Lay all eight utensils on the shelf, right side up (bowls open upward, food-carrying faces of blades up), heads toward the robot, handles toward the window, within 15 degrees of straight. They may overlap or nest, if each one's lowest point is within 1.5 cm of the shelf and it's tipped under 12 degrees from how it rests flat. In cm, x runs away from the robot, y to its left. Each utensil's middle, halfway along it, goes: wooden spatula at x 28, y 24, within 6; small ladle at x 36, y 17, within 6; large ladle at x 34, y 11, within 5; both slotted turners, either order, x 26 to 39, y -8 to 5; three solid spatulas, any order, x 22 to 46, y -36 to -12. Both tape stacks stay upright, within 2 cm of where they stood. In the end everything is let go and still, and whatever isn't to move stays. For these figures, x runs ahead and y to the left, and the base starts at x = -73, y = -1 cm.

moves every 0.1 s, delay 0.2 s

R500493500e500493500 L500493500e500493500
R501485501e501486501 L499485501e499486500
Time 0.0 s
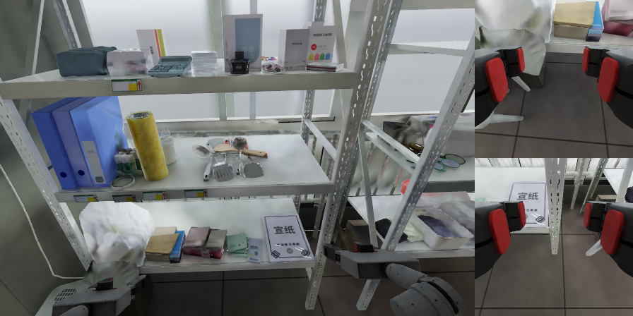C530 R598694399499565576600501501106e611640249 L383720384492569572600506506106e389642235 E500530

R501481501e501482501 L499481501e499482500
R501482500e500482500 L500482500e500482500
R501482500e500482500 L499482500e500482500
R501482501e501483501 L499481500e500483500
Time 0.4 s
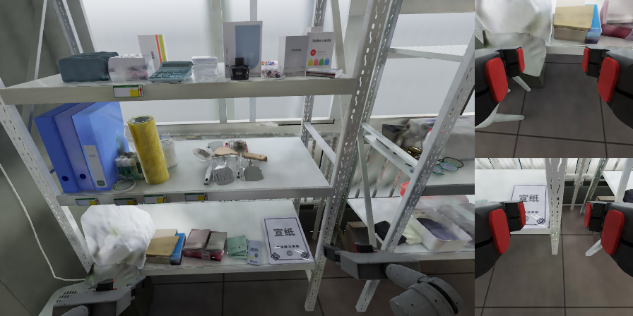C530 R600691400499565576600501501106e613638250 L385717384492569572600506506106e392639236 E500530

R501482501e501483501 L500481500e500483500
R501482500e500482500 L500482501e499482500
R501482500e500482500 L499482501e499482500
R501483501e500483501 L499482501e500483500
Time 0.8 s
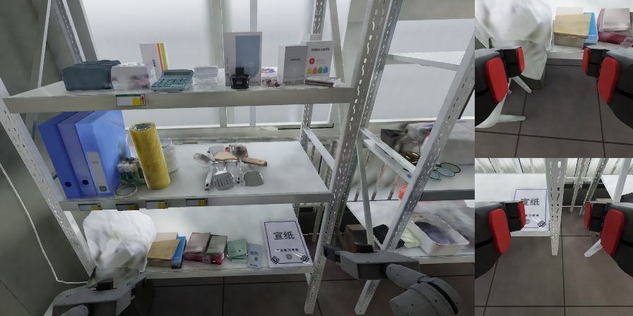C530 R596691398499565576600501501106e608638248 L381716384492569572600506506106e387639235 E500530

R501490501e501490501 L499490500e500490500
R501496500e501497500 L500496500e500497500
Re500500500 Le499500500
Re500500500 Le499500500
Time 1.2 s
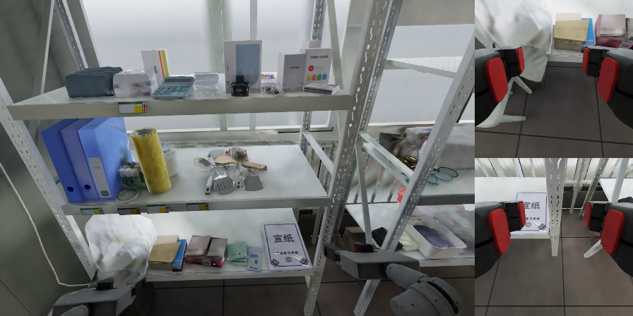C530 R595693401498564576600501502106e609640251 L380719384491569572600506507106e388641235 E500530

Re501500500 Le500500500
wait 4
R487493504500505508500 L507489504501502501500
R474486508500509517500 L514477508502503502500
R461481513499513524500e482498520 L521468512502505503500
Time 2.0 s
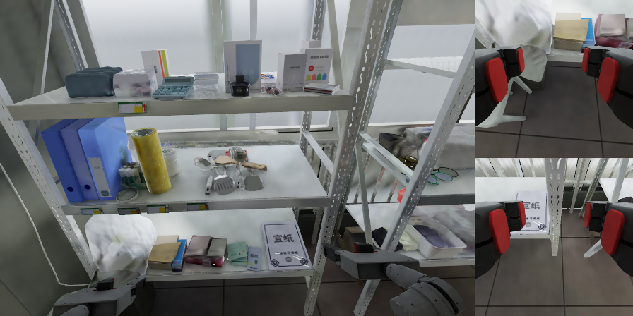C530 R594693401498565576600503500106e608640251 L381718384491569572600506506106e388641235 E500530

R454477516499516529500e476497523 L524462515503506504500
R451476517499517530500 L527459518504506504500
R450476517499518531500 L528458519503506504500
R449474515499518532500 L528458521503506504500
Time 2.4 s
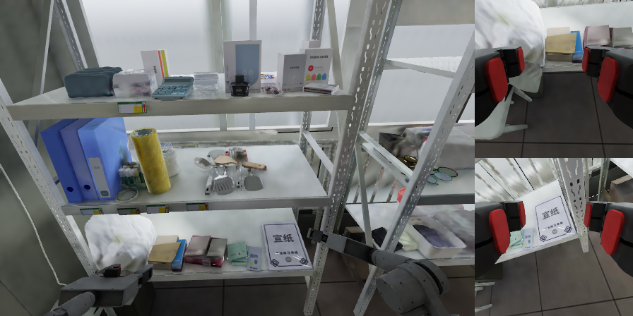C530 R577684406490565576590538479106e598639258 L389705389494566575599511499106e389641239 E500530

R449473514499519532500e474493512 L528458522503506503500
R449472511498519531500e477492510 L528459522503507503500
R450471509497519531500 L528459522504507504500
R451468506497519531500 L529459522504506504500
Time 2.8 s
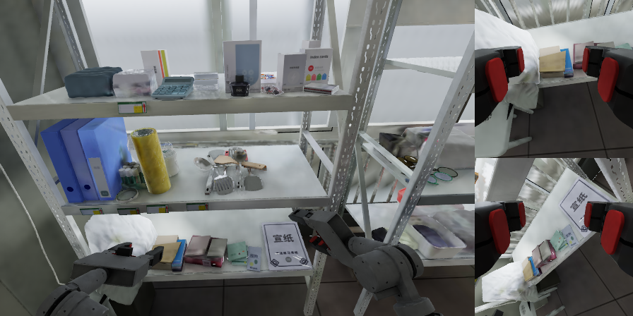C530 R555673410481561577553572455106e582636263 L401687399497563578598517490106e391640249 E500530

R451467503497519530500e497494509 L529458521503506503500
R453466501496520529500e503494514 L528456520503506503500
R455466500495520529500 L529456518503506504500
R454466500495520530500 L528455516503506504500
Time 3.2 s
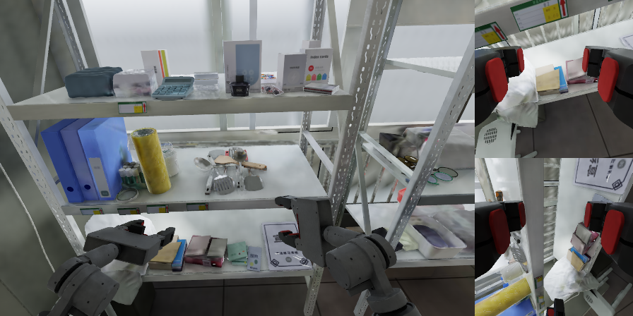C530 R533660411476557578500581441106e574632267 L413669409501558581596523482106e392636261 E500530

R454466500495520530500e501485527 L527454514504507504500
R454465501494520530500e501480535 L527453511504507504500e499483528
R454466501493520530500 L527453508503506504500e499480529
R455468503493520529500 L525454505503506504500
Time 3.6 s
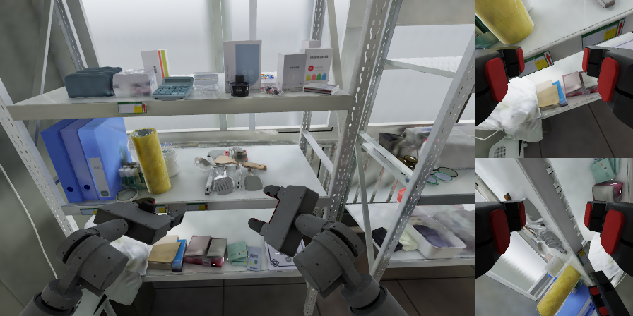C530 R513645410475555580448561441106e572626277 L425650416506555583592530474106e395630274 E500530

R455469504493520529500e498460544 L522456504503506503500
R461473505494517525500e499459539 L519461502503506503500
R466476506495514521500 L517466501503505503500
R475482505496512517500 L513473501502504502500
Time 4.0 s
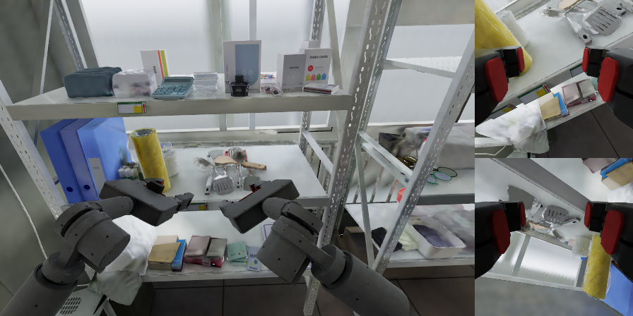C530 R493632410474555579413523456106e569613293 L434631419510552585587537467106e395622284 E500530

R479486504497510514500 L511479501501503501500e496486513
R489492502499505507500 L506489501e495491508
R498497501 L502497501
hold
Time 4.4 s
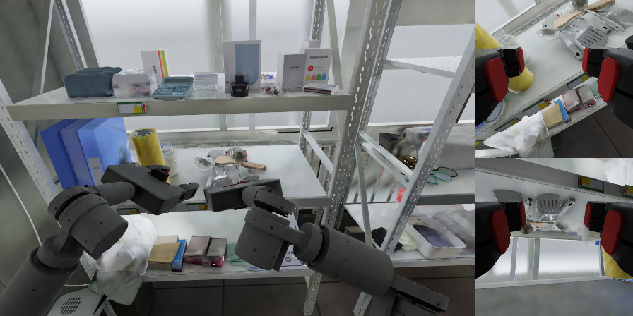C530 R484626411475555580404499471106e567600302 L440620419514550586584540463106e395617290 E500530

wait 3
B505499500
B510498500
B514497499
B518496499
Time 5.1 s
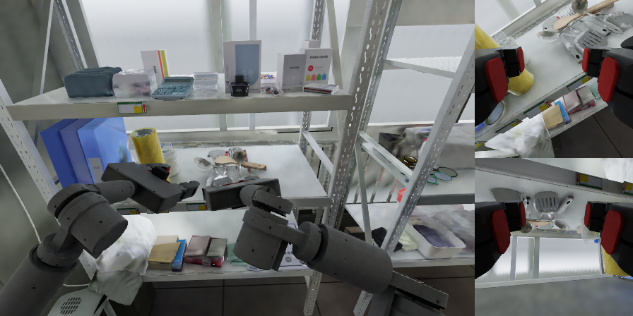C530 R483625411475555580404498471106e566599303 L441619420514550586584540463106e395616291 E500530

B519496499
B520496499
B520496499
B520496499
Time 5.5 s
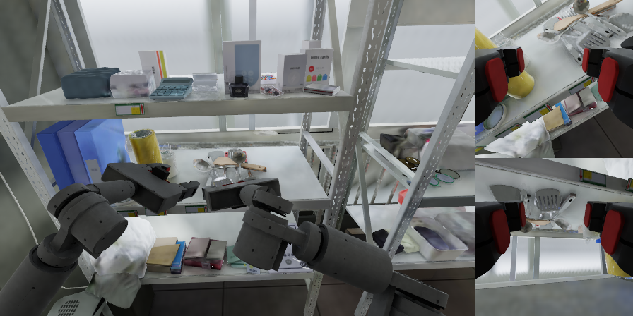C530 R486623412476555580404498472106e569597302 L444618421515550586584540462106e397614292 E500530

B520495499
B520495499
B520495499
B520495499
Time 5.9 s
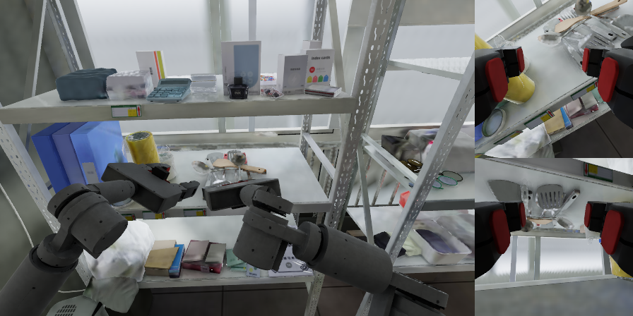C530 R485622410476555580404498472106e567596300 L443617419515550585583540462106e395613291 E500530

B519496499
B519496499
B519496499
B520495499
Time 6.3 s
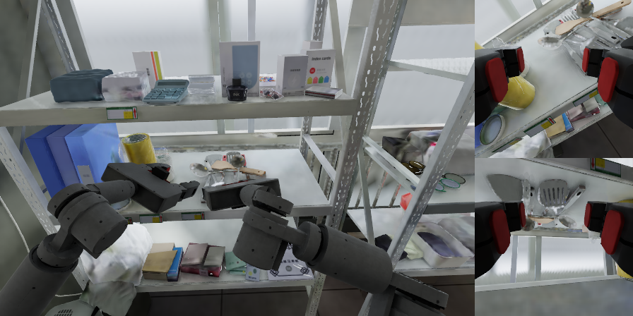C529 R493621411476555580404498472106e575594302 L451615420515550586584540462106e404611292 E500530

B520495499
B520495499
B520495499
B520496499
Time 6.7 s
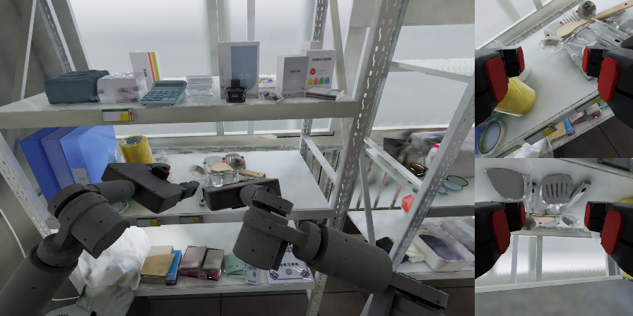C530 R484623409477555580404498474106e564597298 L442618418516550585583540461106e392614291 E500530

B520496499
B520496499
B519495499
B519495499
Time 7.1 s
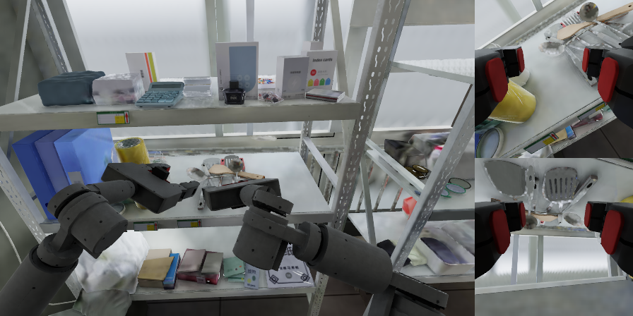C530 R488622413475555580404498471106e571596304 L446616422514550586584540463106e399613293 E500530

B519495499
B520495499
B520496499
B520496498
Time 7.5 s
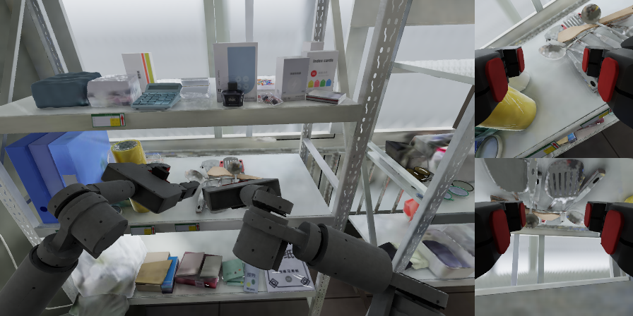C530 R484625408476555580404498473106e566598298 L442619417516550585583540462106e394615289 E500530

B520496499
B520495499
B520495499
B520495499
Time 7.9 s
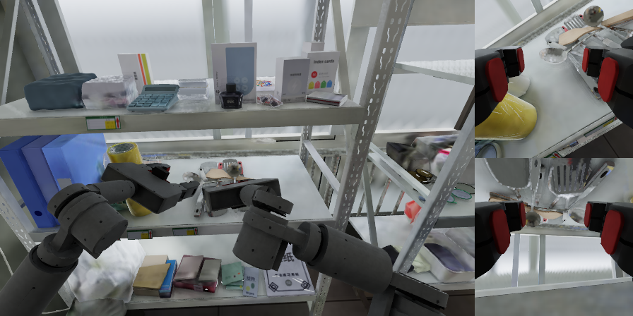C530 R487624410475555580404498472106e570597301 L445618419515550586584540463106e398614290 E500530

B519495499
B519496499
B519496498
B520496499
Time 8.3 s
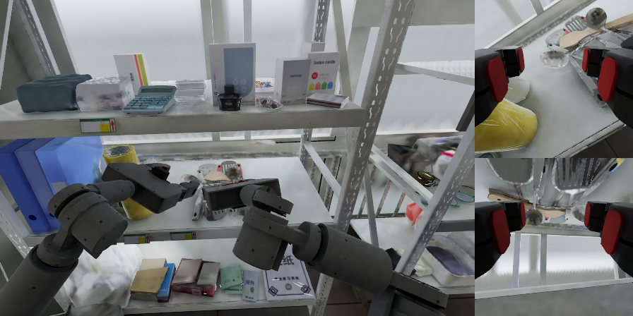C530 R487625410475555580404498471106e570599301 L445619419514550586584540463106e399616290 E500530

B520495499
B520495499
B520495499
B520495499
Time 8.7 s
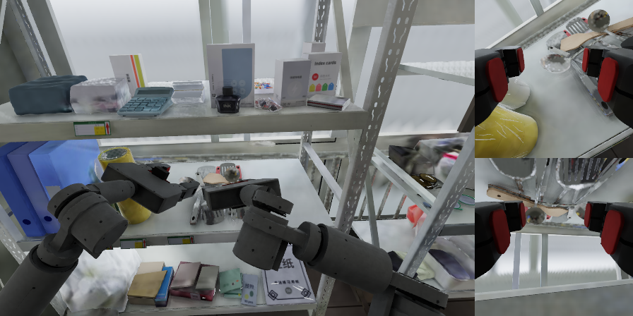C530 R488622412477555580404498473106e569596302 L446617422516550585583540461106e397613294 E500530

B520496499
B519496498
B519496499
B519495499
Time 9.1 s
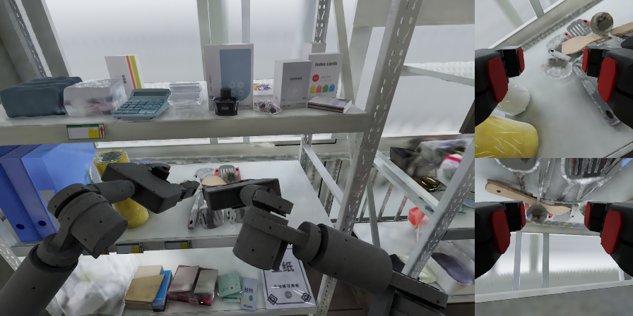C530 R488621409475555580404498471106e571594300 L445615417514550586584540463106e400611288 E500530

B520495499
B520495499
B520495499
B520496499
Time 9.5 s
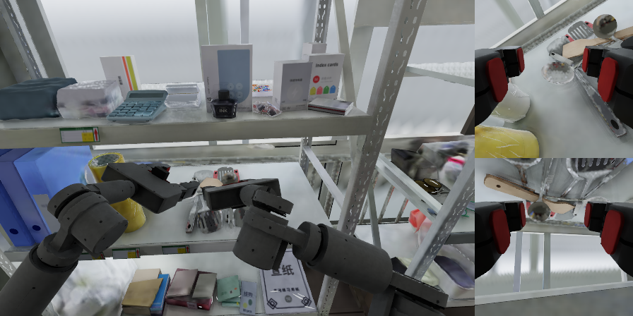C529 R488622411475555580404498472106e570596302 L445616420515550586584540462106e398613291 E500530

B515497499
B510498499
B505498499
hold
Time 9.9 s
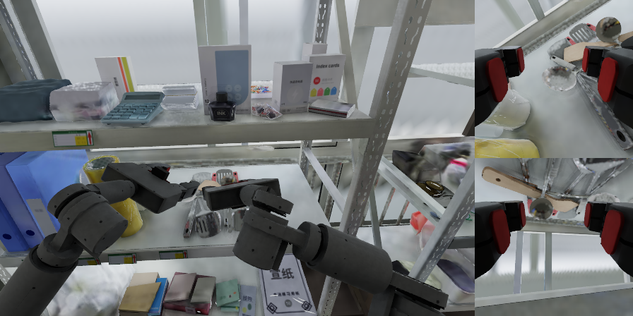C530 R485618413476555580404498472106e566592303 L442612422515550585583540462106e395609294 E500530

hold
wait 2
R502515504500500500495
R504529507500500500495
R504529508500501500492
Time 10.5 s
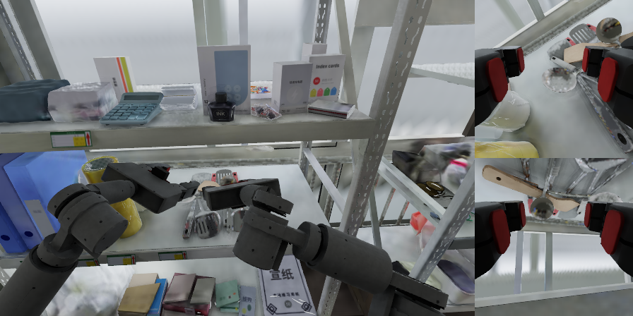C530 R484619413476555580404498472100e567592303 L442612422515550585583540462106e394609294 E500530

R504523509500501500495
R503518507500500500492e509499504
R502516505500500500492e510497505
R502514503500500500492
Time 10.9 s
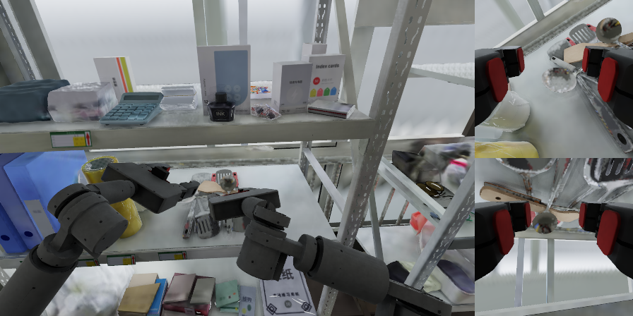C530 R486631416477555580404499473074e569597301 L442612422515550585583540462106e394609294 E500530

R501511501500500500492
R500509500500500500492
R500506500500500500492
R500503500500500500495e504495505
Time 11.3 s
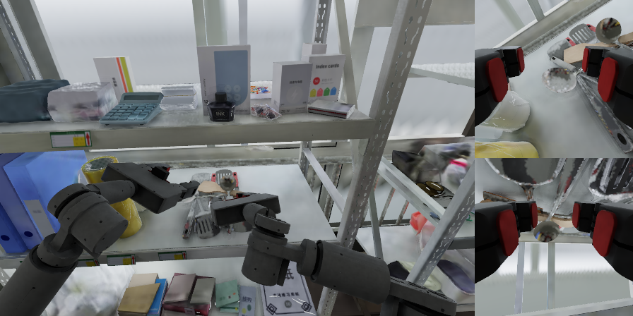C530 R487636418477555580404499473046e572597302 L442612422515550585583540462106e394609294 E500530

R500502500500500500492e504493506
R500501500500500500495
R499500500500500500492
R499500500500500500496
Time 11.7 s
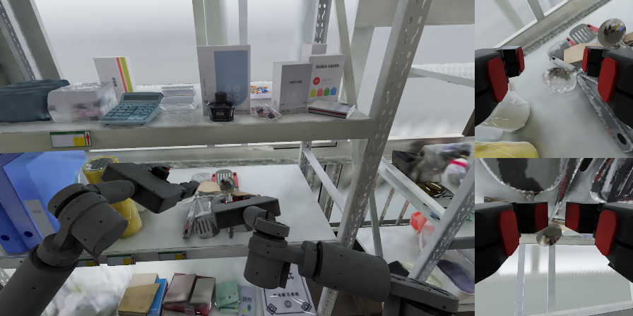C530 R487638418477555580404499473013e573596303 L442612422515550585583540462106e394609294 E500530

hold
hold
R500501500500500500506
hold
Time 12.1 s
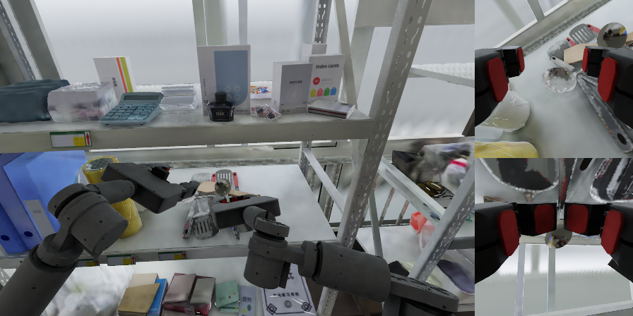C530 R487638418477555580404499473002e573596303 L442612422515550585583540462106e394609294 E500530

Re502496503
Re502496503
hold
hold
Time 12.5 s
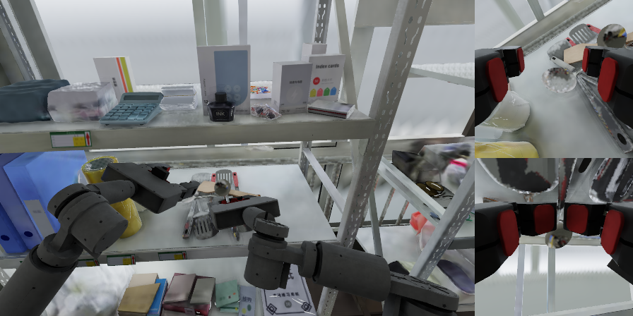C530 R487639417477555580404499473002e573596304 L442612422515550585583540462106e394609294 E500530

hold
hold
R501486500500500500490
R501471499
R514465495499504500499
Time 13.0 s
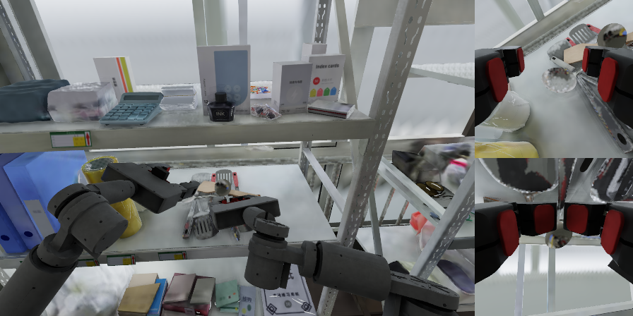C530 R487638418477555580404499473002e573595304 L442612422515550585583540462106e394609294 E500530

R526465490498507501499
R540483485497510502499
R549500482497512502499
R552507480496513501499
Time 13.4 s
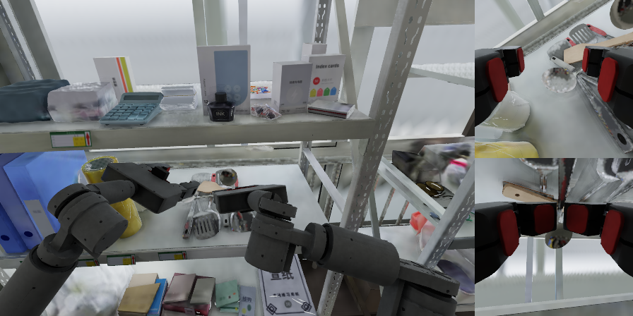C530 R494624415482556581402497480002e573591307 L442612422515550585583540462106e394609294 E500530

R553508481496513502499e505515493
R551508481497513502499e506516492
R551509480496513502499
R551508480496513502499
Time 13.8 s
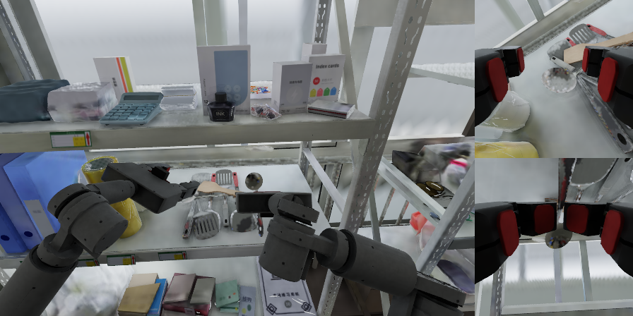C530 R516626408496561579400494499002e577596305 L442612422515550585583540462106e394609294 E500530

R551508480497513502499
R547511482497511501499
R543514484497510501499
R532518488498507501499
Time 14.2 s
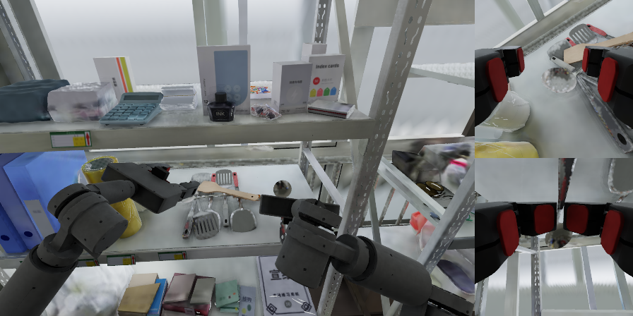C530 R538630400508565576402492518002e581600303 L442612422515550585583540462106e394609294 E500530

R523522491499504501499
R514521494
R507518496
R502509498
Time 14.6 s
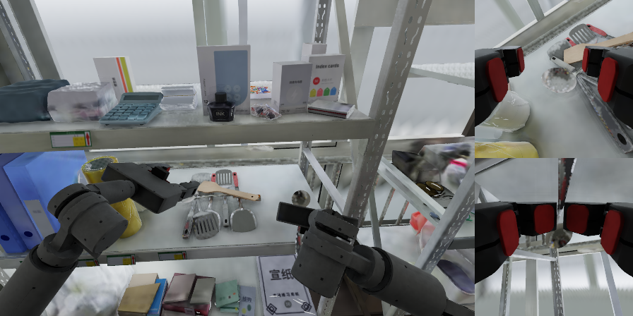C530 R551638396514567573404491527002e586605300 L442612422515550585583540462106e394609294 E500530

R501502500
hold
hold
hold
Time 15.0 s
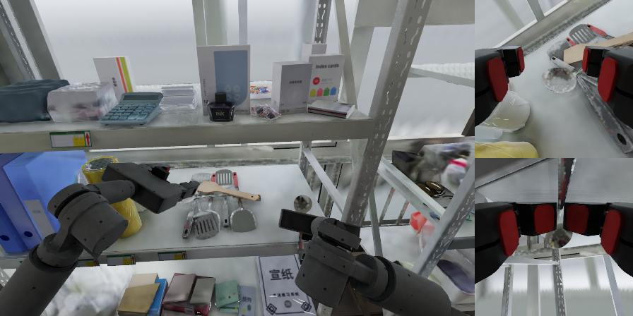C530 R552642395515567573404491528002e588608299 L442612422515550585583540462106e394609294 E500530

R497487501500500500540
R494474502500500500540
R484467510501495500540
R476465518502490499540
R469474526504484499540
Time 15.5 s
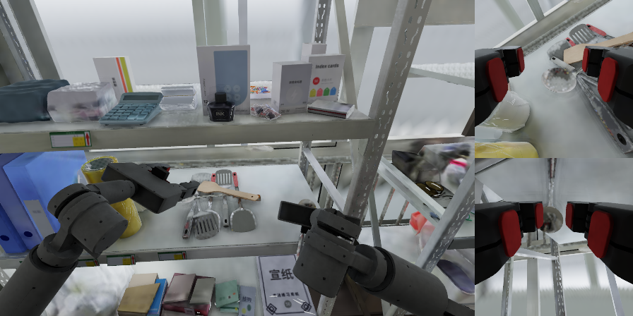C530 R550635397514567573404491526048e586604301 L442612422515550585583540462106e394609294 E500530

R463485532505479499529
R461492532505476499524
R463494531505474499505
R466493526506474499500
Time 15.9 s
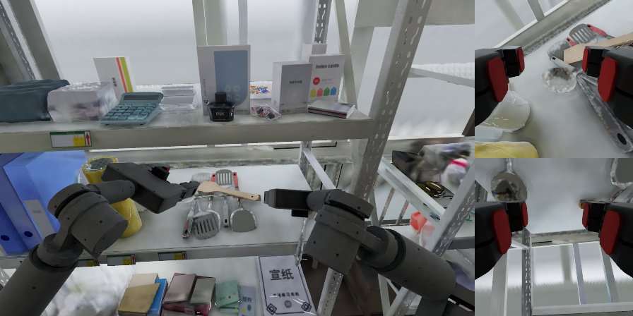C530 R535625407494562578400491500105e591600305 L442612422515550585583540462106e394609294 E500530

R468495521506474499500e527509491
R473495516505476499500e523508491
R474495511505477500500
R479499509504480500500
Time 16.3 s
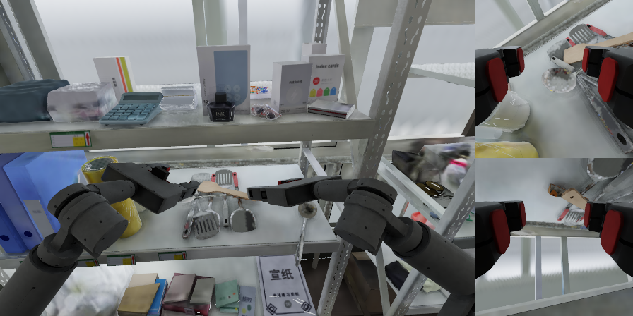C530 R522623417468556576407495465106e603602304 L442612422515550585583540462106e394609294 E500530

R483500508504483500500
R489507507503488500500
R494513506501493500500e498505497
R498508503e495506497
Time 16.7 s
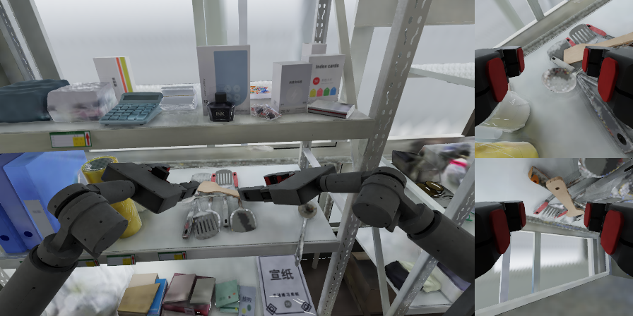C530 R512623421445551566423499436106e613601304 L442612422515550585583540462106e394609294 E500530

R499503500
hold
hold
hold
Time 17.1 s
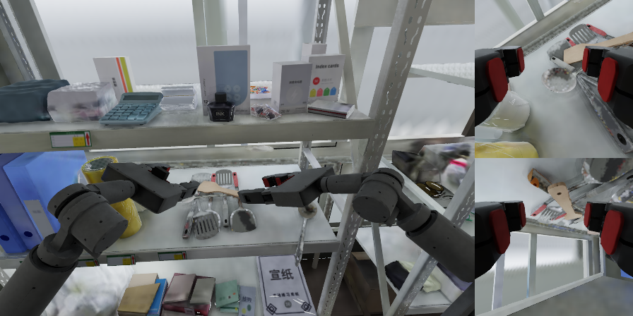C530 R512626422443551564425499433106e612602303 L442612422515550585583540462106e394609294 E500530

R498511500500500501495
R496522500500500501495
R495521500500500500492
R495516501501500500492
R496511501501500500492
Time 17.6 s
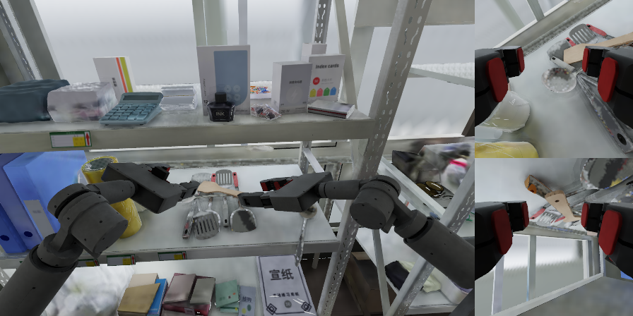C530 R510631422442551564425498433096e612604301 L442612422515550585583540462106e394609294 E500530

R497509500500500500492
R499508500500500500492
R500505500500500500492
R500503500500500500492
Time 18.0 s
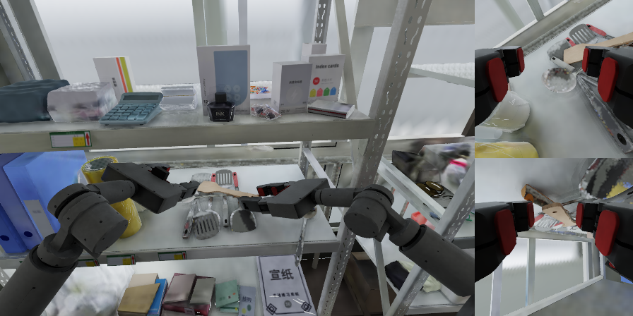C530 R509636422442550564425499433066e611607299 L442612422515550585583540462106e394609294 E500530

R500502500500500500492e496503498
R500501500500500500492
R500501500500500500492
R500501500500500500492
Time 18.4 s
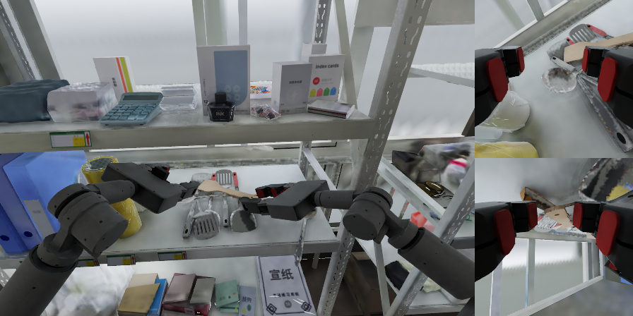C530 R508637422442550564426499433048e610608299 L442612422515550585583540462106e394609294 E500530

R500501500500500500492
R500500500500500500493
R500501500500500500495
R500501500500500500495
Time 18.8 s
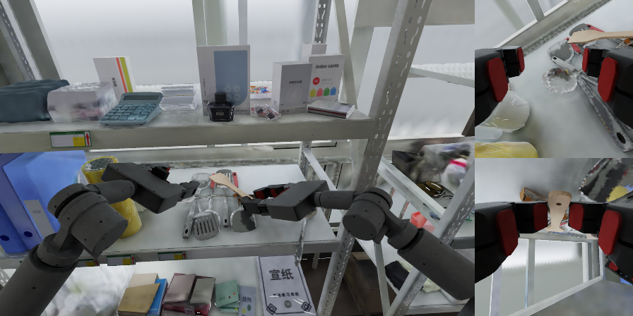C530 R508637422442550564426499433020e610608298 L442612422515550585583540462106e394609294 E500530

hold
hold
hold
R500499500500500500506
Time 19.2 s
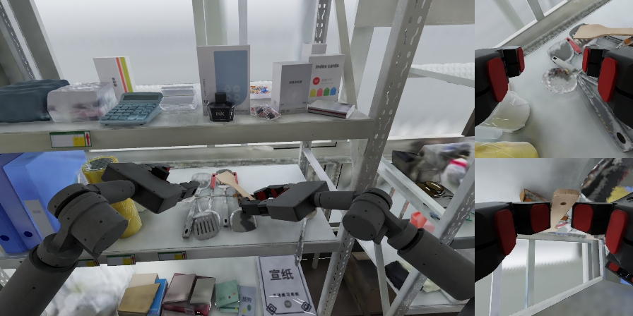C530 R508638422442550564426499433003e610608298 L442612422515550585583540462106e394609294 E500530

R500486498500500500490 L506499502504507504500
R499473495 L513499504508514508500
R494462489506494497498 L519501506511520511500
R489457484511489494498 L522500508513524513500
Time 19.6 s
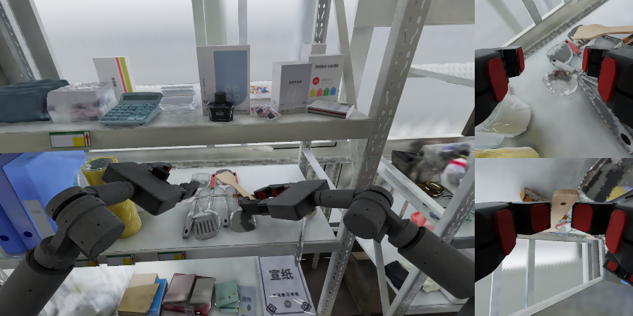C530 R508634421442550564426499433003e610607299 L444612423519547586579545458106e390610292 E500530

R484470479517483491498 L518500498513526514500
R479483476521478488498e517503491 L513499488514526513500
R477490475522477488498e515501493 L505497472514526513500
R477492476522476488498 L498496458514526514500
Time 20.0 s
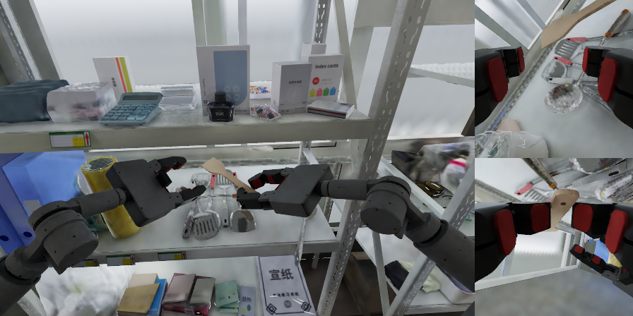C530 R503619414433543561442521422003e616604300 L452612424542537583549568445106e368607287 E500530

R478491477522477489498 L494495452513524513500
R479490479521479490498 L492494449511523512500e434427479
R481492481517482491498 L493494455510519510500e451422485
R483493484515484492498e495494507 L494492463509516508500
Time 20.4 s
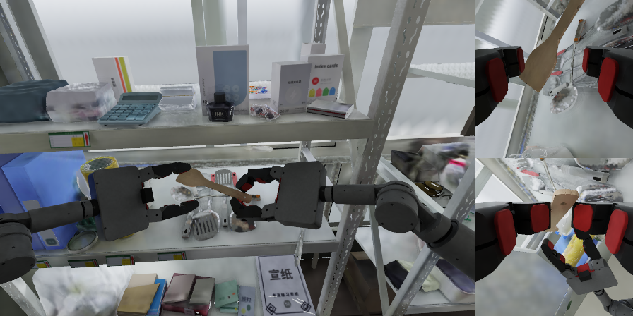C530 R493616403420536549477556421003e622602300 L453611406564534569512585448106e340591278 E500530

R487495487512488494498e492498505 L496494474507513507500
R489496489509490495498 L499492481506511505500e497499495
R495498494505495497498 L501495490502506502500e501511497
R498498498 L502500496
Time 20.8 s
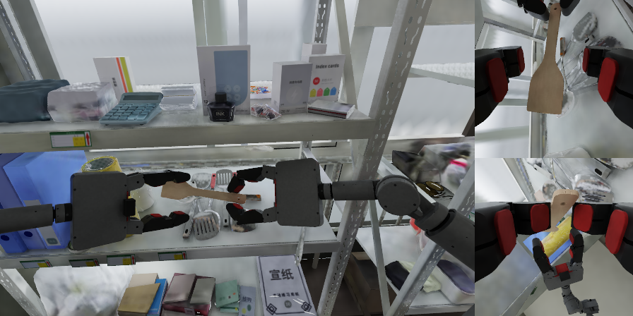C530 R488613397415535539499574432003e622599302 L452608392574535558489591460106e327567274 E500530

hold
hold
hold
L505502503501500500495
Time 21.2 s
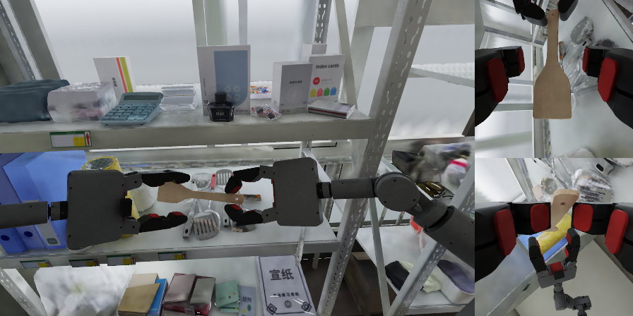C530 R487613396414535537502576435003e621598303 L452608390576535555486591461106e328570273 E500530

L510504505502500500495
L514505508502501499489
L518506511502501499489e514521512
L519506511502501499489
L518507510502501500489
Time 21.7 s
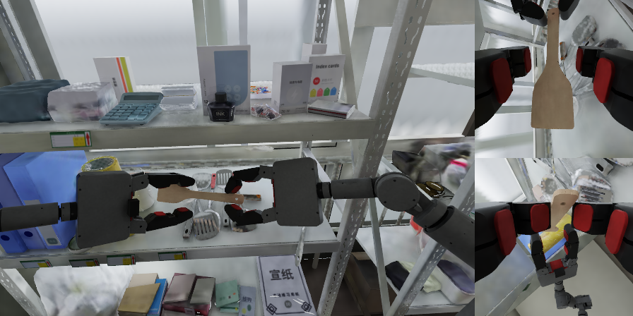C530 R487613396414535537502576435003e621598303 L456610393576533556487592463089e330573276 E500530

L514504507502500500489
L510502505502500500489e509514504
L505501503501500500489e506512501
L502500501500500500489
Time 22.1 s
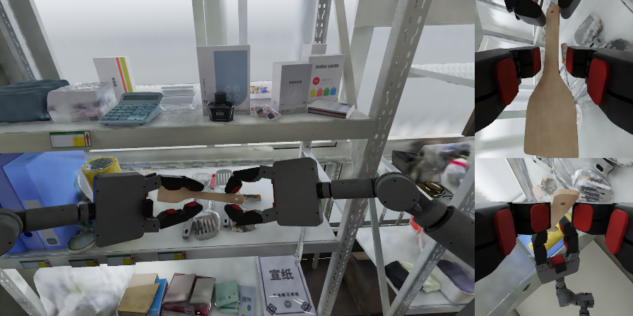C530 R487613396414535537502576435003e621598303 L463612397577532556487593465061e335579280 E500530

L500500500500500500489
L500500500500500500489
L500501500500500500489
L500500500500500500489
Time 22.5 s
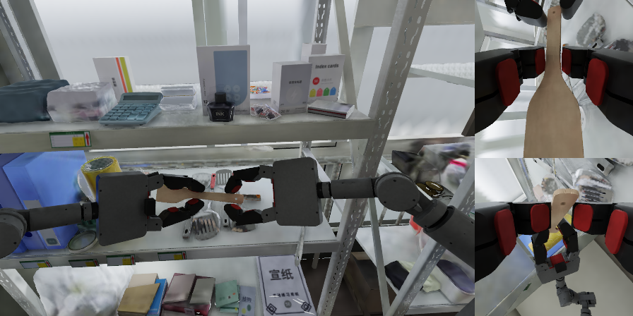C530 R486612396414535537502576435003e621598303 L464612397577531556487593466039e336581281 E500530

L500500500500500500491
L499499500500500500489
L500500500500500500494
L500500500500500500495
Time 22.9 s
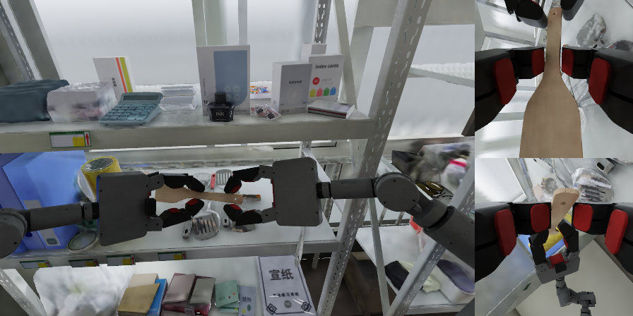C530 R486612395414535537502576435003e621598303 L464612397577531556487593466019e336581281 E500530

hold
hold
R500500500500500500540
R501500500500500500540
R506498498500500500540
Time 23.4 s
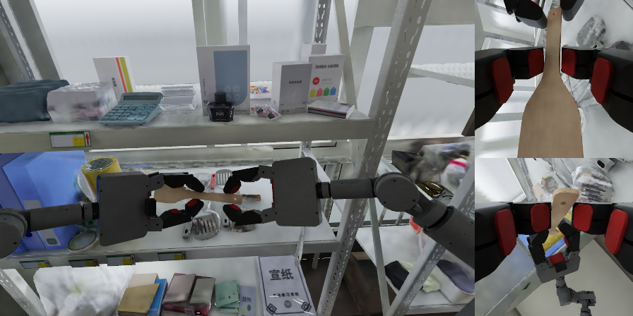C530 R486612395414535537502576435016e621598303 L465612397577531556487593466013e336581281 E500530

R509496495500500500540
R514495495500500500540
R516494494499501500528e506506492 Le502506499
R520494499499504501510e507509489 L495503507498494496497e501515493
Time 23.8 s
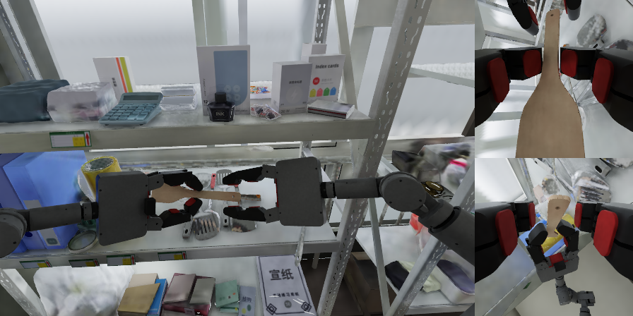C530 R489612395414535538502576435089e624599302 L464612397577531556488593466003e336582280 E500530

R523495504500506501500 L490506515495487492497
R522498509500508500500 L486510525493481488497
R522499515499511500500 L482514534492477487497
R519500519499512501500 L481517537491475486497
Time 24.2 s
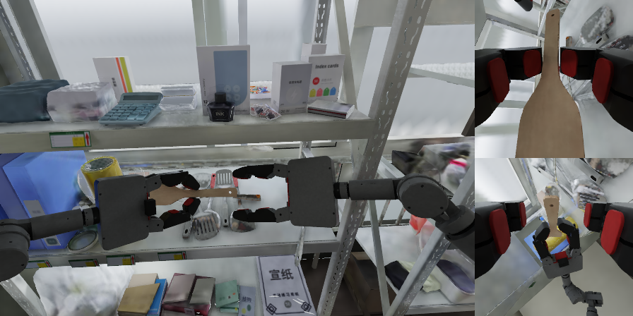C530 R498609395416535543497575434106e627601298 L461614402571528564501592460003e341592277 E500530

R516501522500512501500 L480519538490474485497
R515501523500512501500 L481516534490473484497
R515502523499512501500 L481515530490473484497
R514502522499512501500e481514497 L479511522490474484497e593514483
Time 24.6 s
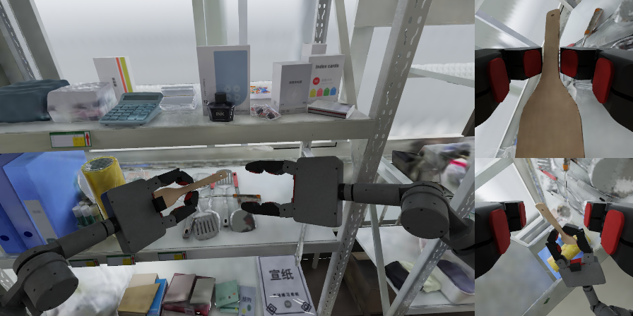C530 R506610405425535557485574435106e628605295 L453619417550523584536582456003e371622268 E500530

R514502522500512500500e477515497 L478508515489474484497e584499488
R514502521500512500500 L476504507489473484497
R514501520499511501500 L475501499490473484497
R513501517499511501500 L473499492490473485497e510489520
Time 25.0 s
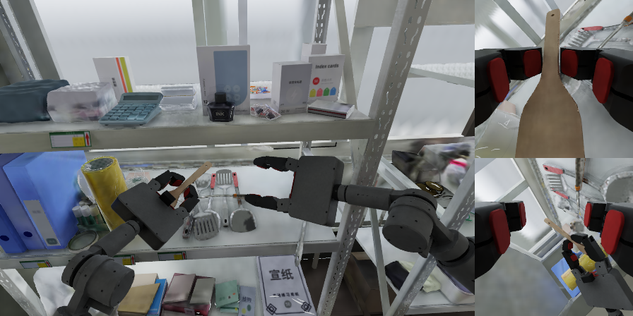C530 R512611414436534569472573438106e620610293 L446622426521527594570563467003e409628264 E500530

R513500514500510501500 L470496489490473486497e499484536
R512500512500509501500 L466496487490473485497
R510500510499508501500 L466498485490474484497
R510500508499507500500 L474517485492480488497e498481528
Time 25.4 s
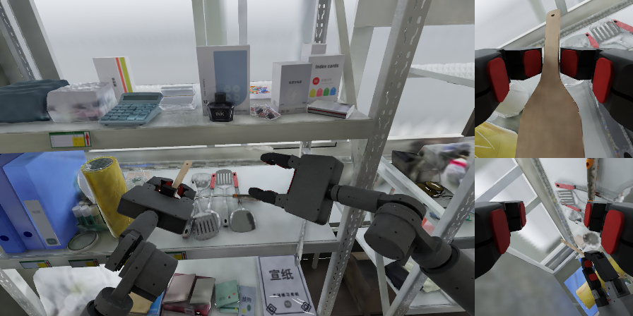C530 R517611422447534578462572443106e613613292 L437621422492538592591540491003e420622272 E500530

R510500506500507500500 L479535485494485492497e495495509
R508500505500506501500 L486541486496492496497
R507500504500505500500 L489537488498497499497
R506499503500504500500 L493531492e478511496
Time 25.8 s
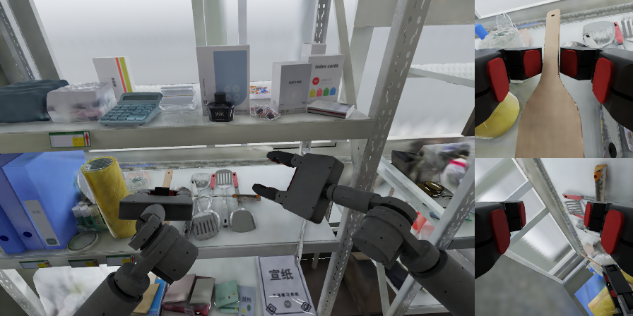C530 R521611425456534583455572447106e607615292 L428628416476549584596524513003e419616282 E500530

R505500503499504501500 L494524495e475506503
R503500502 L495514497
L496505498
L496503498
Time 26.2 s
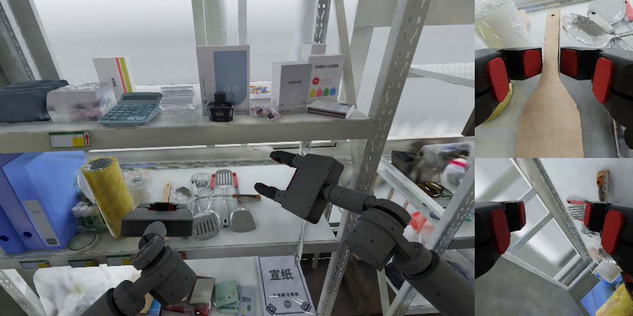C530 R524611427461535585451571449106e604615292 L427639413475550583596525514003e413620280 E500530

L496503498
L496502499
L497503498
L498502499
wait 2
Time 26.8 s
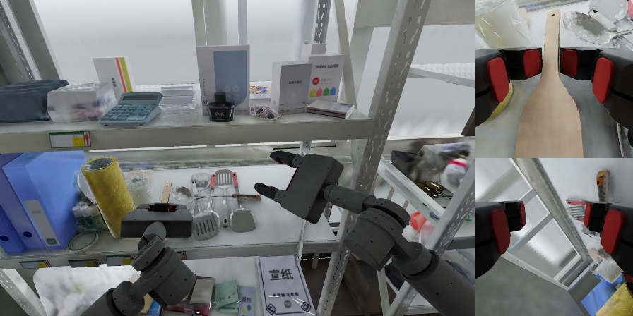C530 R524611427461535585451571449106e604615292 L426640413475550583596525514003e412620280 E500530

hold
hold
L505487497500500499540
L510474494500500499540
L521466497500506499540e496486519
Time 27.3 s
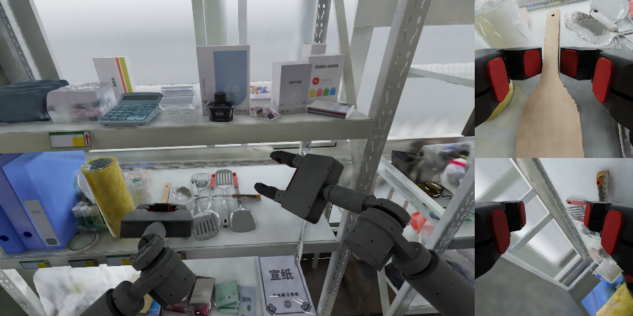C530 R524611427461535585451571449106e604615292 L426640413475550583596524515015e412619281 E500530

L531463500500511498540e488484524
L536475507499518497540
L538489512498523496524
L538494513499524495508
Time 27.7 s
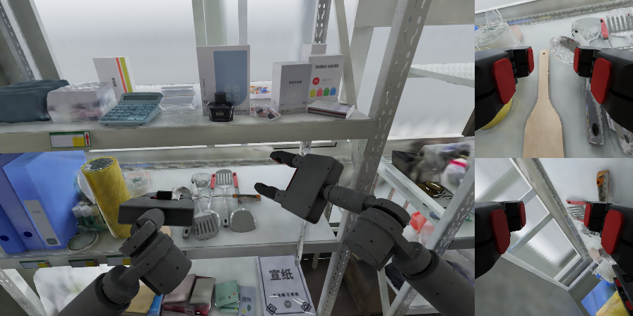C530 R524611427461535585451571449106e604615292 L437626413487551585598521503090e410615287 E500530

L538496514499524494500e454491513
L537497515498524495500e454484517
L537496514498524495500
L536496513499523495500
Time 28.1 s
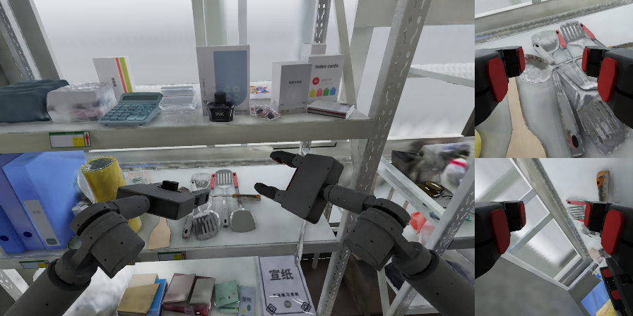C530 R524611427461535585451571449106e604615292 L452624419521552583594514468106e395612291 E500530

L535496512499522495500
L530497512499519495500
L526499511499516495500
L518506509499511497500
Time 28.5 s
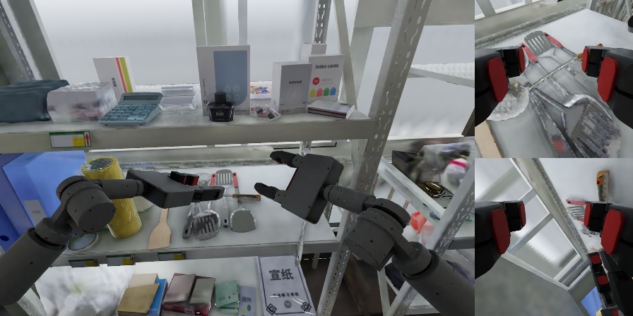C530 R524611427461535585451571449106e604615292 L467623425550551570578508438106e382603297 E500530

L511511507499506498500
L505507504
L501501501
hold
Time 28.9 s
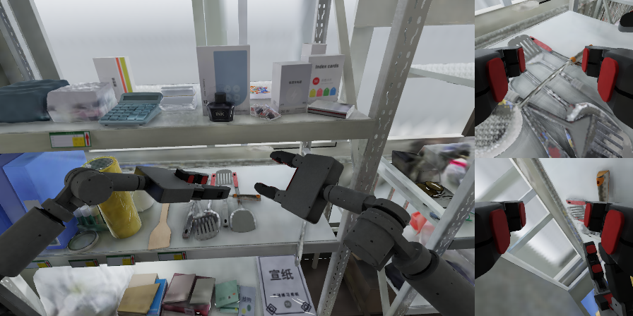C530 R524611427461535585451571449106e604615292 L473627429561550561569504428106e380595302 E500530

hold
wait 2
L502511502500501500495
L504522505500501501495
L505520506500500500492
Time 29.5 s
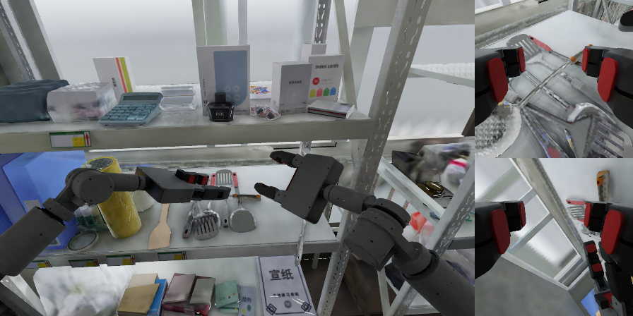C530 R524611427461535585451571449106e604615292 L473627430562550561569504427102e380595302 E500530

L505517505500500500492
L504513504500500500492
L503511503500500500492
L502507502500500500492
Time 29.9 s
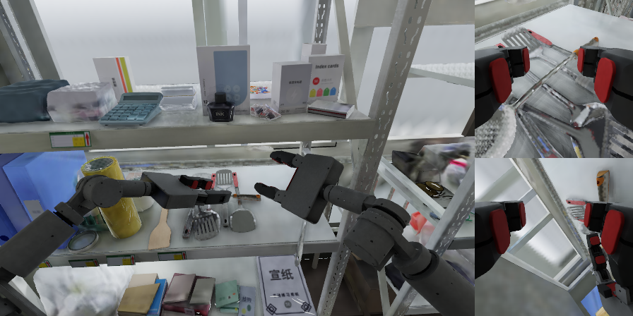C530 R524611427461535585451571449106e604615292 L475635432562550561568505427081e383596302 E500530

L501503500500500500492
L500503500500500500492
L500505500500500500492
L500505500500500500492
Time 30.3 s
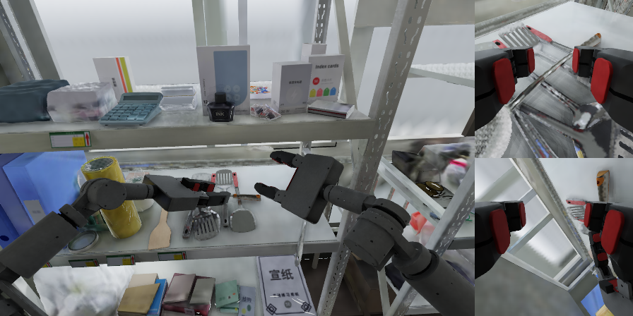C530 R524611427461535585451571449106e604615292 L475638433562550561568505427055e384596302 E500530

L500505500500500500492
L500503500500500500493
L500502499500500500492
L500501499500500500495
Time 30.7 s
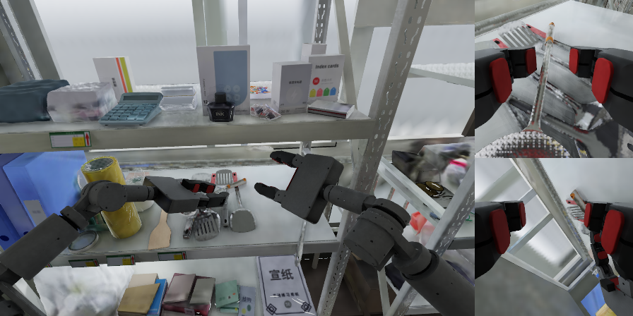C530 R524611427461535585451571449106e604615292 L475639433562550561568505427035e384597302 E500530

L500500500500500500492
L501501500500500500496
hold
hold
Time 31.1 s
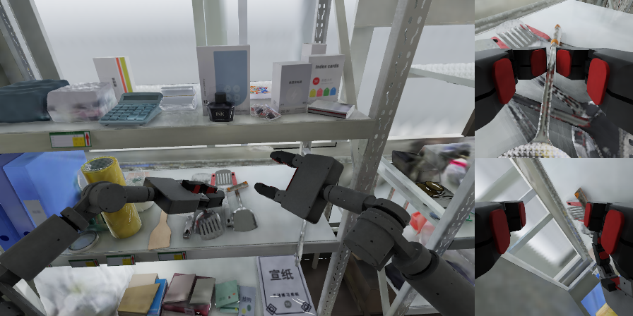C530 R524611427461535585451571449106e604615292 L475640433562550561568505427004e384597301 E500530

hold
L500500500500500500506
hold
hold
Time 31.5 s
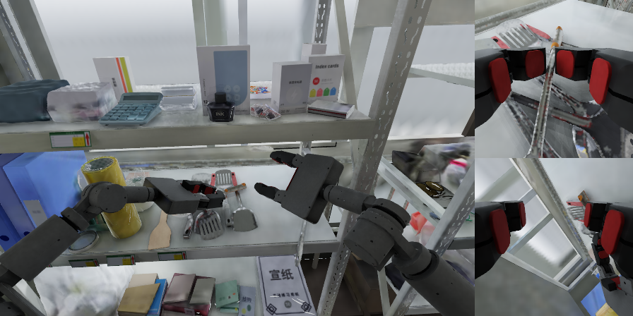C530 R524611427461535585451571449106e604615292 L475640433562550561568505427002e384597301 E500530

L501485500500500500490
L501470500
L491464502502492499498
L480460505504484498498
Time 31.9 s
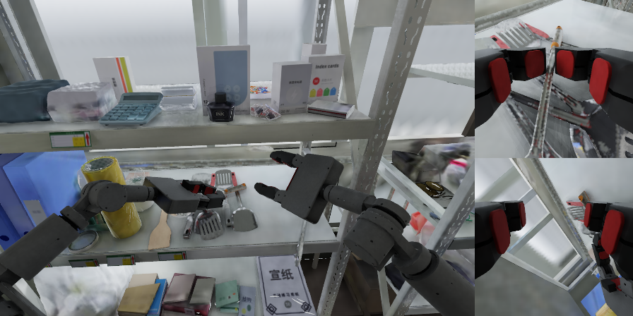C530 R524611427461535585451571449106e604615292 L476638432562551560568504427002e384598301 E500530

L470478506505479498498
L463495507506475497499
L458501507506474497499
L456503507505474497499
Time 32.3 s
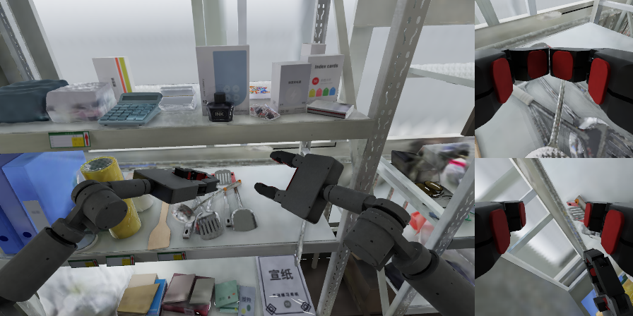C530 R524611427461535585451571449106e604615292 L466623435546544577584506447002e388606295 E500530

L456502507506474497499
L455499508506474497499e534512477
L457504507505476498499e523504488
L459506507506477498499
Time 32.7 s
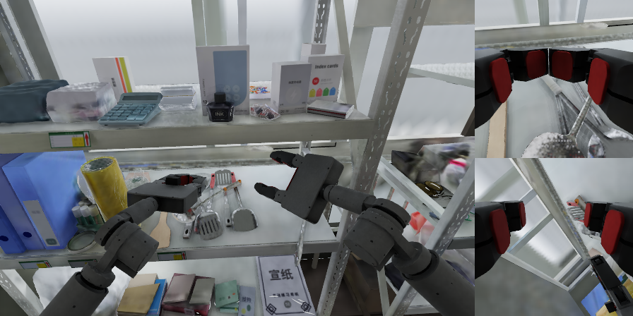C530 R524611427461535585451571449106e604615292 L448624437514535593599503483002e406619281 E500530

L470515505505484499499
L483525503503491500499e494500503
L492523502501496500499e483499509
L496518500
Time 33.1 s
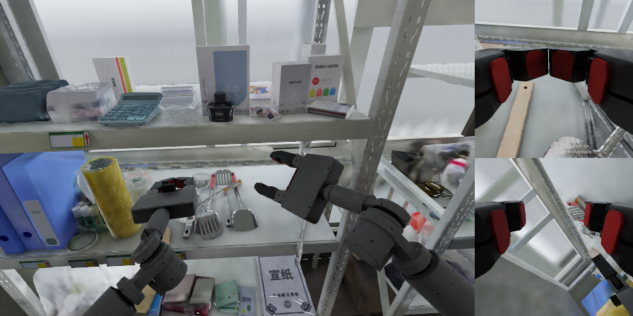C530 R524611427461535585451571449106e604615292 L434629439489528595599500512002e415620277 E500530

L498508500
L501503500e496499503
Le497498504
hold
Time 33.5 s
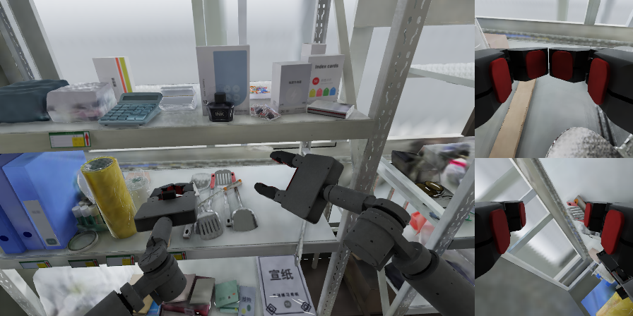C530 R524611427461535585451571449106e604615292 L433635440486527595599500514002e410621279 E500530

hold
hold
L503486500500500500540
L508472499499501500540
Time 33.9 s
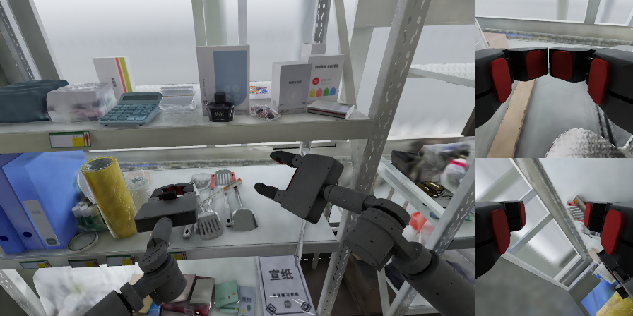C530 R524611427461535585451571449106e604615292 L433635440486527595599501514002e409620280 E500530

L522473494497510501540e481494514
L537476491495519502540e464493518
L540491488492523503540
L540501487492524503530
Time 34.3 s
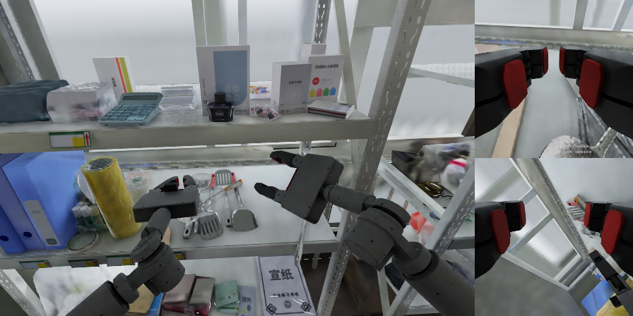C530 R524611427461535585451571449106e604615292 L440626438496530595600502504059e405618283 E500530

L539505487492524503520
L538503488493524503506
L533502490494521503500
L529502491494517502500
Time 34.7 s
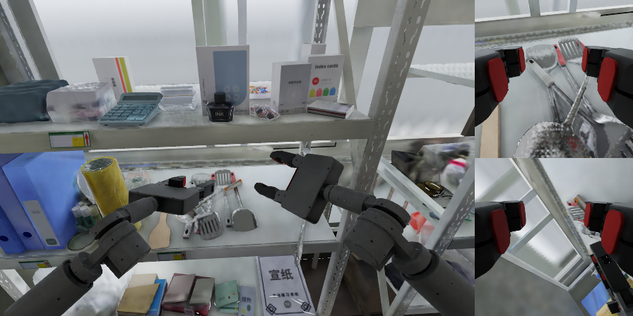C530 R524611427461535585451571449106e604615292 L457626433527542587595505468106e389612290 E500530

L523501492495513501500
L517500494497511501500
L509500497498506501500
L502499499
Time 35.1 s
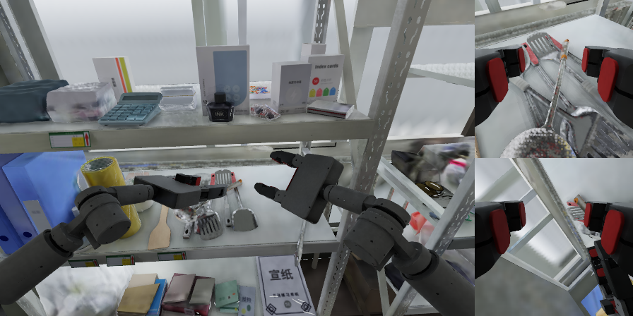C530 R524611427461535585451571449106e604615292 L469627430546549574584504446106e379601298 E500530

hold
hold
hold
hold
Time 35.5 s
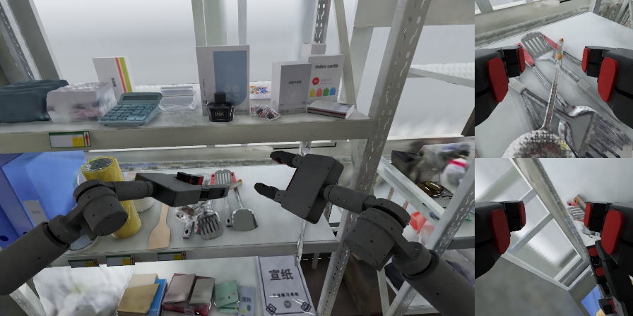C530 R524611427461535585451571449106e604615292 L470627430548550572582504443106e378598299 E500530

L501511500500500500495
L502520500500500500495
L501520499500500500492
L501516499501500500492
L501513500501500500492
L501511500500500500492
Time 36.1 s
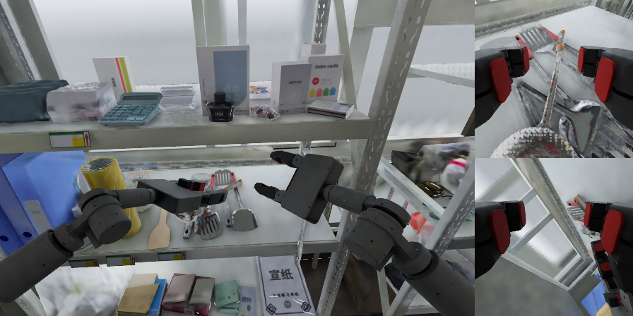C530 R524611427461535585451571449106e604615292 L470634430547550572582504443091e378601298 E500530

L501509500500500500492
L500508500500500500492
L500506500500500500492
L500504500500500500492
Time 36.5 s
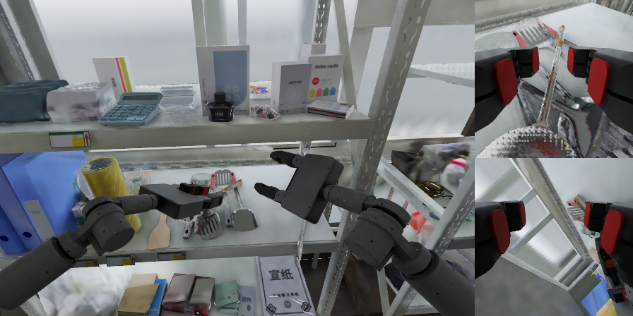C530 R524611427461535585451571449106e604615292 L470638430547550573582504443067e379603296 E500530

L500502500500500500492
L500502500500500501492
L500501500500500501492
L500499500500500500492
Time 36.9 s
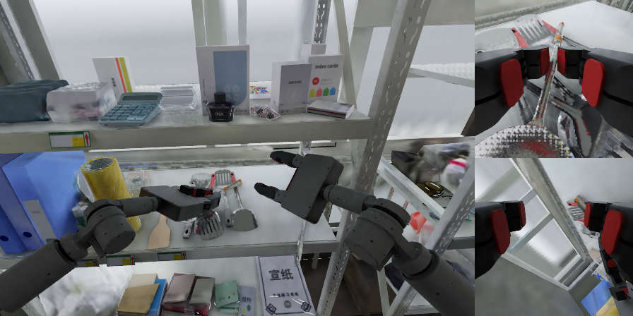C530 R524611427461535585451571449106e604615292 L470639430547550573582504443038e379604296 E500530

L500500500500500500495
L500502500500500500492
L500501500500500500496
L500501500500500500495
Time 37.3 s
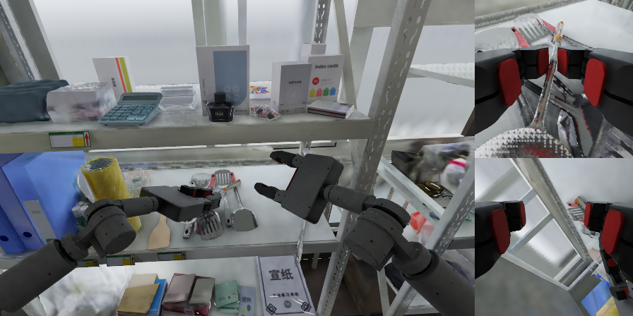C530 R524611427461535585451571449106e604615292 L470640430547550573582505443012e379604296 E500530

L500501500500500500496
hold
hold
L500500500500500500506
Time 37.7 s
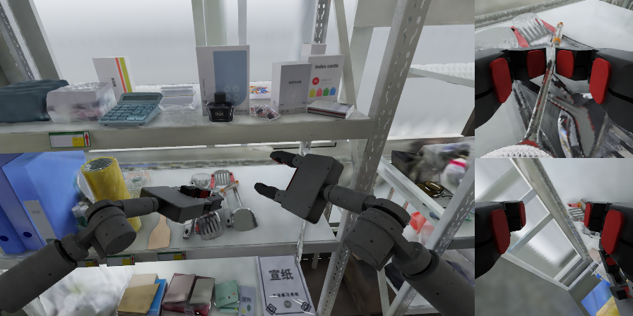C530 R524611427461535585451571449106e604615292 L470640430547550573582505443002e379604296 E500530

hold
L500497500500500500490
L500494500
L500488500
L500483500
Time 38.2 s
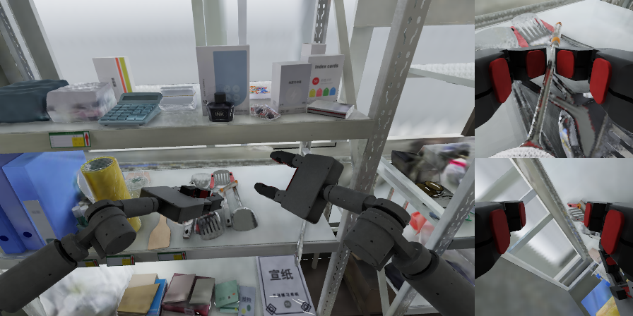C530 R524611427461535585451571449106e604615292 L470640430547550572582505443002e379604296 E500530

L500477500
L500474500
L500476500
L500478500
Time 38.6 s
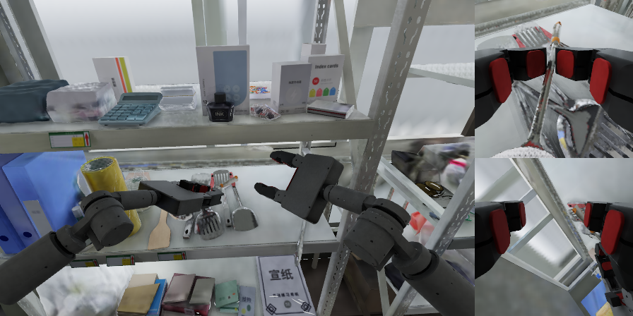C530 R524611427461535585451571449106e604615292 L471633429547551572582505443002e379601298 E500530

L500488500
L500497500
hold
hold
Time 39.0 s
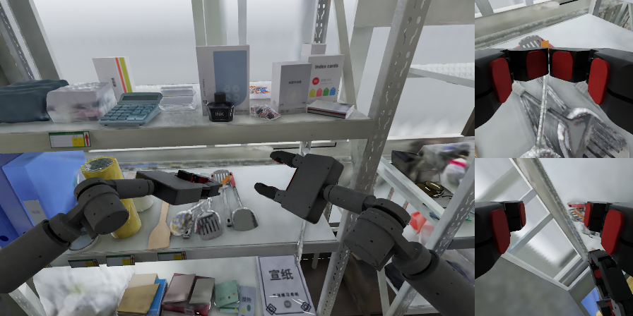C530 R524611427461535585451571449106e604615292 L471625430547550573582505443002e378597300 E500530

hold
L501501504500500500540
L501502509499499500540
L502504514498499501540
L503503518498499501540
L504502518498498501540
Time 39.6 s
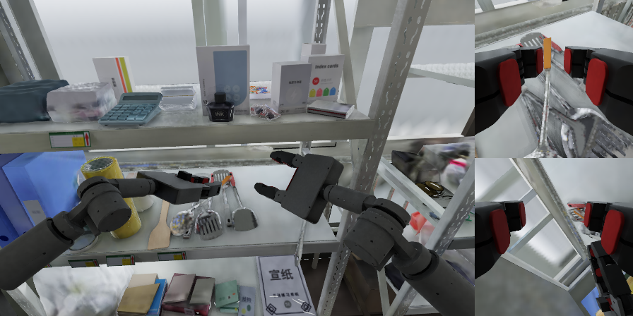C530 R524611427461535585451571449106e604615292 L470627432546551572583504444043e380596302 E500530

L503502517498498501530
L503501513499499501522
L502500509500500501506
L501500504
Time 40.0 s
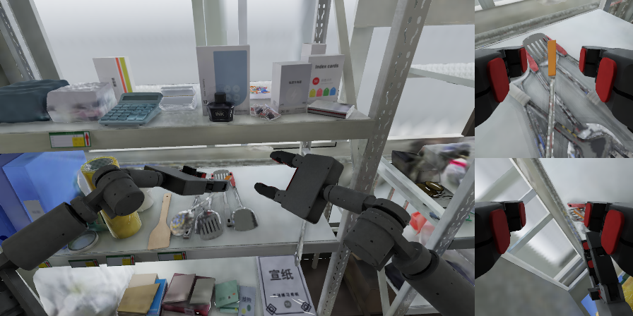C530 R524611427461535585451571449106e604615292 L471628440544554572584504446103e385590306 E500530

hold
hold
hold
L499511504500500500495
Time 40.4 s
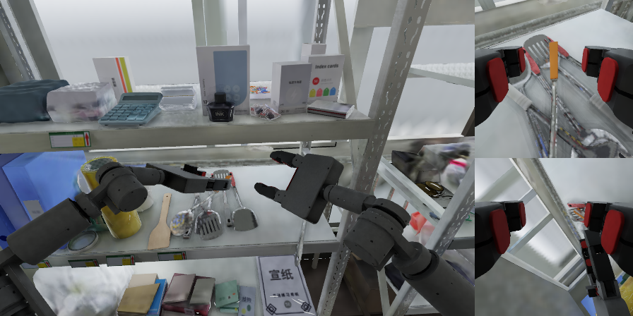C530 R524611427461535585451571449106e604615292 L471628441543554572584504446106e387588307 E500530

L496522508499500500495
L495520509499500500492
L495516509500500500492
L498510506500500500492
L501505503500500499492
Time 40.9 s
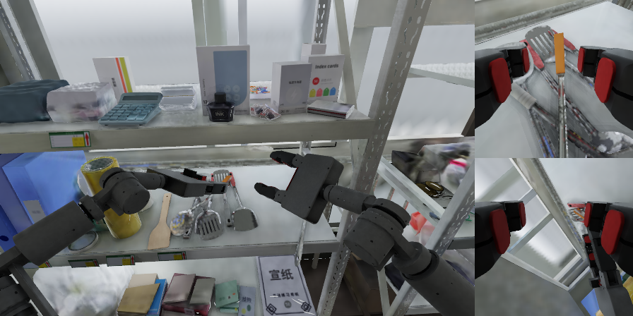C530 R524611427461535585451571449106e604615292 L469635445543555571584504446091e388589307 E500530

L503503499500500499492
L504503497500500500492
L506504496500500501492
L506505496500500500492
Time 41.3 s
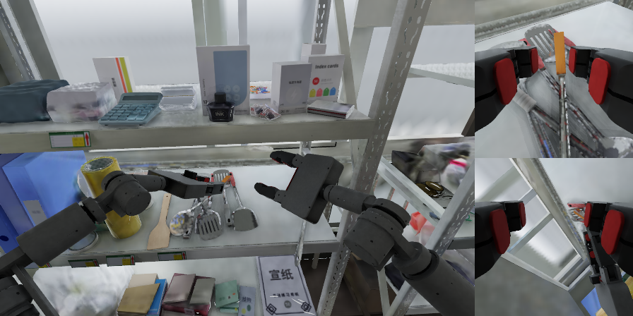C530 R524611427461535585451571449106e604615292 L470637446544554572584504446070e389589306 E500530

L506507496500500500492
L505508497500500500492
L503505498500500500492
L502501499500500500492
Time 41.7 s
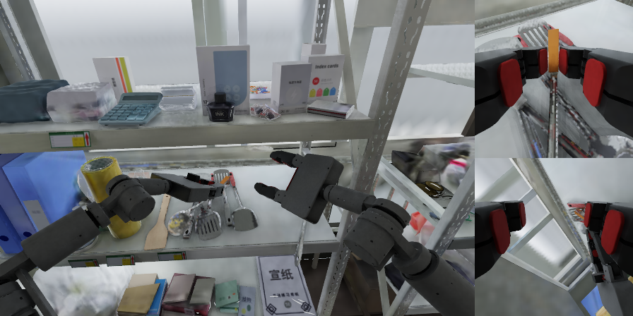C530 R524611427461535585451571449106e604615292 L472639444544554572584504446041e390591306 E500530

L500501499500500500494
L499501500500500500492
L500501500500500500495
L500500500500500500492
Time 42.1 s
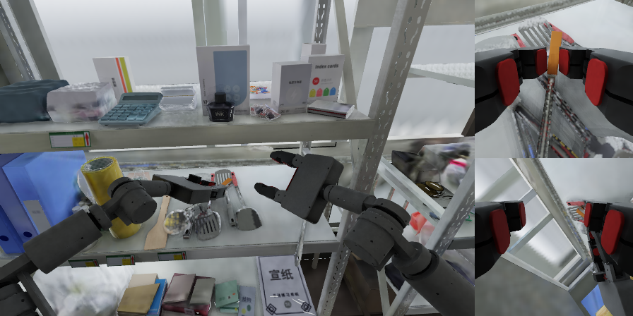C530 R524611427461535585451571449106e604615292 L473640444544554572584504446021e390592305 E500530

L500500500500500500495
hold
hold
hold
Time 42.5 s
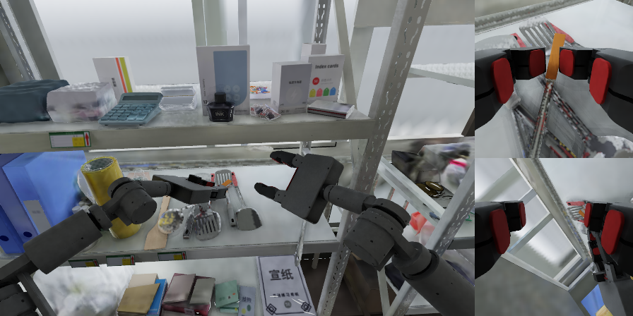C530 R524611427461535585451571449106e604615292 L473640444544554572584504446004e390592305 E500530

L500500500500500500506
hold
L500499500500500500490
hold
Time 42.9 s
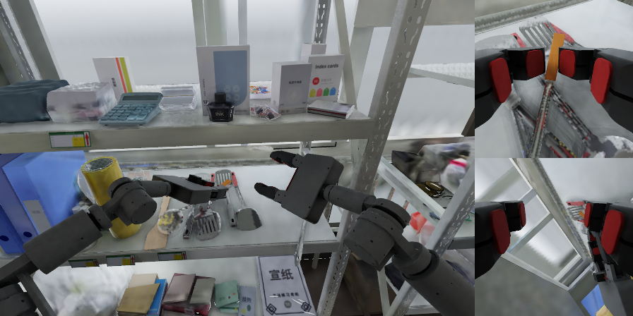C530 R524611427461535585451571449106e604615292 L473641444544555572584504446003e390592305 E500530

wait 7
L500498500
L500496500
L500494500
L500492500
L500491501
L501491500
L500492500
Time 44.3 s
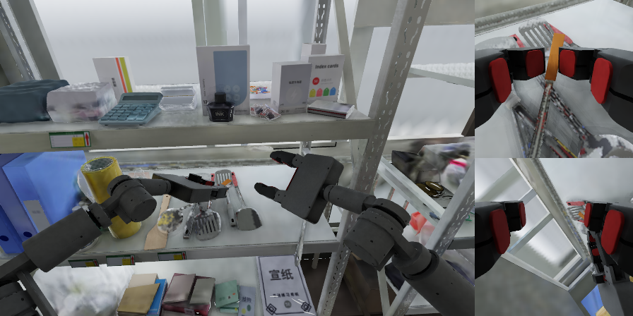C530 R524611427461535585451571449106e604615292 L474639443544555571584504446003e390591306 E500530

L500494500
L500497500
hold
hold
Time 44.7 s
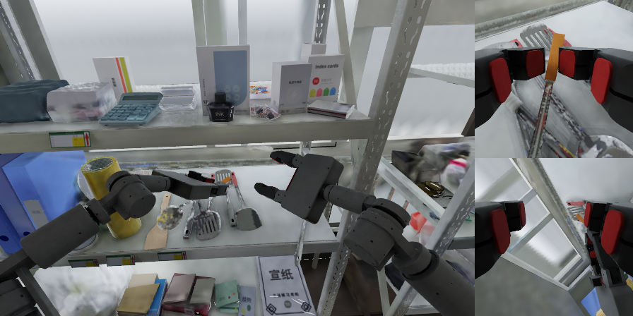C530 R524611427461535585451571449106e604615292 L474636443544555571584504446003e390591306 E500530

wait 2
L495492501504498497498
L490484501508496493498
L479488505508491495498
L469495508506486498498
L467497510504483500498
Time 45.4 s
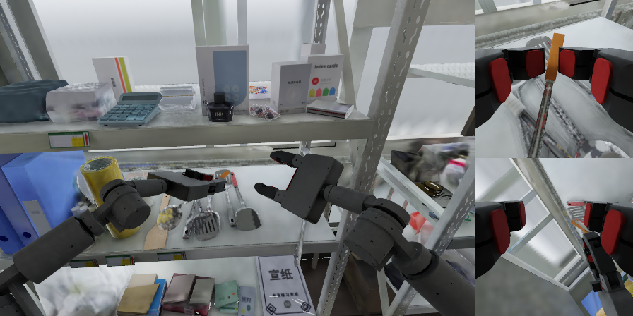C530 R524611427461535585451571449106e604615292 L470631444543547577587503450003e388597302 E500530

L468498510502483501498
L467499509502484501498
L467499508502484501498
L467499508502483502498
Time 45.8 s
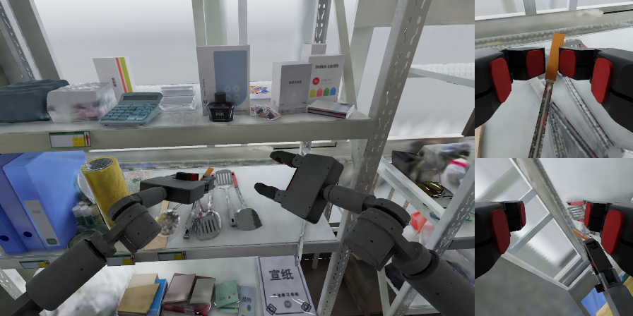C530 R524611427461535585451571449106e604615292 L456630448523542588596505473003e396607296 E500530

L467500507502483502498e516493504
L467501507501483502498e511488509
L466503507500484502498
L471509507498487501498
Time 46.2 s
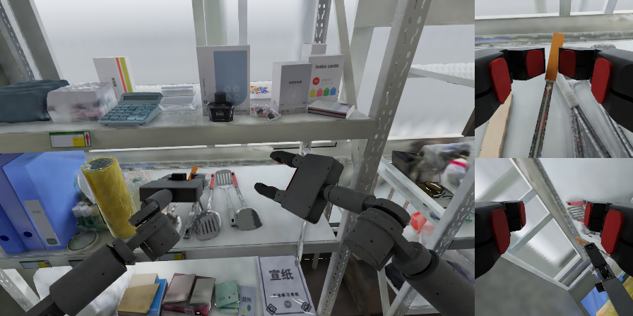C530 R524611427461535585451571449106e604615292 L442631450499541591600506498003e405607295 E500530

L480516506496490501498
L490516504495494501498e505477515
L498514503495498500498e497479514
L500508502
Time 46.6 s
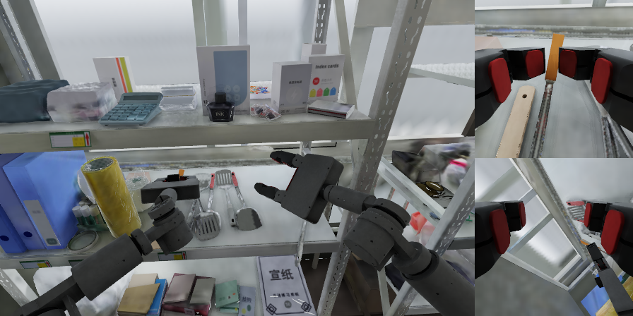C530 R524611427461535585451571449106e604615292 L431636452482544588598509515003e411600299 E500530

hold
hold
hold
hold
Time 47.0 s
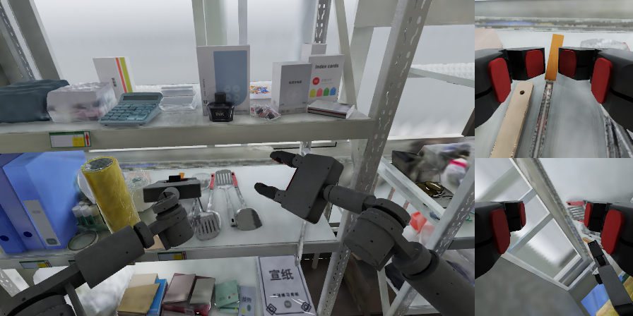C530 R524611427461535585451571449106e604615292 L431639453482547586598509516003e411595302 E500530

R502500501501500497500 L500486496500500500540
R504500502502500495500 L500472493500500500540
R506499502503500493500 L512467487499503500540
R507499503503500492500 L524467481497505500540e493489508
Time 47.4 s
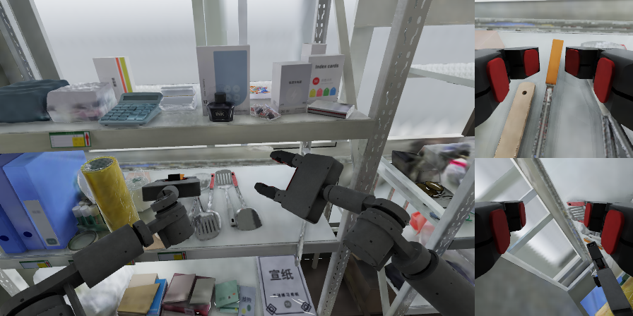C530 R524611427462535585453572449106e604615292 L431635452482547586598509516036e410595303 E500530

R508499503503500492500 L536481478496507500540e495487509
R508499503504500491500 L545495478495509500524
R509500504504500491500 L549500478495510499509
R509500504504500491500 L550501477495510499500
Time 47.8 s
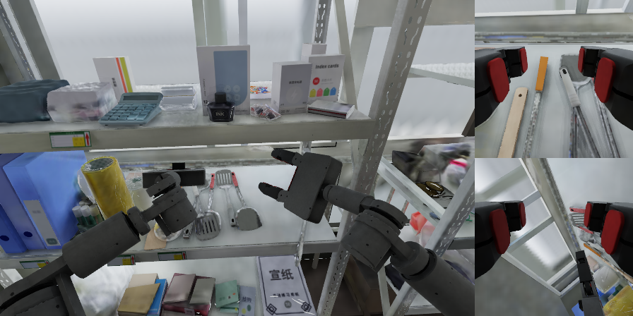C530 R527611428466534587462580453106e605614293 L443623445489550586599509507101e409591305 E500530

R509499503503500491500 L550501478495510499500
R507499503503500491500 L550502478495510499500e508486505
R507499503503500492500 L550501478495510500500e508484505
R507499502503500493500 L550501477495510500500
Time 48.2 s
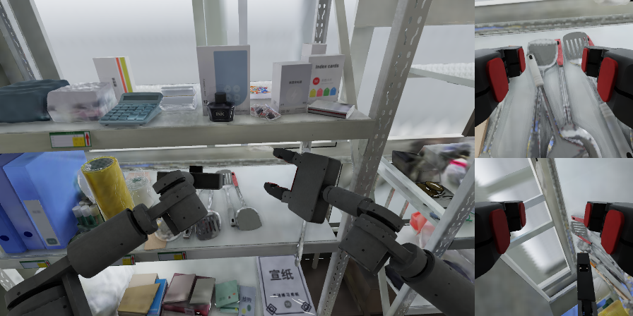C530 R530610430470534589473587458106e607613293 L465625436502557582599508492106e414589305 E500530

R507500502503500493500 L548500478495509499500
R506500502502500494500 L546501480495509499500
R505499502502500495500 L539503484496508500500
R504500502502500495500e498502498 L534505486497507500500e506486503
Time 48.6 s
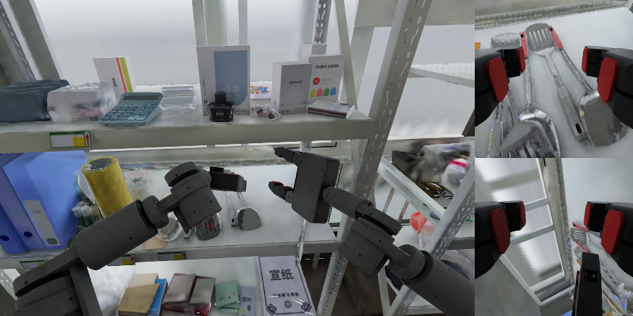C530 R533610431473532591482591462106e608613294 L486625427514563576597506477106e419583306 E500530

R504500502502500495500e498502498 L522511492498504500500e501492502
R504500502502500496500 L512515498499502499500
R502499501 L504510500
L501503500
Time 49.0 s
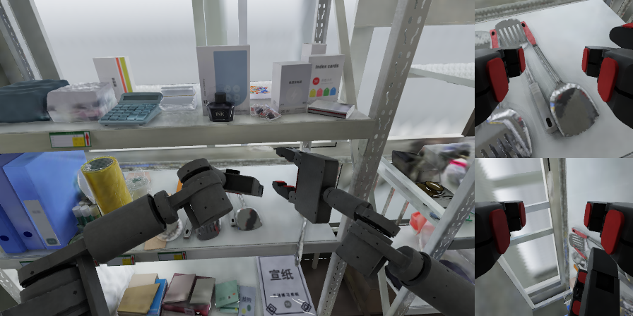C530 R535610432476531592488593466106e608613293 L499627423521565573595504468106e422579307 E500530

hold
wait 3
L501511503500500501495
L501522505500500501495
L501519506500500500492
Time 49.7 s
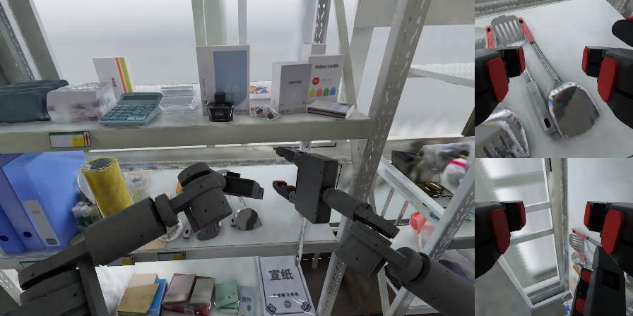C530 R535610432476531592490594466106e608613293 L499630424522566572595504468101e422580306 E500530

L502513506500500500492
L501507505500500500492
L501503503500500499492
L501506501500500500492
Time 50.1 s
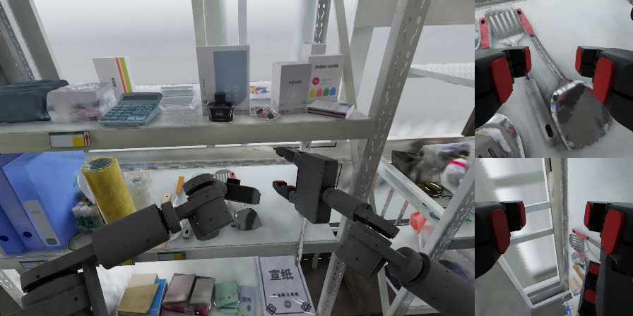C530 R535610432476531592490594466106e608613293 L499638426521566572595505468078e423581306 E500530

L500509500500500500492
L500510500500500500492
L501510500500500500492
L502507500500500500492
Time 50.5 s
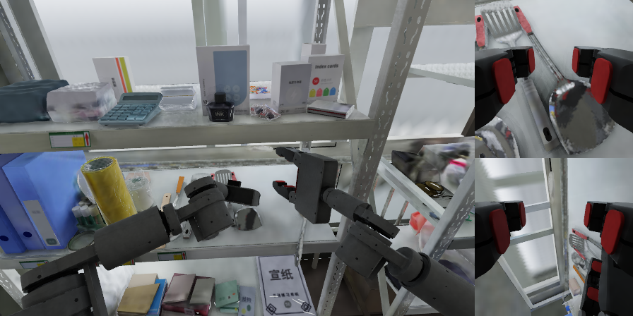C530 R535610432476531592490594466106e608613293 L500640427521566572595504468053e423581306 E500530

L505505500500500500492
L507504500500500500493
L500500500500500500492 B500500500
L500500500500500500495
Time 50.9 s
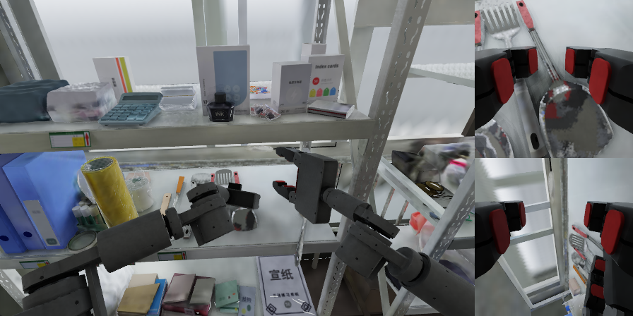C530 R535610432476531592490594466106e608613293 L500642427521565573595505469034e423582306 E500530

L506496500501501500492
L495502502501501501496
L495500501500501500495
hold
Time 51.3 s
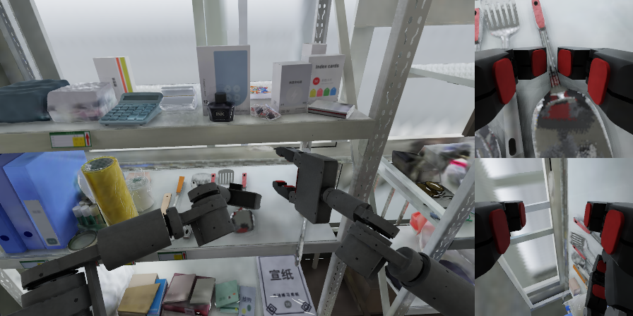C530 R535610432476531592490594466106e608613293 L501642427521566572595504469005e423580306 E500530

hold
hold
L500500500500500501506
L500498500500500501490
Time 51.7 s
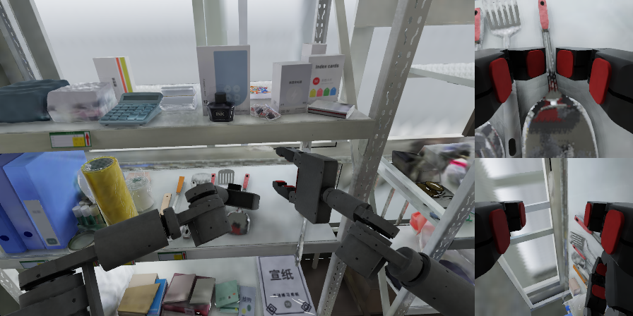C530 R535610432476531592490594466106e608613293 L500643427522566572595504468003e421581306 E500530

L500496500
L501494500
L501492500e505504497
L500491500e504504497
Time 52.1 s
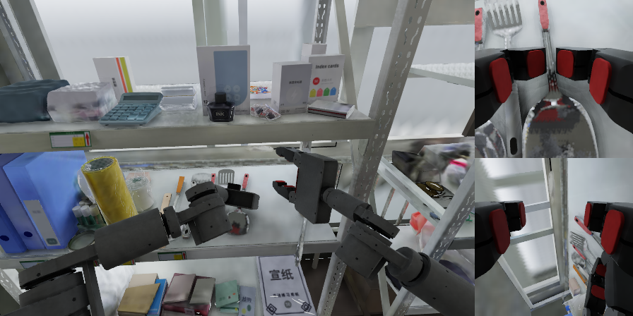C530 R535610432476531592490594466106e608613293 L499643427521566572595505469003e422581306 E500530

L501491500
L501493500
L500494500
L500496499
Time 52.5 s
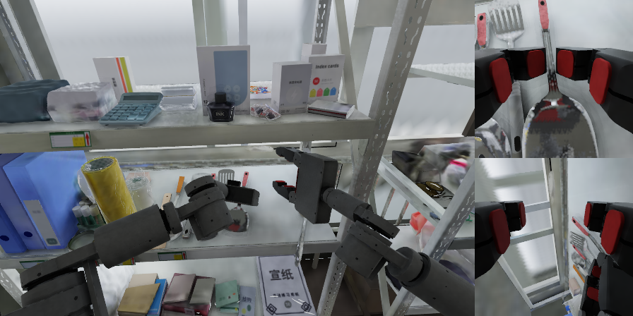C530 R535610432476531592490594466106e608613293 L499639427521566572595505469003e423580306 E500530

hold
hold
hold
hold
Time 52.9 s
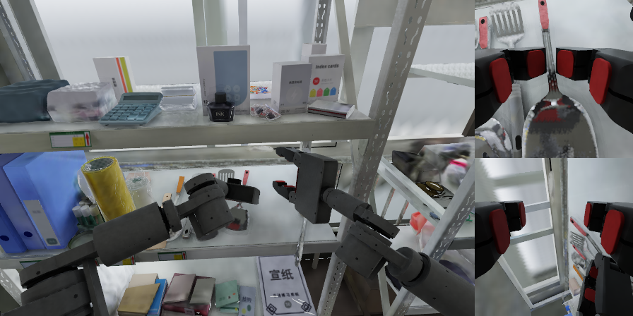C530 R535610432476531592490594466106e608613293 L500638427521566572595505468003e422580306 E500530

R492500500500498500500 L500488499506499497498
R484500499500497500500 L500476496512499494498
R477499499501495501500 L494471497509497484498
R473499499501494501500 L488470499504495474498e465548484
R469499499501494501500 L485476502496494469498e470539483
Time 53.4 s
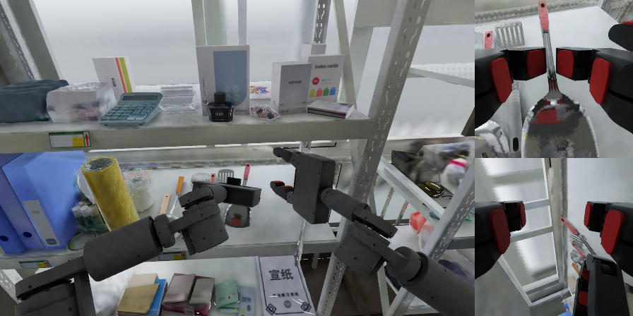C530 R532610432474530592491594466106e608613294 L501630425526556579595500469003e416588305 E500530

R466499499501493501500 L483484504489494467498
R465498499501493501500 L486486503487495465498
R466498499501493501500e488500502 L486486504487495465498
R467498499501493501500e488501501 L487485503487495466498
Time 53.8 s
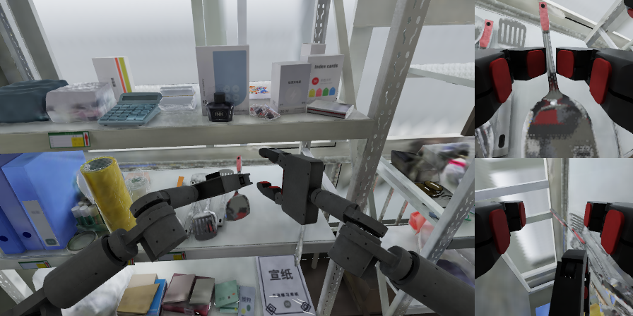C530 R518610431464529589493594467106e606612294 L495620426542545579587454480003e403603298 E500530

R468499499501493501500 L487486502487495466498e479516485
R472499499501494501500 L488485503488495467498e482515485
R475498499501495501500 L488486503488496468498
R479499499501496500500 L489488503489496472498
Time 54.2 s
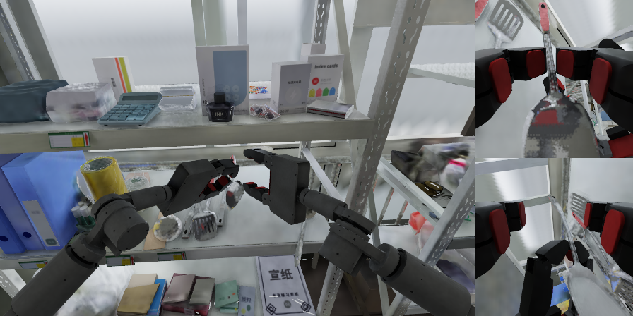C530 R505610430455527585495594468106e602612295 L489613428556532576552415497002e395611292 E500530

R481499499501496500500 L491489502491496476498
R484499499500497501500 L493492502493497481498
R487499499500497501500 L495494501494498485498
R493499500 L499497500497499492498
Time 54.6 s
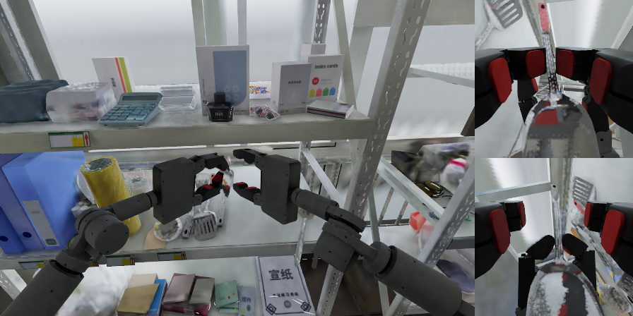C530 R496609429450525583496595468106e600611297 L483609429562518577515402511002e393616286 E500530

hold
hold
hold
hold
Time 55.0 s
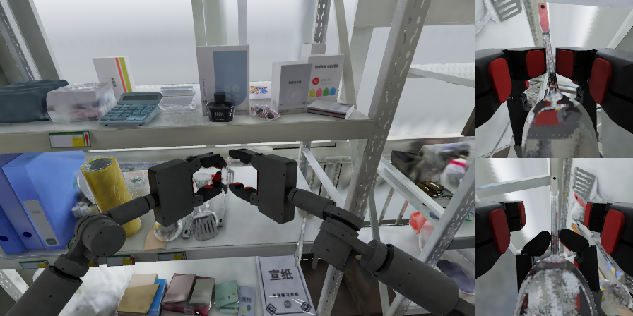C530 R493609429448525581496595468106e599610298 L483607429562514577504401515002e393618284 E500530

R497501505500500500495
R495503510500500499495
R493504516500500499489
R490504520500500500489
R490505519500500500489
R491504517501500500489
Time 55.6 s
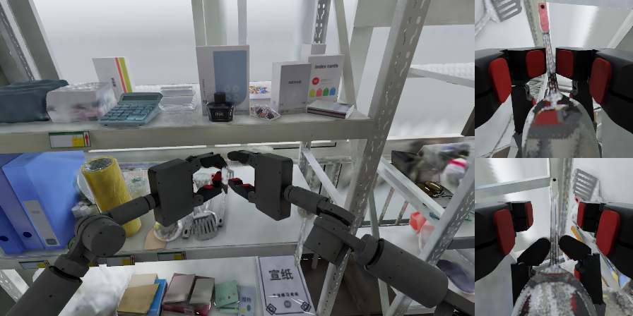C530 R491611434448526582497595468087e596608300 L483607429562514577504401515002e393618284 E500530

R493503513501500500489
R494502510500500500489
R497500505500500500489
R499499501500499500489
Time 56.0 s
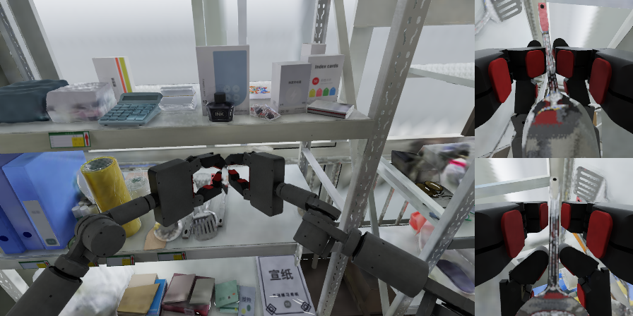C530 R488613441448525582497595469045e592605302 L483607429562514577504401515002e393618284 E500530

R500499500500500500493
R499500500500500500489
R500500500500500500495
R500500500500500500492
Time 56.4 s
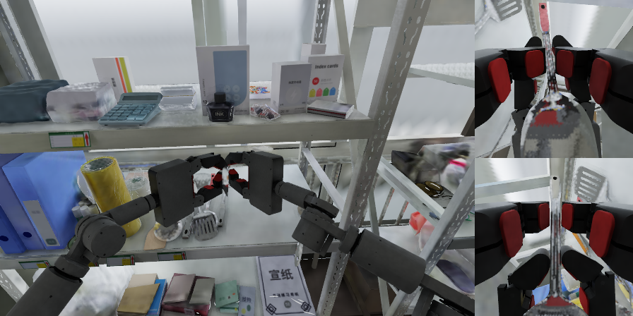C530 R487613442448525582498595469016e591604303 L483607429563514577504401515002e393618284 E500530

R500500500500500500496
hold
hold
R499500499500500500505
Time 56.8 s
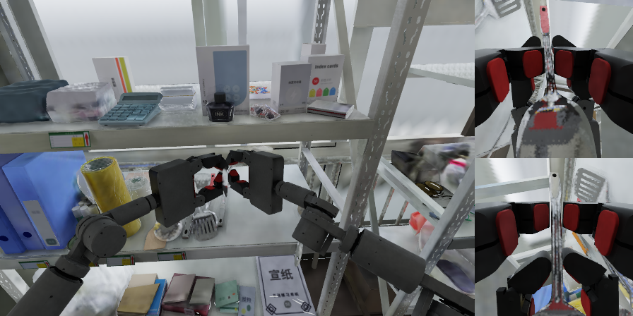C530 R488613442449526582498595469004e591604303 L484607429563514576504401515002e394618283 E500530

hold
R500500500500500500490 L498499501500500500540
L499499500500500500540
L499500500500500500540
L500501500500500500540
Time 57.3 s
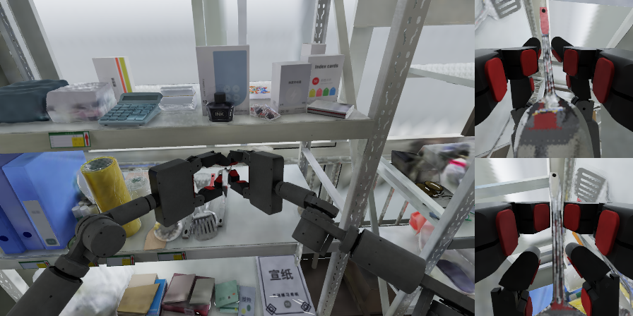C530 R487613442449526582498595469003e591604303 L483607429563514577504401515035e393618284 E500530

L500499500500500500540
L500500500500500500526
L500501500500500500513
L500500500500500500505
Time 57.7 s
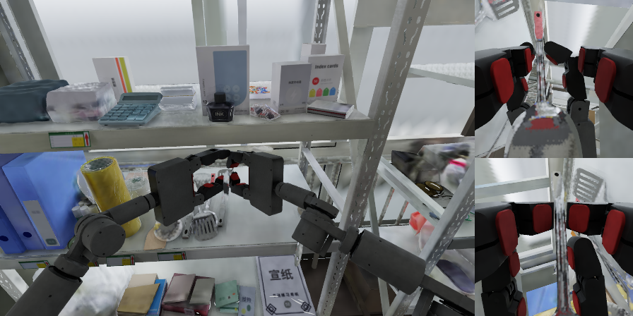C530 R488614442449526582498595469002e591604302 L483606429563513577503401514096e393618284 E500530

hold
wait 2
L491499490
L483497480
L475499471500501505500
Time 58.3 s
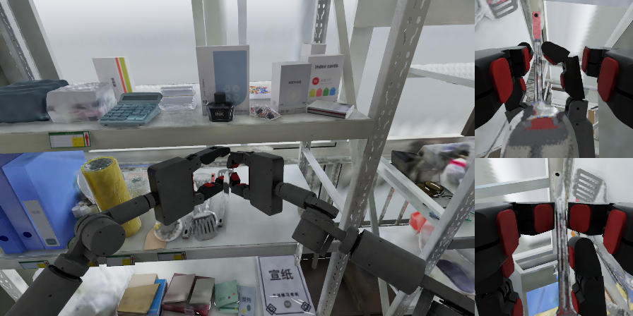C530 R488614442449526582498595469002e591604302 L483605428563513577503401514104e392618283 E500530

L470499465501502509500
R510503503501499490498 L481506476502503519500
R519506505503498480498 L494513489503503527500
R528508508504498472498 L500514497503504530500
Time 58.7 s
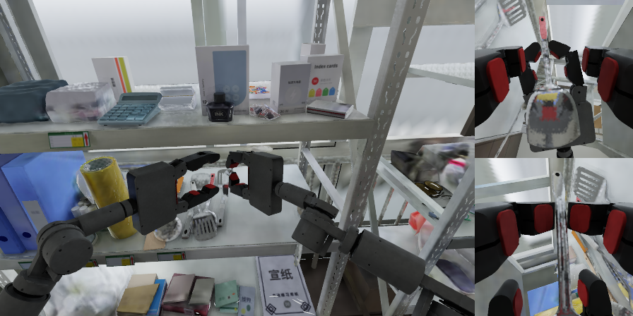C530 R487614442448527581501595469002e591603304 L473606416562520576515402513106e384620279 E500530

R534511509505497467498 L504511501504504530500
R537511510506497464498 L505510502504504530500
R537510511506497463498e492481509 L504511503504504530500
R537511510505497463498e486488505 L506510502504505529500
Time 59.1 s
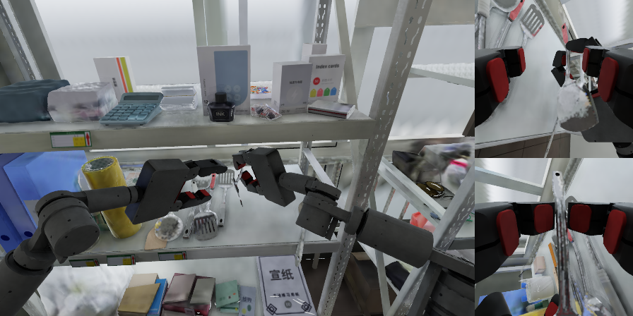C530 R499617445459539582542588479002e596592311 L474612414553544573557418508106e383608292 E500530

R536512509505497464498 L506510502504504529500
R536511509506497463498 L507511501504504530500
R536510509506497463498 L507510501504505530500
R534514509505497465498e481506496 L507509501503504527500e546474507
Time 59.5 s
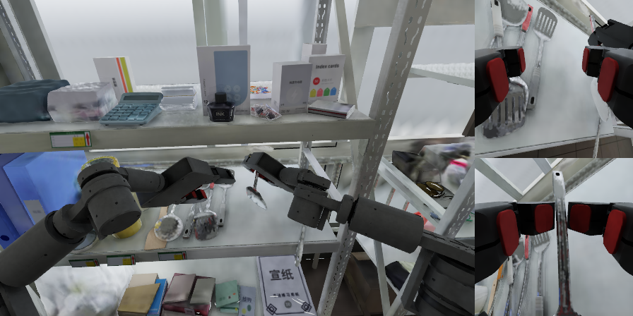C530 R514623450479547586583554490002e591585313 L476619415533561572587452501106e392592305 E500530

R532518508505497467498e480514492 L507509501503503524500e548482500
R521526505503498477498 L506511501503503520500
R512531503502498487498 L506513502502503517500
R505526501501499494498 L504514503502502510500
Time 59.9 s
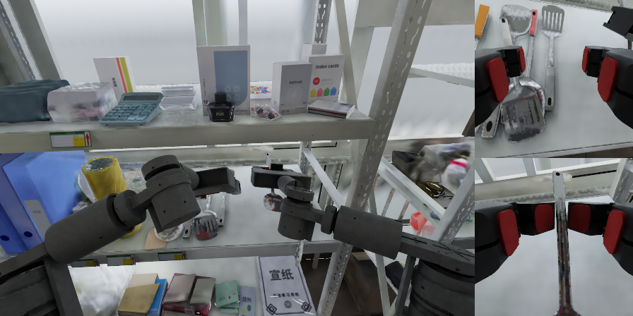C530 R528630455499544590600509497002e585586312 L478624415512568572599489494106e410580309 E500530

R502521500e491512492 L502514503501501505500e514512492
R500511500e494508495 L502508502e511511493
R499502500 L501503500
hold
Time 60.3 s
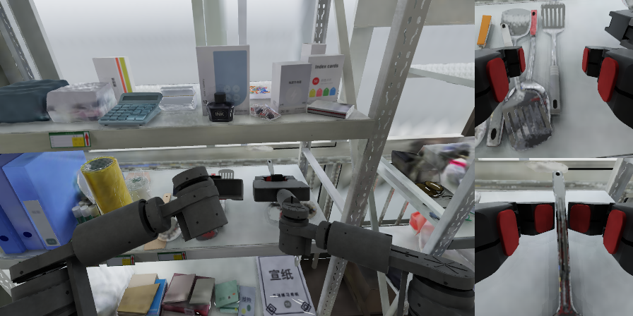C530 R531640455502543590600500498002e582590309 L479629417503568573600504492106e418579308 E500530

hold
hold
R500490499500500500540 L505511503500500499495
R500480499500500500540 L508522505500500499495
R501474498500500500540 L510518505500500499492
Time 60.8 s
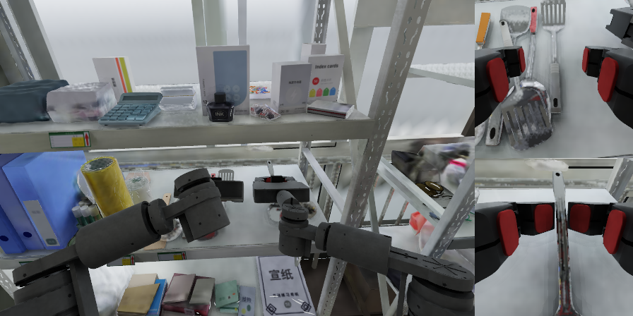C530 R531640455501543590600500498012e582591309 L479630417503568573600504491100e419580307 E500530

R501473497500500500540 L510511505500500500492e512505494
R501477496500500500540 L507511505500500500492e509507493
R501480495500500500527e499501500 L504512503500501499492
R501484496500501500513e497503498 L500511501500501500492
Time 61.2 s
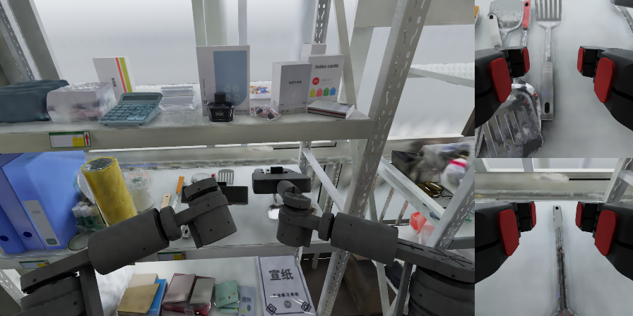C530 R530629454501542591600500499088e584588311 L483637420504568573600503492089e422582306 E500530

R500488496 L496508501500500500495
R499491497 L496505501500500500492
R501493498 L496504501500500500492
R501497499 L497504501500500500492e501507496
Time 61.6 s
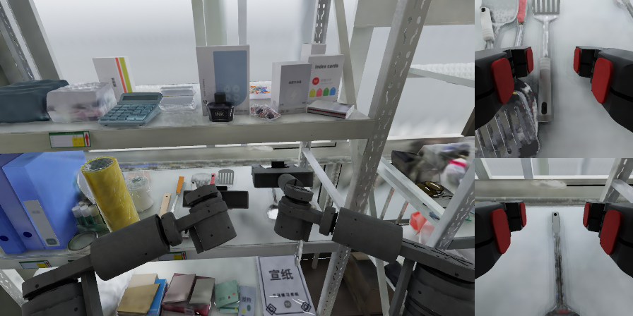C530 R530623452501542591600500498106e584588311 L483641420505568573600503491067e422585305 E500530

L498503500500500500492e503507496
Re497506497 L499502500500500500492
Re497507496 L503501500500500500492
L503501500500499500492
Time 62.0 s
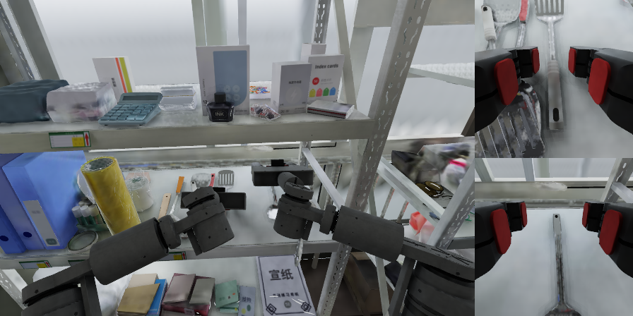C530 R530621452501542591600500498106e584587311 L481642421504568573600504491044e422587304 E500530

L503500500500500500492
L501500500500500500495
L500500500500500500492
L500500500500500500495
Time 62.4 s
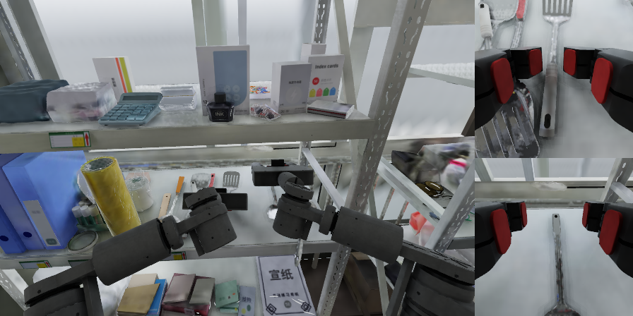C530 R530621452501542591600500498106e583588311 L483643420504568573600503491022e423587303 E500530

hold
hold
hold
hold
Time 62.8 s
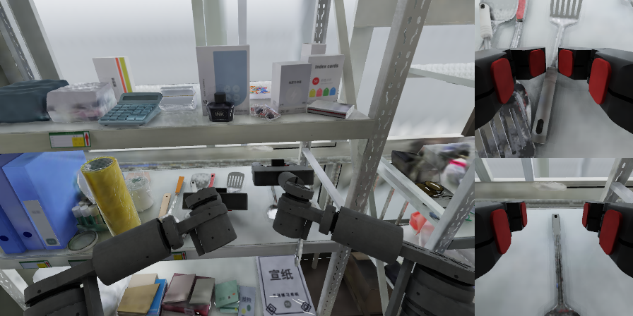C530 R530621452501542591600500498106e583589311 L482643420504568573600503491003e423587304 E500530

hold
L500497500
L500495500
L500493500
L500490500
L500489500
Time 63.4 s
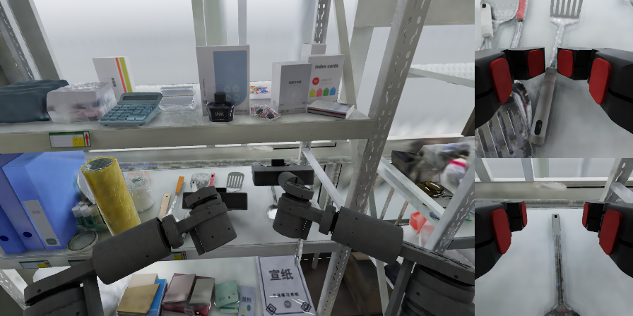C530 R530621452501542591600500498106e583589311 L482642420504568573600503492003e423586304 E500530

L500489500
L500493500
L500498500
hold
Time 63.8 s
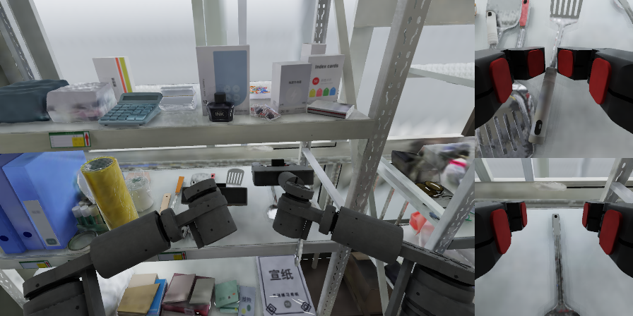C530 R530621452501542591600500498106e583589311 L482638420504568573600503492003e423584305 E500530

hold
R496499491496501507500 L500488498
R491498483493502514500 L500476496501501501500
R488498476490504521500 L498472495506509505500
R484499470487505525500 L495472494510517508500
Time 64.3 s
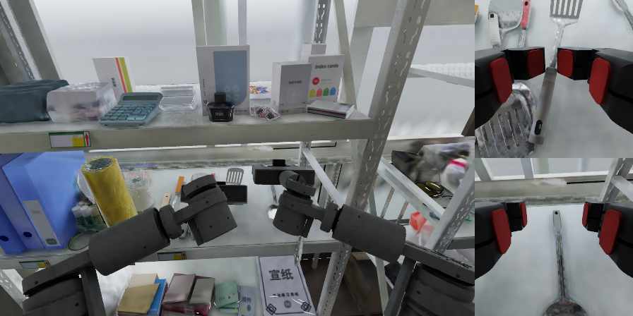C530 R529621449499546589600507497106e584588311 L482635420504568573600504491003e421584305 E500530

R484502467486505527500 L493483494512520511500
R483504465486505528500e504509497 L491494495513521512500e454537492
R483506467486506528500e504512496 L492495496514522512500e453538486
R484509468486506528500 L492495497514522512500
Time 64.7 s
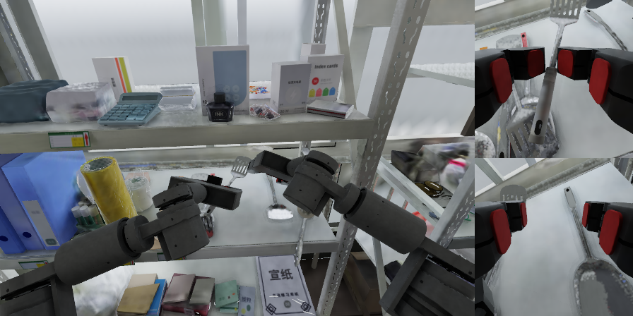C530 R523620436485560578590541486106e586588312 L482623417516558580593520468003e407589306 E500530

R482507470486505528500 L492496496514522512500
R483506473486505528500 L492496495514522512500e446517483
R483502475486505528500 L493494494514523512500e450514480
R482499476485505528500 L493495493513523512500
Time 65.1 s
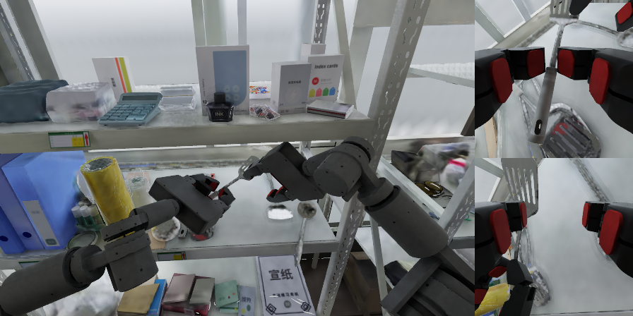C530 R516623423464567565565568466106e589594309 L479621415534545583572545446003e384599300 E500530

R482493477485505528500 L493494493513522512500
R482489478486506528500 L493492493514522511500e453481489
R483484479487505526500e510515490 L493492493513521510500e461479491
R484482480487505525500e511514490 L494492492511519510500
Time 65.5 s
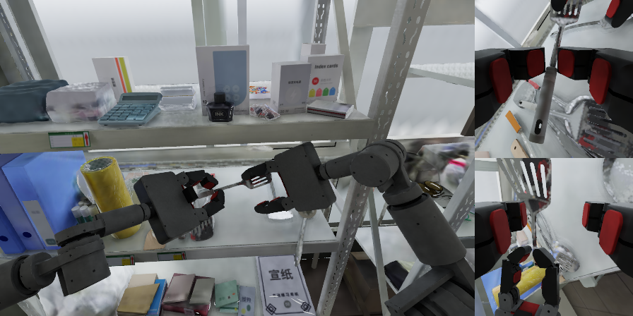C530 R509622412442562554531577444106e592601306 L477618412553538576540567438003e362596294 E500530

R486480482489504522500 L495494493509516509500
R487481484491503519500 L495492495509514507500e479461503
R490485487492503515500 L496492496507511505500e487469502
R492490489494502512500 L497494497505508504500
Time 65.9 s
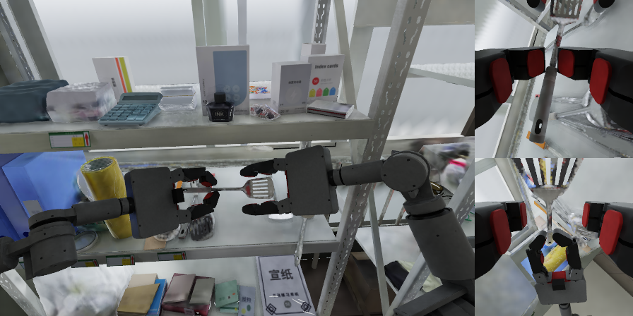C530 R503614404427549548500570429106e595607301 L475616409568536565512581443003e348582292 E500530

R495495494497501506500e506506494 L498497499503504502500
R499499499e507501499
hold
hold
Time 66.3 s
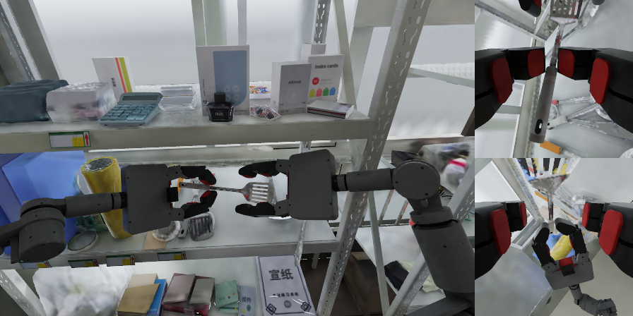C530 R500611400422542546490564423106e595611298 L474613408572535560502585448003e345574293 E500530

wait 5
R495502503500500501495
R491504507501500501495
R486506511501500500489
R482508513501500501489
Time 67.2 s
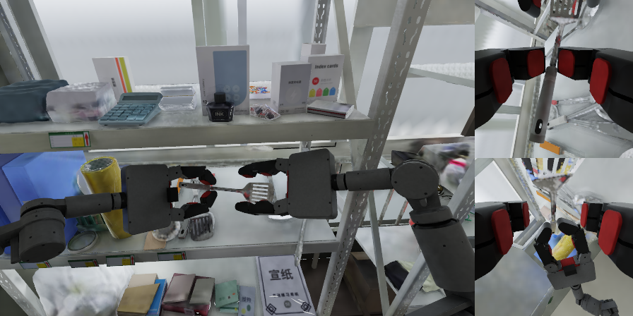C530 R500611401422541546489564424095e595610299 L474614408572535560502585448003e345574293 E500530

R482508513501500501489e501498502
R483506513501500501489e504496503
R488505510501500501489
R492503507501500501489
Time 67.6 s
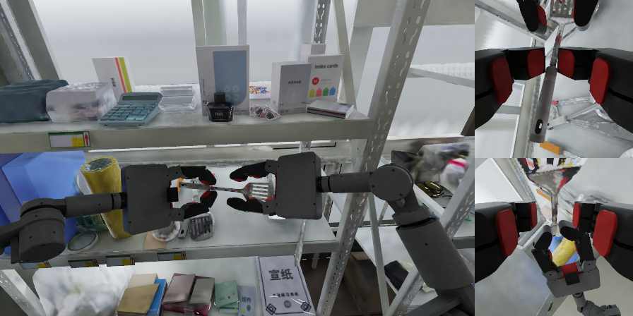C530 R492614406421540547488565425067e593610299 L474614408572535560502585448003e345574293 E500530

R495502503500500500489
R498500501500500500489
R500500500500500500489
R500500500500500500489
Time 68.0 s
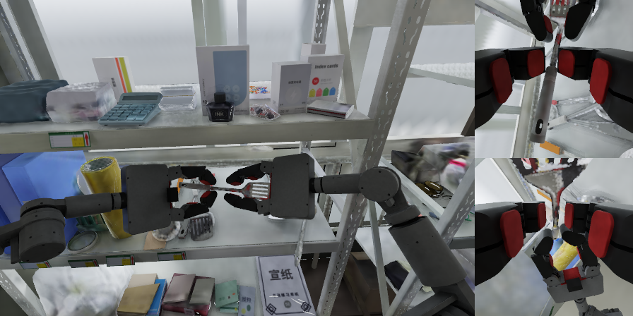C530 R489616409421539547488565425042e592609299 L474614408572535560502585448003e345574293 E500530

R500500500500500500489
R500500500500500500490
R500500500500500500496
hold
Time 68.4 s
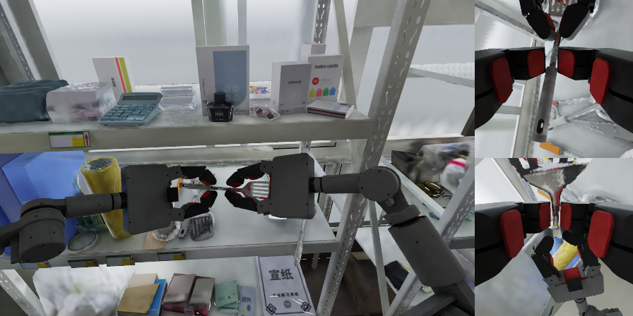C530 R488615409421539547488565425010e592609299 L475613407572535560502585448003e345574293 E500530

hold
R500500500500500500505
hold
R500500500500500500490 L500500500500500500540
L500500500500500500540
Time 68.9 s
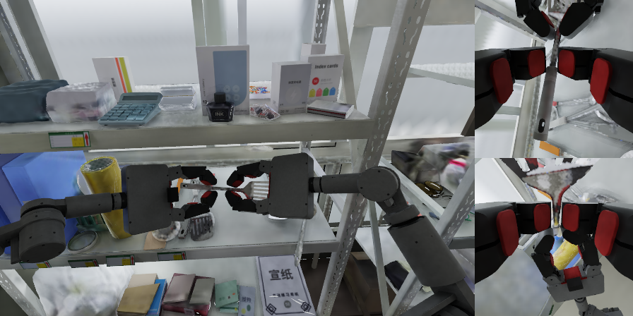C530 R488615408421539547488565425003e592609299 L475613407572535560502585448003e344574293 E500530

L489496494499500499540
Re509498501 L480491488499499499540e484507483
Re511498501 L473495496494491492540e491543473
L471501504489483486523
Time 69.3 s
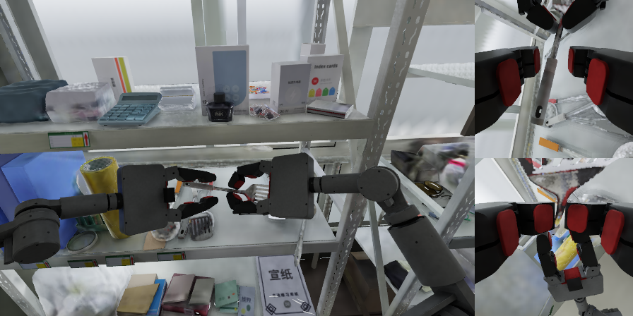C530 R488615408421539547488565425002e592609299 L471612406572535560503585447075e343576290 E500530

R500503503497507505498 L478511515487479484505
R499506507493514510498 L487515524487478483500
R498509510490519514498 L491514527487478482500
R498509512489523516498e478524465 L491512527487478481500
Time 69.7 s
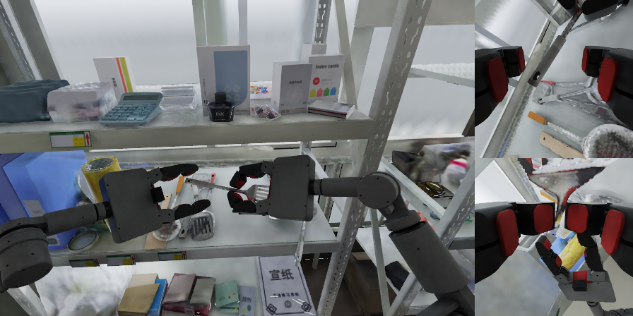C530 R489616410423537552479562424002e592612296 L460613410562530573534573440106e348598280 E500530

R496509512489525518498e470520463 L491511524487478481500
R496510512489525518498 L492509521486478482500e566527495
R495508511488525518498 L491507516486478482500e566517496
R494506511489525519498 L489506511487478482500
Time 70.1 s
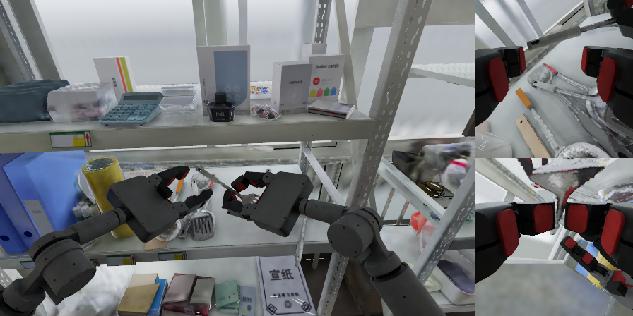C530 R489621416437532571440537430002e581621282 L456618421544530585571546447106e375619277 E500530

R493504512490525519498e496493507 L486503505487478482500
R492504513489526519498 L485503500487478482500
R493508514489526519498 L484501495489479483500e533492506
R496511515489527520498e497460549 L484500491489481484500e518489511
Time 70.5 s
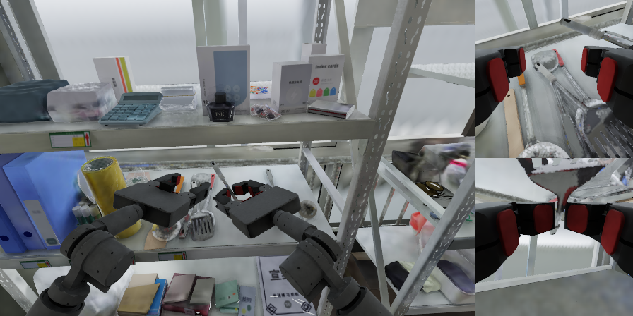C530 R488626421458533584412506453002e570619277 L451620425524537590594514469106e402623277 E500530

R498521512492521515498e497465539 L484500489491485488500
R503531511495515510498e497474526 L486499489493487490500
R500527505498505503498 L490499492494490491500e503491511
R499523501 L492500495495492493500e492491516
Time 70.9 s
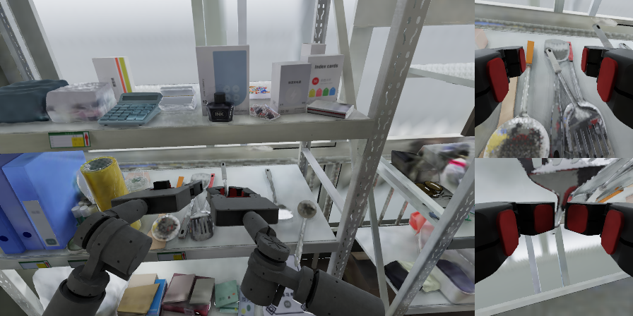C530 R485632425476538589403480483002e567609290 L444621420510546588599490495106e413619280 E500530

R499514500 L495500498498496497500
R497506499e505498505
R498504499e505497505
R499504500
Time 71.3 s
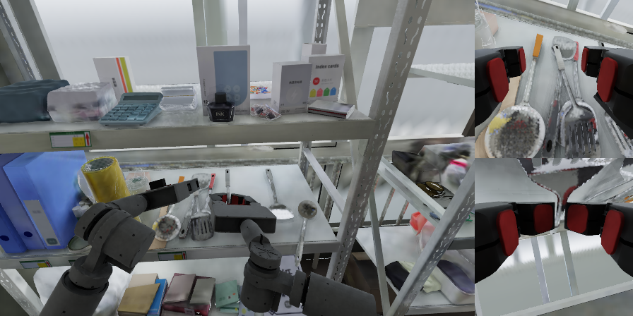C530 R487639426479540589403479487002e567607291 L441621418505550586598481505106e413617283 E500530

R498504500
R498505499
R499503499
R499502500
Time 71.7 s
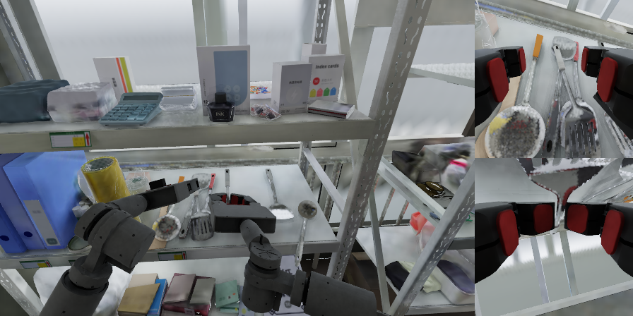C530 R486639426479540589403479486002e568606292 L441621418505550586598481505106e413617283 E500530

hold
hold
hold
hold
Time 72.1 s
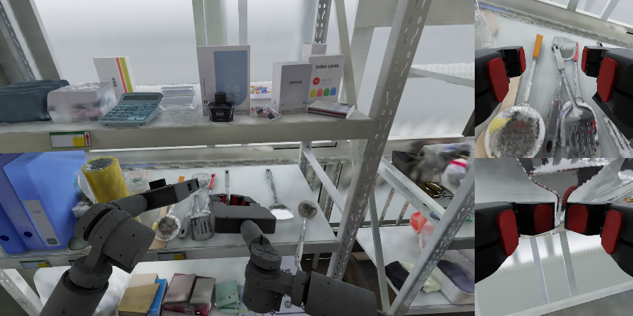C530 R486640426479540589403479486002e568606292 L441621419505550586598481505106e413617283 E500530

R501486497500500500540
R503472494500500499540
R512464494504496489540 Le482496511
R520461494506491480540e531492520 Le476495514
R528474498508487472540e544492522
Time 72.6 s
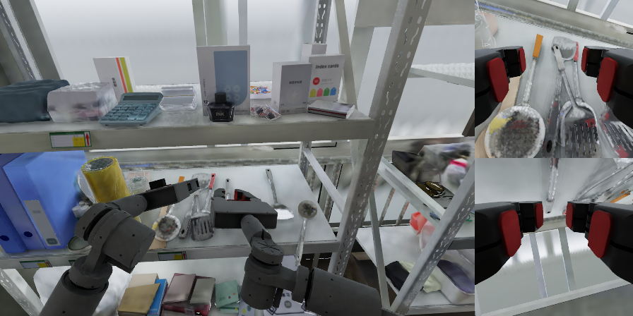C530 R487632424478539590403483484052e570606294 L442621418506550586598481505106e413616283 E500530

R533488502510485466526
R535494504510484465514 L504501506498499502500e486484521
R534494504510484465500 L507502513497497504500e489473531
R533493504510485465500e545494504 L508502519496495506500
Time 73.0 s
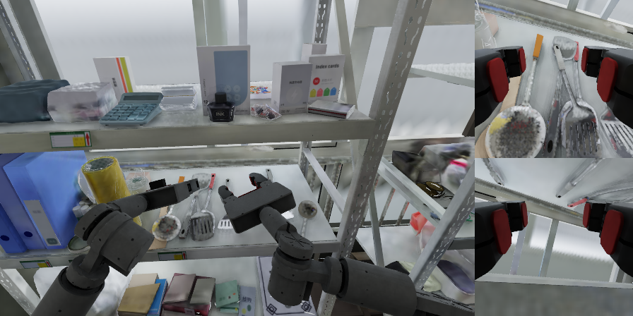C530 R498622424476535590411528465105e586603301 L442621419505551586598482505106e409615287 E500530

R533493504510485465500e543494501 L508503521495494507500
R533493504510484465500 L509502523495494507500e515455530
R533492504510484465500 L509502524496494507500e514448529
R532492504509485467500e542485496 L506502523496494507500
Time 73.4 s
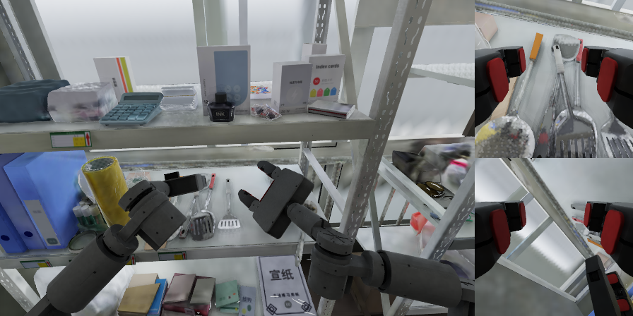C530 R512619426472533590448574457106e606600304 L447623427495557582599491512106e413601297 E500530

R531492504509485468500e536489492 L503504521496494506500
R526494503508487473500 L500504518498495504500
R523495503507490477500 L499505515499496503500
R518496502505492481500 L499506509499497501500
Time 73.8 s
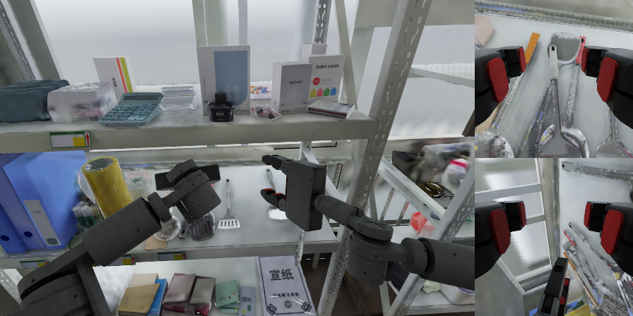C530 R525615428467533588499594465106e624593304 L451626436484561577598502518106e422582306 E500530

R514497502504493485500e511501493 L497505506
R508498501502496492500e503510493 L496502504
L495499502
L494497501
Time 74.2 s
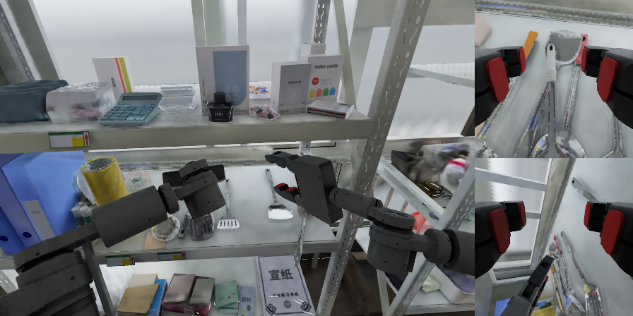C530 R531613429465534587527593475106e632588303 L452630439481563576598505520106e423572308 E500530

L494497501
L493498502
L492497502
L493498501
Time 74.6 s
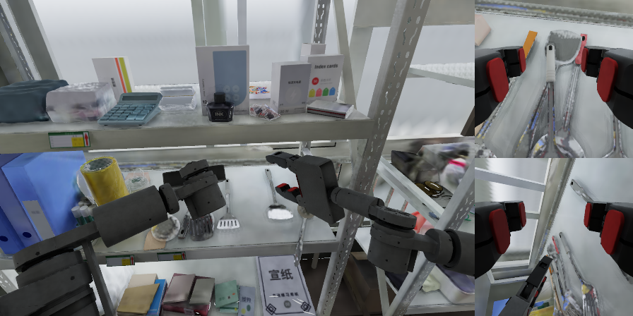C530 R532614429465535587528593475106e632589303 L452630439482562576598504520106e423571308 E500530

L492500502
L495500501
L497500501
hold
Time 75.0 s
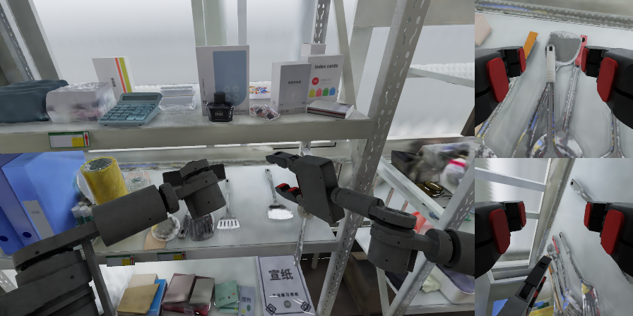C530 R532614429465535587528593475106e632589303 L452629439481562576598504521106e423571309 E500530

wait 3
L499511502500499501495
L498523503501499501495
L497522503501500500492e500513497
L497519503500500500492
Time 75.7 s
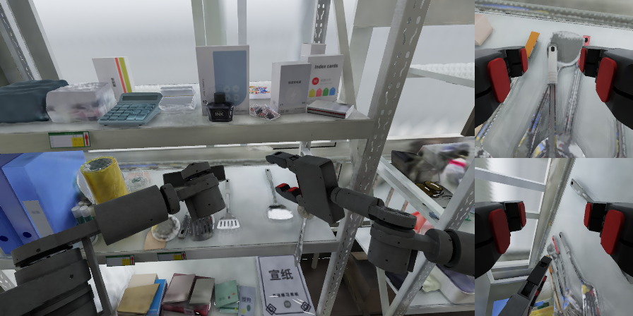C530 R532614429465535587528593475106e632589303 L451630440480562576597504522100e423570309 E500530

L498511503500500500492
L499504502500500500492
L500505501500500500492
L500508501500500500492
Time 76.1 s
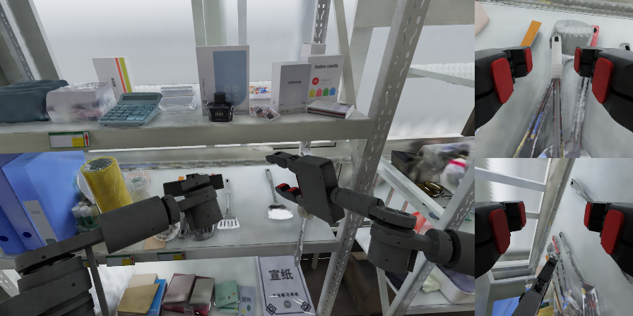C530 R532614429465535587528593475106e632589303 L449639441479561576597504523079e423573308 E500530

L500505500500500500492
L500502500500500500492
L500500500500500500492
L500500500500500500492
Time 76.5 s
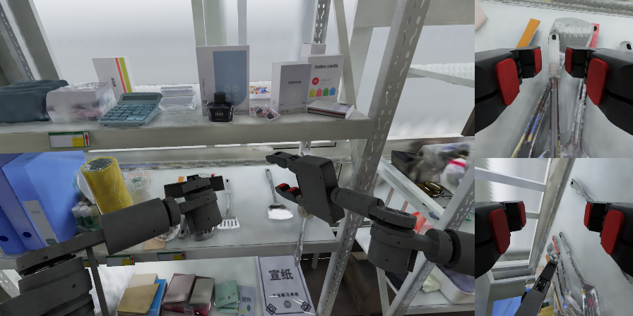C530 R532614429465535587528593475106e632589303 L449640441479561576597504523057e423574308 E500530

L500500500500500500492
L500500500500500500492
L500500500500500500493
L500500500500500500492
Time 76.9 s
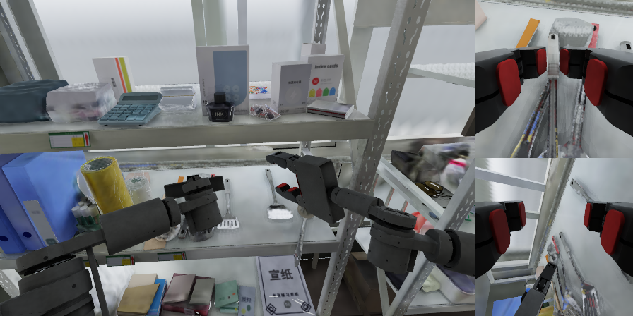C530 R532614429465535587528593475106e632589303 L449640441479561576597504523036e423574308 E500530

L500500500500500500495
L500500500500500500492
L500500500500500500495
hold
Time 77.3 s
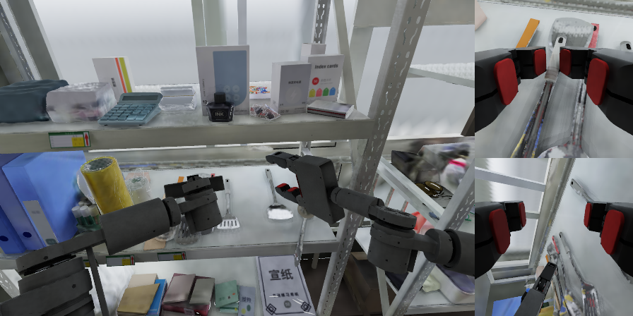C530 R532614429465535587528593475106e632589303 L449640441479561576597504523014e423574308 E500530

hold
hold
L500500500500500500506
L500498500500500500490
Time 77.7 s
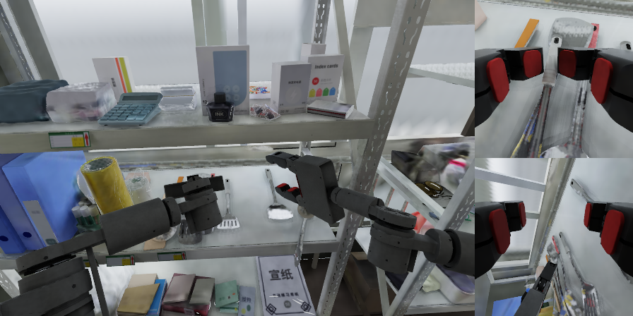C530 R532614429465535587528593475106e632589303 L449640441479561576597504523003e423574308 E500530

L500495500
L499492500
L500490500
L500489500
L499489500
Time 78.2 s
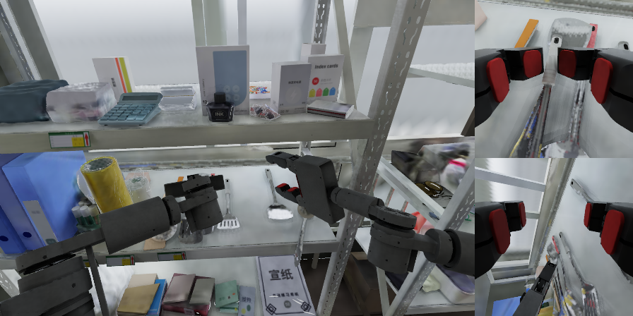C530 R532614429465535587528593475106e632589303 L449639441480561576597504523003e423573308 E500530

L500494500
hold
hold
hold
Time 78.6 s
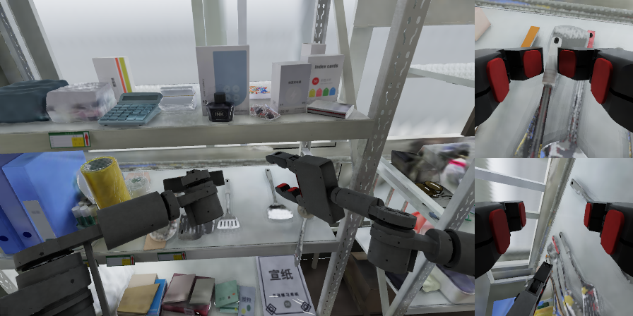C530 R532614429465535587528593475106e632589303 L449635441480561576597504523003e423572309 E500530

R493498499500500503500 L501488495500500498498
R486497497500499506500 L503476489500499496498
R481496495500498507500 L510480488499497485498
R479495495499498508500e488521494 L516489489498496474498e474524501
R475494494499498510500e485525492 L518497492499495470498e472531498
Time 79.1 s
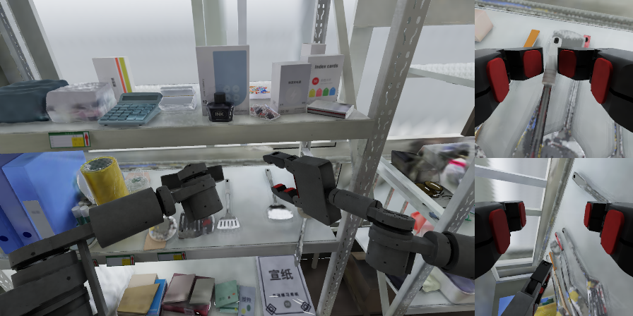C530 R528613428462533586523594474106e631592302 L452629438483563576597497524003e419573309 E500530

R471495492499497511500 L518506494498495470498
R470494491499497511500 L519504498498496469498
R470493491499497511500 L519499502498495469498
R470493491499497511500 L519494508498495469498
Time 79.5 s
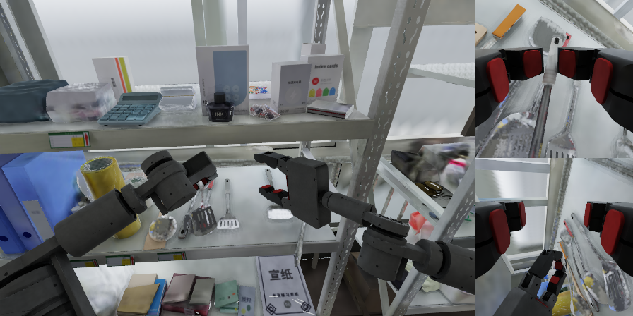C530 R517610425454528584510596473106e626599299 L460628435507565575585456530003e408584308 E500530

R471493491499498511500e482521490 L521489512498495469498e479516494
R473494492500498510500e481521489 L521485516498495469498e482512495
R475495492500498510500 L521482518499496468498
R478495493499498509500 L520481518499496470498
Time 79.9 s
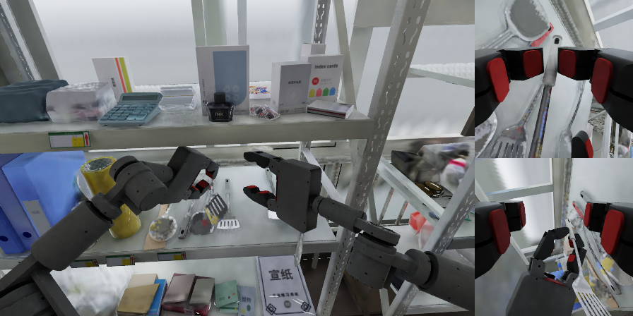C530 R505607421447522582495596471106e620606296 L468624440531557576553423536003e400593305 E500530

R480495494499498507500 L518482517498496472498
R483496495499498506500 L516485515498496475498
R484496496500498506500 L515487512499497478498
R487497497500499505500e487511492 L512491508499498483498e496505497
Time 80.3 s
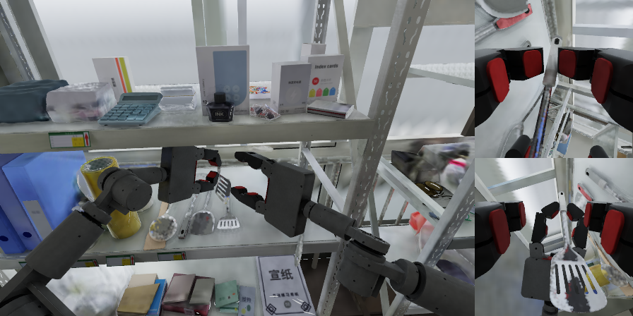C530 R496605417443517580485594470106e614611293 L475617448547540579514409538003e399598302 E500530

R489497497500499504500 L509494505499498487498e495503498
R493498498 L505497502499499493498
R498500499
hold
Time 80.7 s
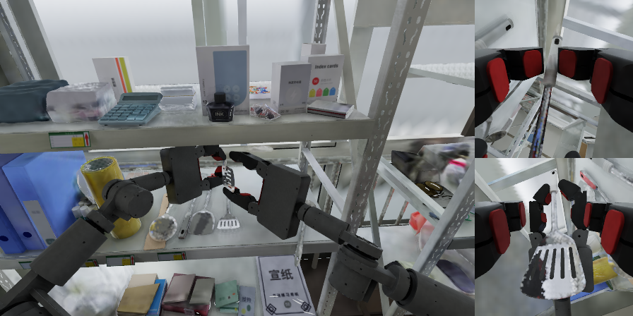C530 R491604416440513579479593469106e610615291 L481613451553529580491408539003e399600300 E500530

hold
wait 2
R498500505500500500495
R496501511500500500495
R495502517500501500489
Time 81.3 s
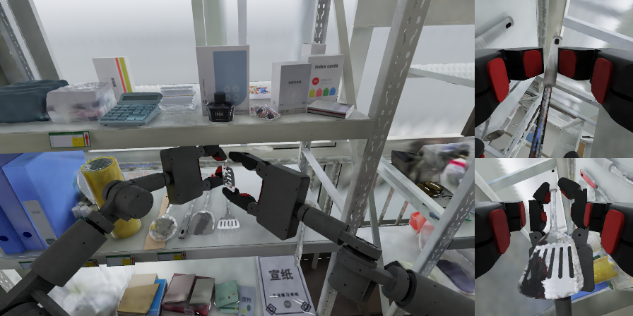C530 R491604416440513579479593469100e609615291 L481613451553529580490408539003e399600300 E500530

R492502520500501500489
R492502520500500500489
R493502519501500500489
R494501514501500500489e486499503
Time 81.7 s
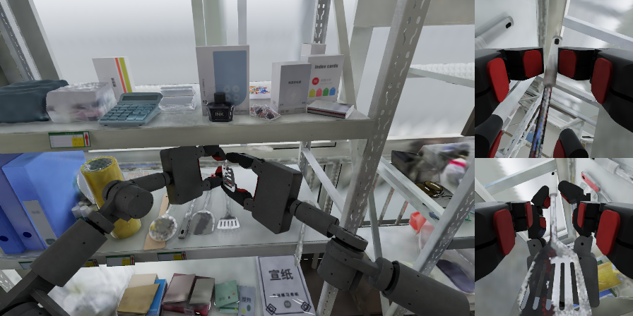C530 R488606424441513580479593469069e605613293 L481613451553529580490408539003e399600300 E500530

R495500510500500500489
R498500505500500500489
R499499501500500500489
R500500500500500500495
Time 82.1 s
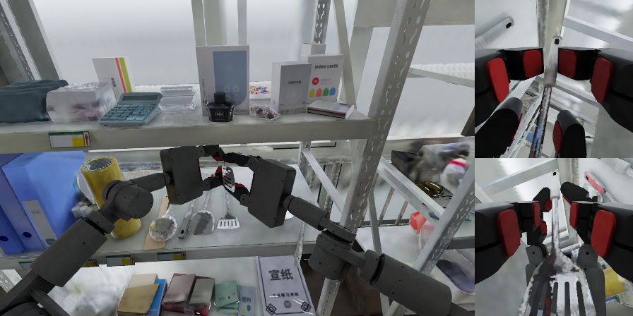C530 R485606429441513580479593470041e600612295 L481613451553529580490409539003e399600300 E500530

R500500500500500500489
R500500500500500500496
R500500500500500500493
R500500500500500500496
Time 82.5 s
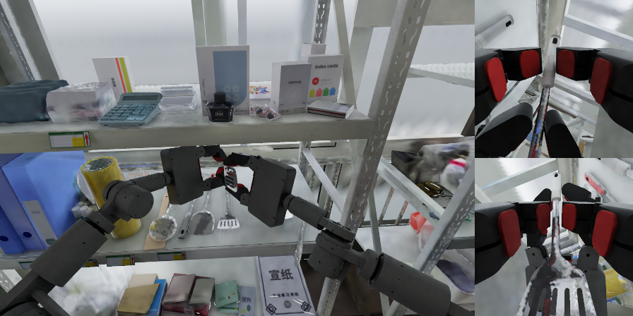C530 R486606430441513580478593469009e600612295 L482613451553529580490409539003e399600300 E500530

hold
hold
R500499500500500500505
R500500500500500500490 L499500500501499500540
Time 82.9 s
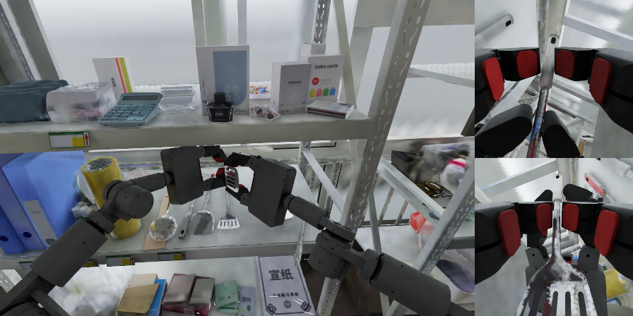C530 R486606430442513580478593469003e600612295 L482613451553528580490409539002e399600300 E500530

L500500500500500500540
L499500501500500501540
L500500500500500501540
L500500500500500500540
L501500500500500500525
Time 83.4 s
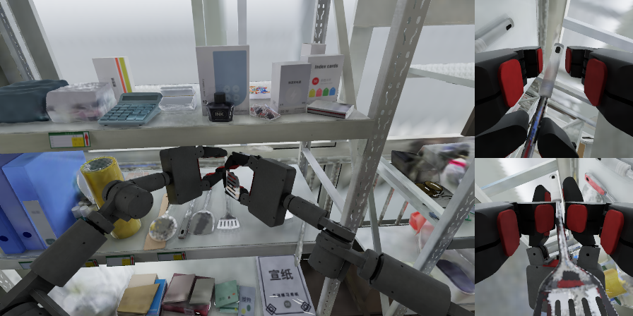C530 R486606430441513580479593470002e600612295 L480613451552529580491408539070e399600300 E500530

L500500500500500500510
hold
hold
hold
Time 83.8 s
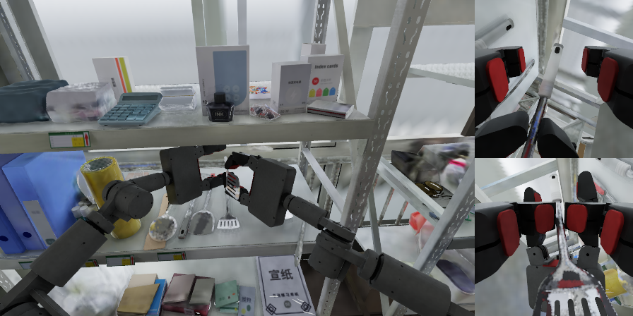C530 R486606430441513580479593469002e600612295 L480613451552529580491408539106e399601300 E500530

hold
L494497491
L488494483
L481496477502501507500
L475497473503502512500
R499504500503499491498 L473502476505503520500
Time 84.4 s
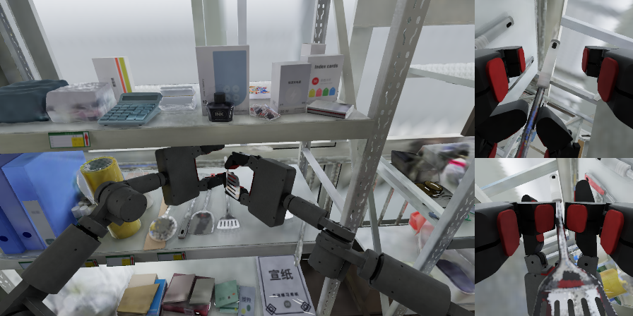C530 R486606430441513580479593469002e600611296 L478610446553529580492408538106e396604298 E500530

R497508500505498482498 L473506480506504526500
R498512501507498475498 L475507484507504528500
R498515502508497470498 L475508486507504528500
R498516502509497467498 L476506486507504528500
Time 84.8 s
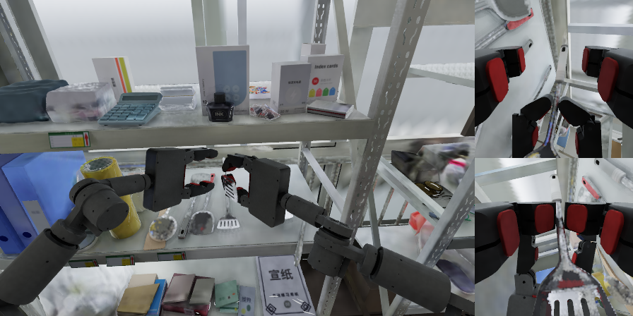C530 R484609429442518579496597475002e601606300 L467613436546540580523408532106e387604297 E500530

R498516501509497466498e484475518 L477507486507504528500
R497516501509497465498e475482512 L477507487507504528500
R495516500509497466498 L476507487507504528500
R494515500509497466498 L477506487506504527500
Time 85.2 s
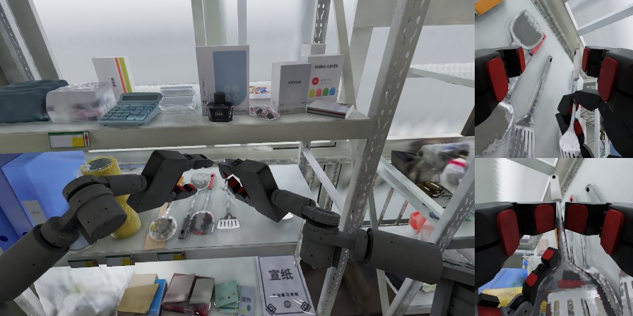C530 R483616429451532581544589491002e599594309 L458616429532549581561424522106e381599299 E500530

R496516501509497466498 L478506487506504526500
R496520500509497469498e462502494 L480505489506504523500e506507497
R496525500508497472498e461512487 L482505490505503520500e511514494
R496530499504498482498 L486505491504502517500
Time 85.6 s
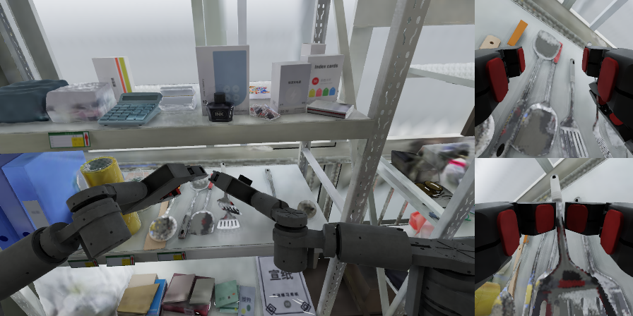C530 R481623430466540585582557506002e585585312 L448618423516552584588454512106e379596302 E500530

R497530499502499490498 L489504492504502515500
R498523499501499496498 L490502494503502511500e509514492
R500519500e496515491 L491502496502501509500e514519489
R500510500e496511492 L495503497501500505500
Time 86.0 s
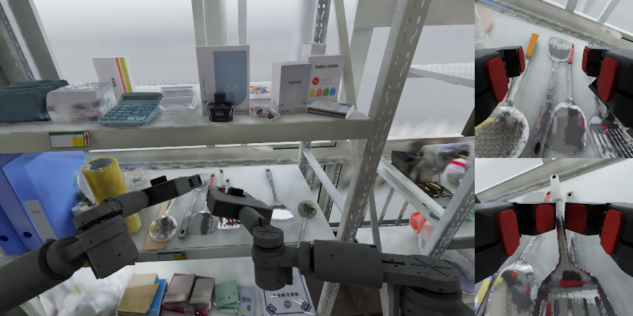C530 R481636430474541587593535512002e575590308 L443619420507550586597476506106e382599300 E500530

R499502499
hold
hold
hold
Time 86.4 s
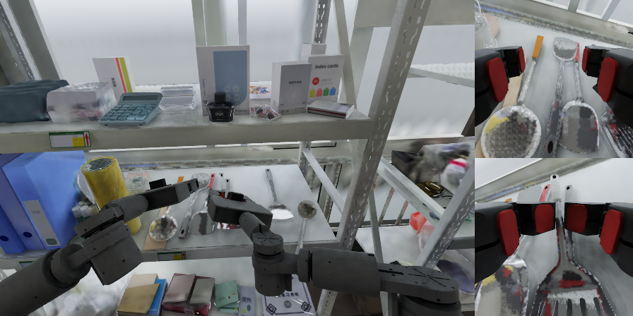C530 R480639430473541587593535512002e574593306 L441620419504550587598483506106e385603298 E500530

R502487497500500500540
R503474494500500500540
R515465494499503506540 Le510510493
R525461494498504512540 Le513513491
R540471497496507519540e536521495
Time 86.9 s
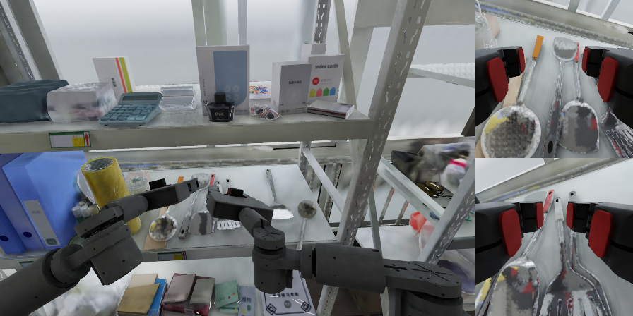C530 R480631427472541587592537512051e577592307 L441620419504550587598483506106e385603298 E500530

R550481499494509524527e539532486
R554488500493509526514 L512502500497502503500
R555490502494509527500 L525505500494505507500e534493506
R552491502494509526500 L535506499493507510500e542485510
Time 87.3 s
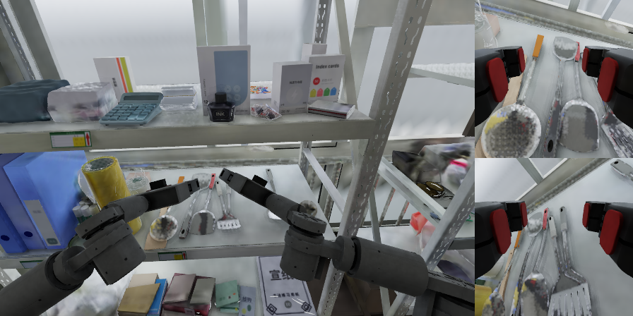C530 R498620427469540587578563499105e592599305 L441621418504551586598483506106e389605297 E500530

R549491501494508525500 L541508498492507511500
R542492500495507521500e520520478 L537509499492506509500
R536494500496506518500e512517480 L533510500493506508500
R529495500497505514500 L522514501496504505500
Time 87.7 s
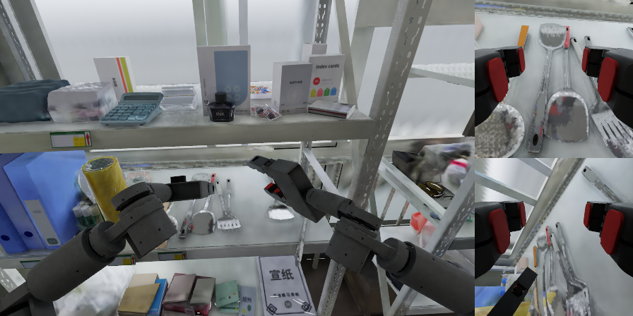C530 R520615429466536587548586482106e607608298 L456624419503561579600497498106e402597303 E500530

R521496500497504511500 L513516502498502502500
R512498500498502506500 L508509501
R503500500 L504503499
L504501498
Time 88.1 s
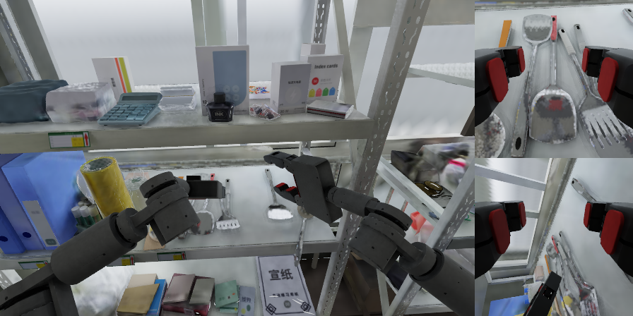C530 R531613429465535587529592475106e612613293 L463629420502565576600504494106e409591305 E500530

L503501498
L503501498
L502501499
hold
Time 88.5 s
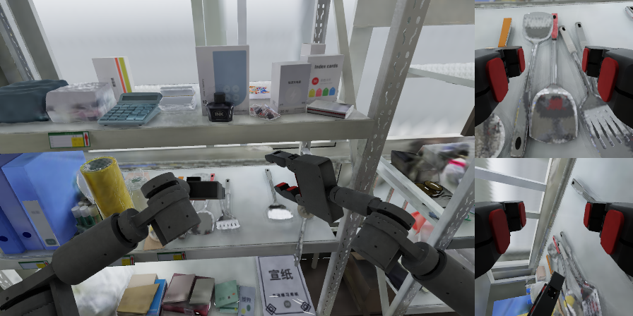C530 R531613429465534587528593475106e612613293 L463629420502565576600504494106e410591305 E500530

hold
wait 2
L503510502500500500495
L506521504500500500495
L507517504499500500492
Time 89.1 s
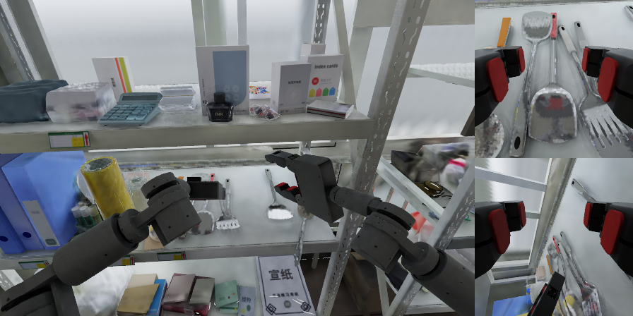C530 R531613429465534587528593475106e612613293 L463630420503565576600504493101e410592305 E500530

L507510504499500500492
L504505503500500500492
L502503502501500500492
L499506502500499500492
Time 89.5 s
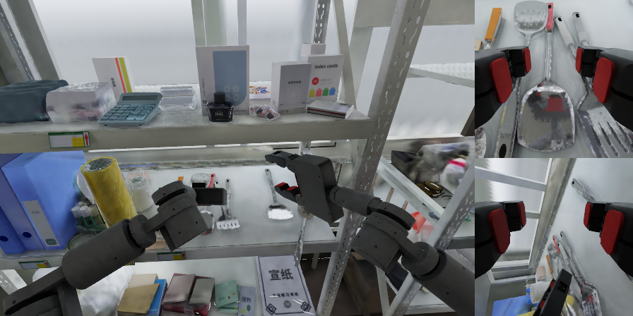C530 R531613429465534587528593475106e612613293 L466637422503566575600504493079e412593304 E500530

L498508501500500500492
L497511500500500500492
L496513500500500500492
L496510500500500500492
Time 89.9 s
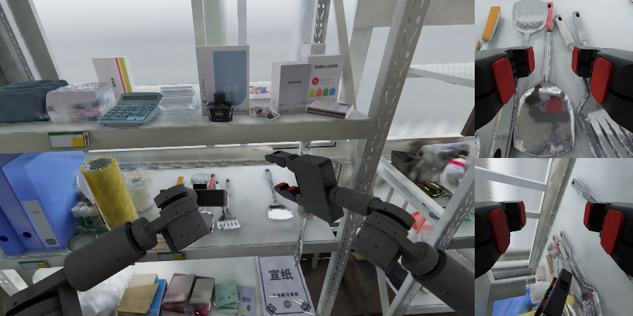C530 R531613429465534587528593475106e612613293 L466639423503565576600503493055e412594303 E500530

L495507499499499500492
L494507499499500501492
L496504500500500500492
L498502500500500500495
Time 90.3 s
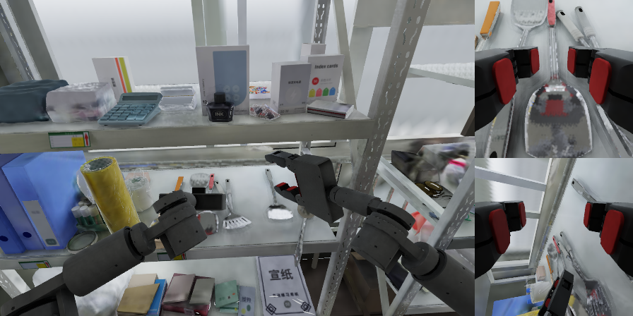C530 R531613429465534587528593475106e612613293 L465642423503565576600504493036e410596302 E500530

L500501500500500500492
L500502500500500500495
L500501500500500500495
hold
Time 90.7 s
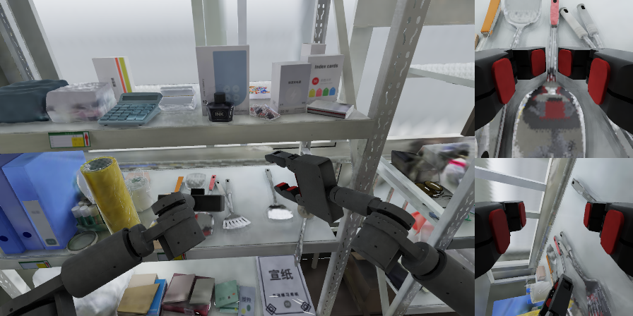C530 R531613429465534587528593475106e612613293 L464643423503566576600504493008e409596302 E500530

hold
hold
hold
hold
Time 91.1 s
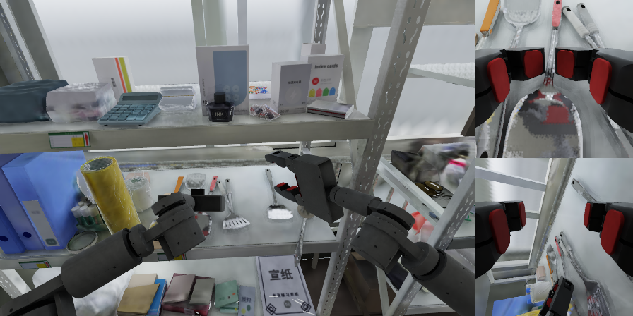C530 R531613429465534587528593475106e612613293 L464643423503566575600504493002e409596302 E500530

L500498500
L500496500
L500492500
L500490500
L500489500
L501489500
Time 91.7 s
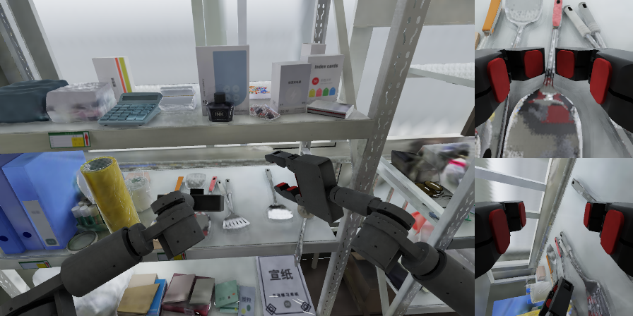C530 R531613429465534587528593475106e612613293 L463642422502566575600504494002e409596303 E500530

L500493500
L500497500
hold
hold
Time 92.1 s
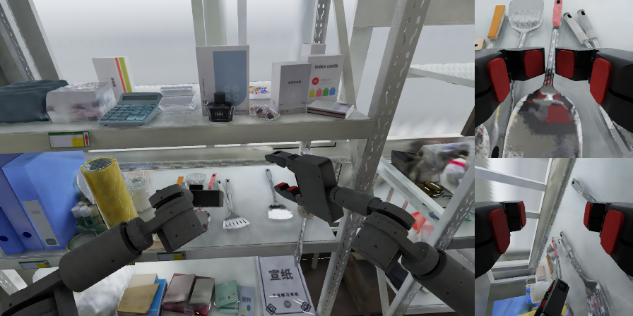C530 R531613429465534587528593475106e612613293 L463639422502566575600504494002e409595303 E500530

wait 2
R492499500500499502500 L501488498506500498500
R485498501500499503500 L501475497513500497500
R480498501500498504500 L506469498510497485500
R477497501500498506500 L510467499505495473500
R473497502500498507500 L513474503498495468500e493515489
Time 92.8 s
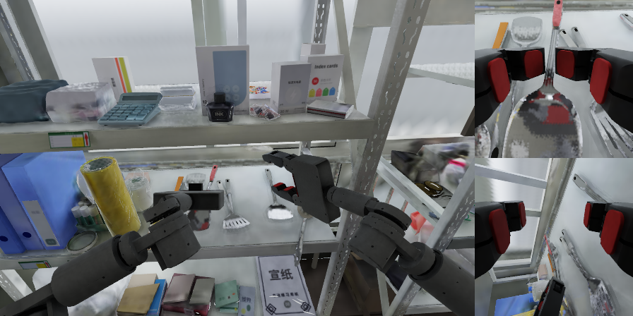C530 R527613429463534587526593475106e610613293 L465631421506557582600499494002e407599301 E500530

R470497502500498507500 L515484504491496466500e495507494
R469496502500497507500 L516485504489496465500
R468496502500497507500 L516485504490496465500
R471496502500498507500e480503499 L517485504490496466500
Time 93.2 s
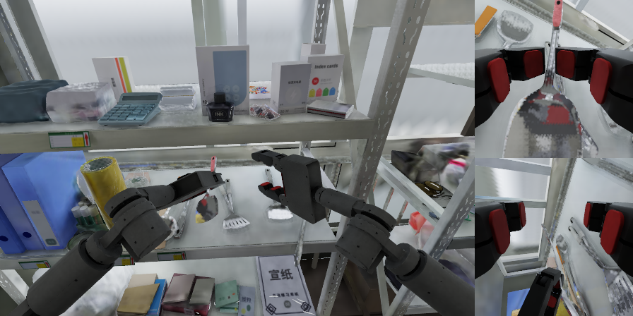C530 R515611430457530585518595475106e605614293 L470621423525553581588453503002e402606296 E500530

R473496501500498506500e481503498 L517485504490496466500e487507494
R476497501499498506500 L516485504491497466500e484509493
R478498501499498505500 L515485504491497467500
R481498501500498504500 L512488504491497472500
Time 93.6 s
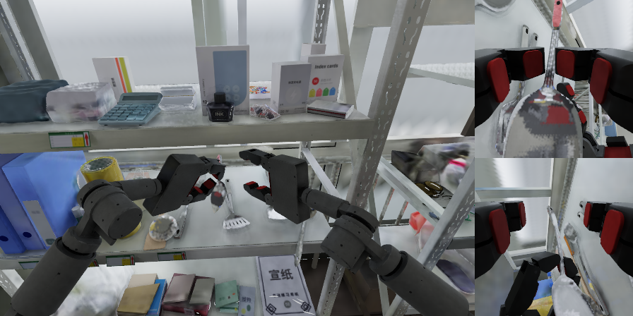C530 R503610430451526583509596475106e598615292 L477614425546543577552416516002e401609293 E500530

R483497501500499504500 L512489503493497476500
R486498501500499504500 L510492502495498481500e493507493
R488498501500499503500 L507494502495499484500e488504496
R494499500 L504497501497499492500
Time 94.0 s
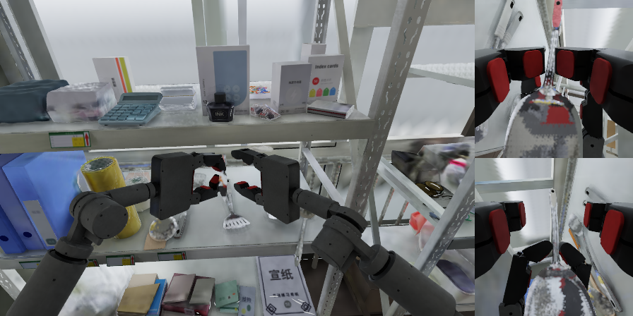C530 R496609430448524582504597474106e594615292 L482609427558530576514405526002e401614288 E500530

hold
hold
hold
hold
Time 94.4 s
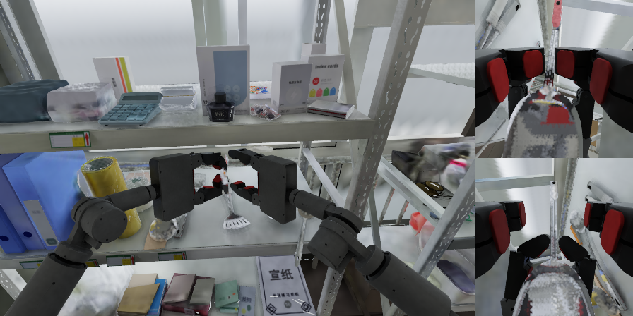C530 R493609430447523582502597474106e592615292 L483608428560526576504405530002e399615287 E500530

R497501505500500500495
R494503510500500501495
R491503516500500501489
R489503519501500501489
R488502519501500501489
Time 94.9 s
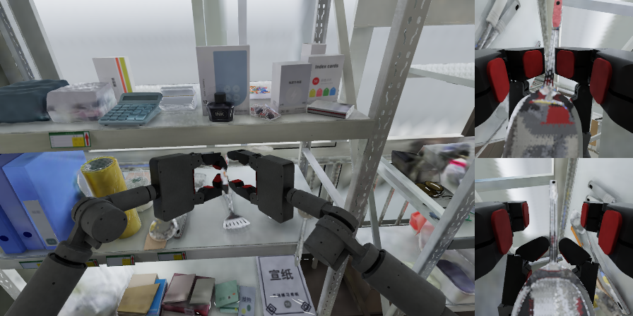C530 R492610433447523582501597474091e591614293 L483608428560526576504405530002e399615287 E500530

R488502518500500501489e493487512
R492502513500500501489e497488511
R494500510501500501489
R496500505500500500489
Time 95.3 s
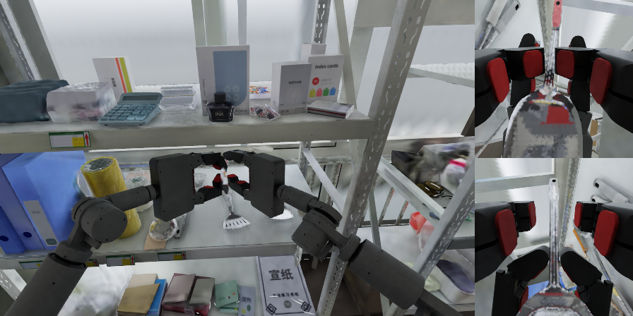C530 R487612441447522582500597474057e586610297 L483608428560526576504405530002e399615287 E500530

R498499501500500500489
R501499500500500500494
R500499500500500500489
R500500500500500500495
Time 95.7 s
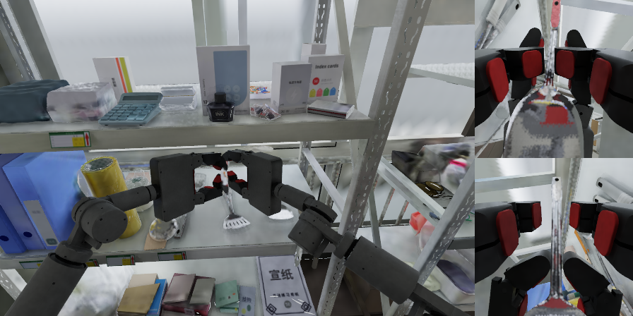C530 R486612443447522582499597474035e585608298 L483608428560526576504405530002e399615287 E500530

R499500500500500500490
R500500500500500500496
hold
hold
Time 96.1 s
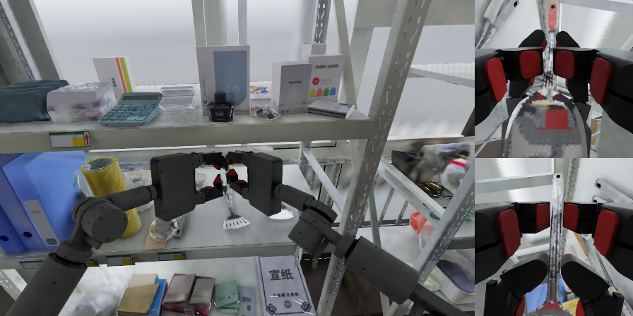C530 R486613443447522582499596474006e585608298 L484607427560525576503405529002e399615288 E500530

R500499500500500500505
hold
R500500500500500500490 L499501500500500500540
L499501500500500500540
L499500500500500500540
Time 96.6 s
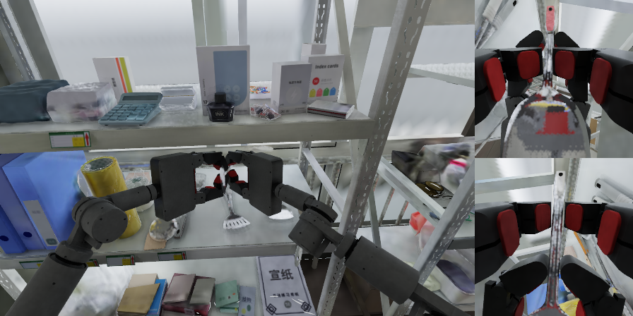C530 R486613443447522582499596474003e585608298 L484607427560525576503404529018e399615287 E500530

L500500500500500500540
L500500500500500500540
L500500500500500500528
L500500500500500500511
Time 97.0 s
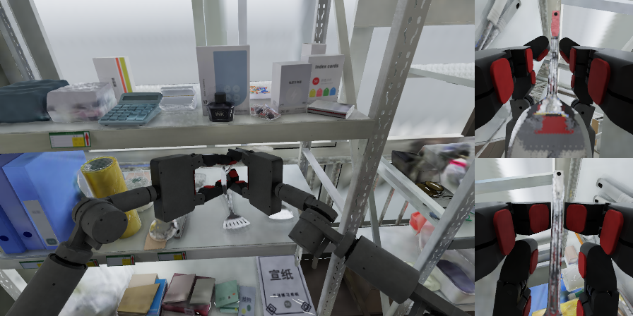C530 R486612443447522582499597474002e585608299 L484609427560526576504405530084e399615287 E500530

hold
hold
hold
L492498491
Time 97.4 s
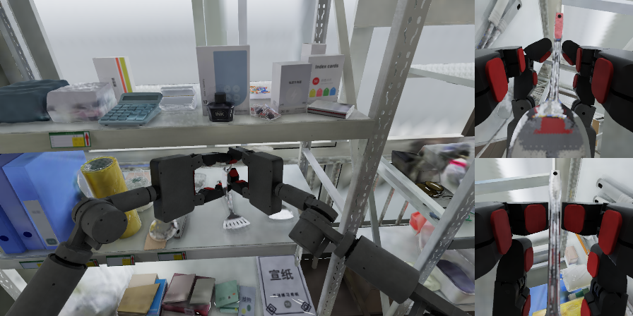C530 R486612443447522582499596474002e585608298 L483609428560526576504405530101e398615287 E500530

L484497482501501501500
L476504479502503510500
L470511478503504518500
R509503502501498491498 L472516485504505524500
R519506504503496481498e531477521 L476520494505507527500e470475522
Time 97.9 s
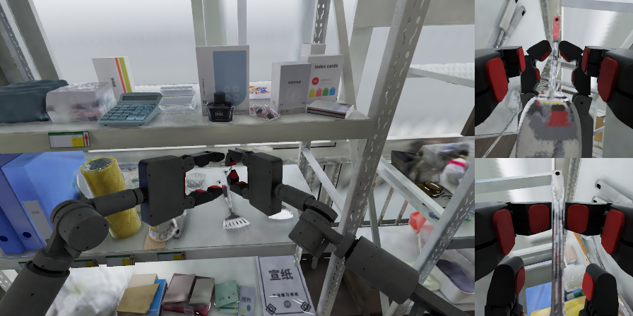C530 R486613443447522582500597474002e587607299 L476608420559530575513405528106e392616286 E500530

R529508505504495473498e535468525 L477520497505507529500e475471524
R537512507504495467498 L477518498505507529500
R538513506504494465498 L477515499505507529500
R539512506504493465498 L478513499506507529500
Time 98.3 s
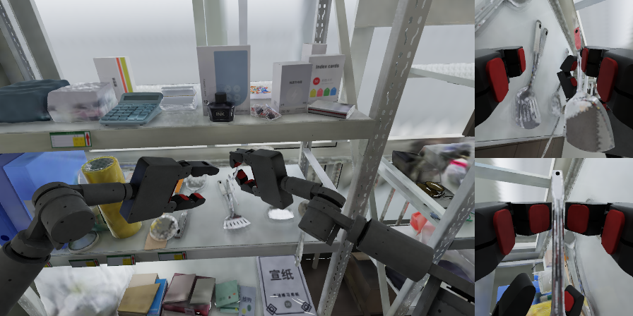C530 R494616444450533580531593481002e595598307 L466616416551548571552417519106e380606293 E500530

R539512506504493465498e500476511 L478511499506507529500
R538511506504493465498e491485507 L478509499505507528500
R537511507505493465498 L478506499505507528500
R536511508505493464498 L478505499505507528500
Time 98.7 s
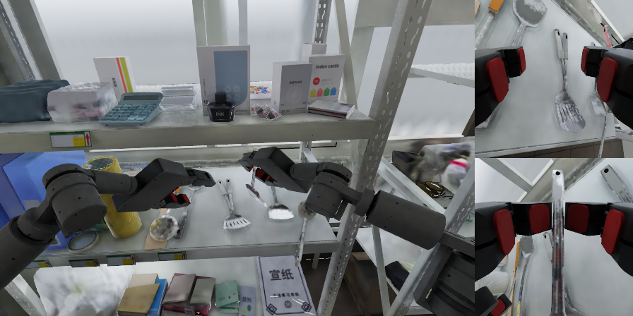C530 R511621447464549579576565494002e600585314 L457622415534562570584446507106e378595302 E500530

R535513509504494466498 L480505500505506525500e516489508
R532516509504495469498e480502499 L483504500505505523500e520498504
R521523508503496479498e483511496 L486506501504504519500
R512529506501497487498 L488509501503504516500
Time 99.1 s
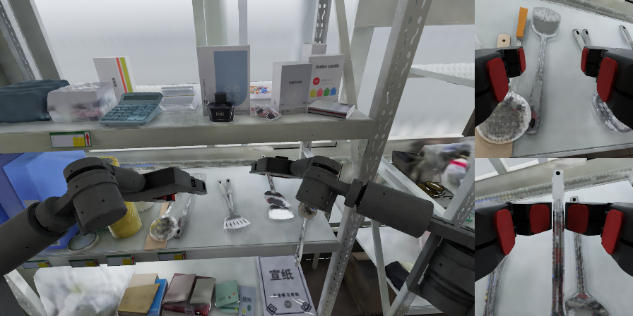C530 R526627452483556582598519507002e595580316 L448624415514568572598483496106e381587307 E500530

R506526504501499494498 L492511502501503510500
R501520502 L496513503500501505500e514519493
R500510501 L498508502e514520492
R500502500e495505498 L500503500
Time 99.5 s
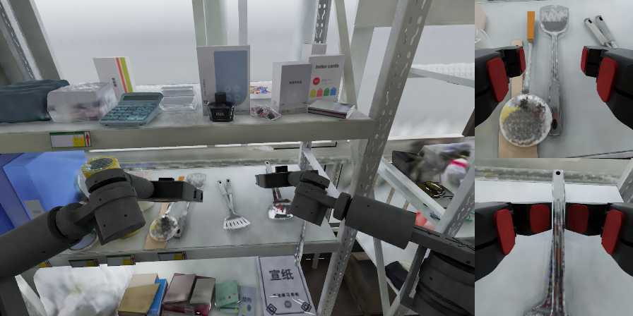C530 R531638454491555583599501510002e590584314 L444628415505568573600503491106e385586308 E500530

Re495504498
hold
hold
hold
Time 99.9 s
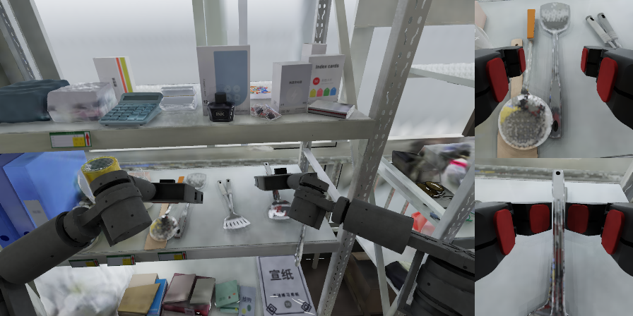C530 R530639454490555583599502511002e589586313 L444630415504568573600503491106e389590306 E500530

hold
hold
R500490500500500500540 L503507503500496500495
R500480499500500500540 L507514507500492500495
R500474498500500500540 L510513509500491500492e536506496
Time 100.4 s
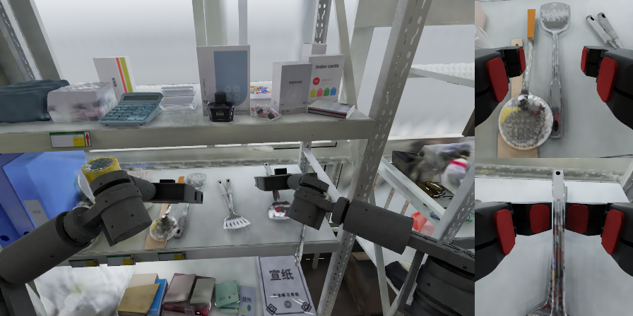C530 R531639454490555583599501511011e589586313 L444631416503568573600504493103e390591306 E500530

R501473497500500500540 L511511509500491500492e538504495
R501476497500500500540e496498501 L507513506500493500492
R501480496500500500527e494501500 L503516504501495500492
R500485496500500500513 L501512502501498500492
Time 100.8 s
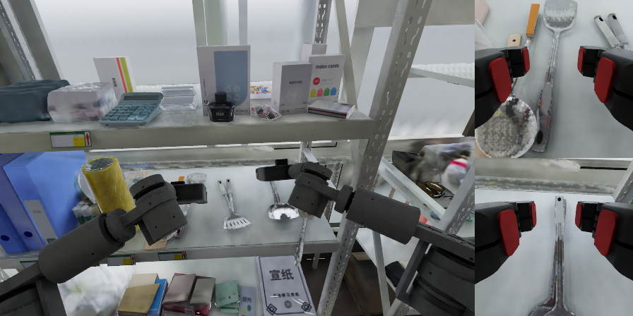C530 R530628453490555583599501511088e590582314 L447636420493568573600504505088e403592306 E500530

R501488497 L499510500500500500492
R500490497 L497507500500500500492
R500493498 L496505500500500500492e502507495
R500497499e493504498 L497505500500500500492e503507495
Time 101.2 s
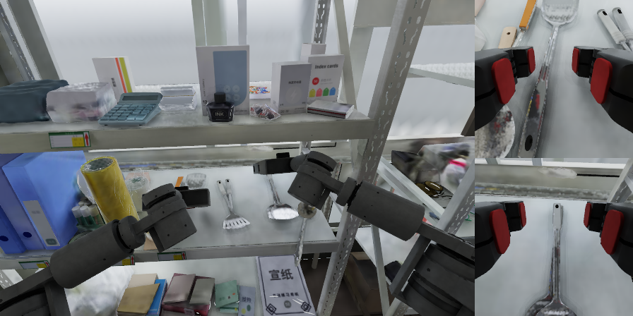C530 R531621452490555583599501511106e589582315 L447641420491568573600504508061e405593305 E500530

Re492506497 L498505500500499500492
L502503499500500500492
L505501499500500500492
L506502499499500500493
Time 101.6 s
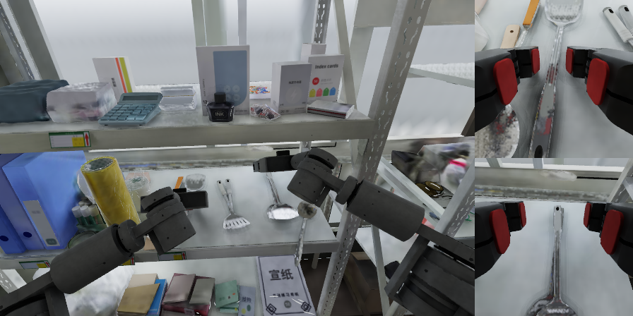C530 R530620452490555583599501511106e588583314 L446642421490567573600504509040e405596303 E500530

L507503500500500500492
L505502500500500499495
L501501500500500500492
L500500500500500500496
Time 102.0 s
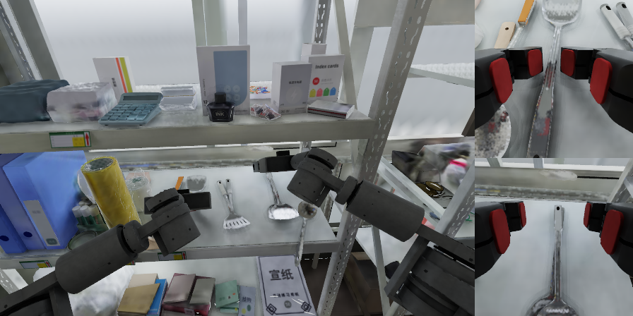C530 R530620451490555583599501511106e588583314 L448643420490568573599505509015e407595303 E500530

L500500500
hold
hold
L500500500500500500506
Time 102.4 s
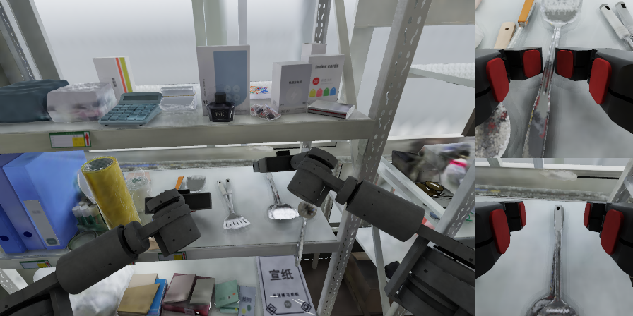C530 R530620451490555583599501511106e588583314 L448643420490568573600505509003e407595303 E500530

hold
R491501493498505510500 L501496500500500500490
R482501486496511519500 L502493500
R474502479495516527500 L503493500
R467502475494518533500 L503492500
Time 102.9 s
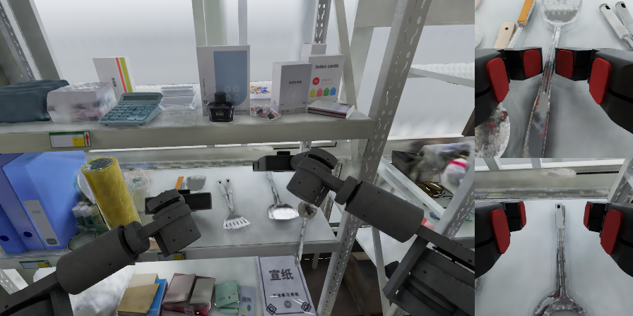C530 R529620450490556582599511505106e587584313 L448643420490568573599505509003e407595303 E500530

R466503473493519535500 L503492500
R465503473493520535500 L502493500
R466502474493520534500 L502493500
R467503474493519534500 L502494500
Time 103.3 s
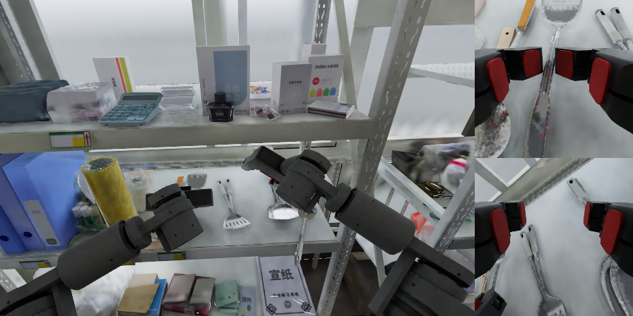C530 R516621438484559579580555475106e580589310 L450640420490568573600505509003e409593304 E500530

R471503477495516530500 L501497500
R476503480495514525500e495511491
R481502485496511519500e501504497
R485501488497509515500
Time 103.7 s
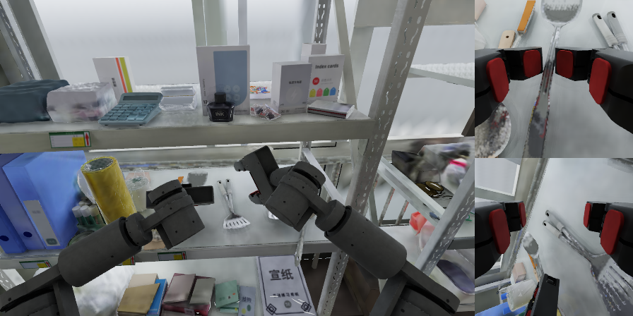C530 R503622427477559578537579451106e572596304 L450638420490567573600505509003e409592305 E500530

R493501494498505508500
R499501499e503500501
hold
hold
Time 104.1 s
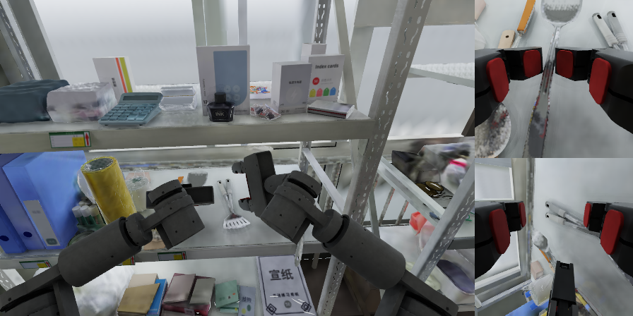C530 R498623423475558577517581445106e572597302 L450638420490568573600505508003e409592305 E500530

hold
hold
R500509499
R499518499501499500500
R498519499e513507499
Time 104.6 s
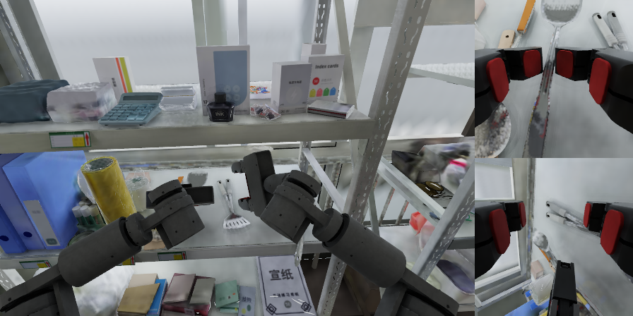C530 R498623423475558578517582445106e573597303 L450638420490568573600505508003e409592305 E500530

R498516500e513501503
R497511501
R497508500
R493504499
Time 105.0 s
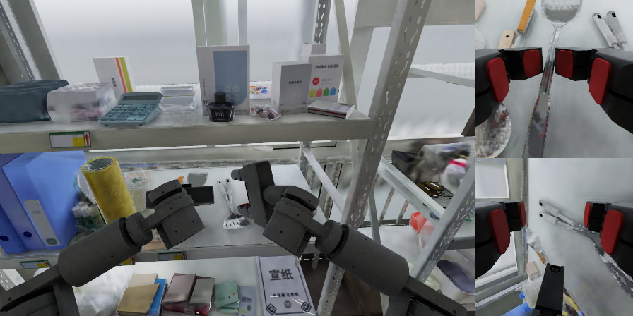C530 R497630423474557578518582445106e576600302 L450638420490568573600505508003e409592305 E500530

R490501499e502491506
R488500499e502489508
R488500499
R488500499
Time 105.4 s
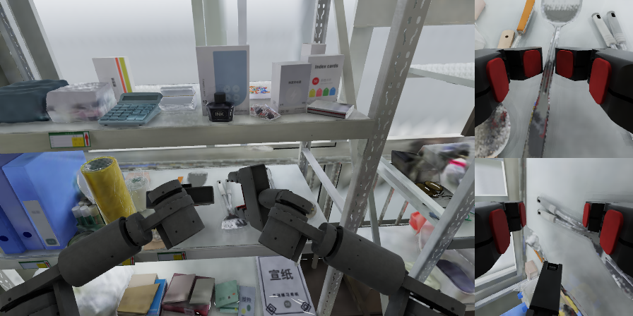C530 R494631422474557578518582446106e575598303 L450638420490568573600505508003e409592305 E500530

R486500498
R488499498
R491500498e500491505
R495498499e504490507
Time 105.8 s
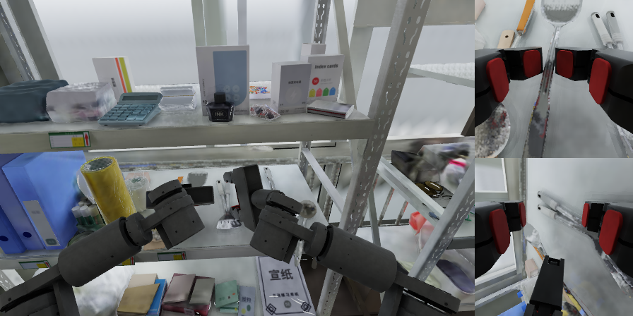C530 R489631422474557578518582446106e573596304 L450638420490568573600505508003e409592305 E500530

R499496499
R505489499
R508482498
R505488499
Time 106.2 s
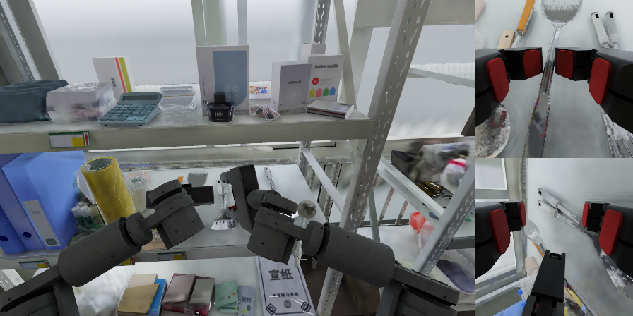C530 R487630421474557578518582445106e573593305 L450638420490568573600505508003e409592305 E500530

R502497500
hold
hold
hold
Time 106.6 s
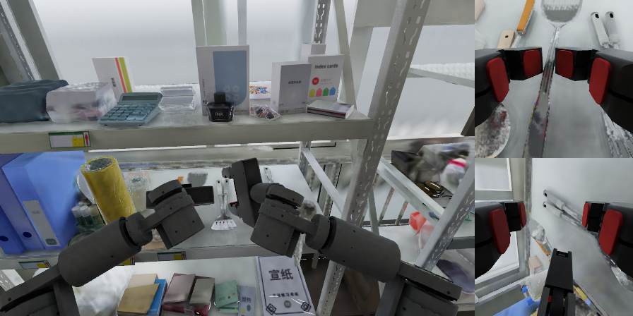C530 R488626421474557578517582446106e575592306 L450638420490568573600505508003e410592305 E500530

hold
R502498497499499503500 L506486499500501500498
R504495494499497506500 L512472498501502501498
R507493492499496507500 L518470498507513507498
R508492490498495508500 L521474497511523511498
R509491489498494510500 L519485498513526513498
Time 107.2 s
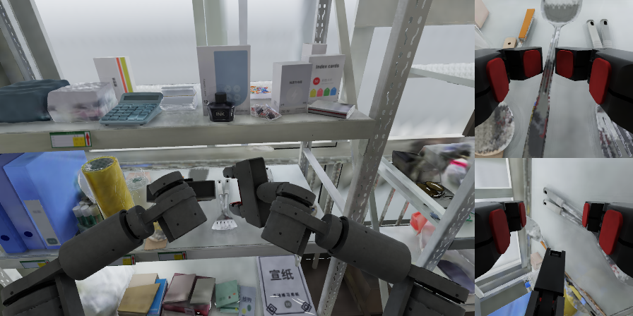C530 R490624419469557576515582445106e580595306 L454630420493565575600507503003e409590305 E500530

R510490488498493511500 L514494500514526514498e458533484
R511489486497493511500 L515495499514527514498e458532480
R511489486497493511500 L515494498514527514498
R510489487497493511500 L514494496513527514498
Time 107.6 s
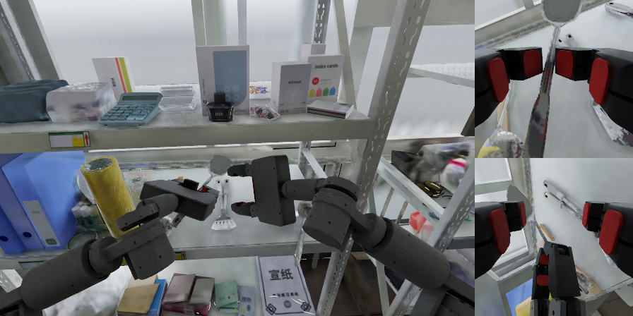C530 R494620414453554570508582443106e593601305 L463624420513551585590530469003e393599301 E500530

R510489487498493511500 L514493494514527514498e451505484
R509490488498494510500 L513492491514527514498e455502482
R508491489498494510500 L511492490513527514498
R507492490498495509500 L512492487513526513498
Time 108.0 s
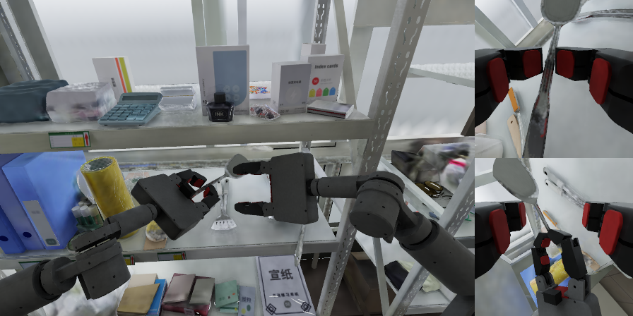C530 R498615408438548562501580440106e606605301 L469620418538539584562556446003e371602295 E500530

R507493491498496508500e512506491 L510488487513525513498e461464500
R505493492499496506500 L508490488511522511498e471461503
R504493492499496506500 L508491488509519509498
R504495493499497505500 L505492492508515507498
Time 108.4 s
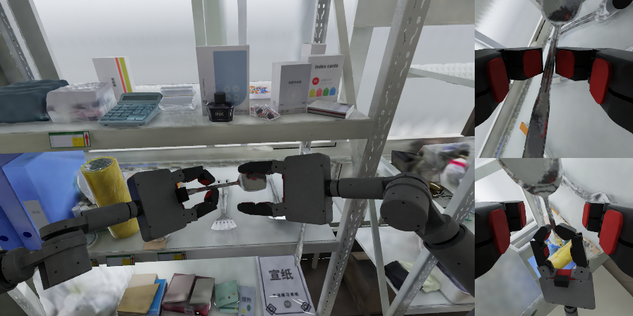C530 R501612404428541556496578437106e614608298 L475617413561535571525577441003e353590292 E500530

R504496495499497504500 L503493494506512505498
R502497498499498503500 L502496497502506503498
L501498499
hold
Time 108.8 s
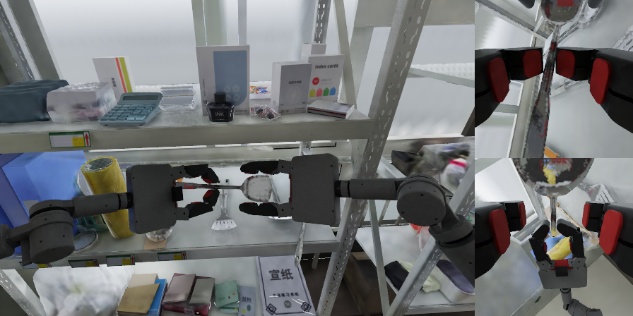C530 R503610402423537552494576436106e617609296 L476615410571535561504584446003e347576295 E500530

hold
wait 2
R495502503500500500495
R491505507501500500495
R486507511501500500489
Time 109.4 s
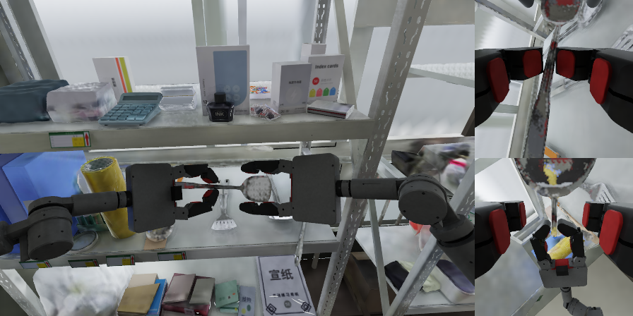C530 R503610402423537552493576435102e617609296 L476615410571536561504584445003e347575295 E500530

R482508514501500500489
R483509513501500500489
R484508513501500500489
R487506510501500500489
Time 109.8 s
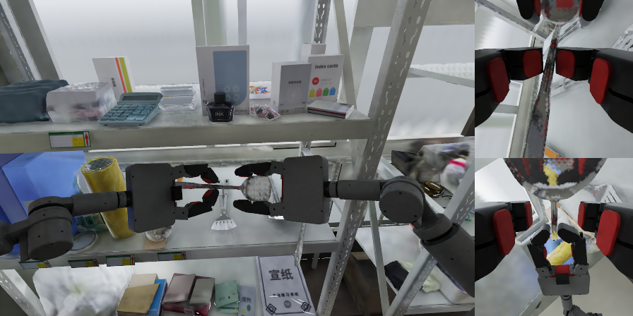C530 R497613407423536552493577436074e613609297 L476615410571536561504584445003e347575295 E500530

R490503507500500500489
R495501503500500500489
R499500501500500500489
R500501500500500500495
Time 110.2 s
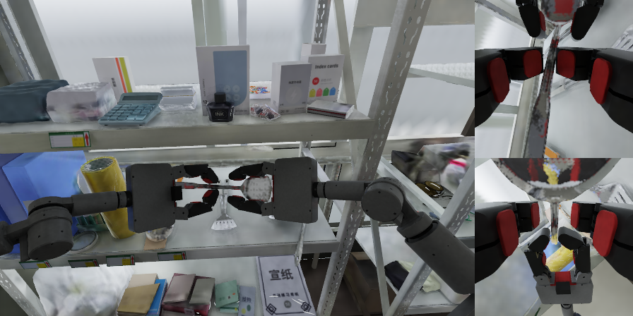C530 R492616410423536552493577437042e609608299 L476614409571536560504584446003e347575295 E500530

R500500500500500500489
R500499500500500500495
R500500500500500500492
R500500500500500500496
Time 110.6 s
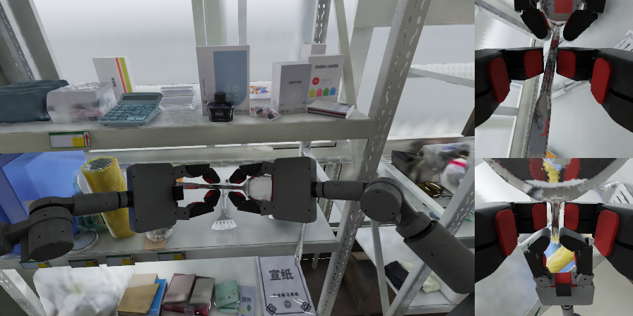C530 R491615411423536553493577437013e608608299 L478614409572536560504584446003e347575295 E500530

hold
hold
R500500500500500500505
hold
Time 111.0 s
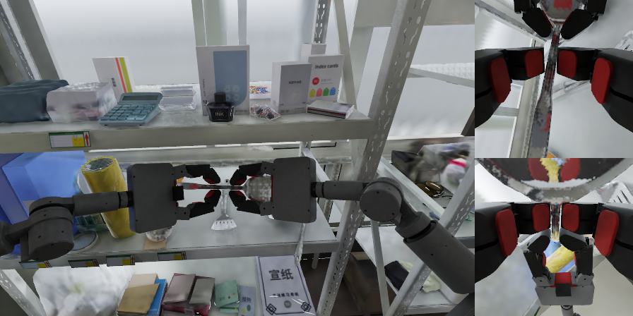C530 R491615410423536552493578437003e608608299 L478614408572535560504584446003e347575295 E500530

R500500500500500500490 L499500501500500500540
L500500501500500500540
L489497495500499499540e493512490
L480492488500499499540e484514482
L472496497496491494540
L468501507493483490525
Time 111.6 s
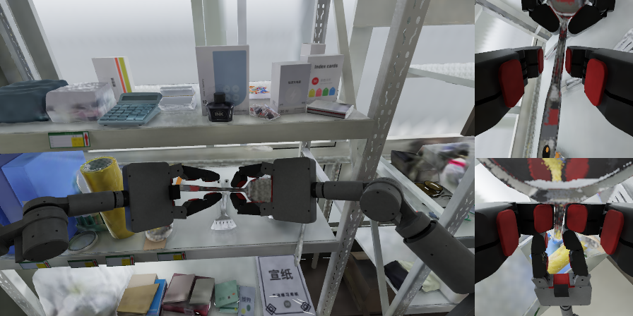C530 R491616410423536552494577437002e608608299 L474612408571534561505584446069e346579292 E500530

R504502506497507504498 L472508520491479488511
R508505511494514508498 L480513528491478487500
R511508516492519512498 L482513530491477486500
R512509519491523514498 L482512529491477486500
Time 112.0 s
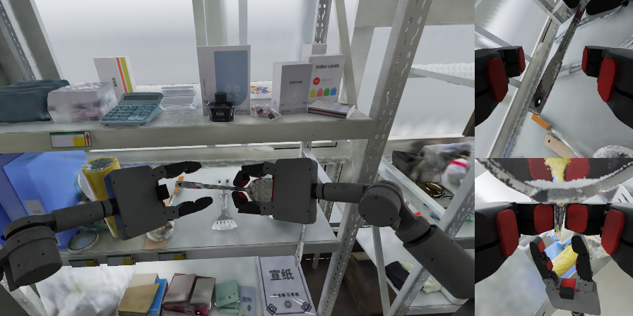C530 R493617413426535557486575435002e606611296 L462612413559531575532576443106e351598283 E500530

R513508520490525515498 L482511526491477486500
R513508520489525516498 L482509524491477486500
R514509521489525516498 L483508522491477486500
R514508521489526515498e449496487 L483507521491477485500
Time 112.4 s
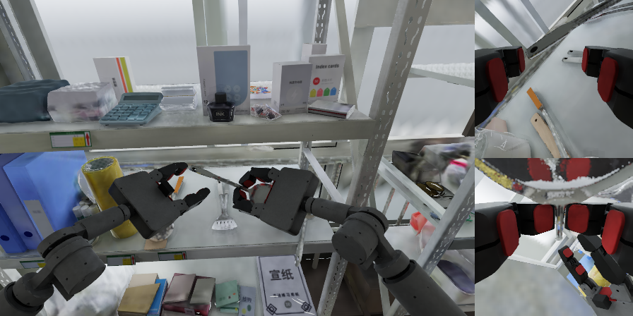C530 R498620421442531575449557436002e590620285 L453617425537531588566558452106e376617280 E500530

R513508520489526515498e470488503 L482506518491478485500
R514506521490525515498 L482505517491478486500e542484516
R515505522491525515498 L482504517491477486500e534476523
R515505522490526515498 L482503516491477487500
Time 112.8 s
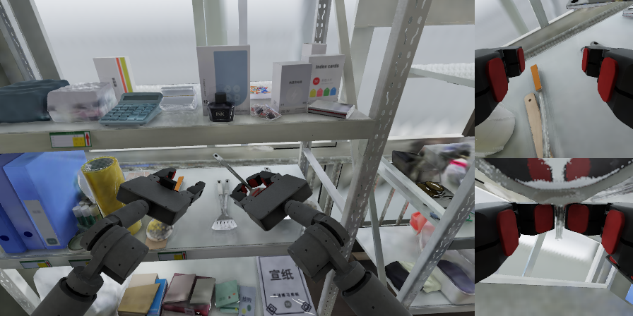C530 R504625430466536587416531455002e572617282 L444622433513538592590534473106e402619282 E500530

R515511521490524514498e498452546 L485503514492480488500
R515512520491522513498 L486502513493482489500e517466525
R510520514494515509498 L489505512494485490500e505467526
R506526509497509505498 L490507512495488492500
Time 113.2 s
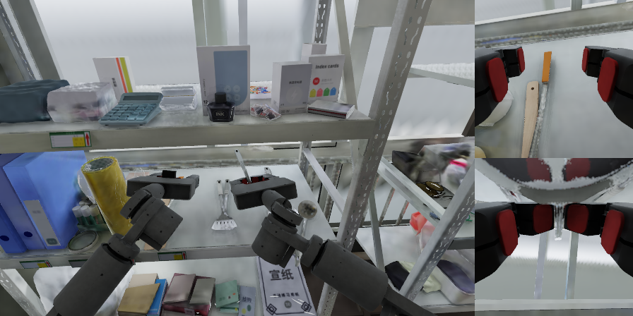C530 R508630439490546588401505486002e568602297 L436624439492548587599513502106e416608291 E500530

R501525504499504502498 L495510509497493496500
R500519501 L500512506499497498500
R500509500 L502506503e489496507
L502502501e488497506
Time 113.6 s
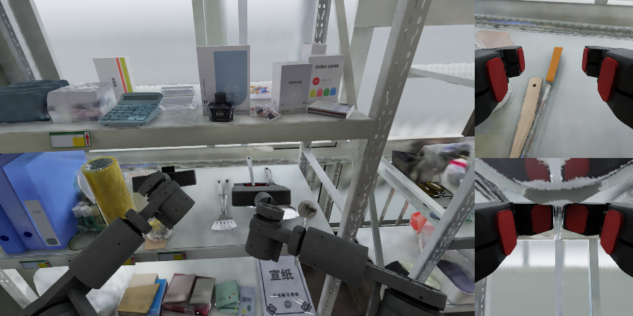C530 R512640443498550587400498499002e566592303 L431628443483554582598504517106e418597299 E500530

hold
hold
hold
hold
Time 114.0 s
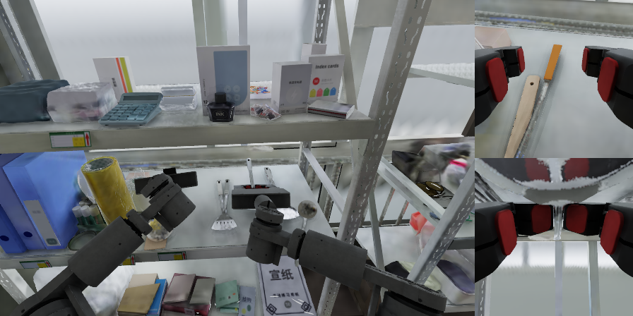C530 R512642443498550587400498499002e566593302 L432630444483555582598504518106e415597300 E500530

R500490499500500500540 L502511504500503500495
R500480499500500500540 L502522509500506500495
R503474498500500500540 L502522511500506500492
R504473497500500500540 L501519511500506500492e473500507
R507477496500500500540e512492509 L499513508500505500492e472498508
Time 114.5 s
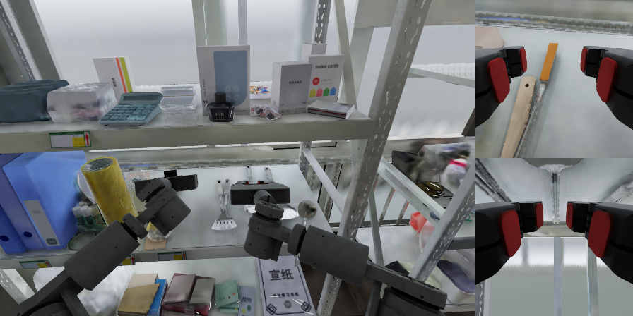C530 R511635442497549587400498498052e566591303 L432634447488554583599504512099e412598300 E500530

R508481495499500500527e514493509 L497512505500503500492
R509486496499500500513 L496508503500502500492
R508489497 L496503501500501500492
R507491497 L495504500500500500492e488497504
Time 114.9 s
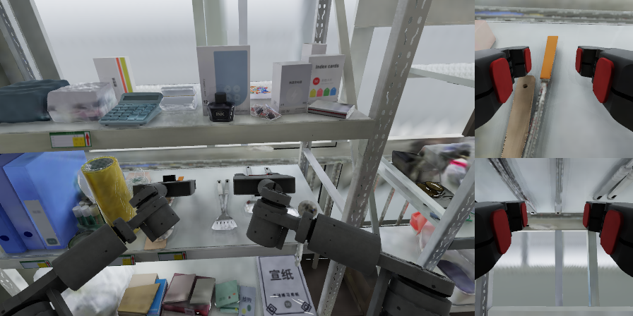C530 R513626441497550587400498498105e570589307 L431640450493554584600504506075e404599301 E500530

R506494498 L496504500500500500492e487496505
R503498499 L498505499499500500492
L500502500500500500492
L502501500500500500492
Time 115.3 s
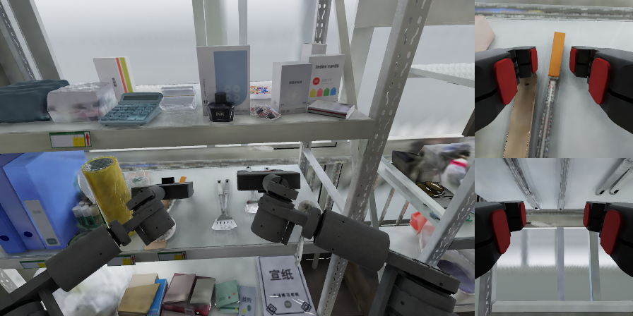C530 R516622440497550587400498498106e573589308 L430642449493554584600504506047e400599302 E500530

L503501500500500500492
Re503495503 L503501500500500500494e496495504
Re504495503 L502501500500500500492e494494505
L502501499500500500495
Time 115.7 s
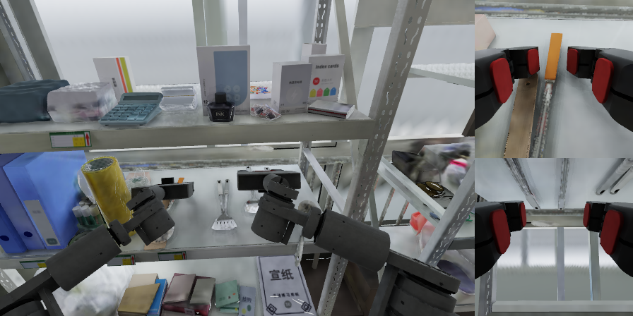C530 R516622440497550587400498498106e573589308 L430643449493554584600504506030e400598302 E500530

L500500500500500500493
L500500500500500500495
hold
hold
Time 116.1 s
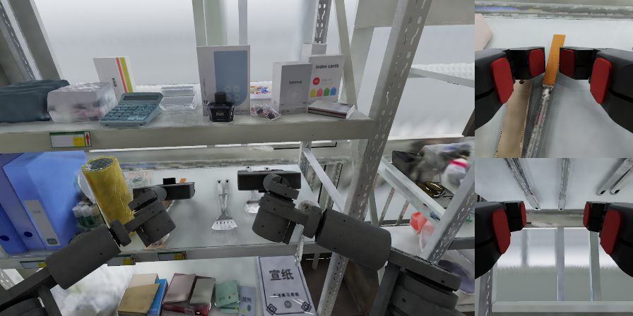C530 R516622440497550587400498498106e574588308 L431643449493554584600504506004e399597303 E500530

hold
L500500500500500500506
L501498500500500500490
L500496500
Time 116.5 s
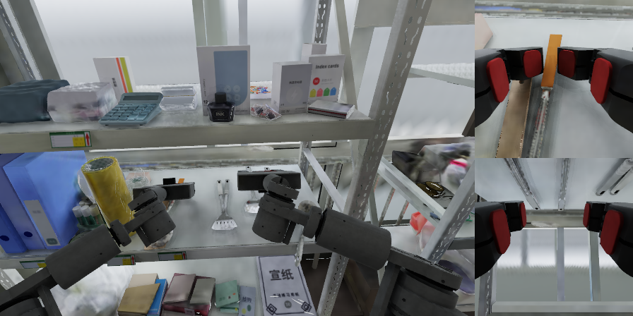C530 R516622440497550587400498498106e574588308 L431643449493554584600504506003e399597303 E500530

L499493500
L500490500
L501489500
L500489500e495491506
L500494500e494492505
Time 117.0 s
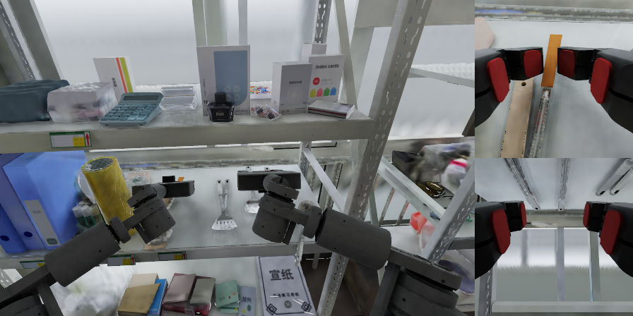C530 R516622440497550587400498498106e574588308 L431640449493555583600504506003e398596303 E500530

hold
hold
hold
hold
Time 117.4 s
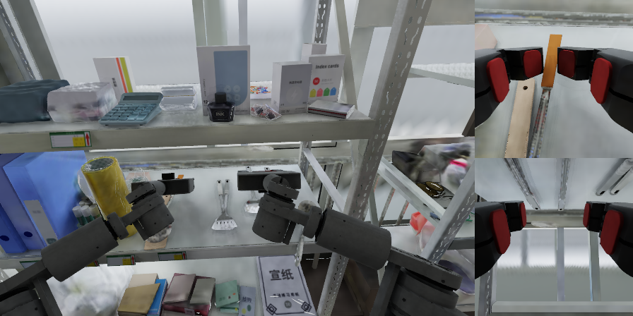C530 R516622440497550587400498498106e575589308 L431638449493554584600504506003e397594305 E500530

R495496496504495494500 L506487496500500499498
R490493491508490487500 L512475493499499497498
R486491487511486482500 L523475493498497485498
R483490485513483479500 L535478493497496474498
R483489484514482477500 L537489494495495469498
R483488483515481476500 L536496495494494467498e498504497
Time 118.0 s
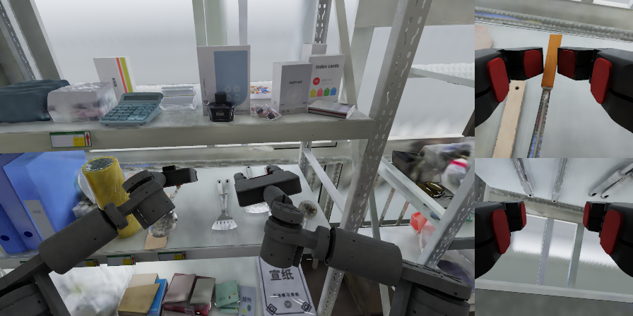C530 R511619435491539592403519482106e582594307 L438629447499556583599489509003e399592306 E500530

R482488483515481476500e536517490 L536497497495494466498e496507496
R482488484515481476500e536514489 L537496499495494466498
R481488484515481477500 L536493505495494466498
R482488484514481476500 L536488509495494466498
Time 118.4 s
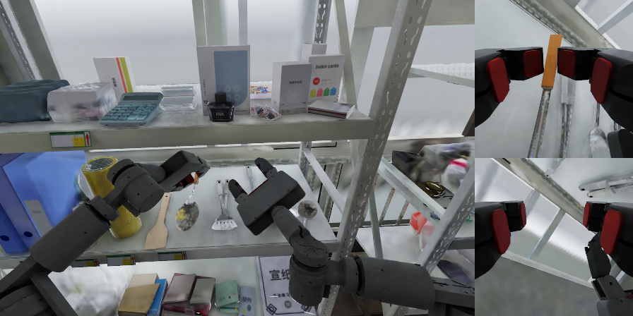C530 R503613427474522594425556466106e597601305 L454625446520556580580443519003e400594304 E500530

R483488484514481477500 L535484513495494467498e503500499
R484488485514482478500e534493496 L533483517495494468498e503496502
R487489488512485481500e526495495 L529482517496496473498
R487491489510487484500 L525481517497496477498
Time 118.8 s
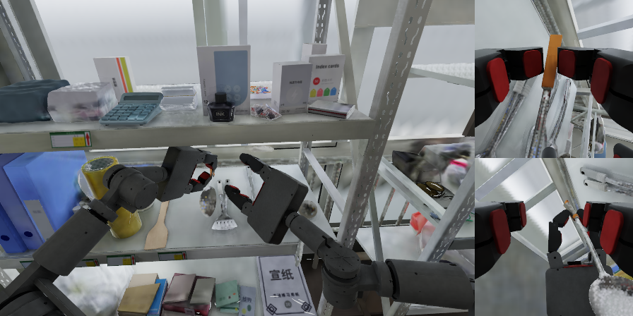C530 R495608420453513588459584466106e613598305 L469621451539545580540413529003e402596303 E500530

R490493491508490487500 L520485513497497481498
R492494493506492490500 L517488509498498485498e500493504
R496497496503495495500e505500497 L509493505499498492498e496496503
Re501507496 L502499502
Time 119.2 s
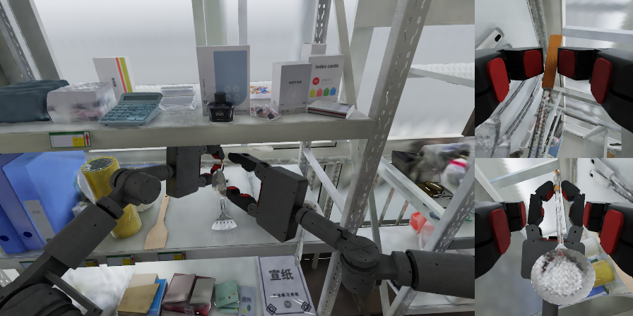C530 R490604415441512580484595474106e621594305 L478614458548534581509406534003e406593304 E500530

L499499501
hold
hold
hold
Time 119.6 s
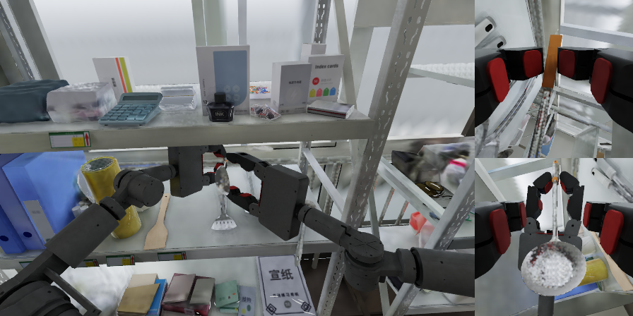C530 R490604415439512578487596475106e622595304 L480614459548533581505406535003e405592304 E500530

hold
R498501506500500500495
R495502511500501501495
R492503516500501501489
R490504520500500501489
R490504520500500501489e478514498
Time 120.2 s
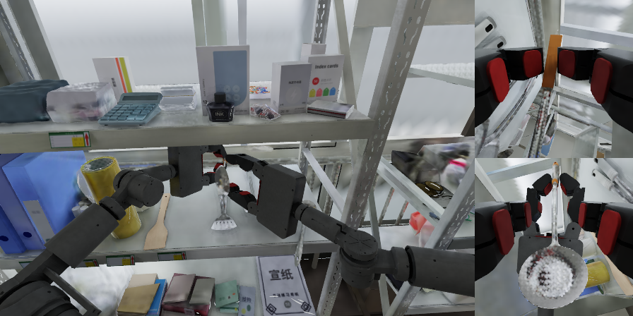C530 R489604418440512579487596476080e620595305 L480614459548533581505406535003e405592304 E500530

R490503518500500501489e477515497
R491503513499500502489
R493502510499500501489
R496500504500500500489
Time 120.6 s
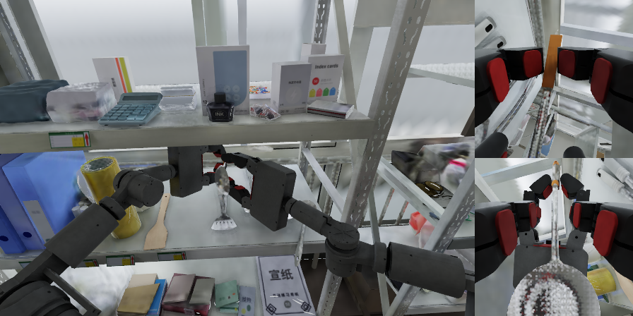C530 R485606426440511579485596475054e612599304 L480614459548533581505406535003e405592304 E500530

R499499501500500500489e497504498
R500501501500500500492
R500501500500500501489
R500500500500500500495
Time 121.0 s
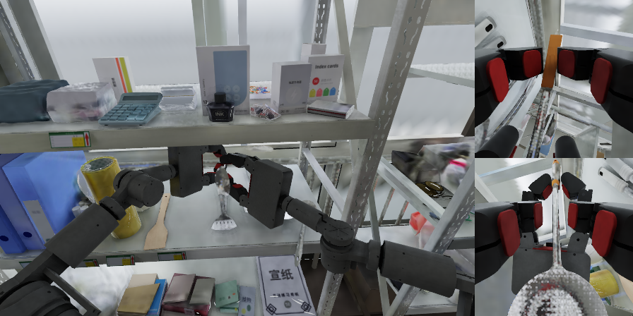C530 R483606428440511579485596475032e609600304 L480614459548533581505406535003e405592304 E500530

R500500499500500500489e502497502
R500500500500500500496
hold
hold
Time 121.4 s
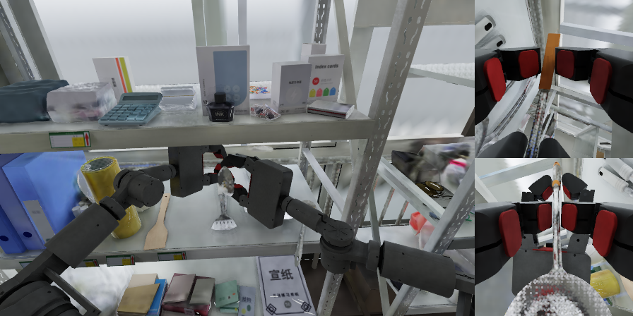C530 R484607429440511579484595475003e609600304 L481613459548532581505406535002e405592304 E500530

R500499500500500500505
hold
hold
hold
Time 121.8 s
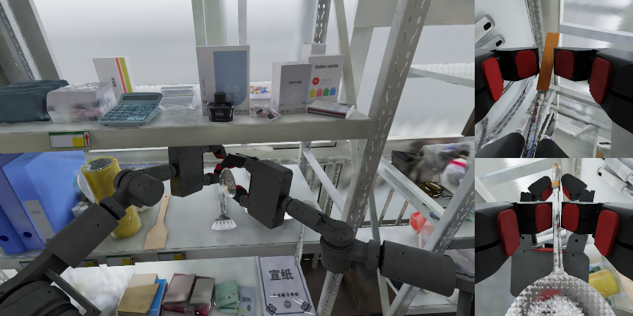C530 R484607429440511579484595474003e609600305 L481613459548532581504406535002e405592304 E500530

hold
R499500499500500500490 L500500500500500500540
L500500500500500500540
L500500500501500500540
L500501500500500500540
L500500500500500500540
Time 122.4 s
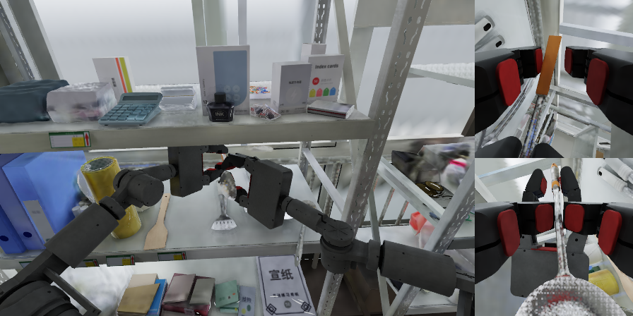C530 R483607428440511579485596475002e609600305 L480613459548532582504406534053e405592304 E500530

L500501499500500500525
L500500500500500500510
hold
hold
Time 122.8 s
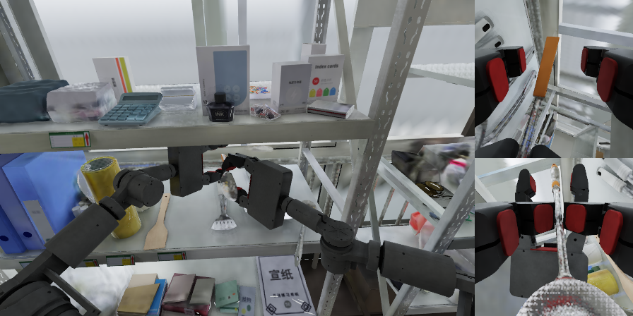C530 R483607428440511579485595474002e609600305 L480613459548532582504406534105e405593304 E500530

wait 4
L494496490
L489493481
L483494472500502501500
L480494466501503501500e466523487
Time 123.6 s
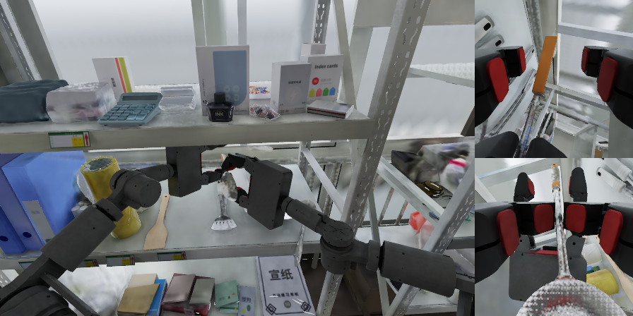C530 R483607428440511579485595474002e609599305 L479611456548531582504406534106e402595303 E500530

R501504504502499491498 L479497461502505502500e458522485
R503509507504499482498e503473516 L480501457502508503500
R504512510505499474498e499462521 L482505455503511504500
R505515513506498469498 L484507454503513504500
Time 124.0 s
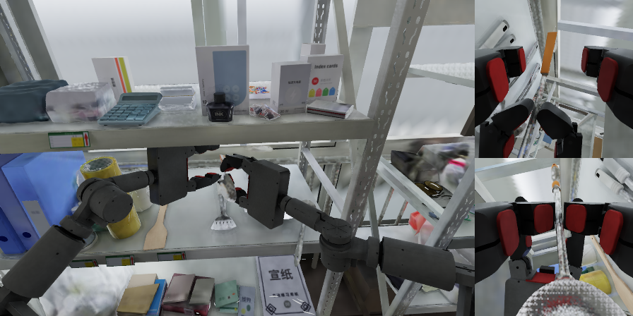C530 R482608428440515578494597477002e609595308 L471607441552530580508405531106e389605296 E500530

R505515513506498467498 L485508454504514504500
R505515514506498466498 L486507455504514504500
R503518512506498466498 L485507455504514504500e457494480
R502518510506498467498 L485507454504514504500e462493480
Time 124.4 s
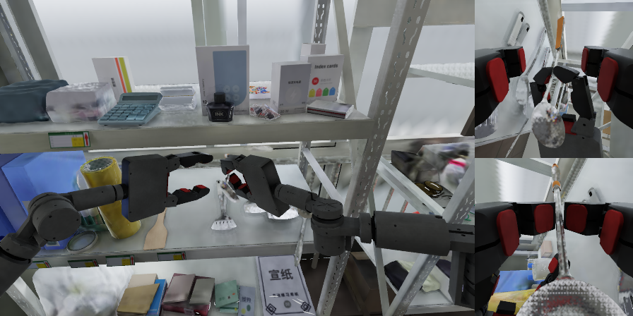C530 R485614434449532580540591489002e604580315 L465610421565530570520405523106e367606288 E500530

R501517510506498468498 L487506457503512503500
R501516510505498468498 L488505461503511503500
R500513508505498473498 L490505467503510502500
R500511506504498477498 L492503471502509502500
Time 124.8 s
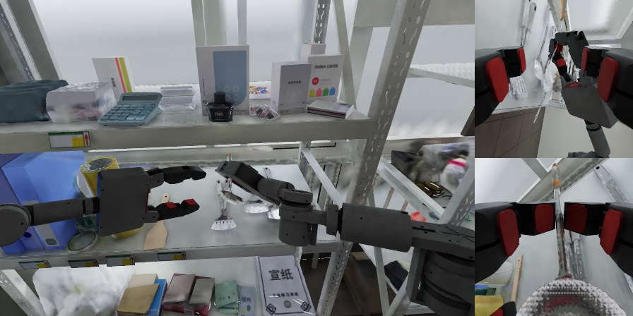C530 R486622440466544583579561501002e586579315 L460612403576530558529405512106e352603279 E500530

R500509506503498481498 L493503476502507502500
R499507504503499485498 L494502481502506501500
R499503502502499493498 L497501490501503501500
R498500499 L500500497
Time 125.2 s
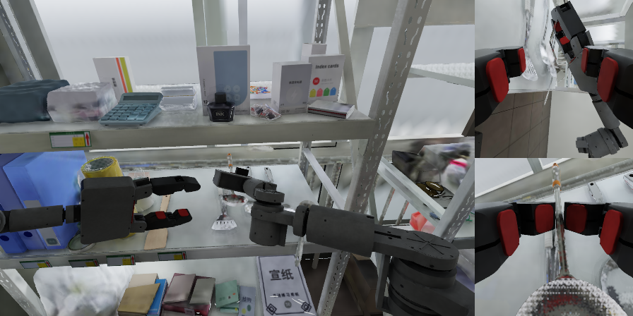C530 R487627443479547586595532506002e571578311 L457613391581531549533406504106e346601275 E500530

hold
hold
hold
hold
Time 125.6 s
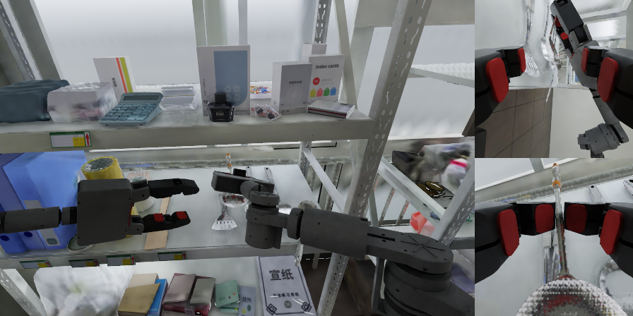C530 R486627443479547586596528508002e568578310 L456614389582531548534406503106e345601274 E500530

B498505500
B497509500
B495514500
B494517500
B493518500
B492519500
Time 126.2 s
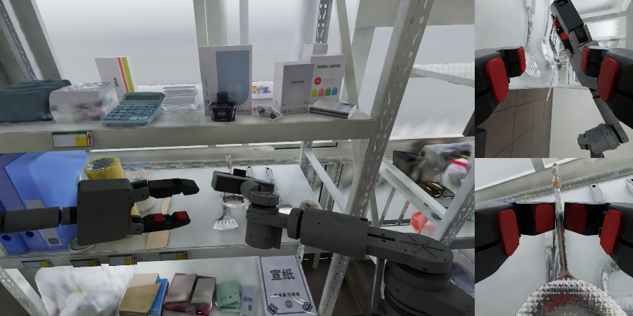C530 R486627443479547586596528508002e567578310 L456614389582531548534406503106e345601274 E500530

B492519500
B492519500
B492519500
B492518500
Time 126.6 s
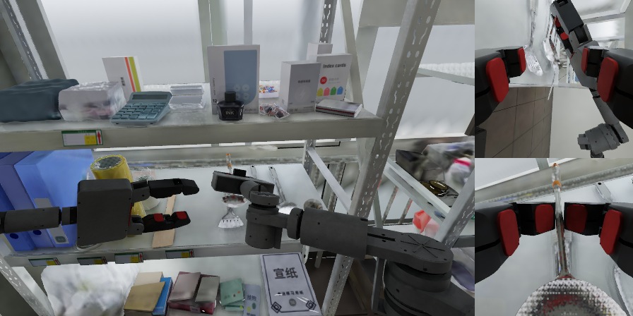C530 R487631441479547586596528509002e570582309 L457618387581531549534406503106e347605271 E500530

B492518499
B492518499
B492518500
B492519500
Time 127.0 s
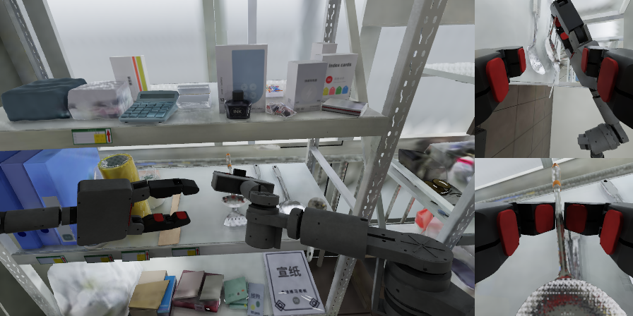C530 R486633441479547586596528508002e568584308 L456620387582531549534406503106e346607272 E500530

B492519500
B492519500
B493519500
B493518500
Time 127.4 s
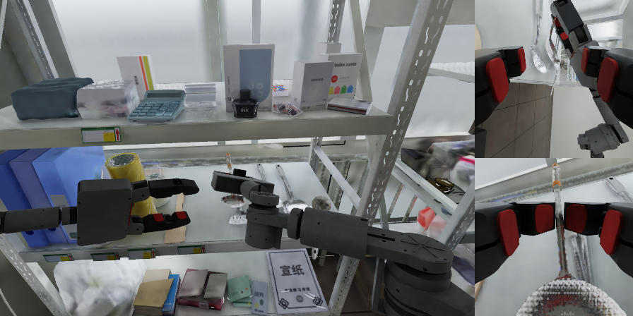C530 R488631443479547586596528509002e571582311 L458618389581531549534406503106e348606273 E500530

B493518499
B492518499
B492518500
B492519500
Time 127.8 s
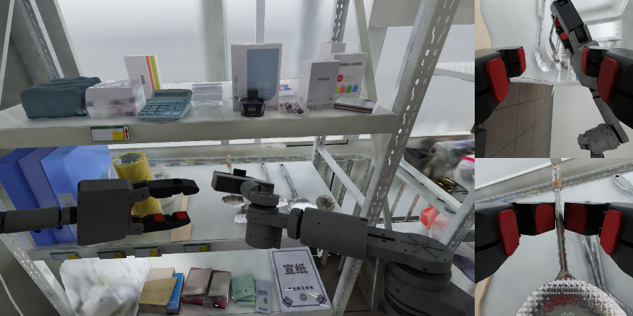C530 R487629439479547586596528508002e569579306 L457615385582531549534406503106e347603269 E500530

B492519500
B492519500
B492519500
B492518500
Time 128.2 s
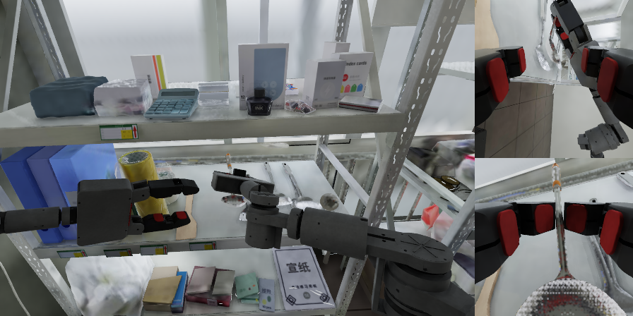C529 R488627442479547586596528508002e571578310 L458614389582531549534406503106e348601273 E500530

B492518500
B492518500
B492518500
B492519500
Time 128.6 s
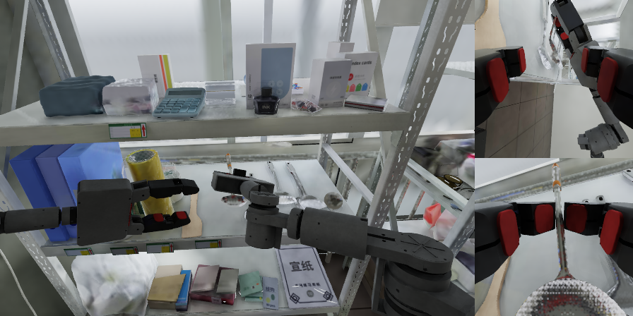C530 R487634439480547586596528507002e568585306 L457621386582531548534406503106e345608272 E500530

B494514500
B496509500
B497505499
hold
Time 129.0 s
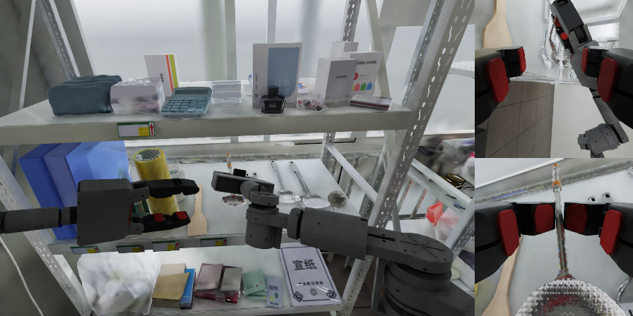C529 R490630442481547586596528506002e569580308 L459616389583531546534406502106e346604277 E500530

hold
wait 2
R499511501499501501498
R499522502499501502498
R498525500499501502498
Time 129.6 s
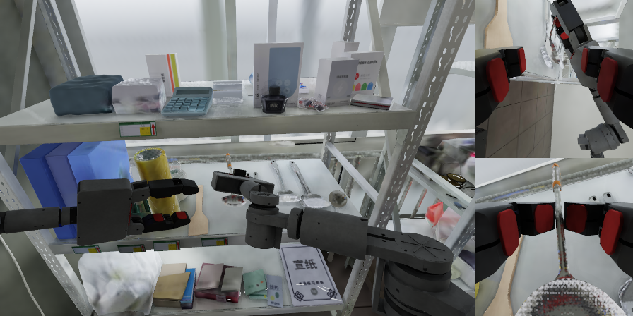C529 R491630443482547587596528505002e569581307 L459616389583531546534406502106e346604277 E500530

R497524500498501502498
R497519500
R497515500499500502498
R498508500
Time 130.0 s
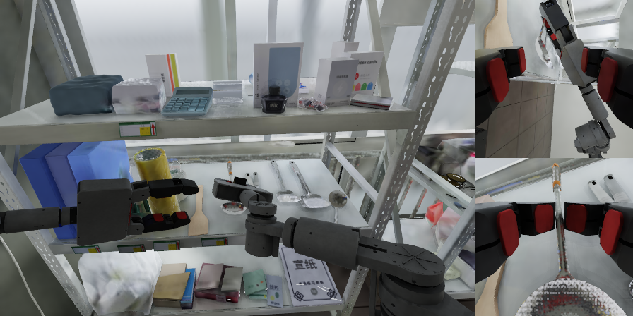C529 R491640443482548586595531502002e565584305 L459616390583531546534406502106e346604277 E500530

hold
hold
hold
R500485496500501501540
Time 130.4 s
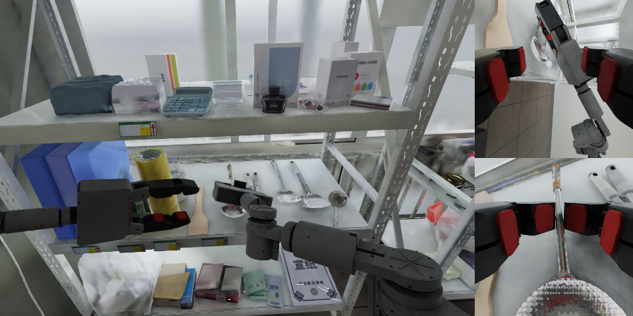C529 R490643443481549585595533502002e565585304 L459616390583531546534406502106e346604277 E500530

R501470492500501501540
R513461486499508509540
R523460478497515517540
R535471474495521524540e515515500
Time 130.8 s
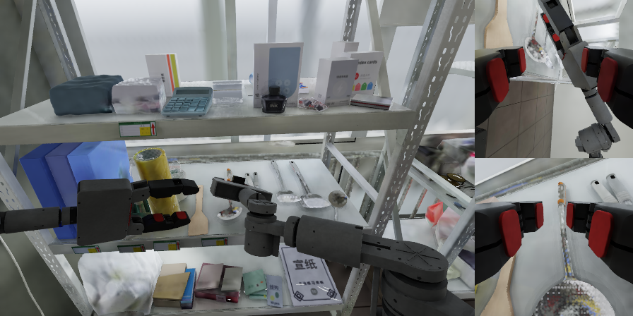C529 R490635440481548586593536500051e568584306 L459616389583531546534406502106e346604277 E500530

R540484472494525529527e509525493
R542490471494527530514
R542490471494527531500
R541492471495527531500
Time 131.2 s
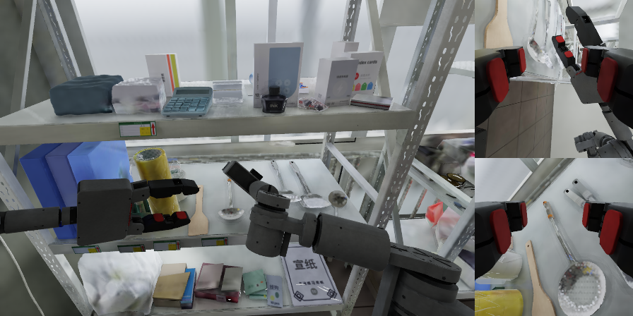C529 R505624429491550586568566468105e575588307 L459616389583531546534406502106e346604277 E500530

R540494471496527530500
R540497471497528529500
R540499472497528529500
R539501472498529529500
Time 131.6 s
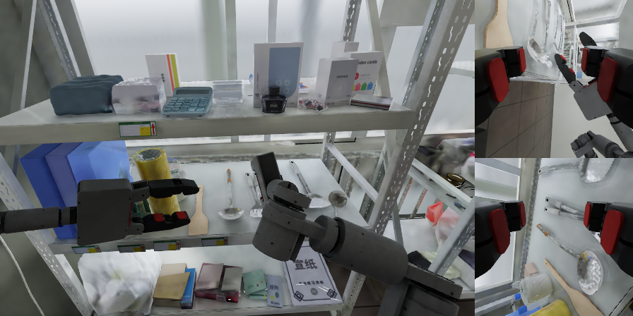C529 R522620417502555583514582445106e575595304 L459616389583531546534406502106e346604277 E500530

R538503471499529529500
R537506471500529528500e499507495
R538508472500530527500e501504498
R538510473500531526500
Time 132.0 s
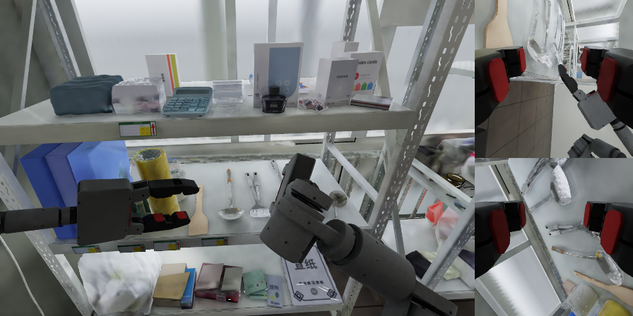C529 R539621405511561578454573449106e572600299 L459616389583531546534406502106e346604277 E500530

R538511473501532525500
R536512473501531525500
R536513473501531525500e503503499
R536513473501531524500e507501502
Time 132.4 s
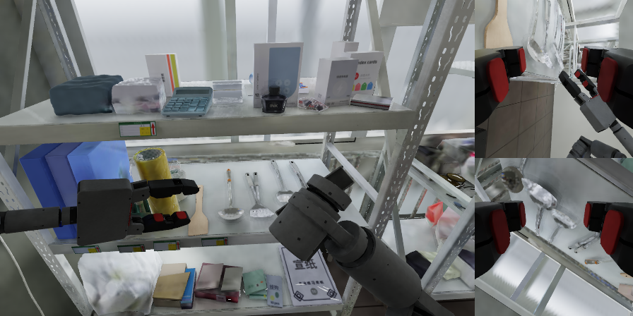C529 R556625394521568571413546482106e571603297 L459616389583531546534406502106e346604277 E500530

R535512474501530523500
R530513476501525520500
R525515477501521517500
R515517480500513510500e512510496
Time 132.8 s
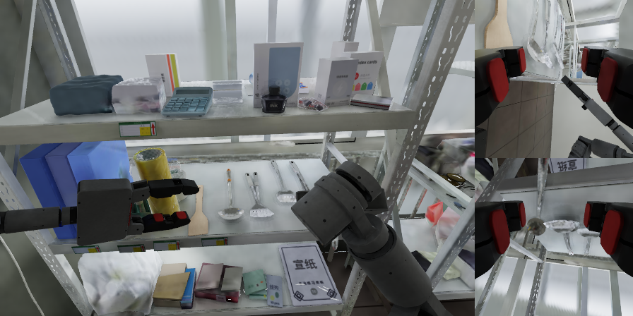C529 R571630383525575561404512525106e572605296 L459616389583531546534406502106e346604277 E500530

R507517484500506505500e516511496
R503510491
R502503497
R500500500
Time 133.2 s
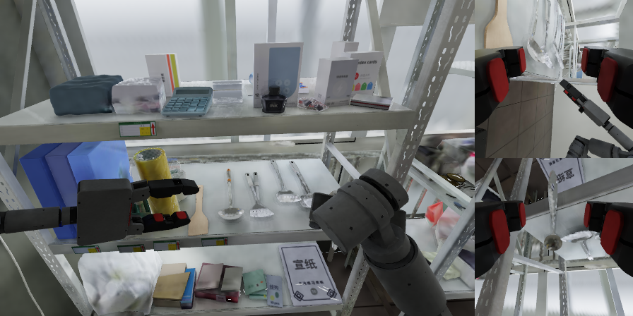C529 R576636376524579557409499540106e575608294 L459616389583531546534406502106e346604277 E500530

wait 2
R501511502500500499495
R502522504500500499495
R502522504500499500492
R502517505500499500492e517507498
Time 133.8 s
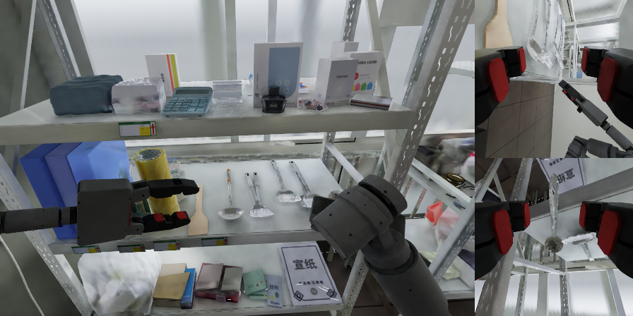C529 R576640376524579557409499541097e577611293 L459616389583531546534406502106e346604277 E500530

R501514504499500500492e517503502
R501512503499500500492
R500509501500500500492
R500508500500500500492
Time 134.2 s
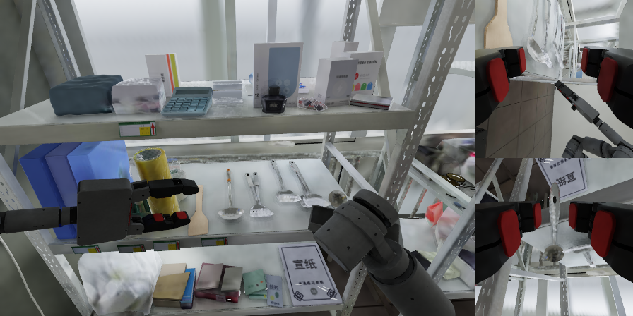C529 R577647378524579556408499540069e582614291 L459616389583531546534406502106e346604277 E500530

R500505500500500500492e512500502
R501503500500500500492e513498505
R501502500500500500495
R500501500500500500492
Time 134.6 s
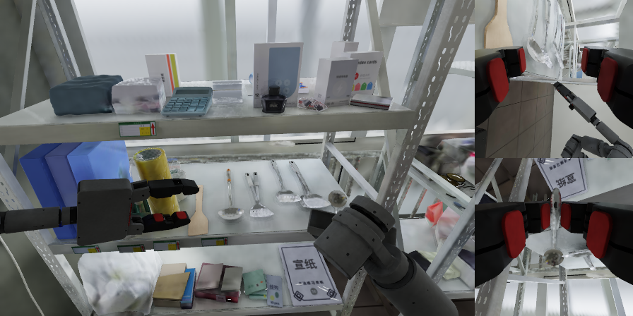C529 R577650378524579556408499540042e585615291 L459616389583531546534406502106e346604277 E500530

R500500500500500500495
R500500500500500500492e508497504
R500501500500500500496e510497505
R500501500500500500495
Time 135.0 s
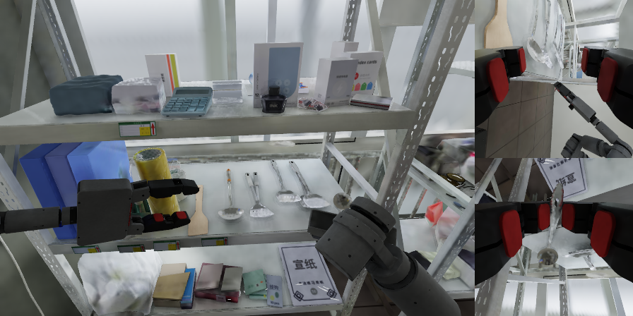C529 R577650378524579556408499540011e586615291 L459616389583531546534406502106e346604277 E500530

hold
hold
hold
R500501500500500500506
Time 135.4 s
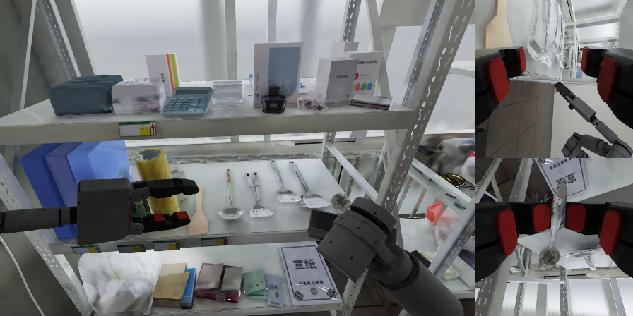C530 R580653380522579557407499538003e593617294 L462619388582531549534406503106e351606272 E500530

hold
hold
hold
hold
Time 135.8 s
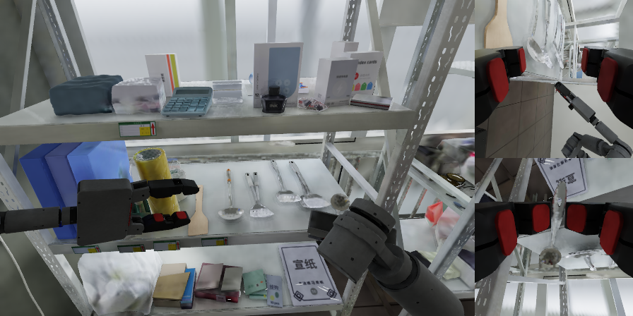C530 R580653380522579557407499537002e593616295 L462619388582531549534406503106e351606272 E500530

R500498500500500500490
R500495500
R500492500
R500490500
R500489500e504491509
R500489500e505490510
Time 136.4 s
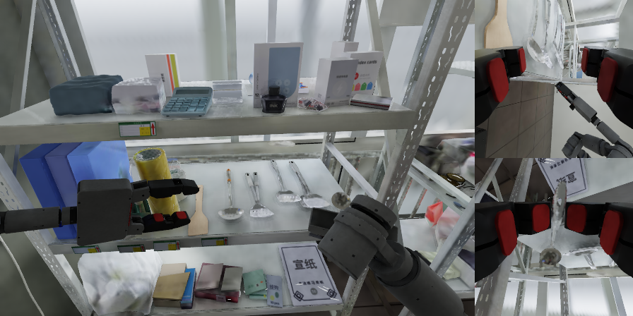C530 R580651380523579557407499538002e593615296 L462619388582531549534406503106e351606272 E500530

R501493500
R500498500
hold
hold
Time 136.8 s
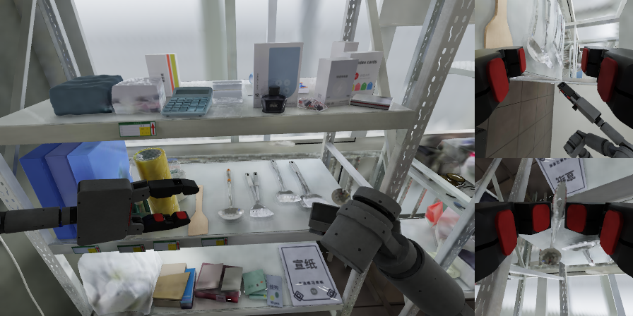C530 R580647380522579557407499537002e593612299 L462619388582531549534406503106e351606272 E500530

R498490509 L503499500506503504500
R495479518 L505498500512506508500
R486471527502496498498 L508498499517508512500
R479468532503491496498 L511497497521509515500
R469476532506483491498 L513497496524510517500
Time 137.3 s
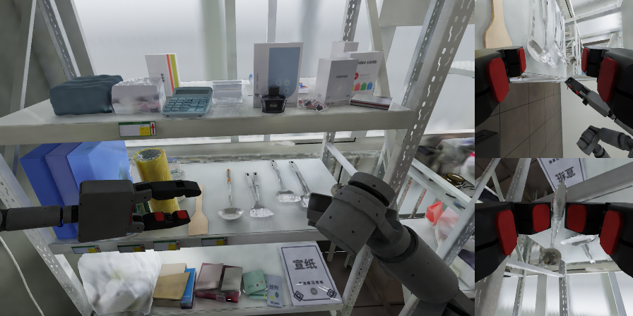C530 R578642385523579557407500537002e592608302 L463619388581533548542410491106e352605274 E500530

R460484530509477488498 L514496496525511517500
R457492527509474486498 L513496496525511517500
R458495525509473485498 L513496496525511517500
R458496524510473486498 L513496498526511518500
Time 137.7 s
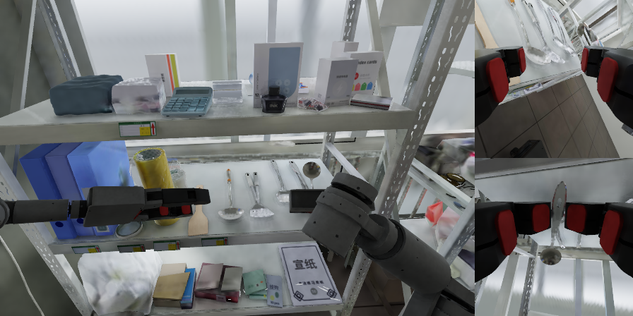C530 R563633397515569571401511510002e592604305 L469618386579538547559433455106e353603277 E500530

R458496523510473486498 L512496500526510518500
R460495521510473486498 L510496503525510517500
R461495519510473486498e527509491 L508496506525511517500
R463494516509474486498e528507490 L506496508526511518500
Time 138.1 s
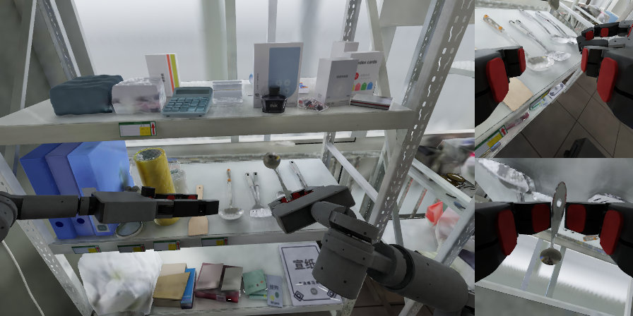C530 R544631407496556583409532474002e603608303 L474616385576542550563473427106e354600281 E500530

R464494513509474486498 L505496510526511518500
R466493510510473486498 L504496512525511517500
R468492508510473486498 L503495514525511517500
R470491505510473486498 L502495515525511517500
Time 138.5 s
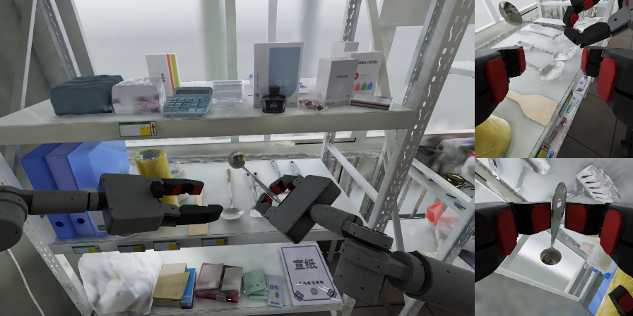C530 R527628412472546584434555448002e617608301 L477615389572544553550520416106e355597285 E500530

R470491503509473486498e527483501 L501495516525510517500
R473491502509474487498e520481504 L500496515523509516500
R474491501509475488498 L499497514521509515500
R477491500508479489498 L500497511518508512500
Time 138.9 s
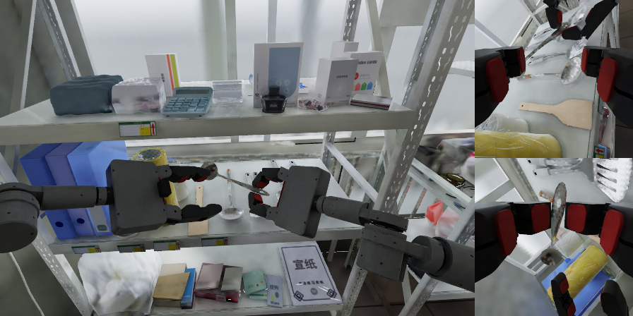C530 R514624413448541574472574439002e630601302 L478613395569543558526560424106e355593288 E500530

R481492500506483491498e504474512 L500497510515507510500
R485493501505486493498e497483509 L501498507512505509500
R487495502504489495498 L501498505510504507500
R492497501502494498498 L501499502505502503500
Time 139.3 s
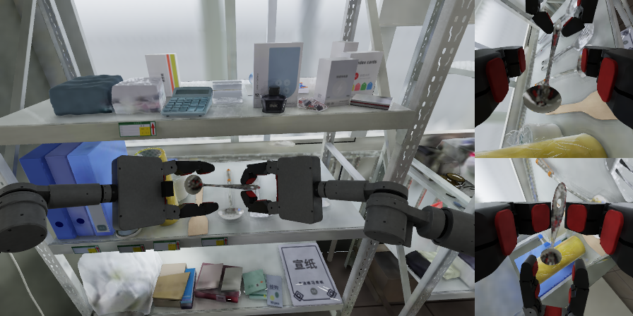C530 R506622414434543562502583445002e635589307 L477612400568542560504580440106e355591289 E500530

R498498500
hold
hold
hold
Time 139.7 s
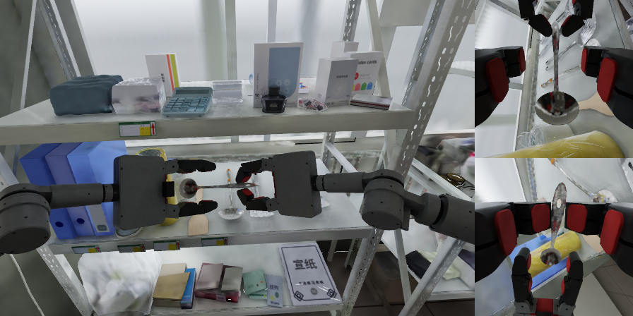C530 R502620413430543557509585447002e634585309 L478612401567541561499584445106e355590289 E500530

hold
L503503503500500500495
L506506506500500500495
L509508509500500500489
L511510511500500500489
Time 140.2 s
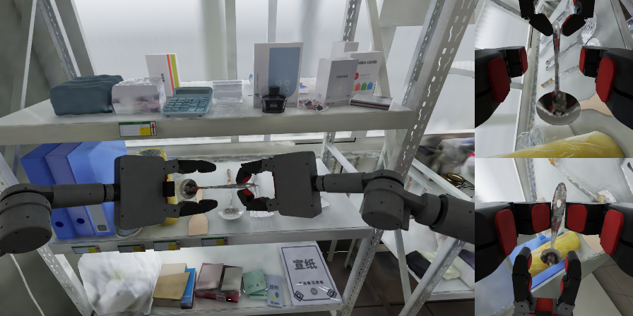C530 R502620413430543557509585447002e635585309 L478612402567541562499584445099e356590290 E500530

L512510510500500500489
L511509509500500500489e517512504
L508507507500500500489e515512502
L507505506500500499489
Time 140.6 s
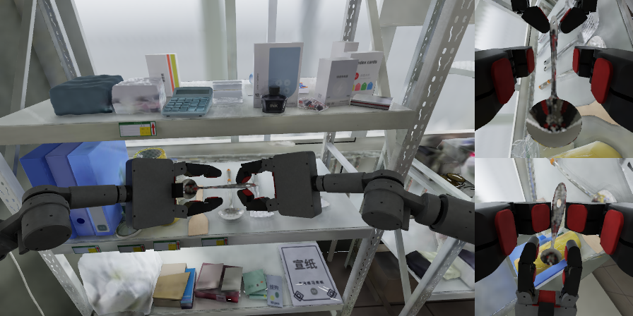C530 R502620413430543557509585447002e635585309 L482617406567541562499583445072e360593292 E500530

L503503503500500500489
L501500500500500500489
L500500500500500500489
L500500500500500500489
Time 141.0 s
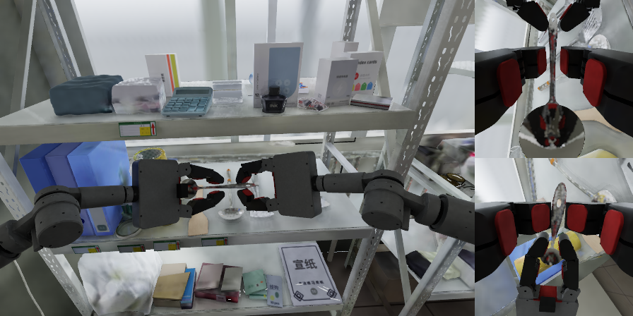C530 R502620413430543557509585447002e635585309 L484619408567541562499583445042e364596293 E500530

L500499500500500500491
L500500500500500500489
L500500500500500500495
L500500500500500500490
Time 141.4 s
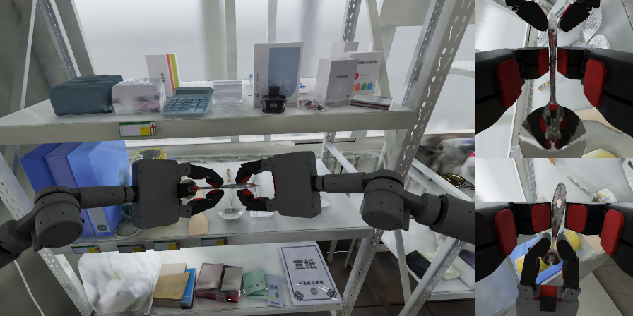C530 R502620413430543557509585447002e635585309 L484619408567541562499583445018e364596293 E500530

L500500500500500500496
hold
hold
L500500500500500500505
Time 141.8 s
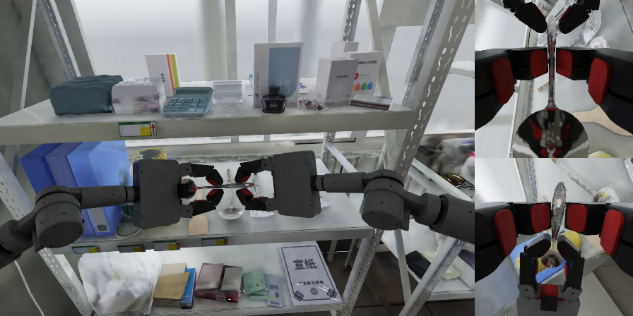C530 R501619413429542557508585447002e634585309 L485619408567541561500583445003e364596293 E500530

R501501500499500500540 L500500500500500500490
R500500500499500500540
R500500500500500500540
R499499499500500500540
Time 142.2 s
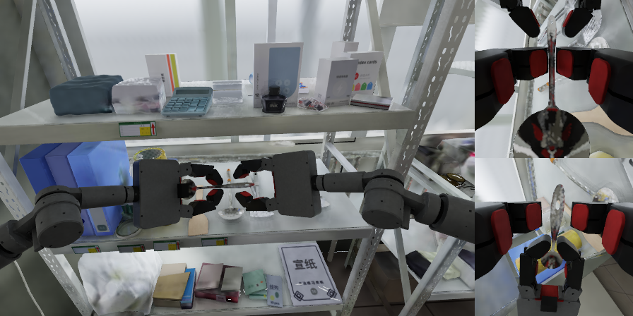C530 R502620413430543557508584447037e635585309 L485619408567541561500583445003e364596293 E500530

R500500500500500500540
R499500500500500500528
R500499500500500500511
hold
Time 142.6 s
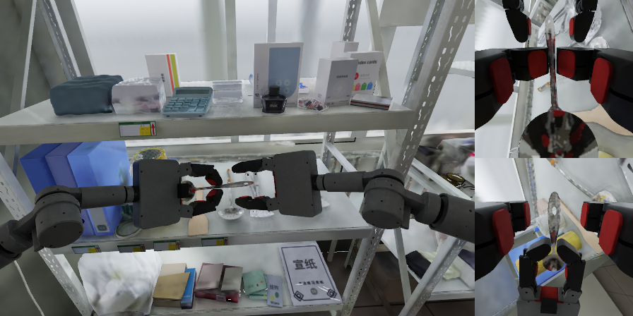C530 R502620414430543557508584447101e635585309 L485619408567541561500583445002e364596293 E500530

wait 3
R503498497
R506496494
R509495493
R511495493e502517492
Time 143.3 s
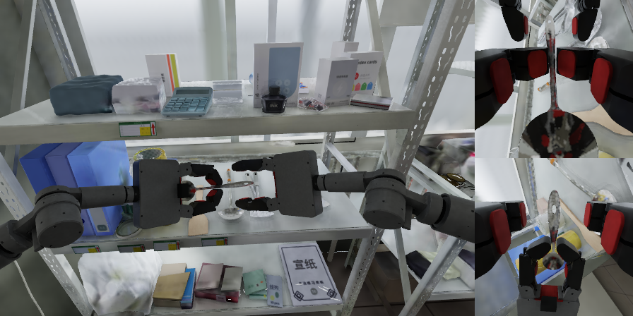C530 R503619413430543557509584447106e635585308 L485619408567541561500583445002e364596293 E500530

R513495493e501523490 L500502507497494495498
R515496491500501500500 L500505513494487491498
R517495493500502500500 L500508518492481488498e542549484
R519495495500502500500 L501511520491477485498e559554480
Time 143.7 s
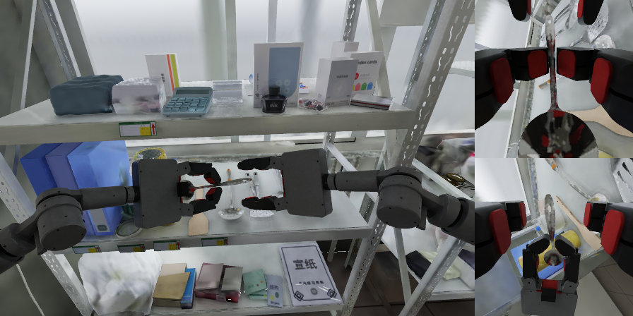C530 R508617410430543557508585447106e638590305 L484619411565540565507582443002e368600292 E500530

R521496497500503499500e503515490 L502511522490475483498
R521498498500503499500e500519490 L501511523489474482498
R519500499499503500500 L499511525489474482498
R519499500499503500500 L498510526489474483498
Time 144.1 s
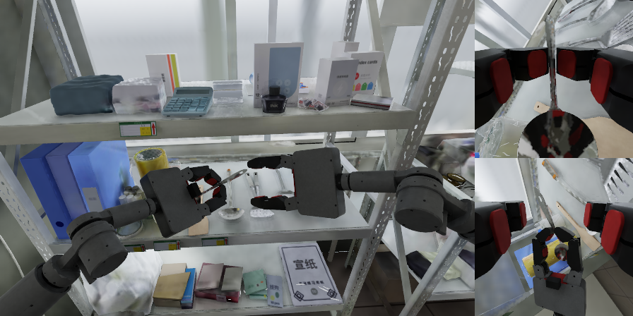C530 R517614409433543560507585447106e642593301 L484624419549536580546567442002e392619285 E500530

R518499501500503500500 L495510527489474483498e557489499
R516500502e500513492 L493509529489474483498e545478509
R514500502500502500500e497514493 L490507532490474483498
R512501501500503500500 L488506532490474483498
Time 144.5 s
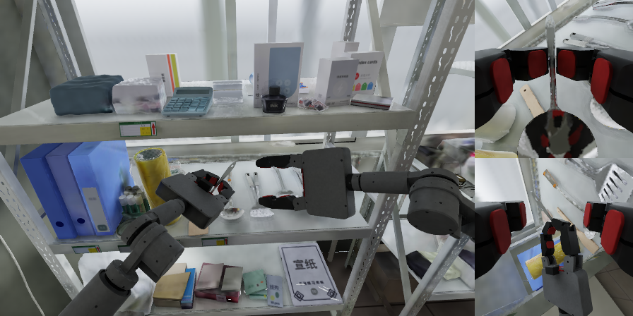C530 R524614409435543563505584447106e644596299 L482630431525540588581540458002e420619284 E500530

R512501501 L487509531491476484498e502441547
R511500501500502500500 L486513530492478486498e503430544
R510499501 L490520520495486491498
R509500501 L490523512497492495498
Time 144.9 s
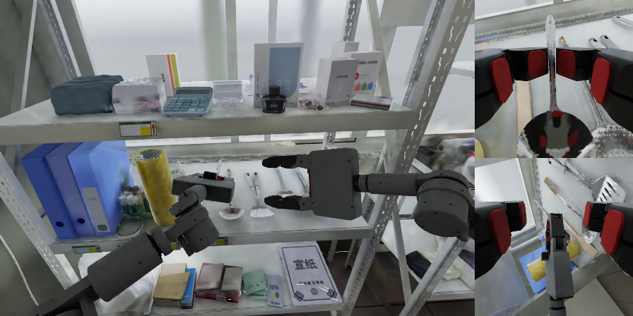C530 R529614409437543565503584447106e644599296 L478635443504549587599513489002e427601297 E500530

R508500501500501500500e496508497 L497522506498497497498
R506500501e494510498 L499519502
R503500500 L499508501
hold
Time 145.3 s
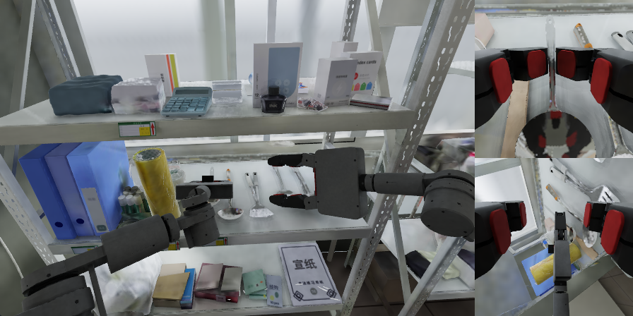C530 R533614410438543566502585447106e645601295 L473645448497552585600506500002e429588304 E500530

hold
hold
hold
L501487496501500500540
L502474493501500500540
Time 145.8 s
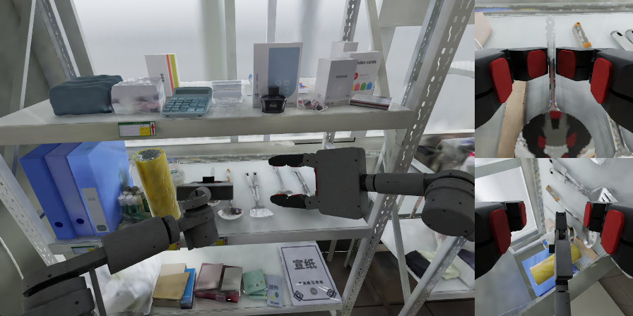C530 R534614410438543566502585447106e644601295 L473646448498552585600505500002e428588304 E500530

L505466484500503501540
L508460477501505502540
L509468469501508503540
L511476464502511503526
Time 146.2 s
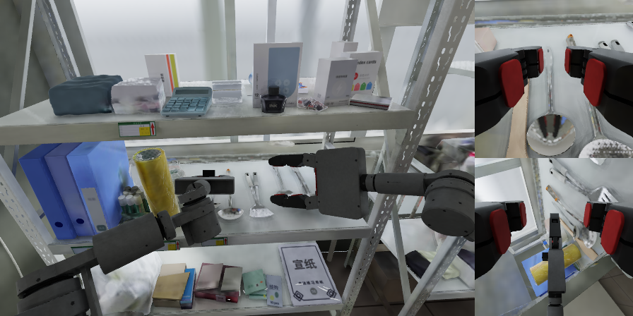C530 R534614410438543566502585447106e644601295 L476633443500551586600506496069e424590304 E500530

L511484466502511503511e481524493
L510488470501510503500e488521492
L506492476501508503500
L506493481501506502500
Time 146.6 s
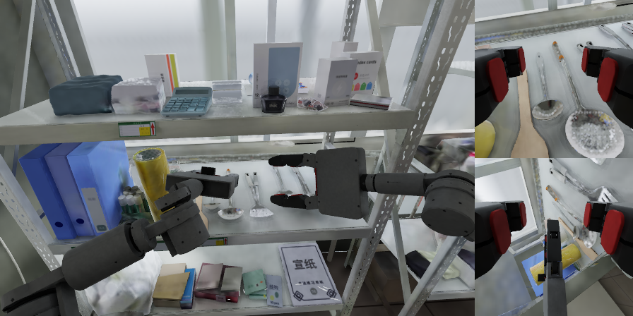C530 R534614410438543566502585447106e644601295 L482623429511549587598511481106e416598303 E500530

L503496490500503501500
L500500497
Le502504497
Le502504497
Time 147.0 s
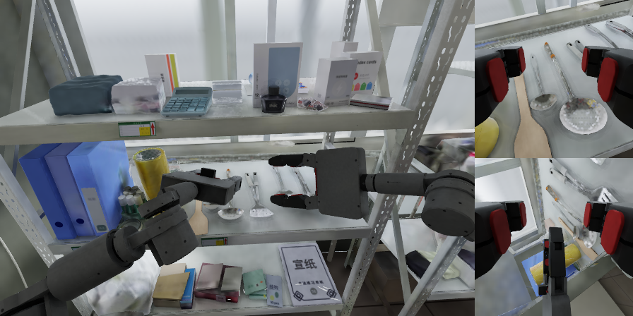C530 R534614410438543566502585447106e644601295 L485620423516548586596513474106e413601301 E500530

hold
hold
hold
hold
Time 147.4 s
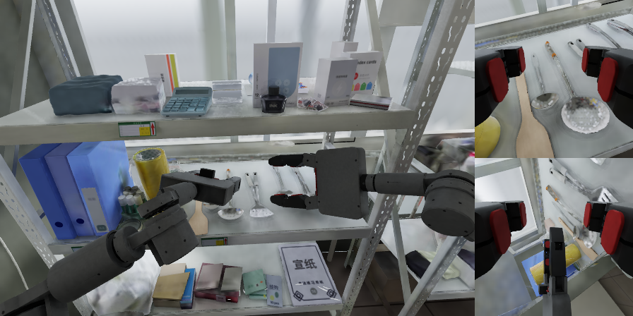C530 R534614410438543566502585447106e644601295 L484620423516548586596514474106e414602301 E500530

hold
hold
hold
hold
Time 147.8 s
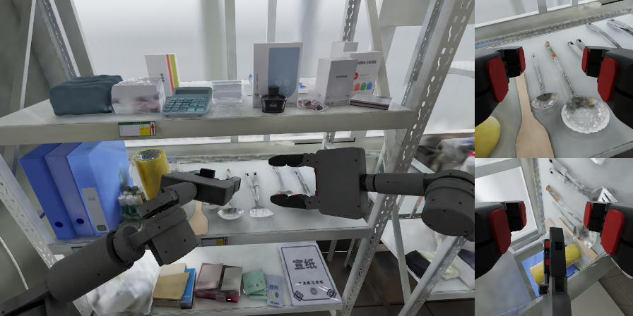C530 R534614410438543566502585447106e644601295 L484620423516548586596514474106e414602301 E500530

hold
hold
hold
hold
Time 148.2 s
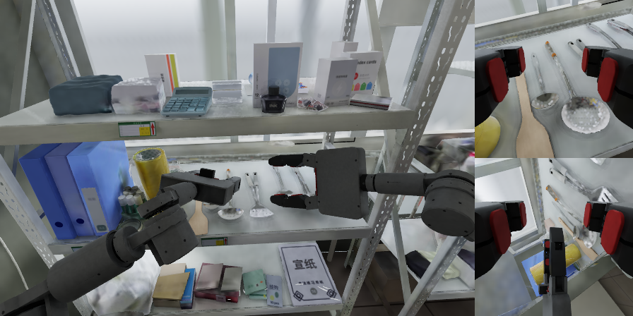C530 R534614410438543566502585447106e644601295 L484620423516548586596514474106e414602301 E500530

hold
hold
hold
hold
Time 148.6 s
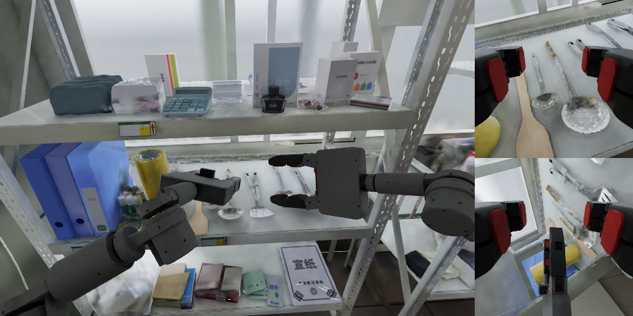C530 R534614410438543566502585447106e644601295 L484620423516548586596514474106e414602301 E500530

done
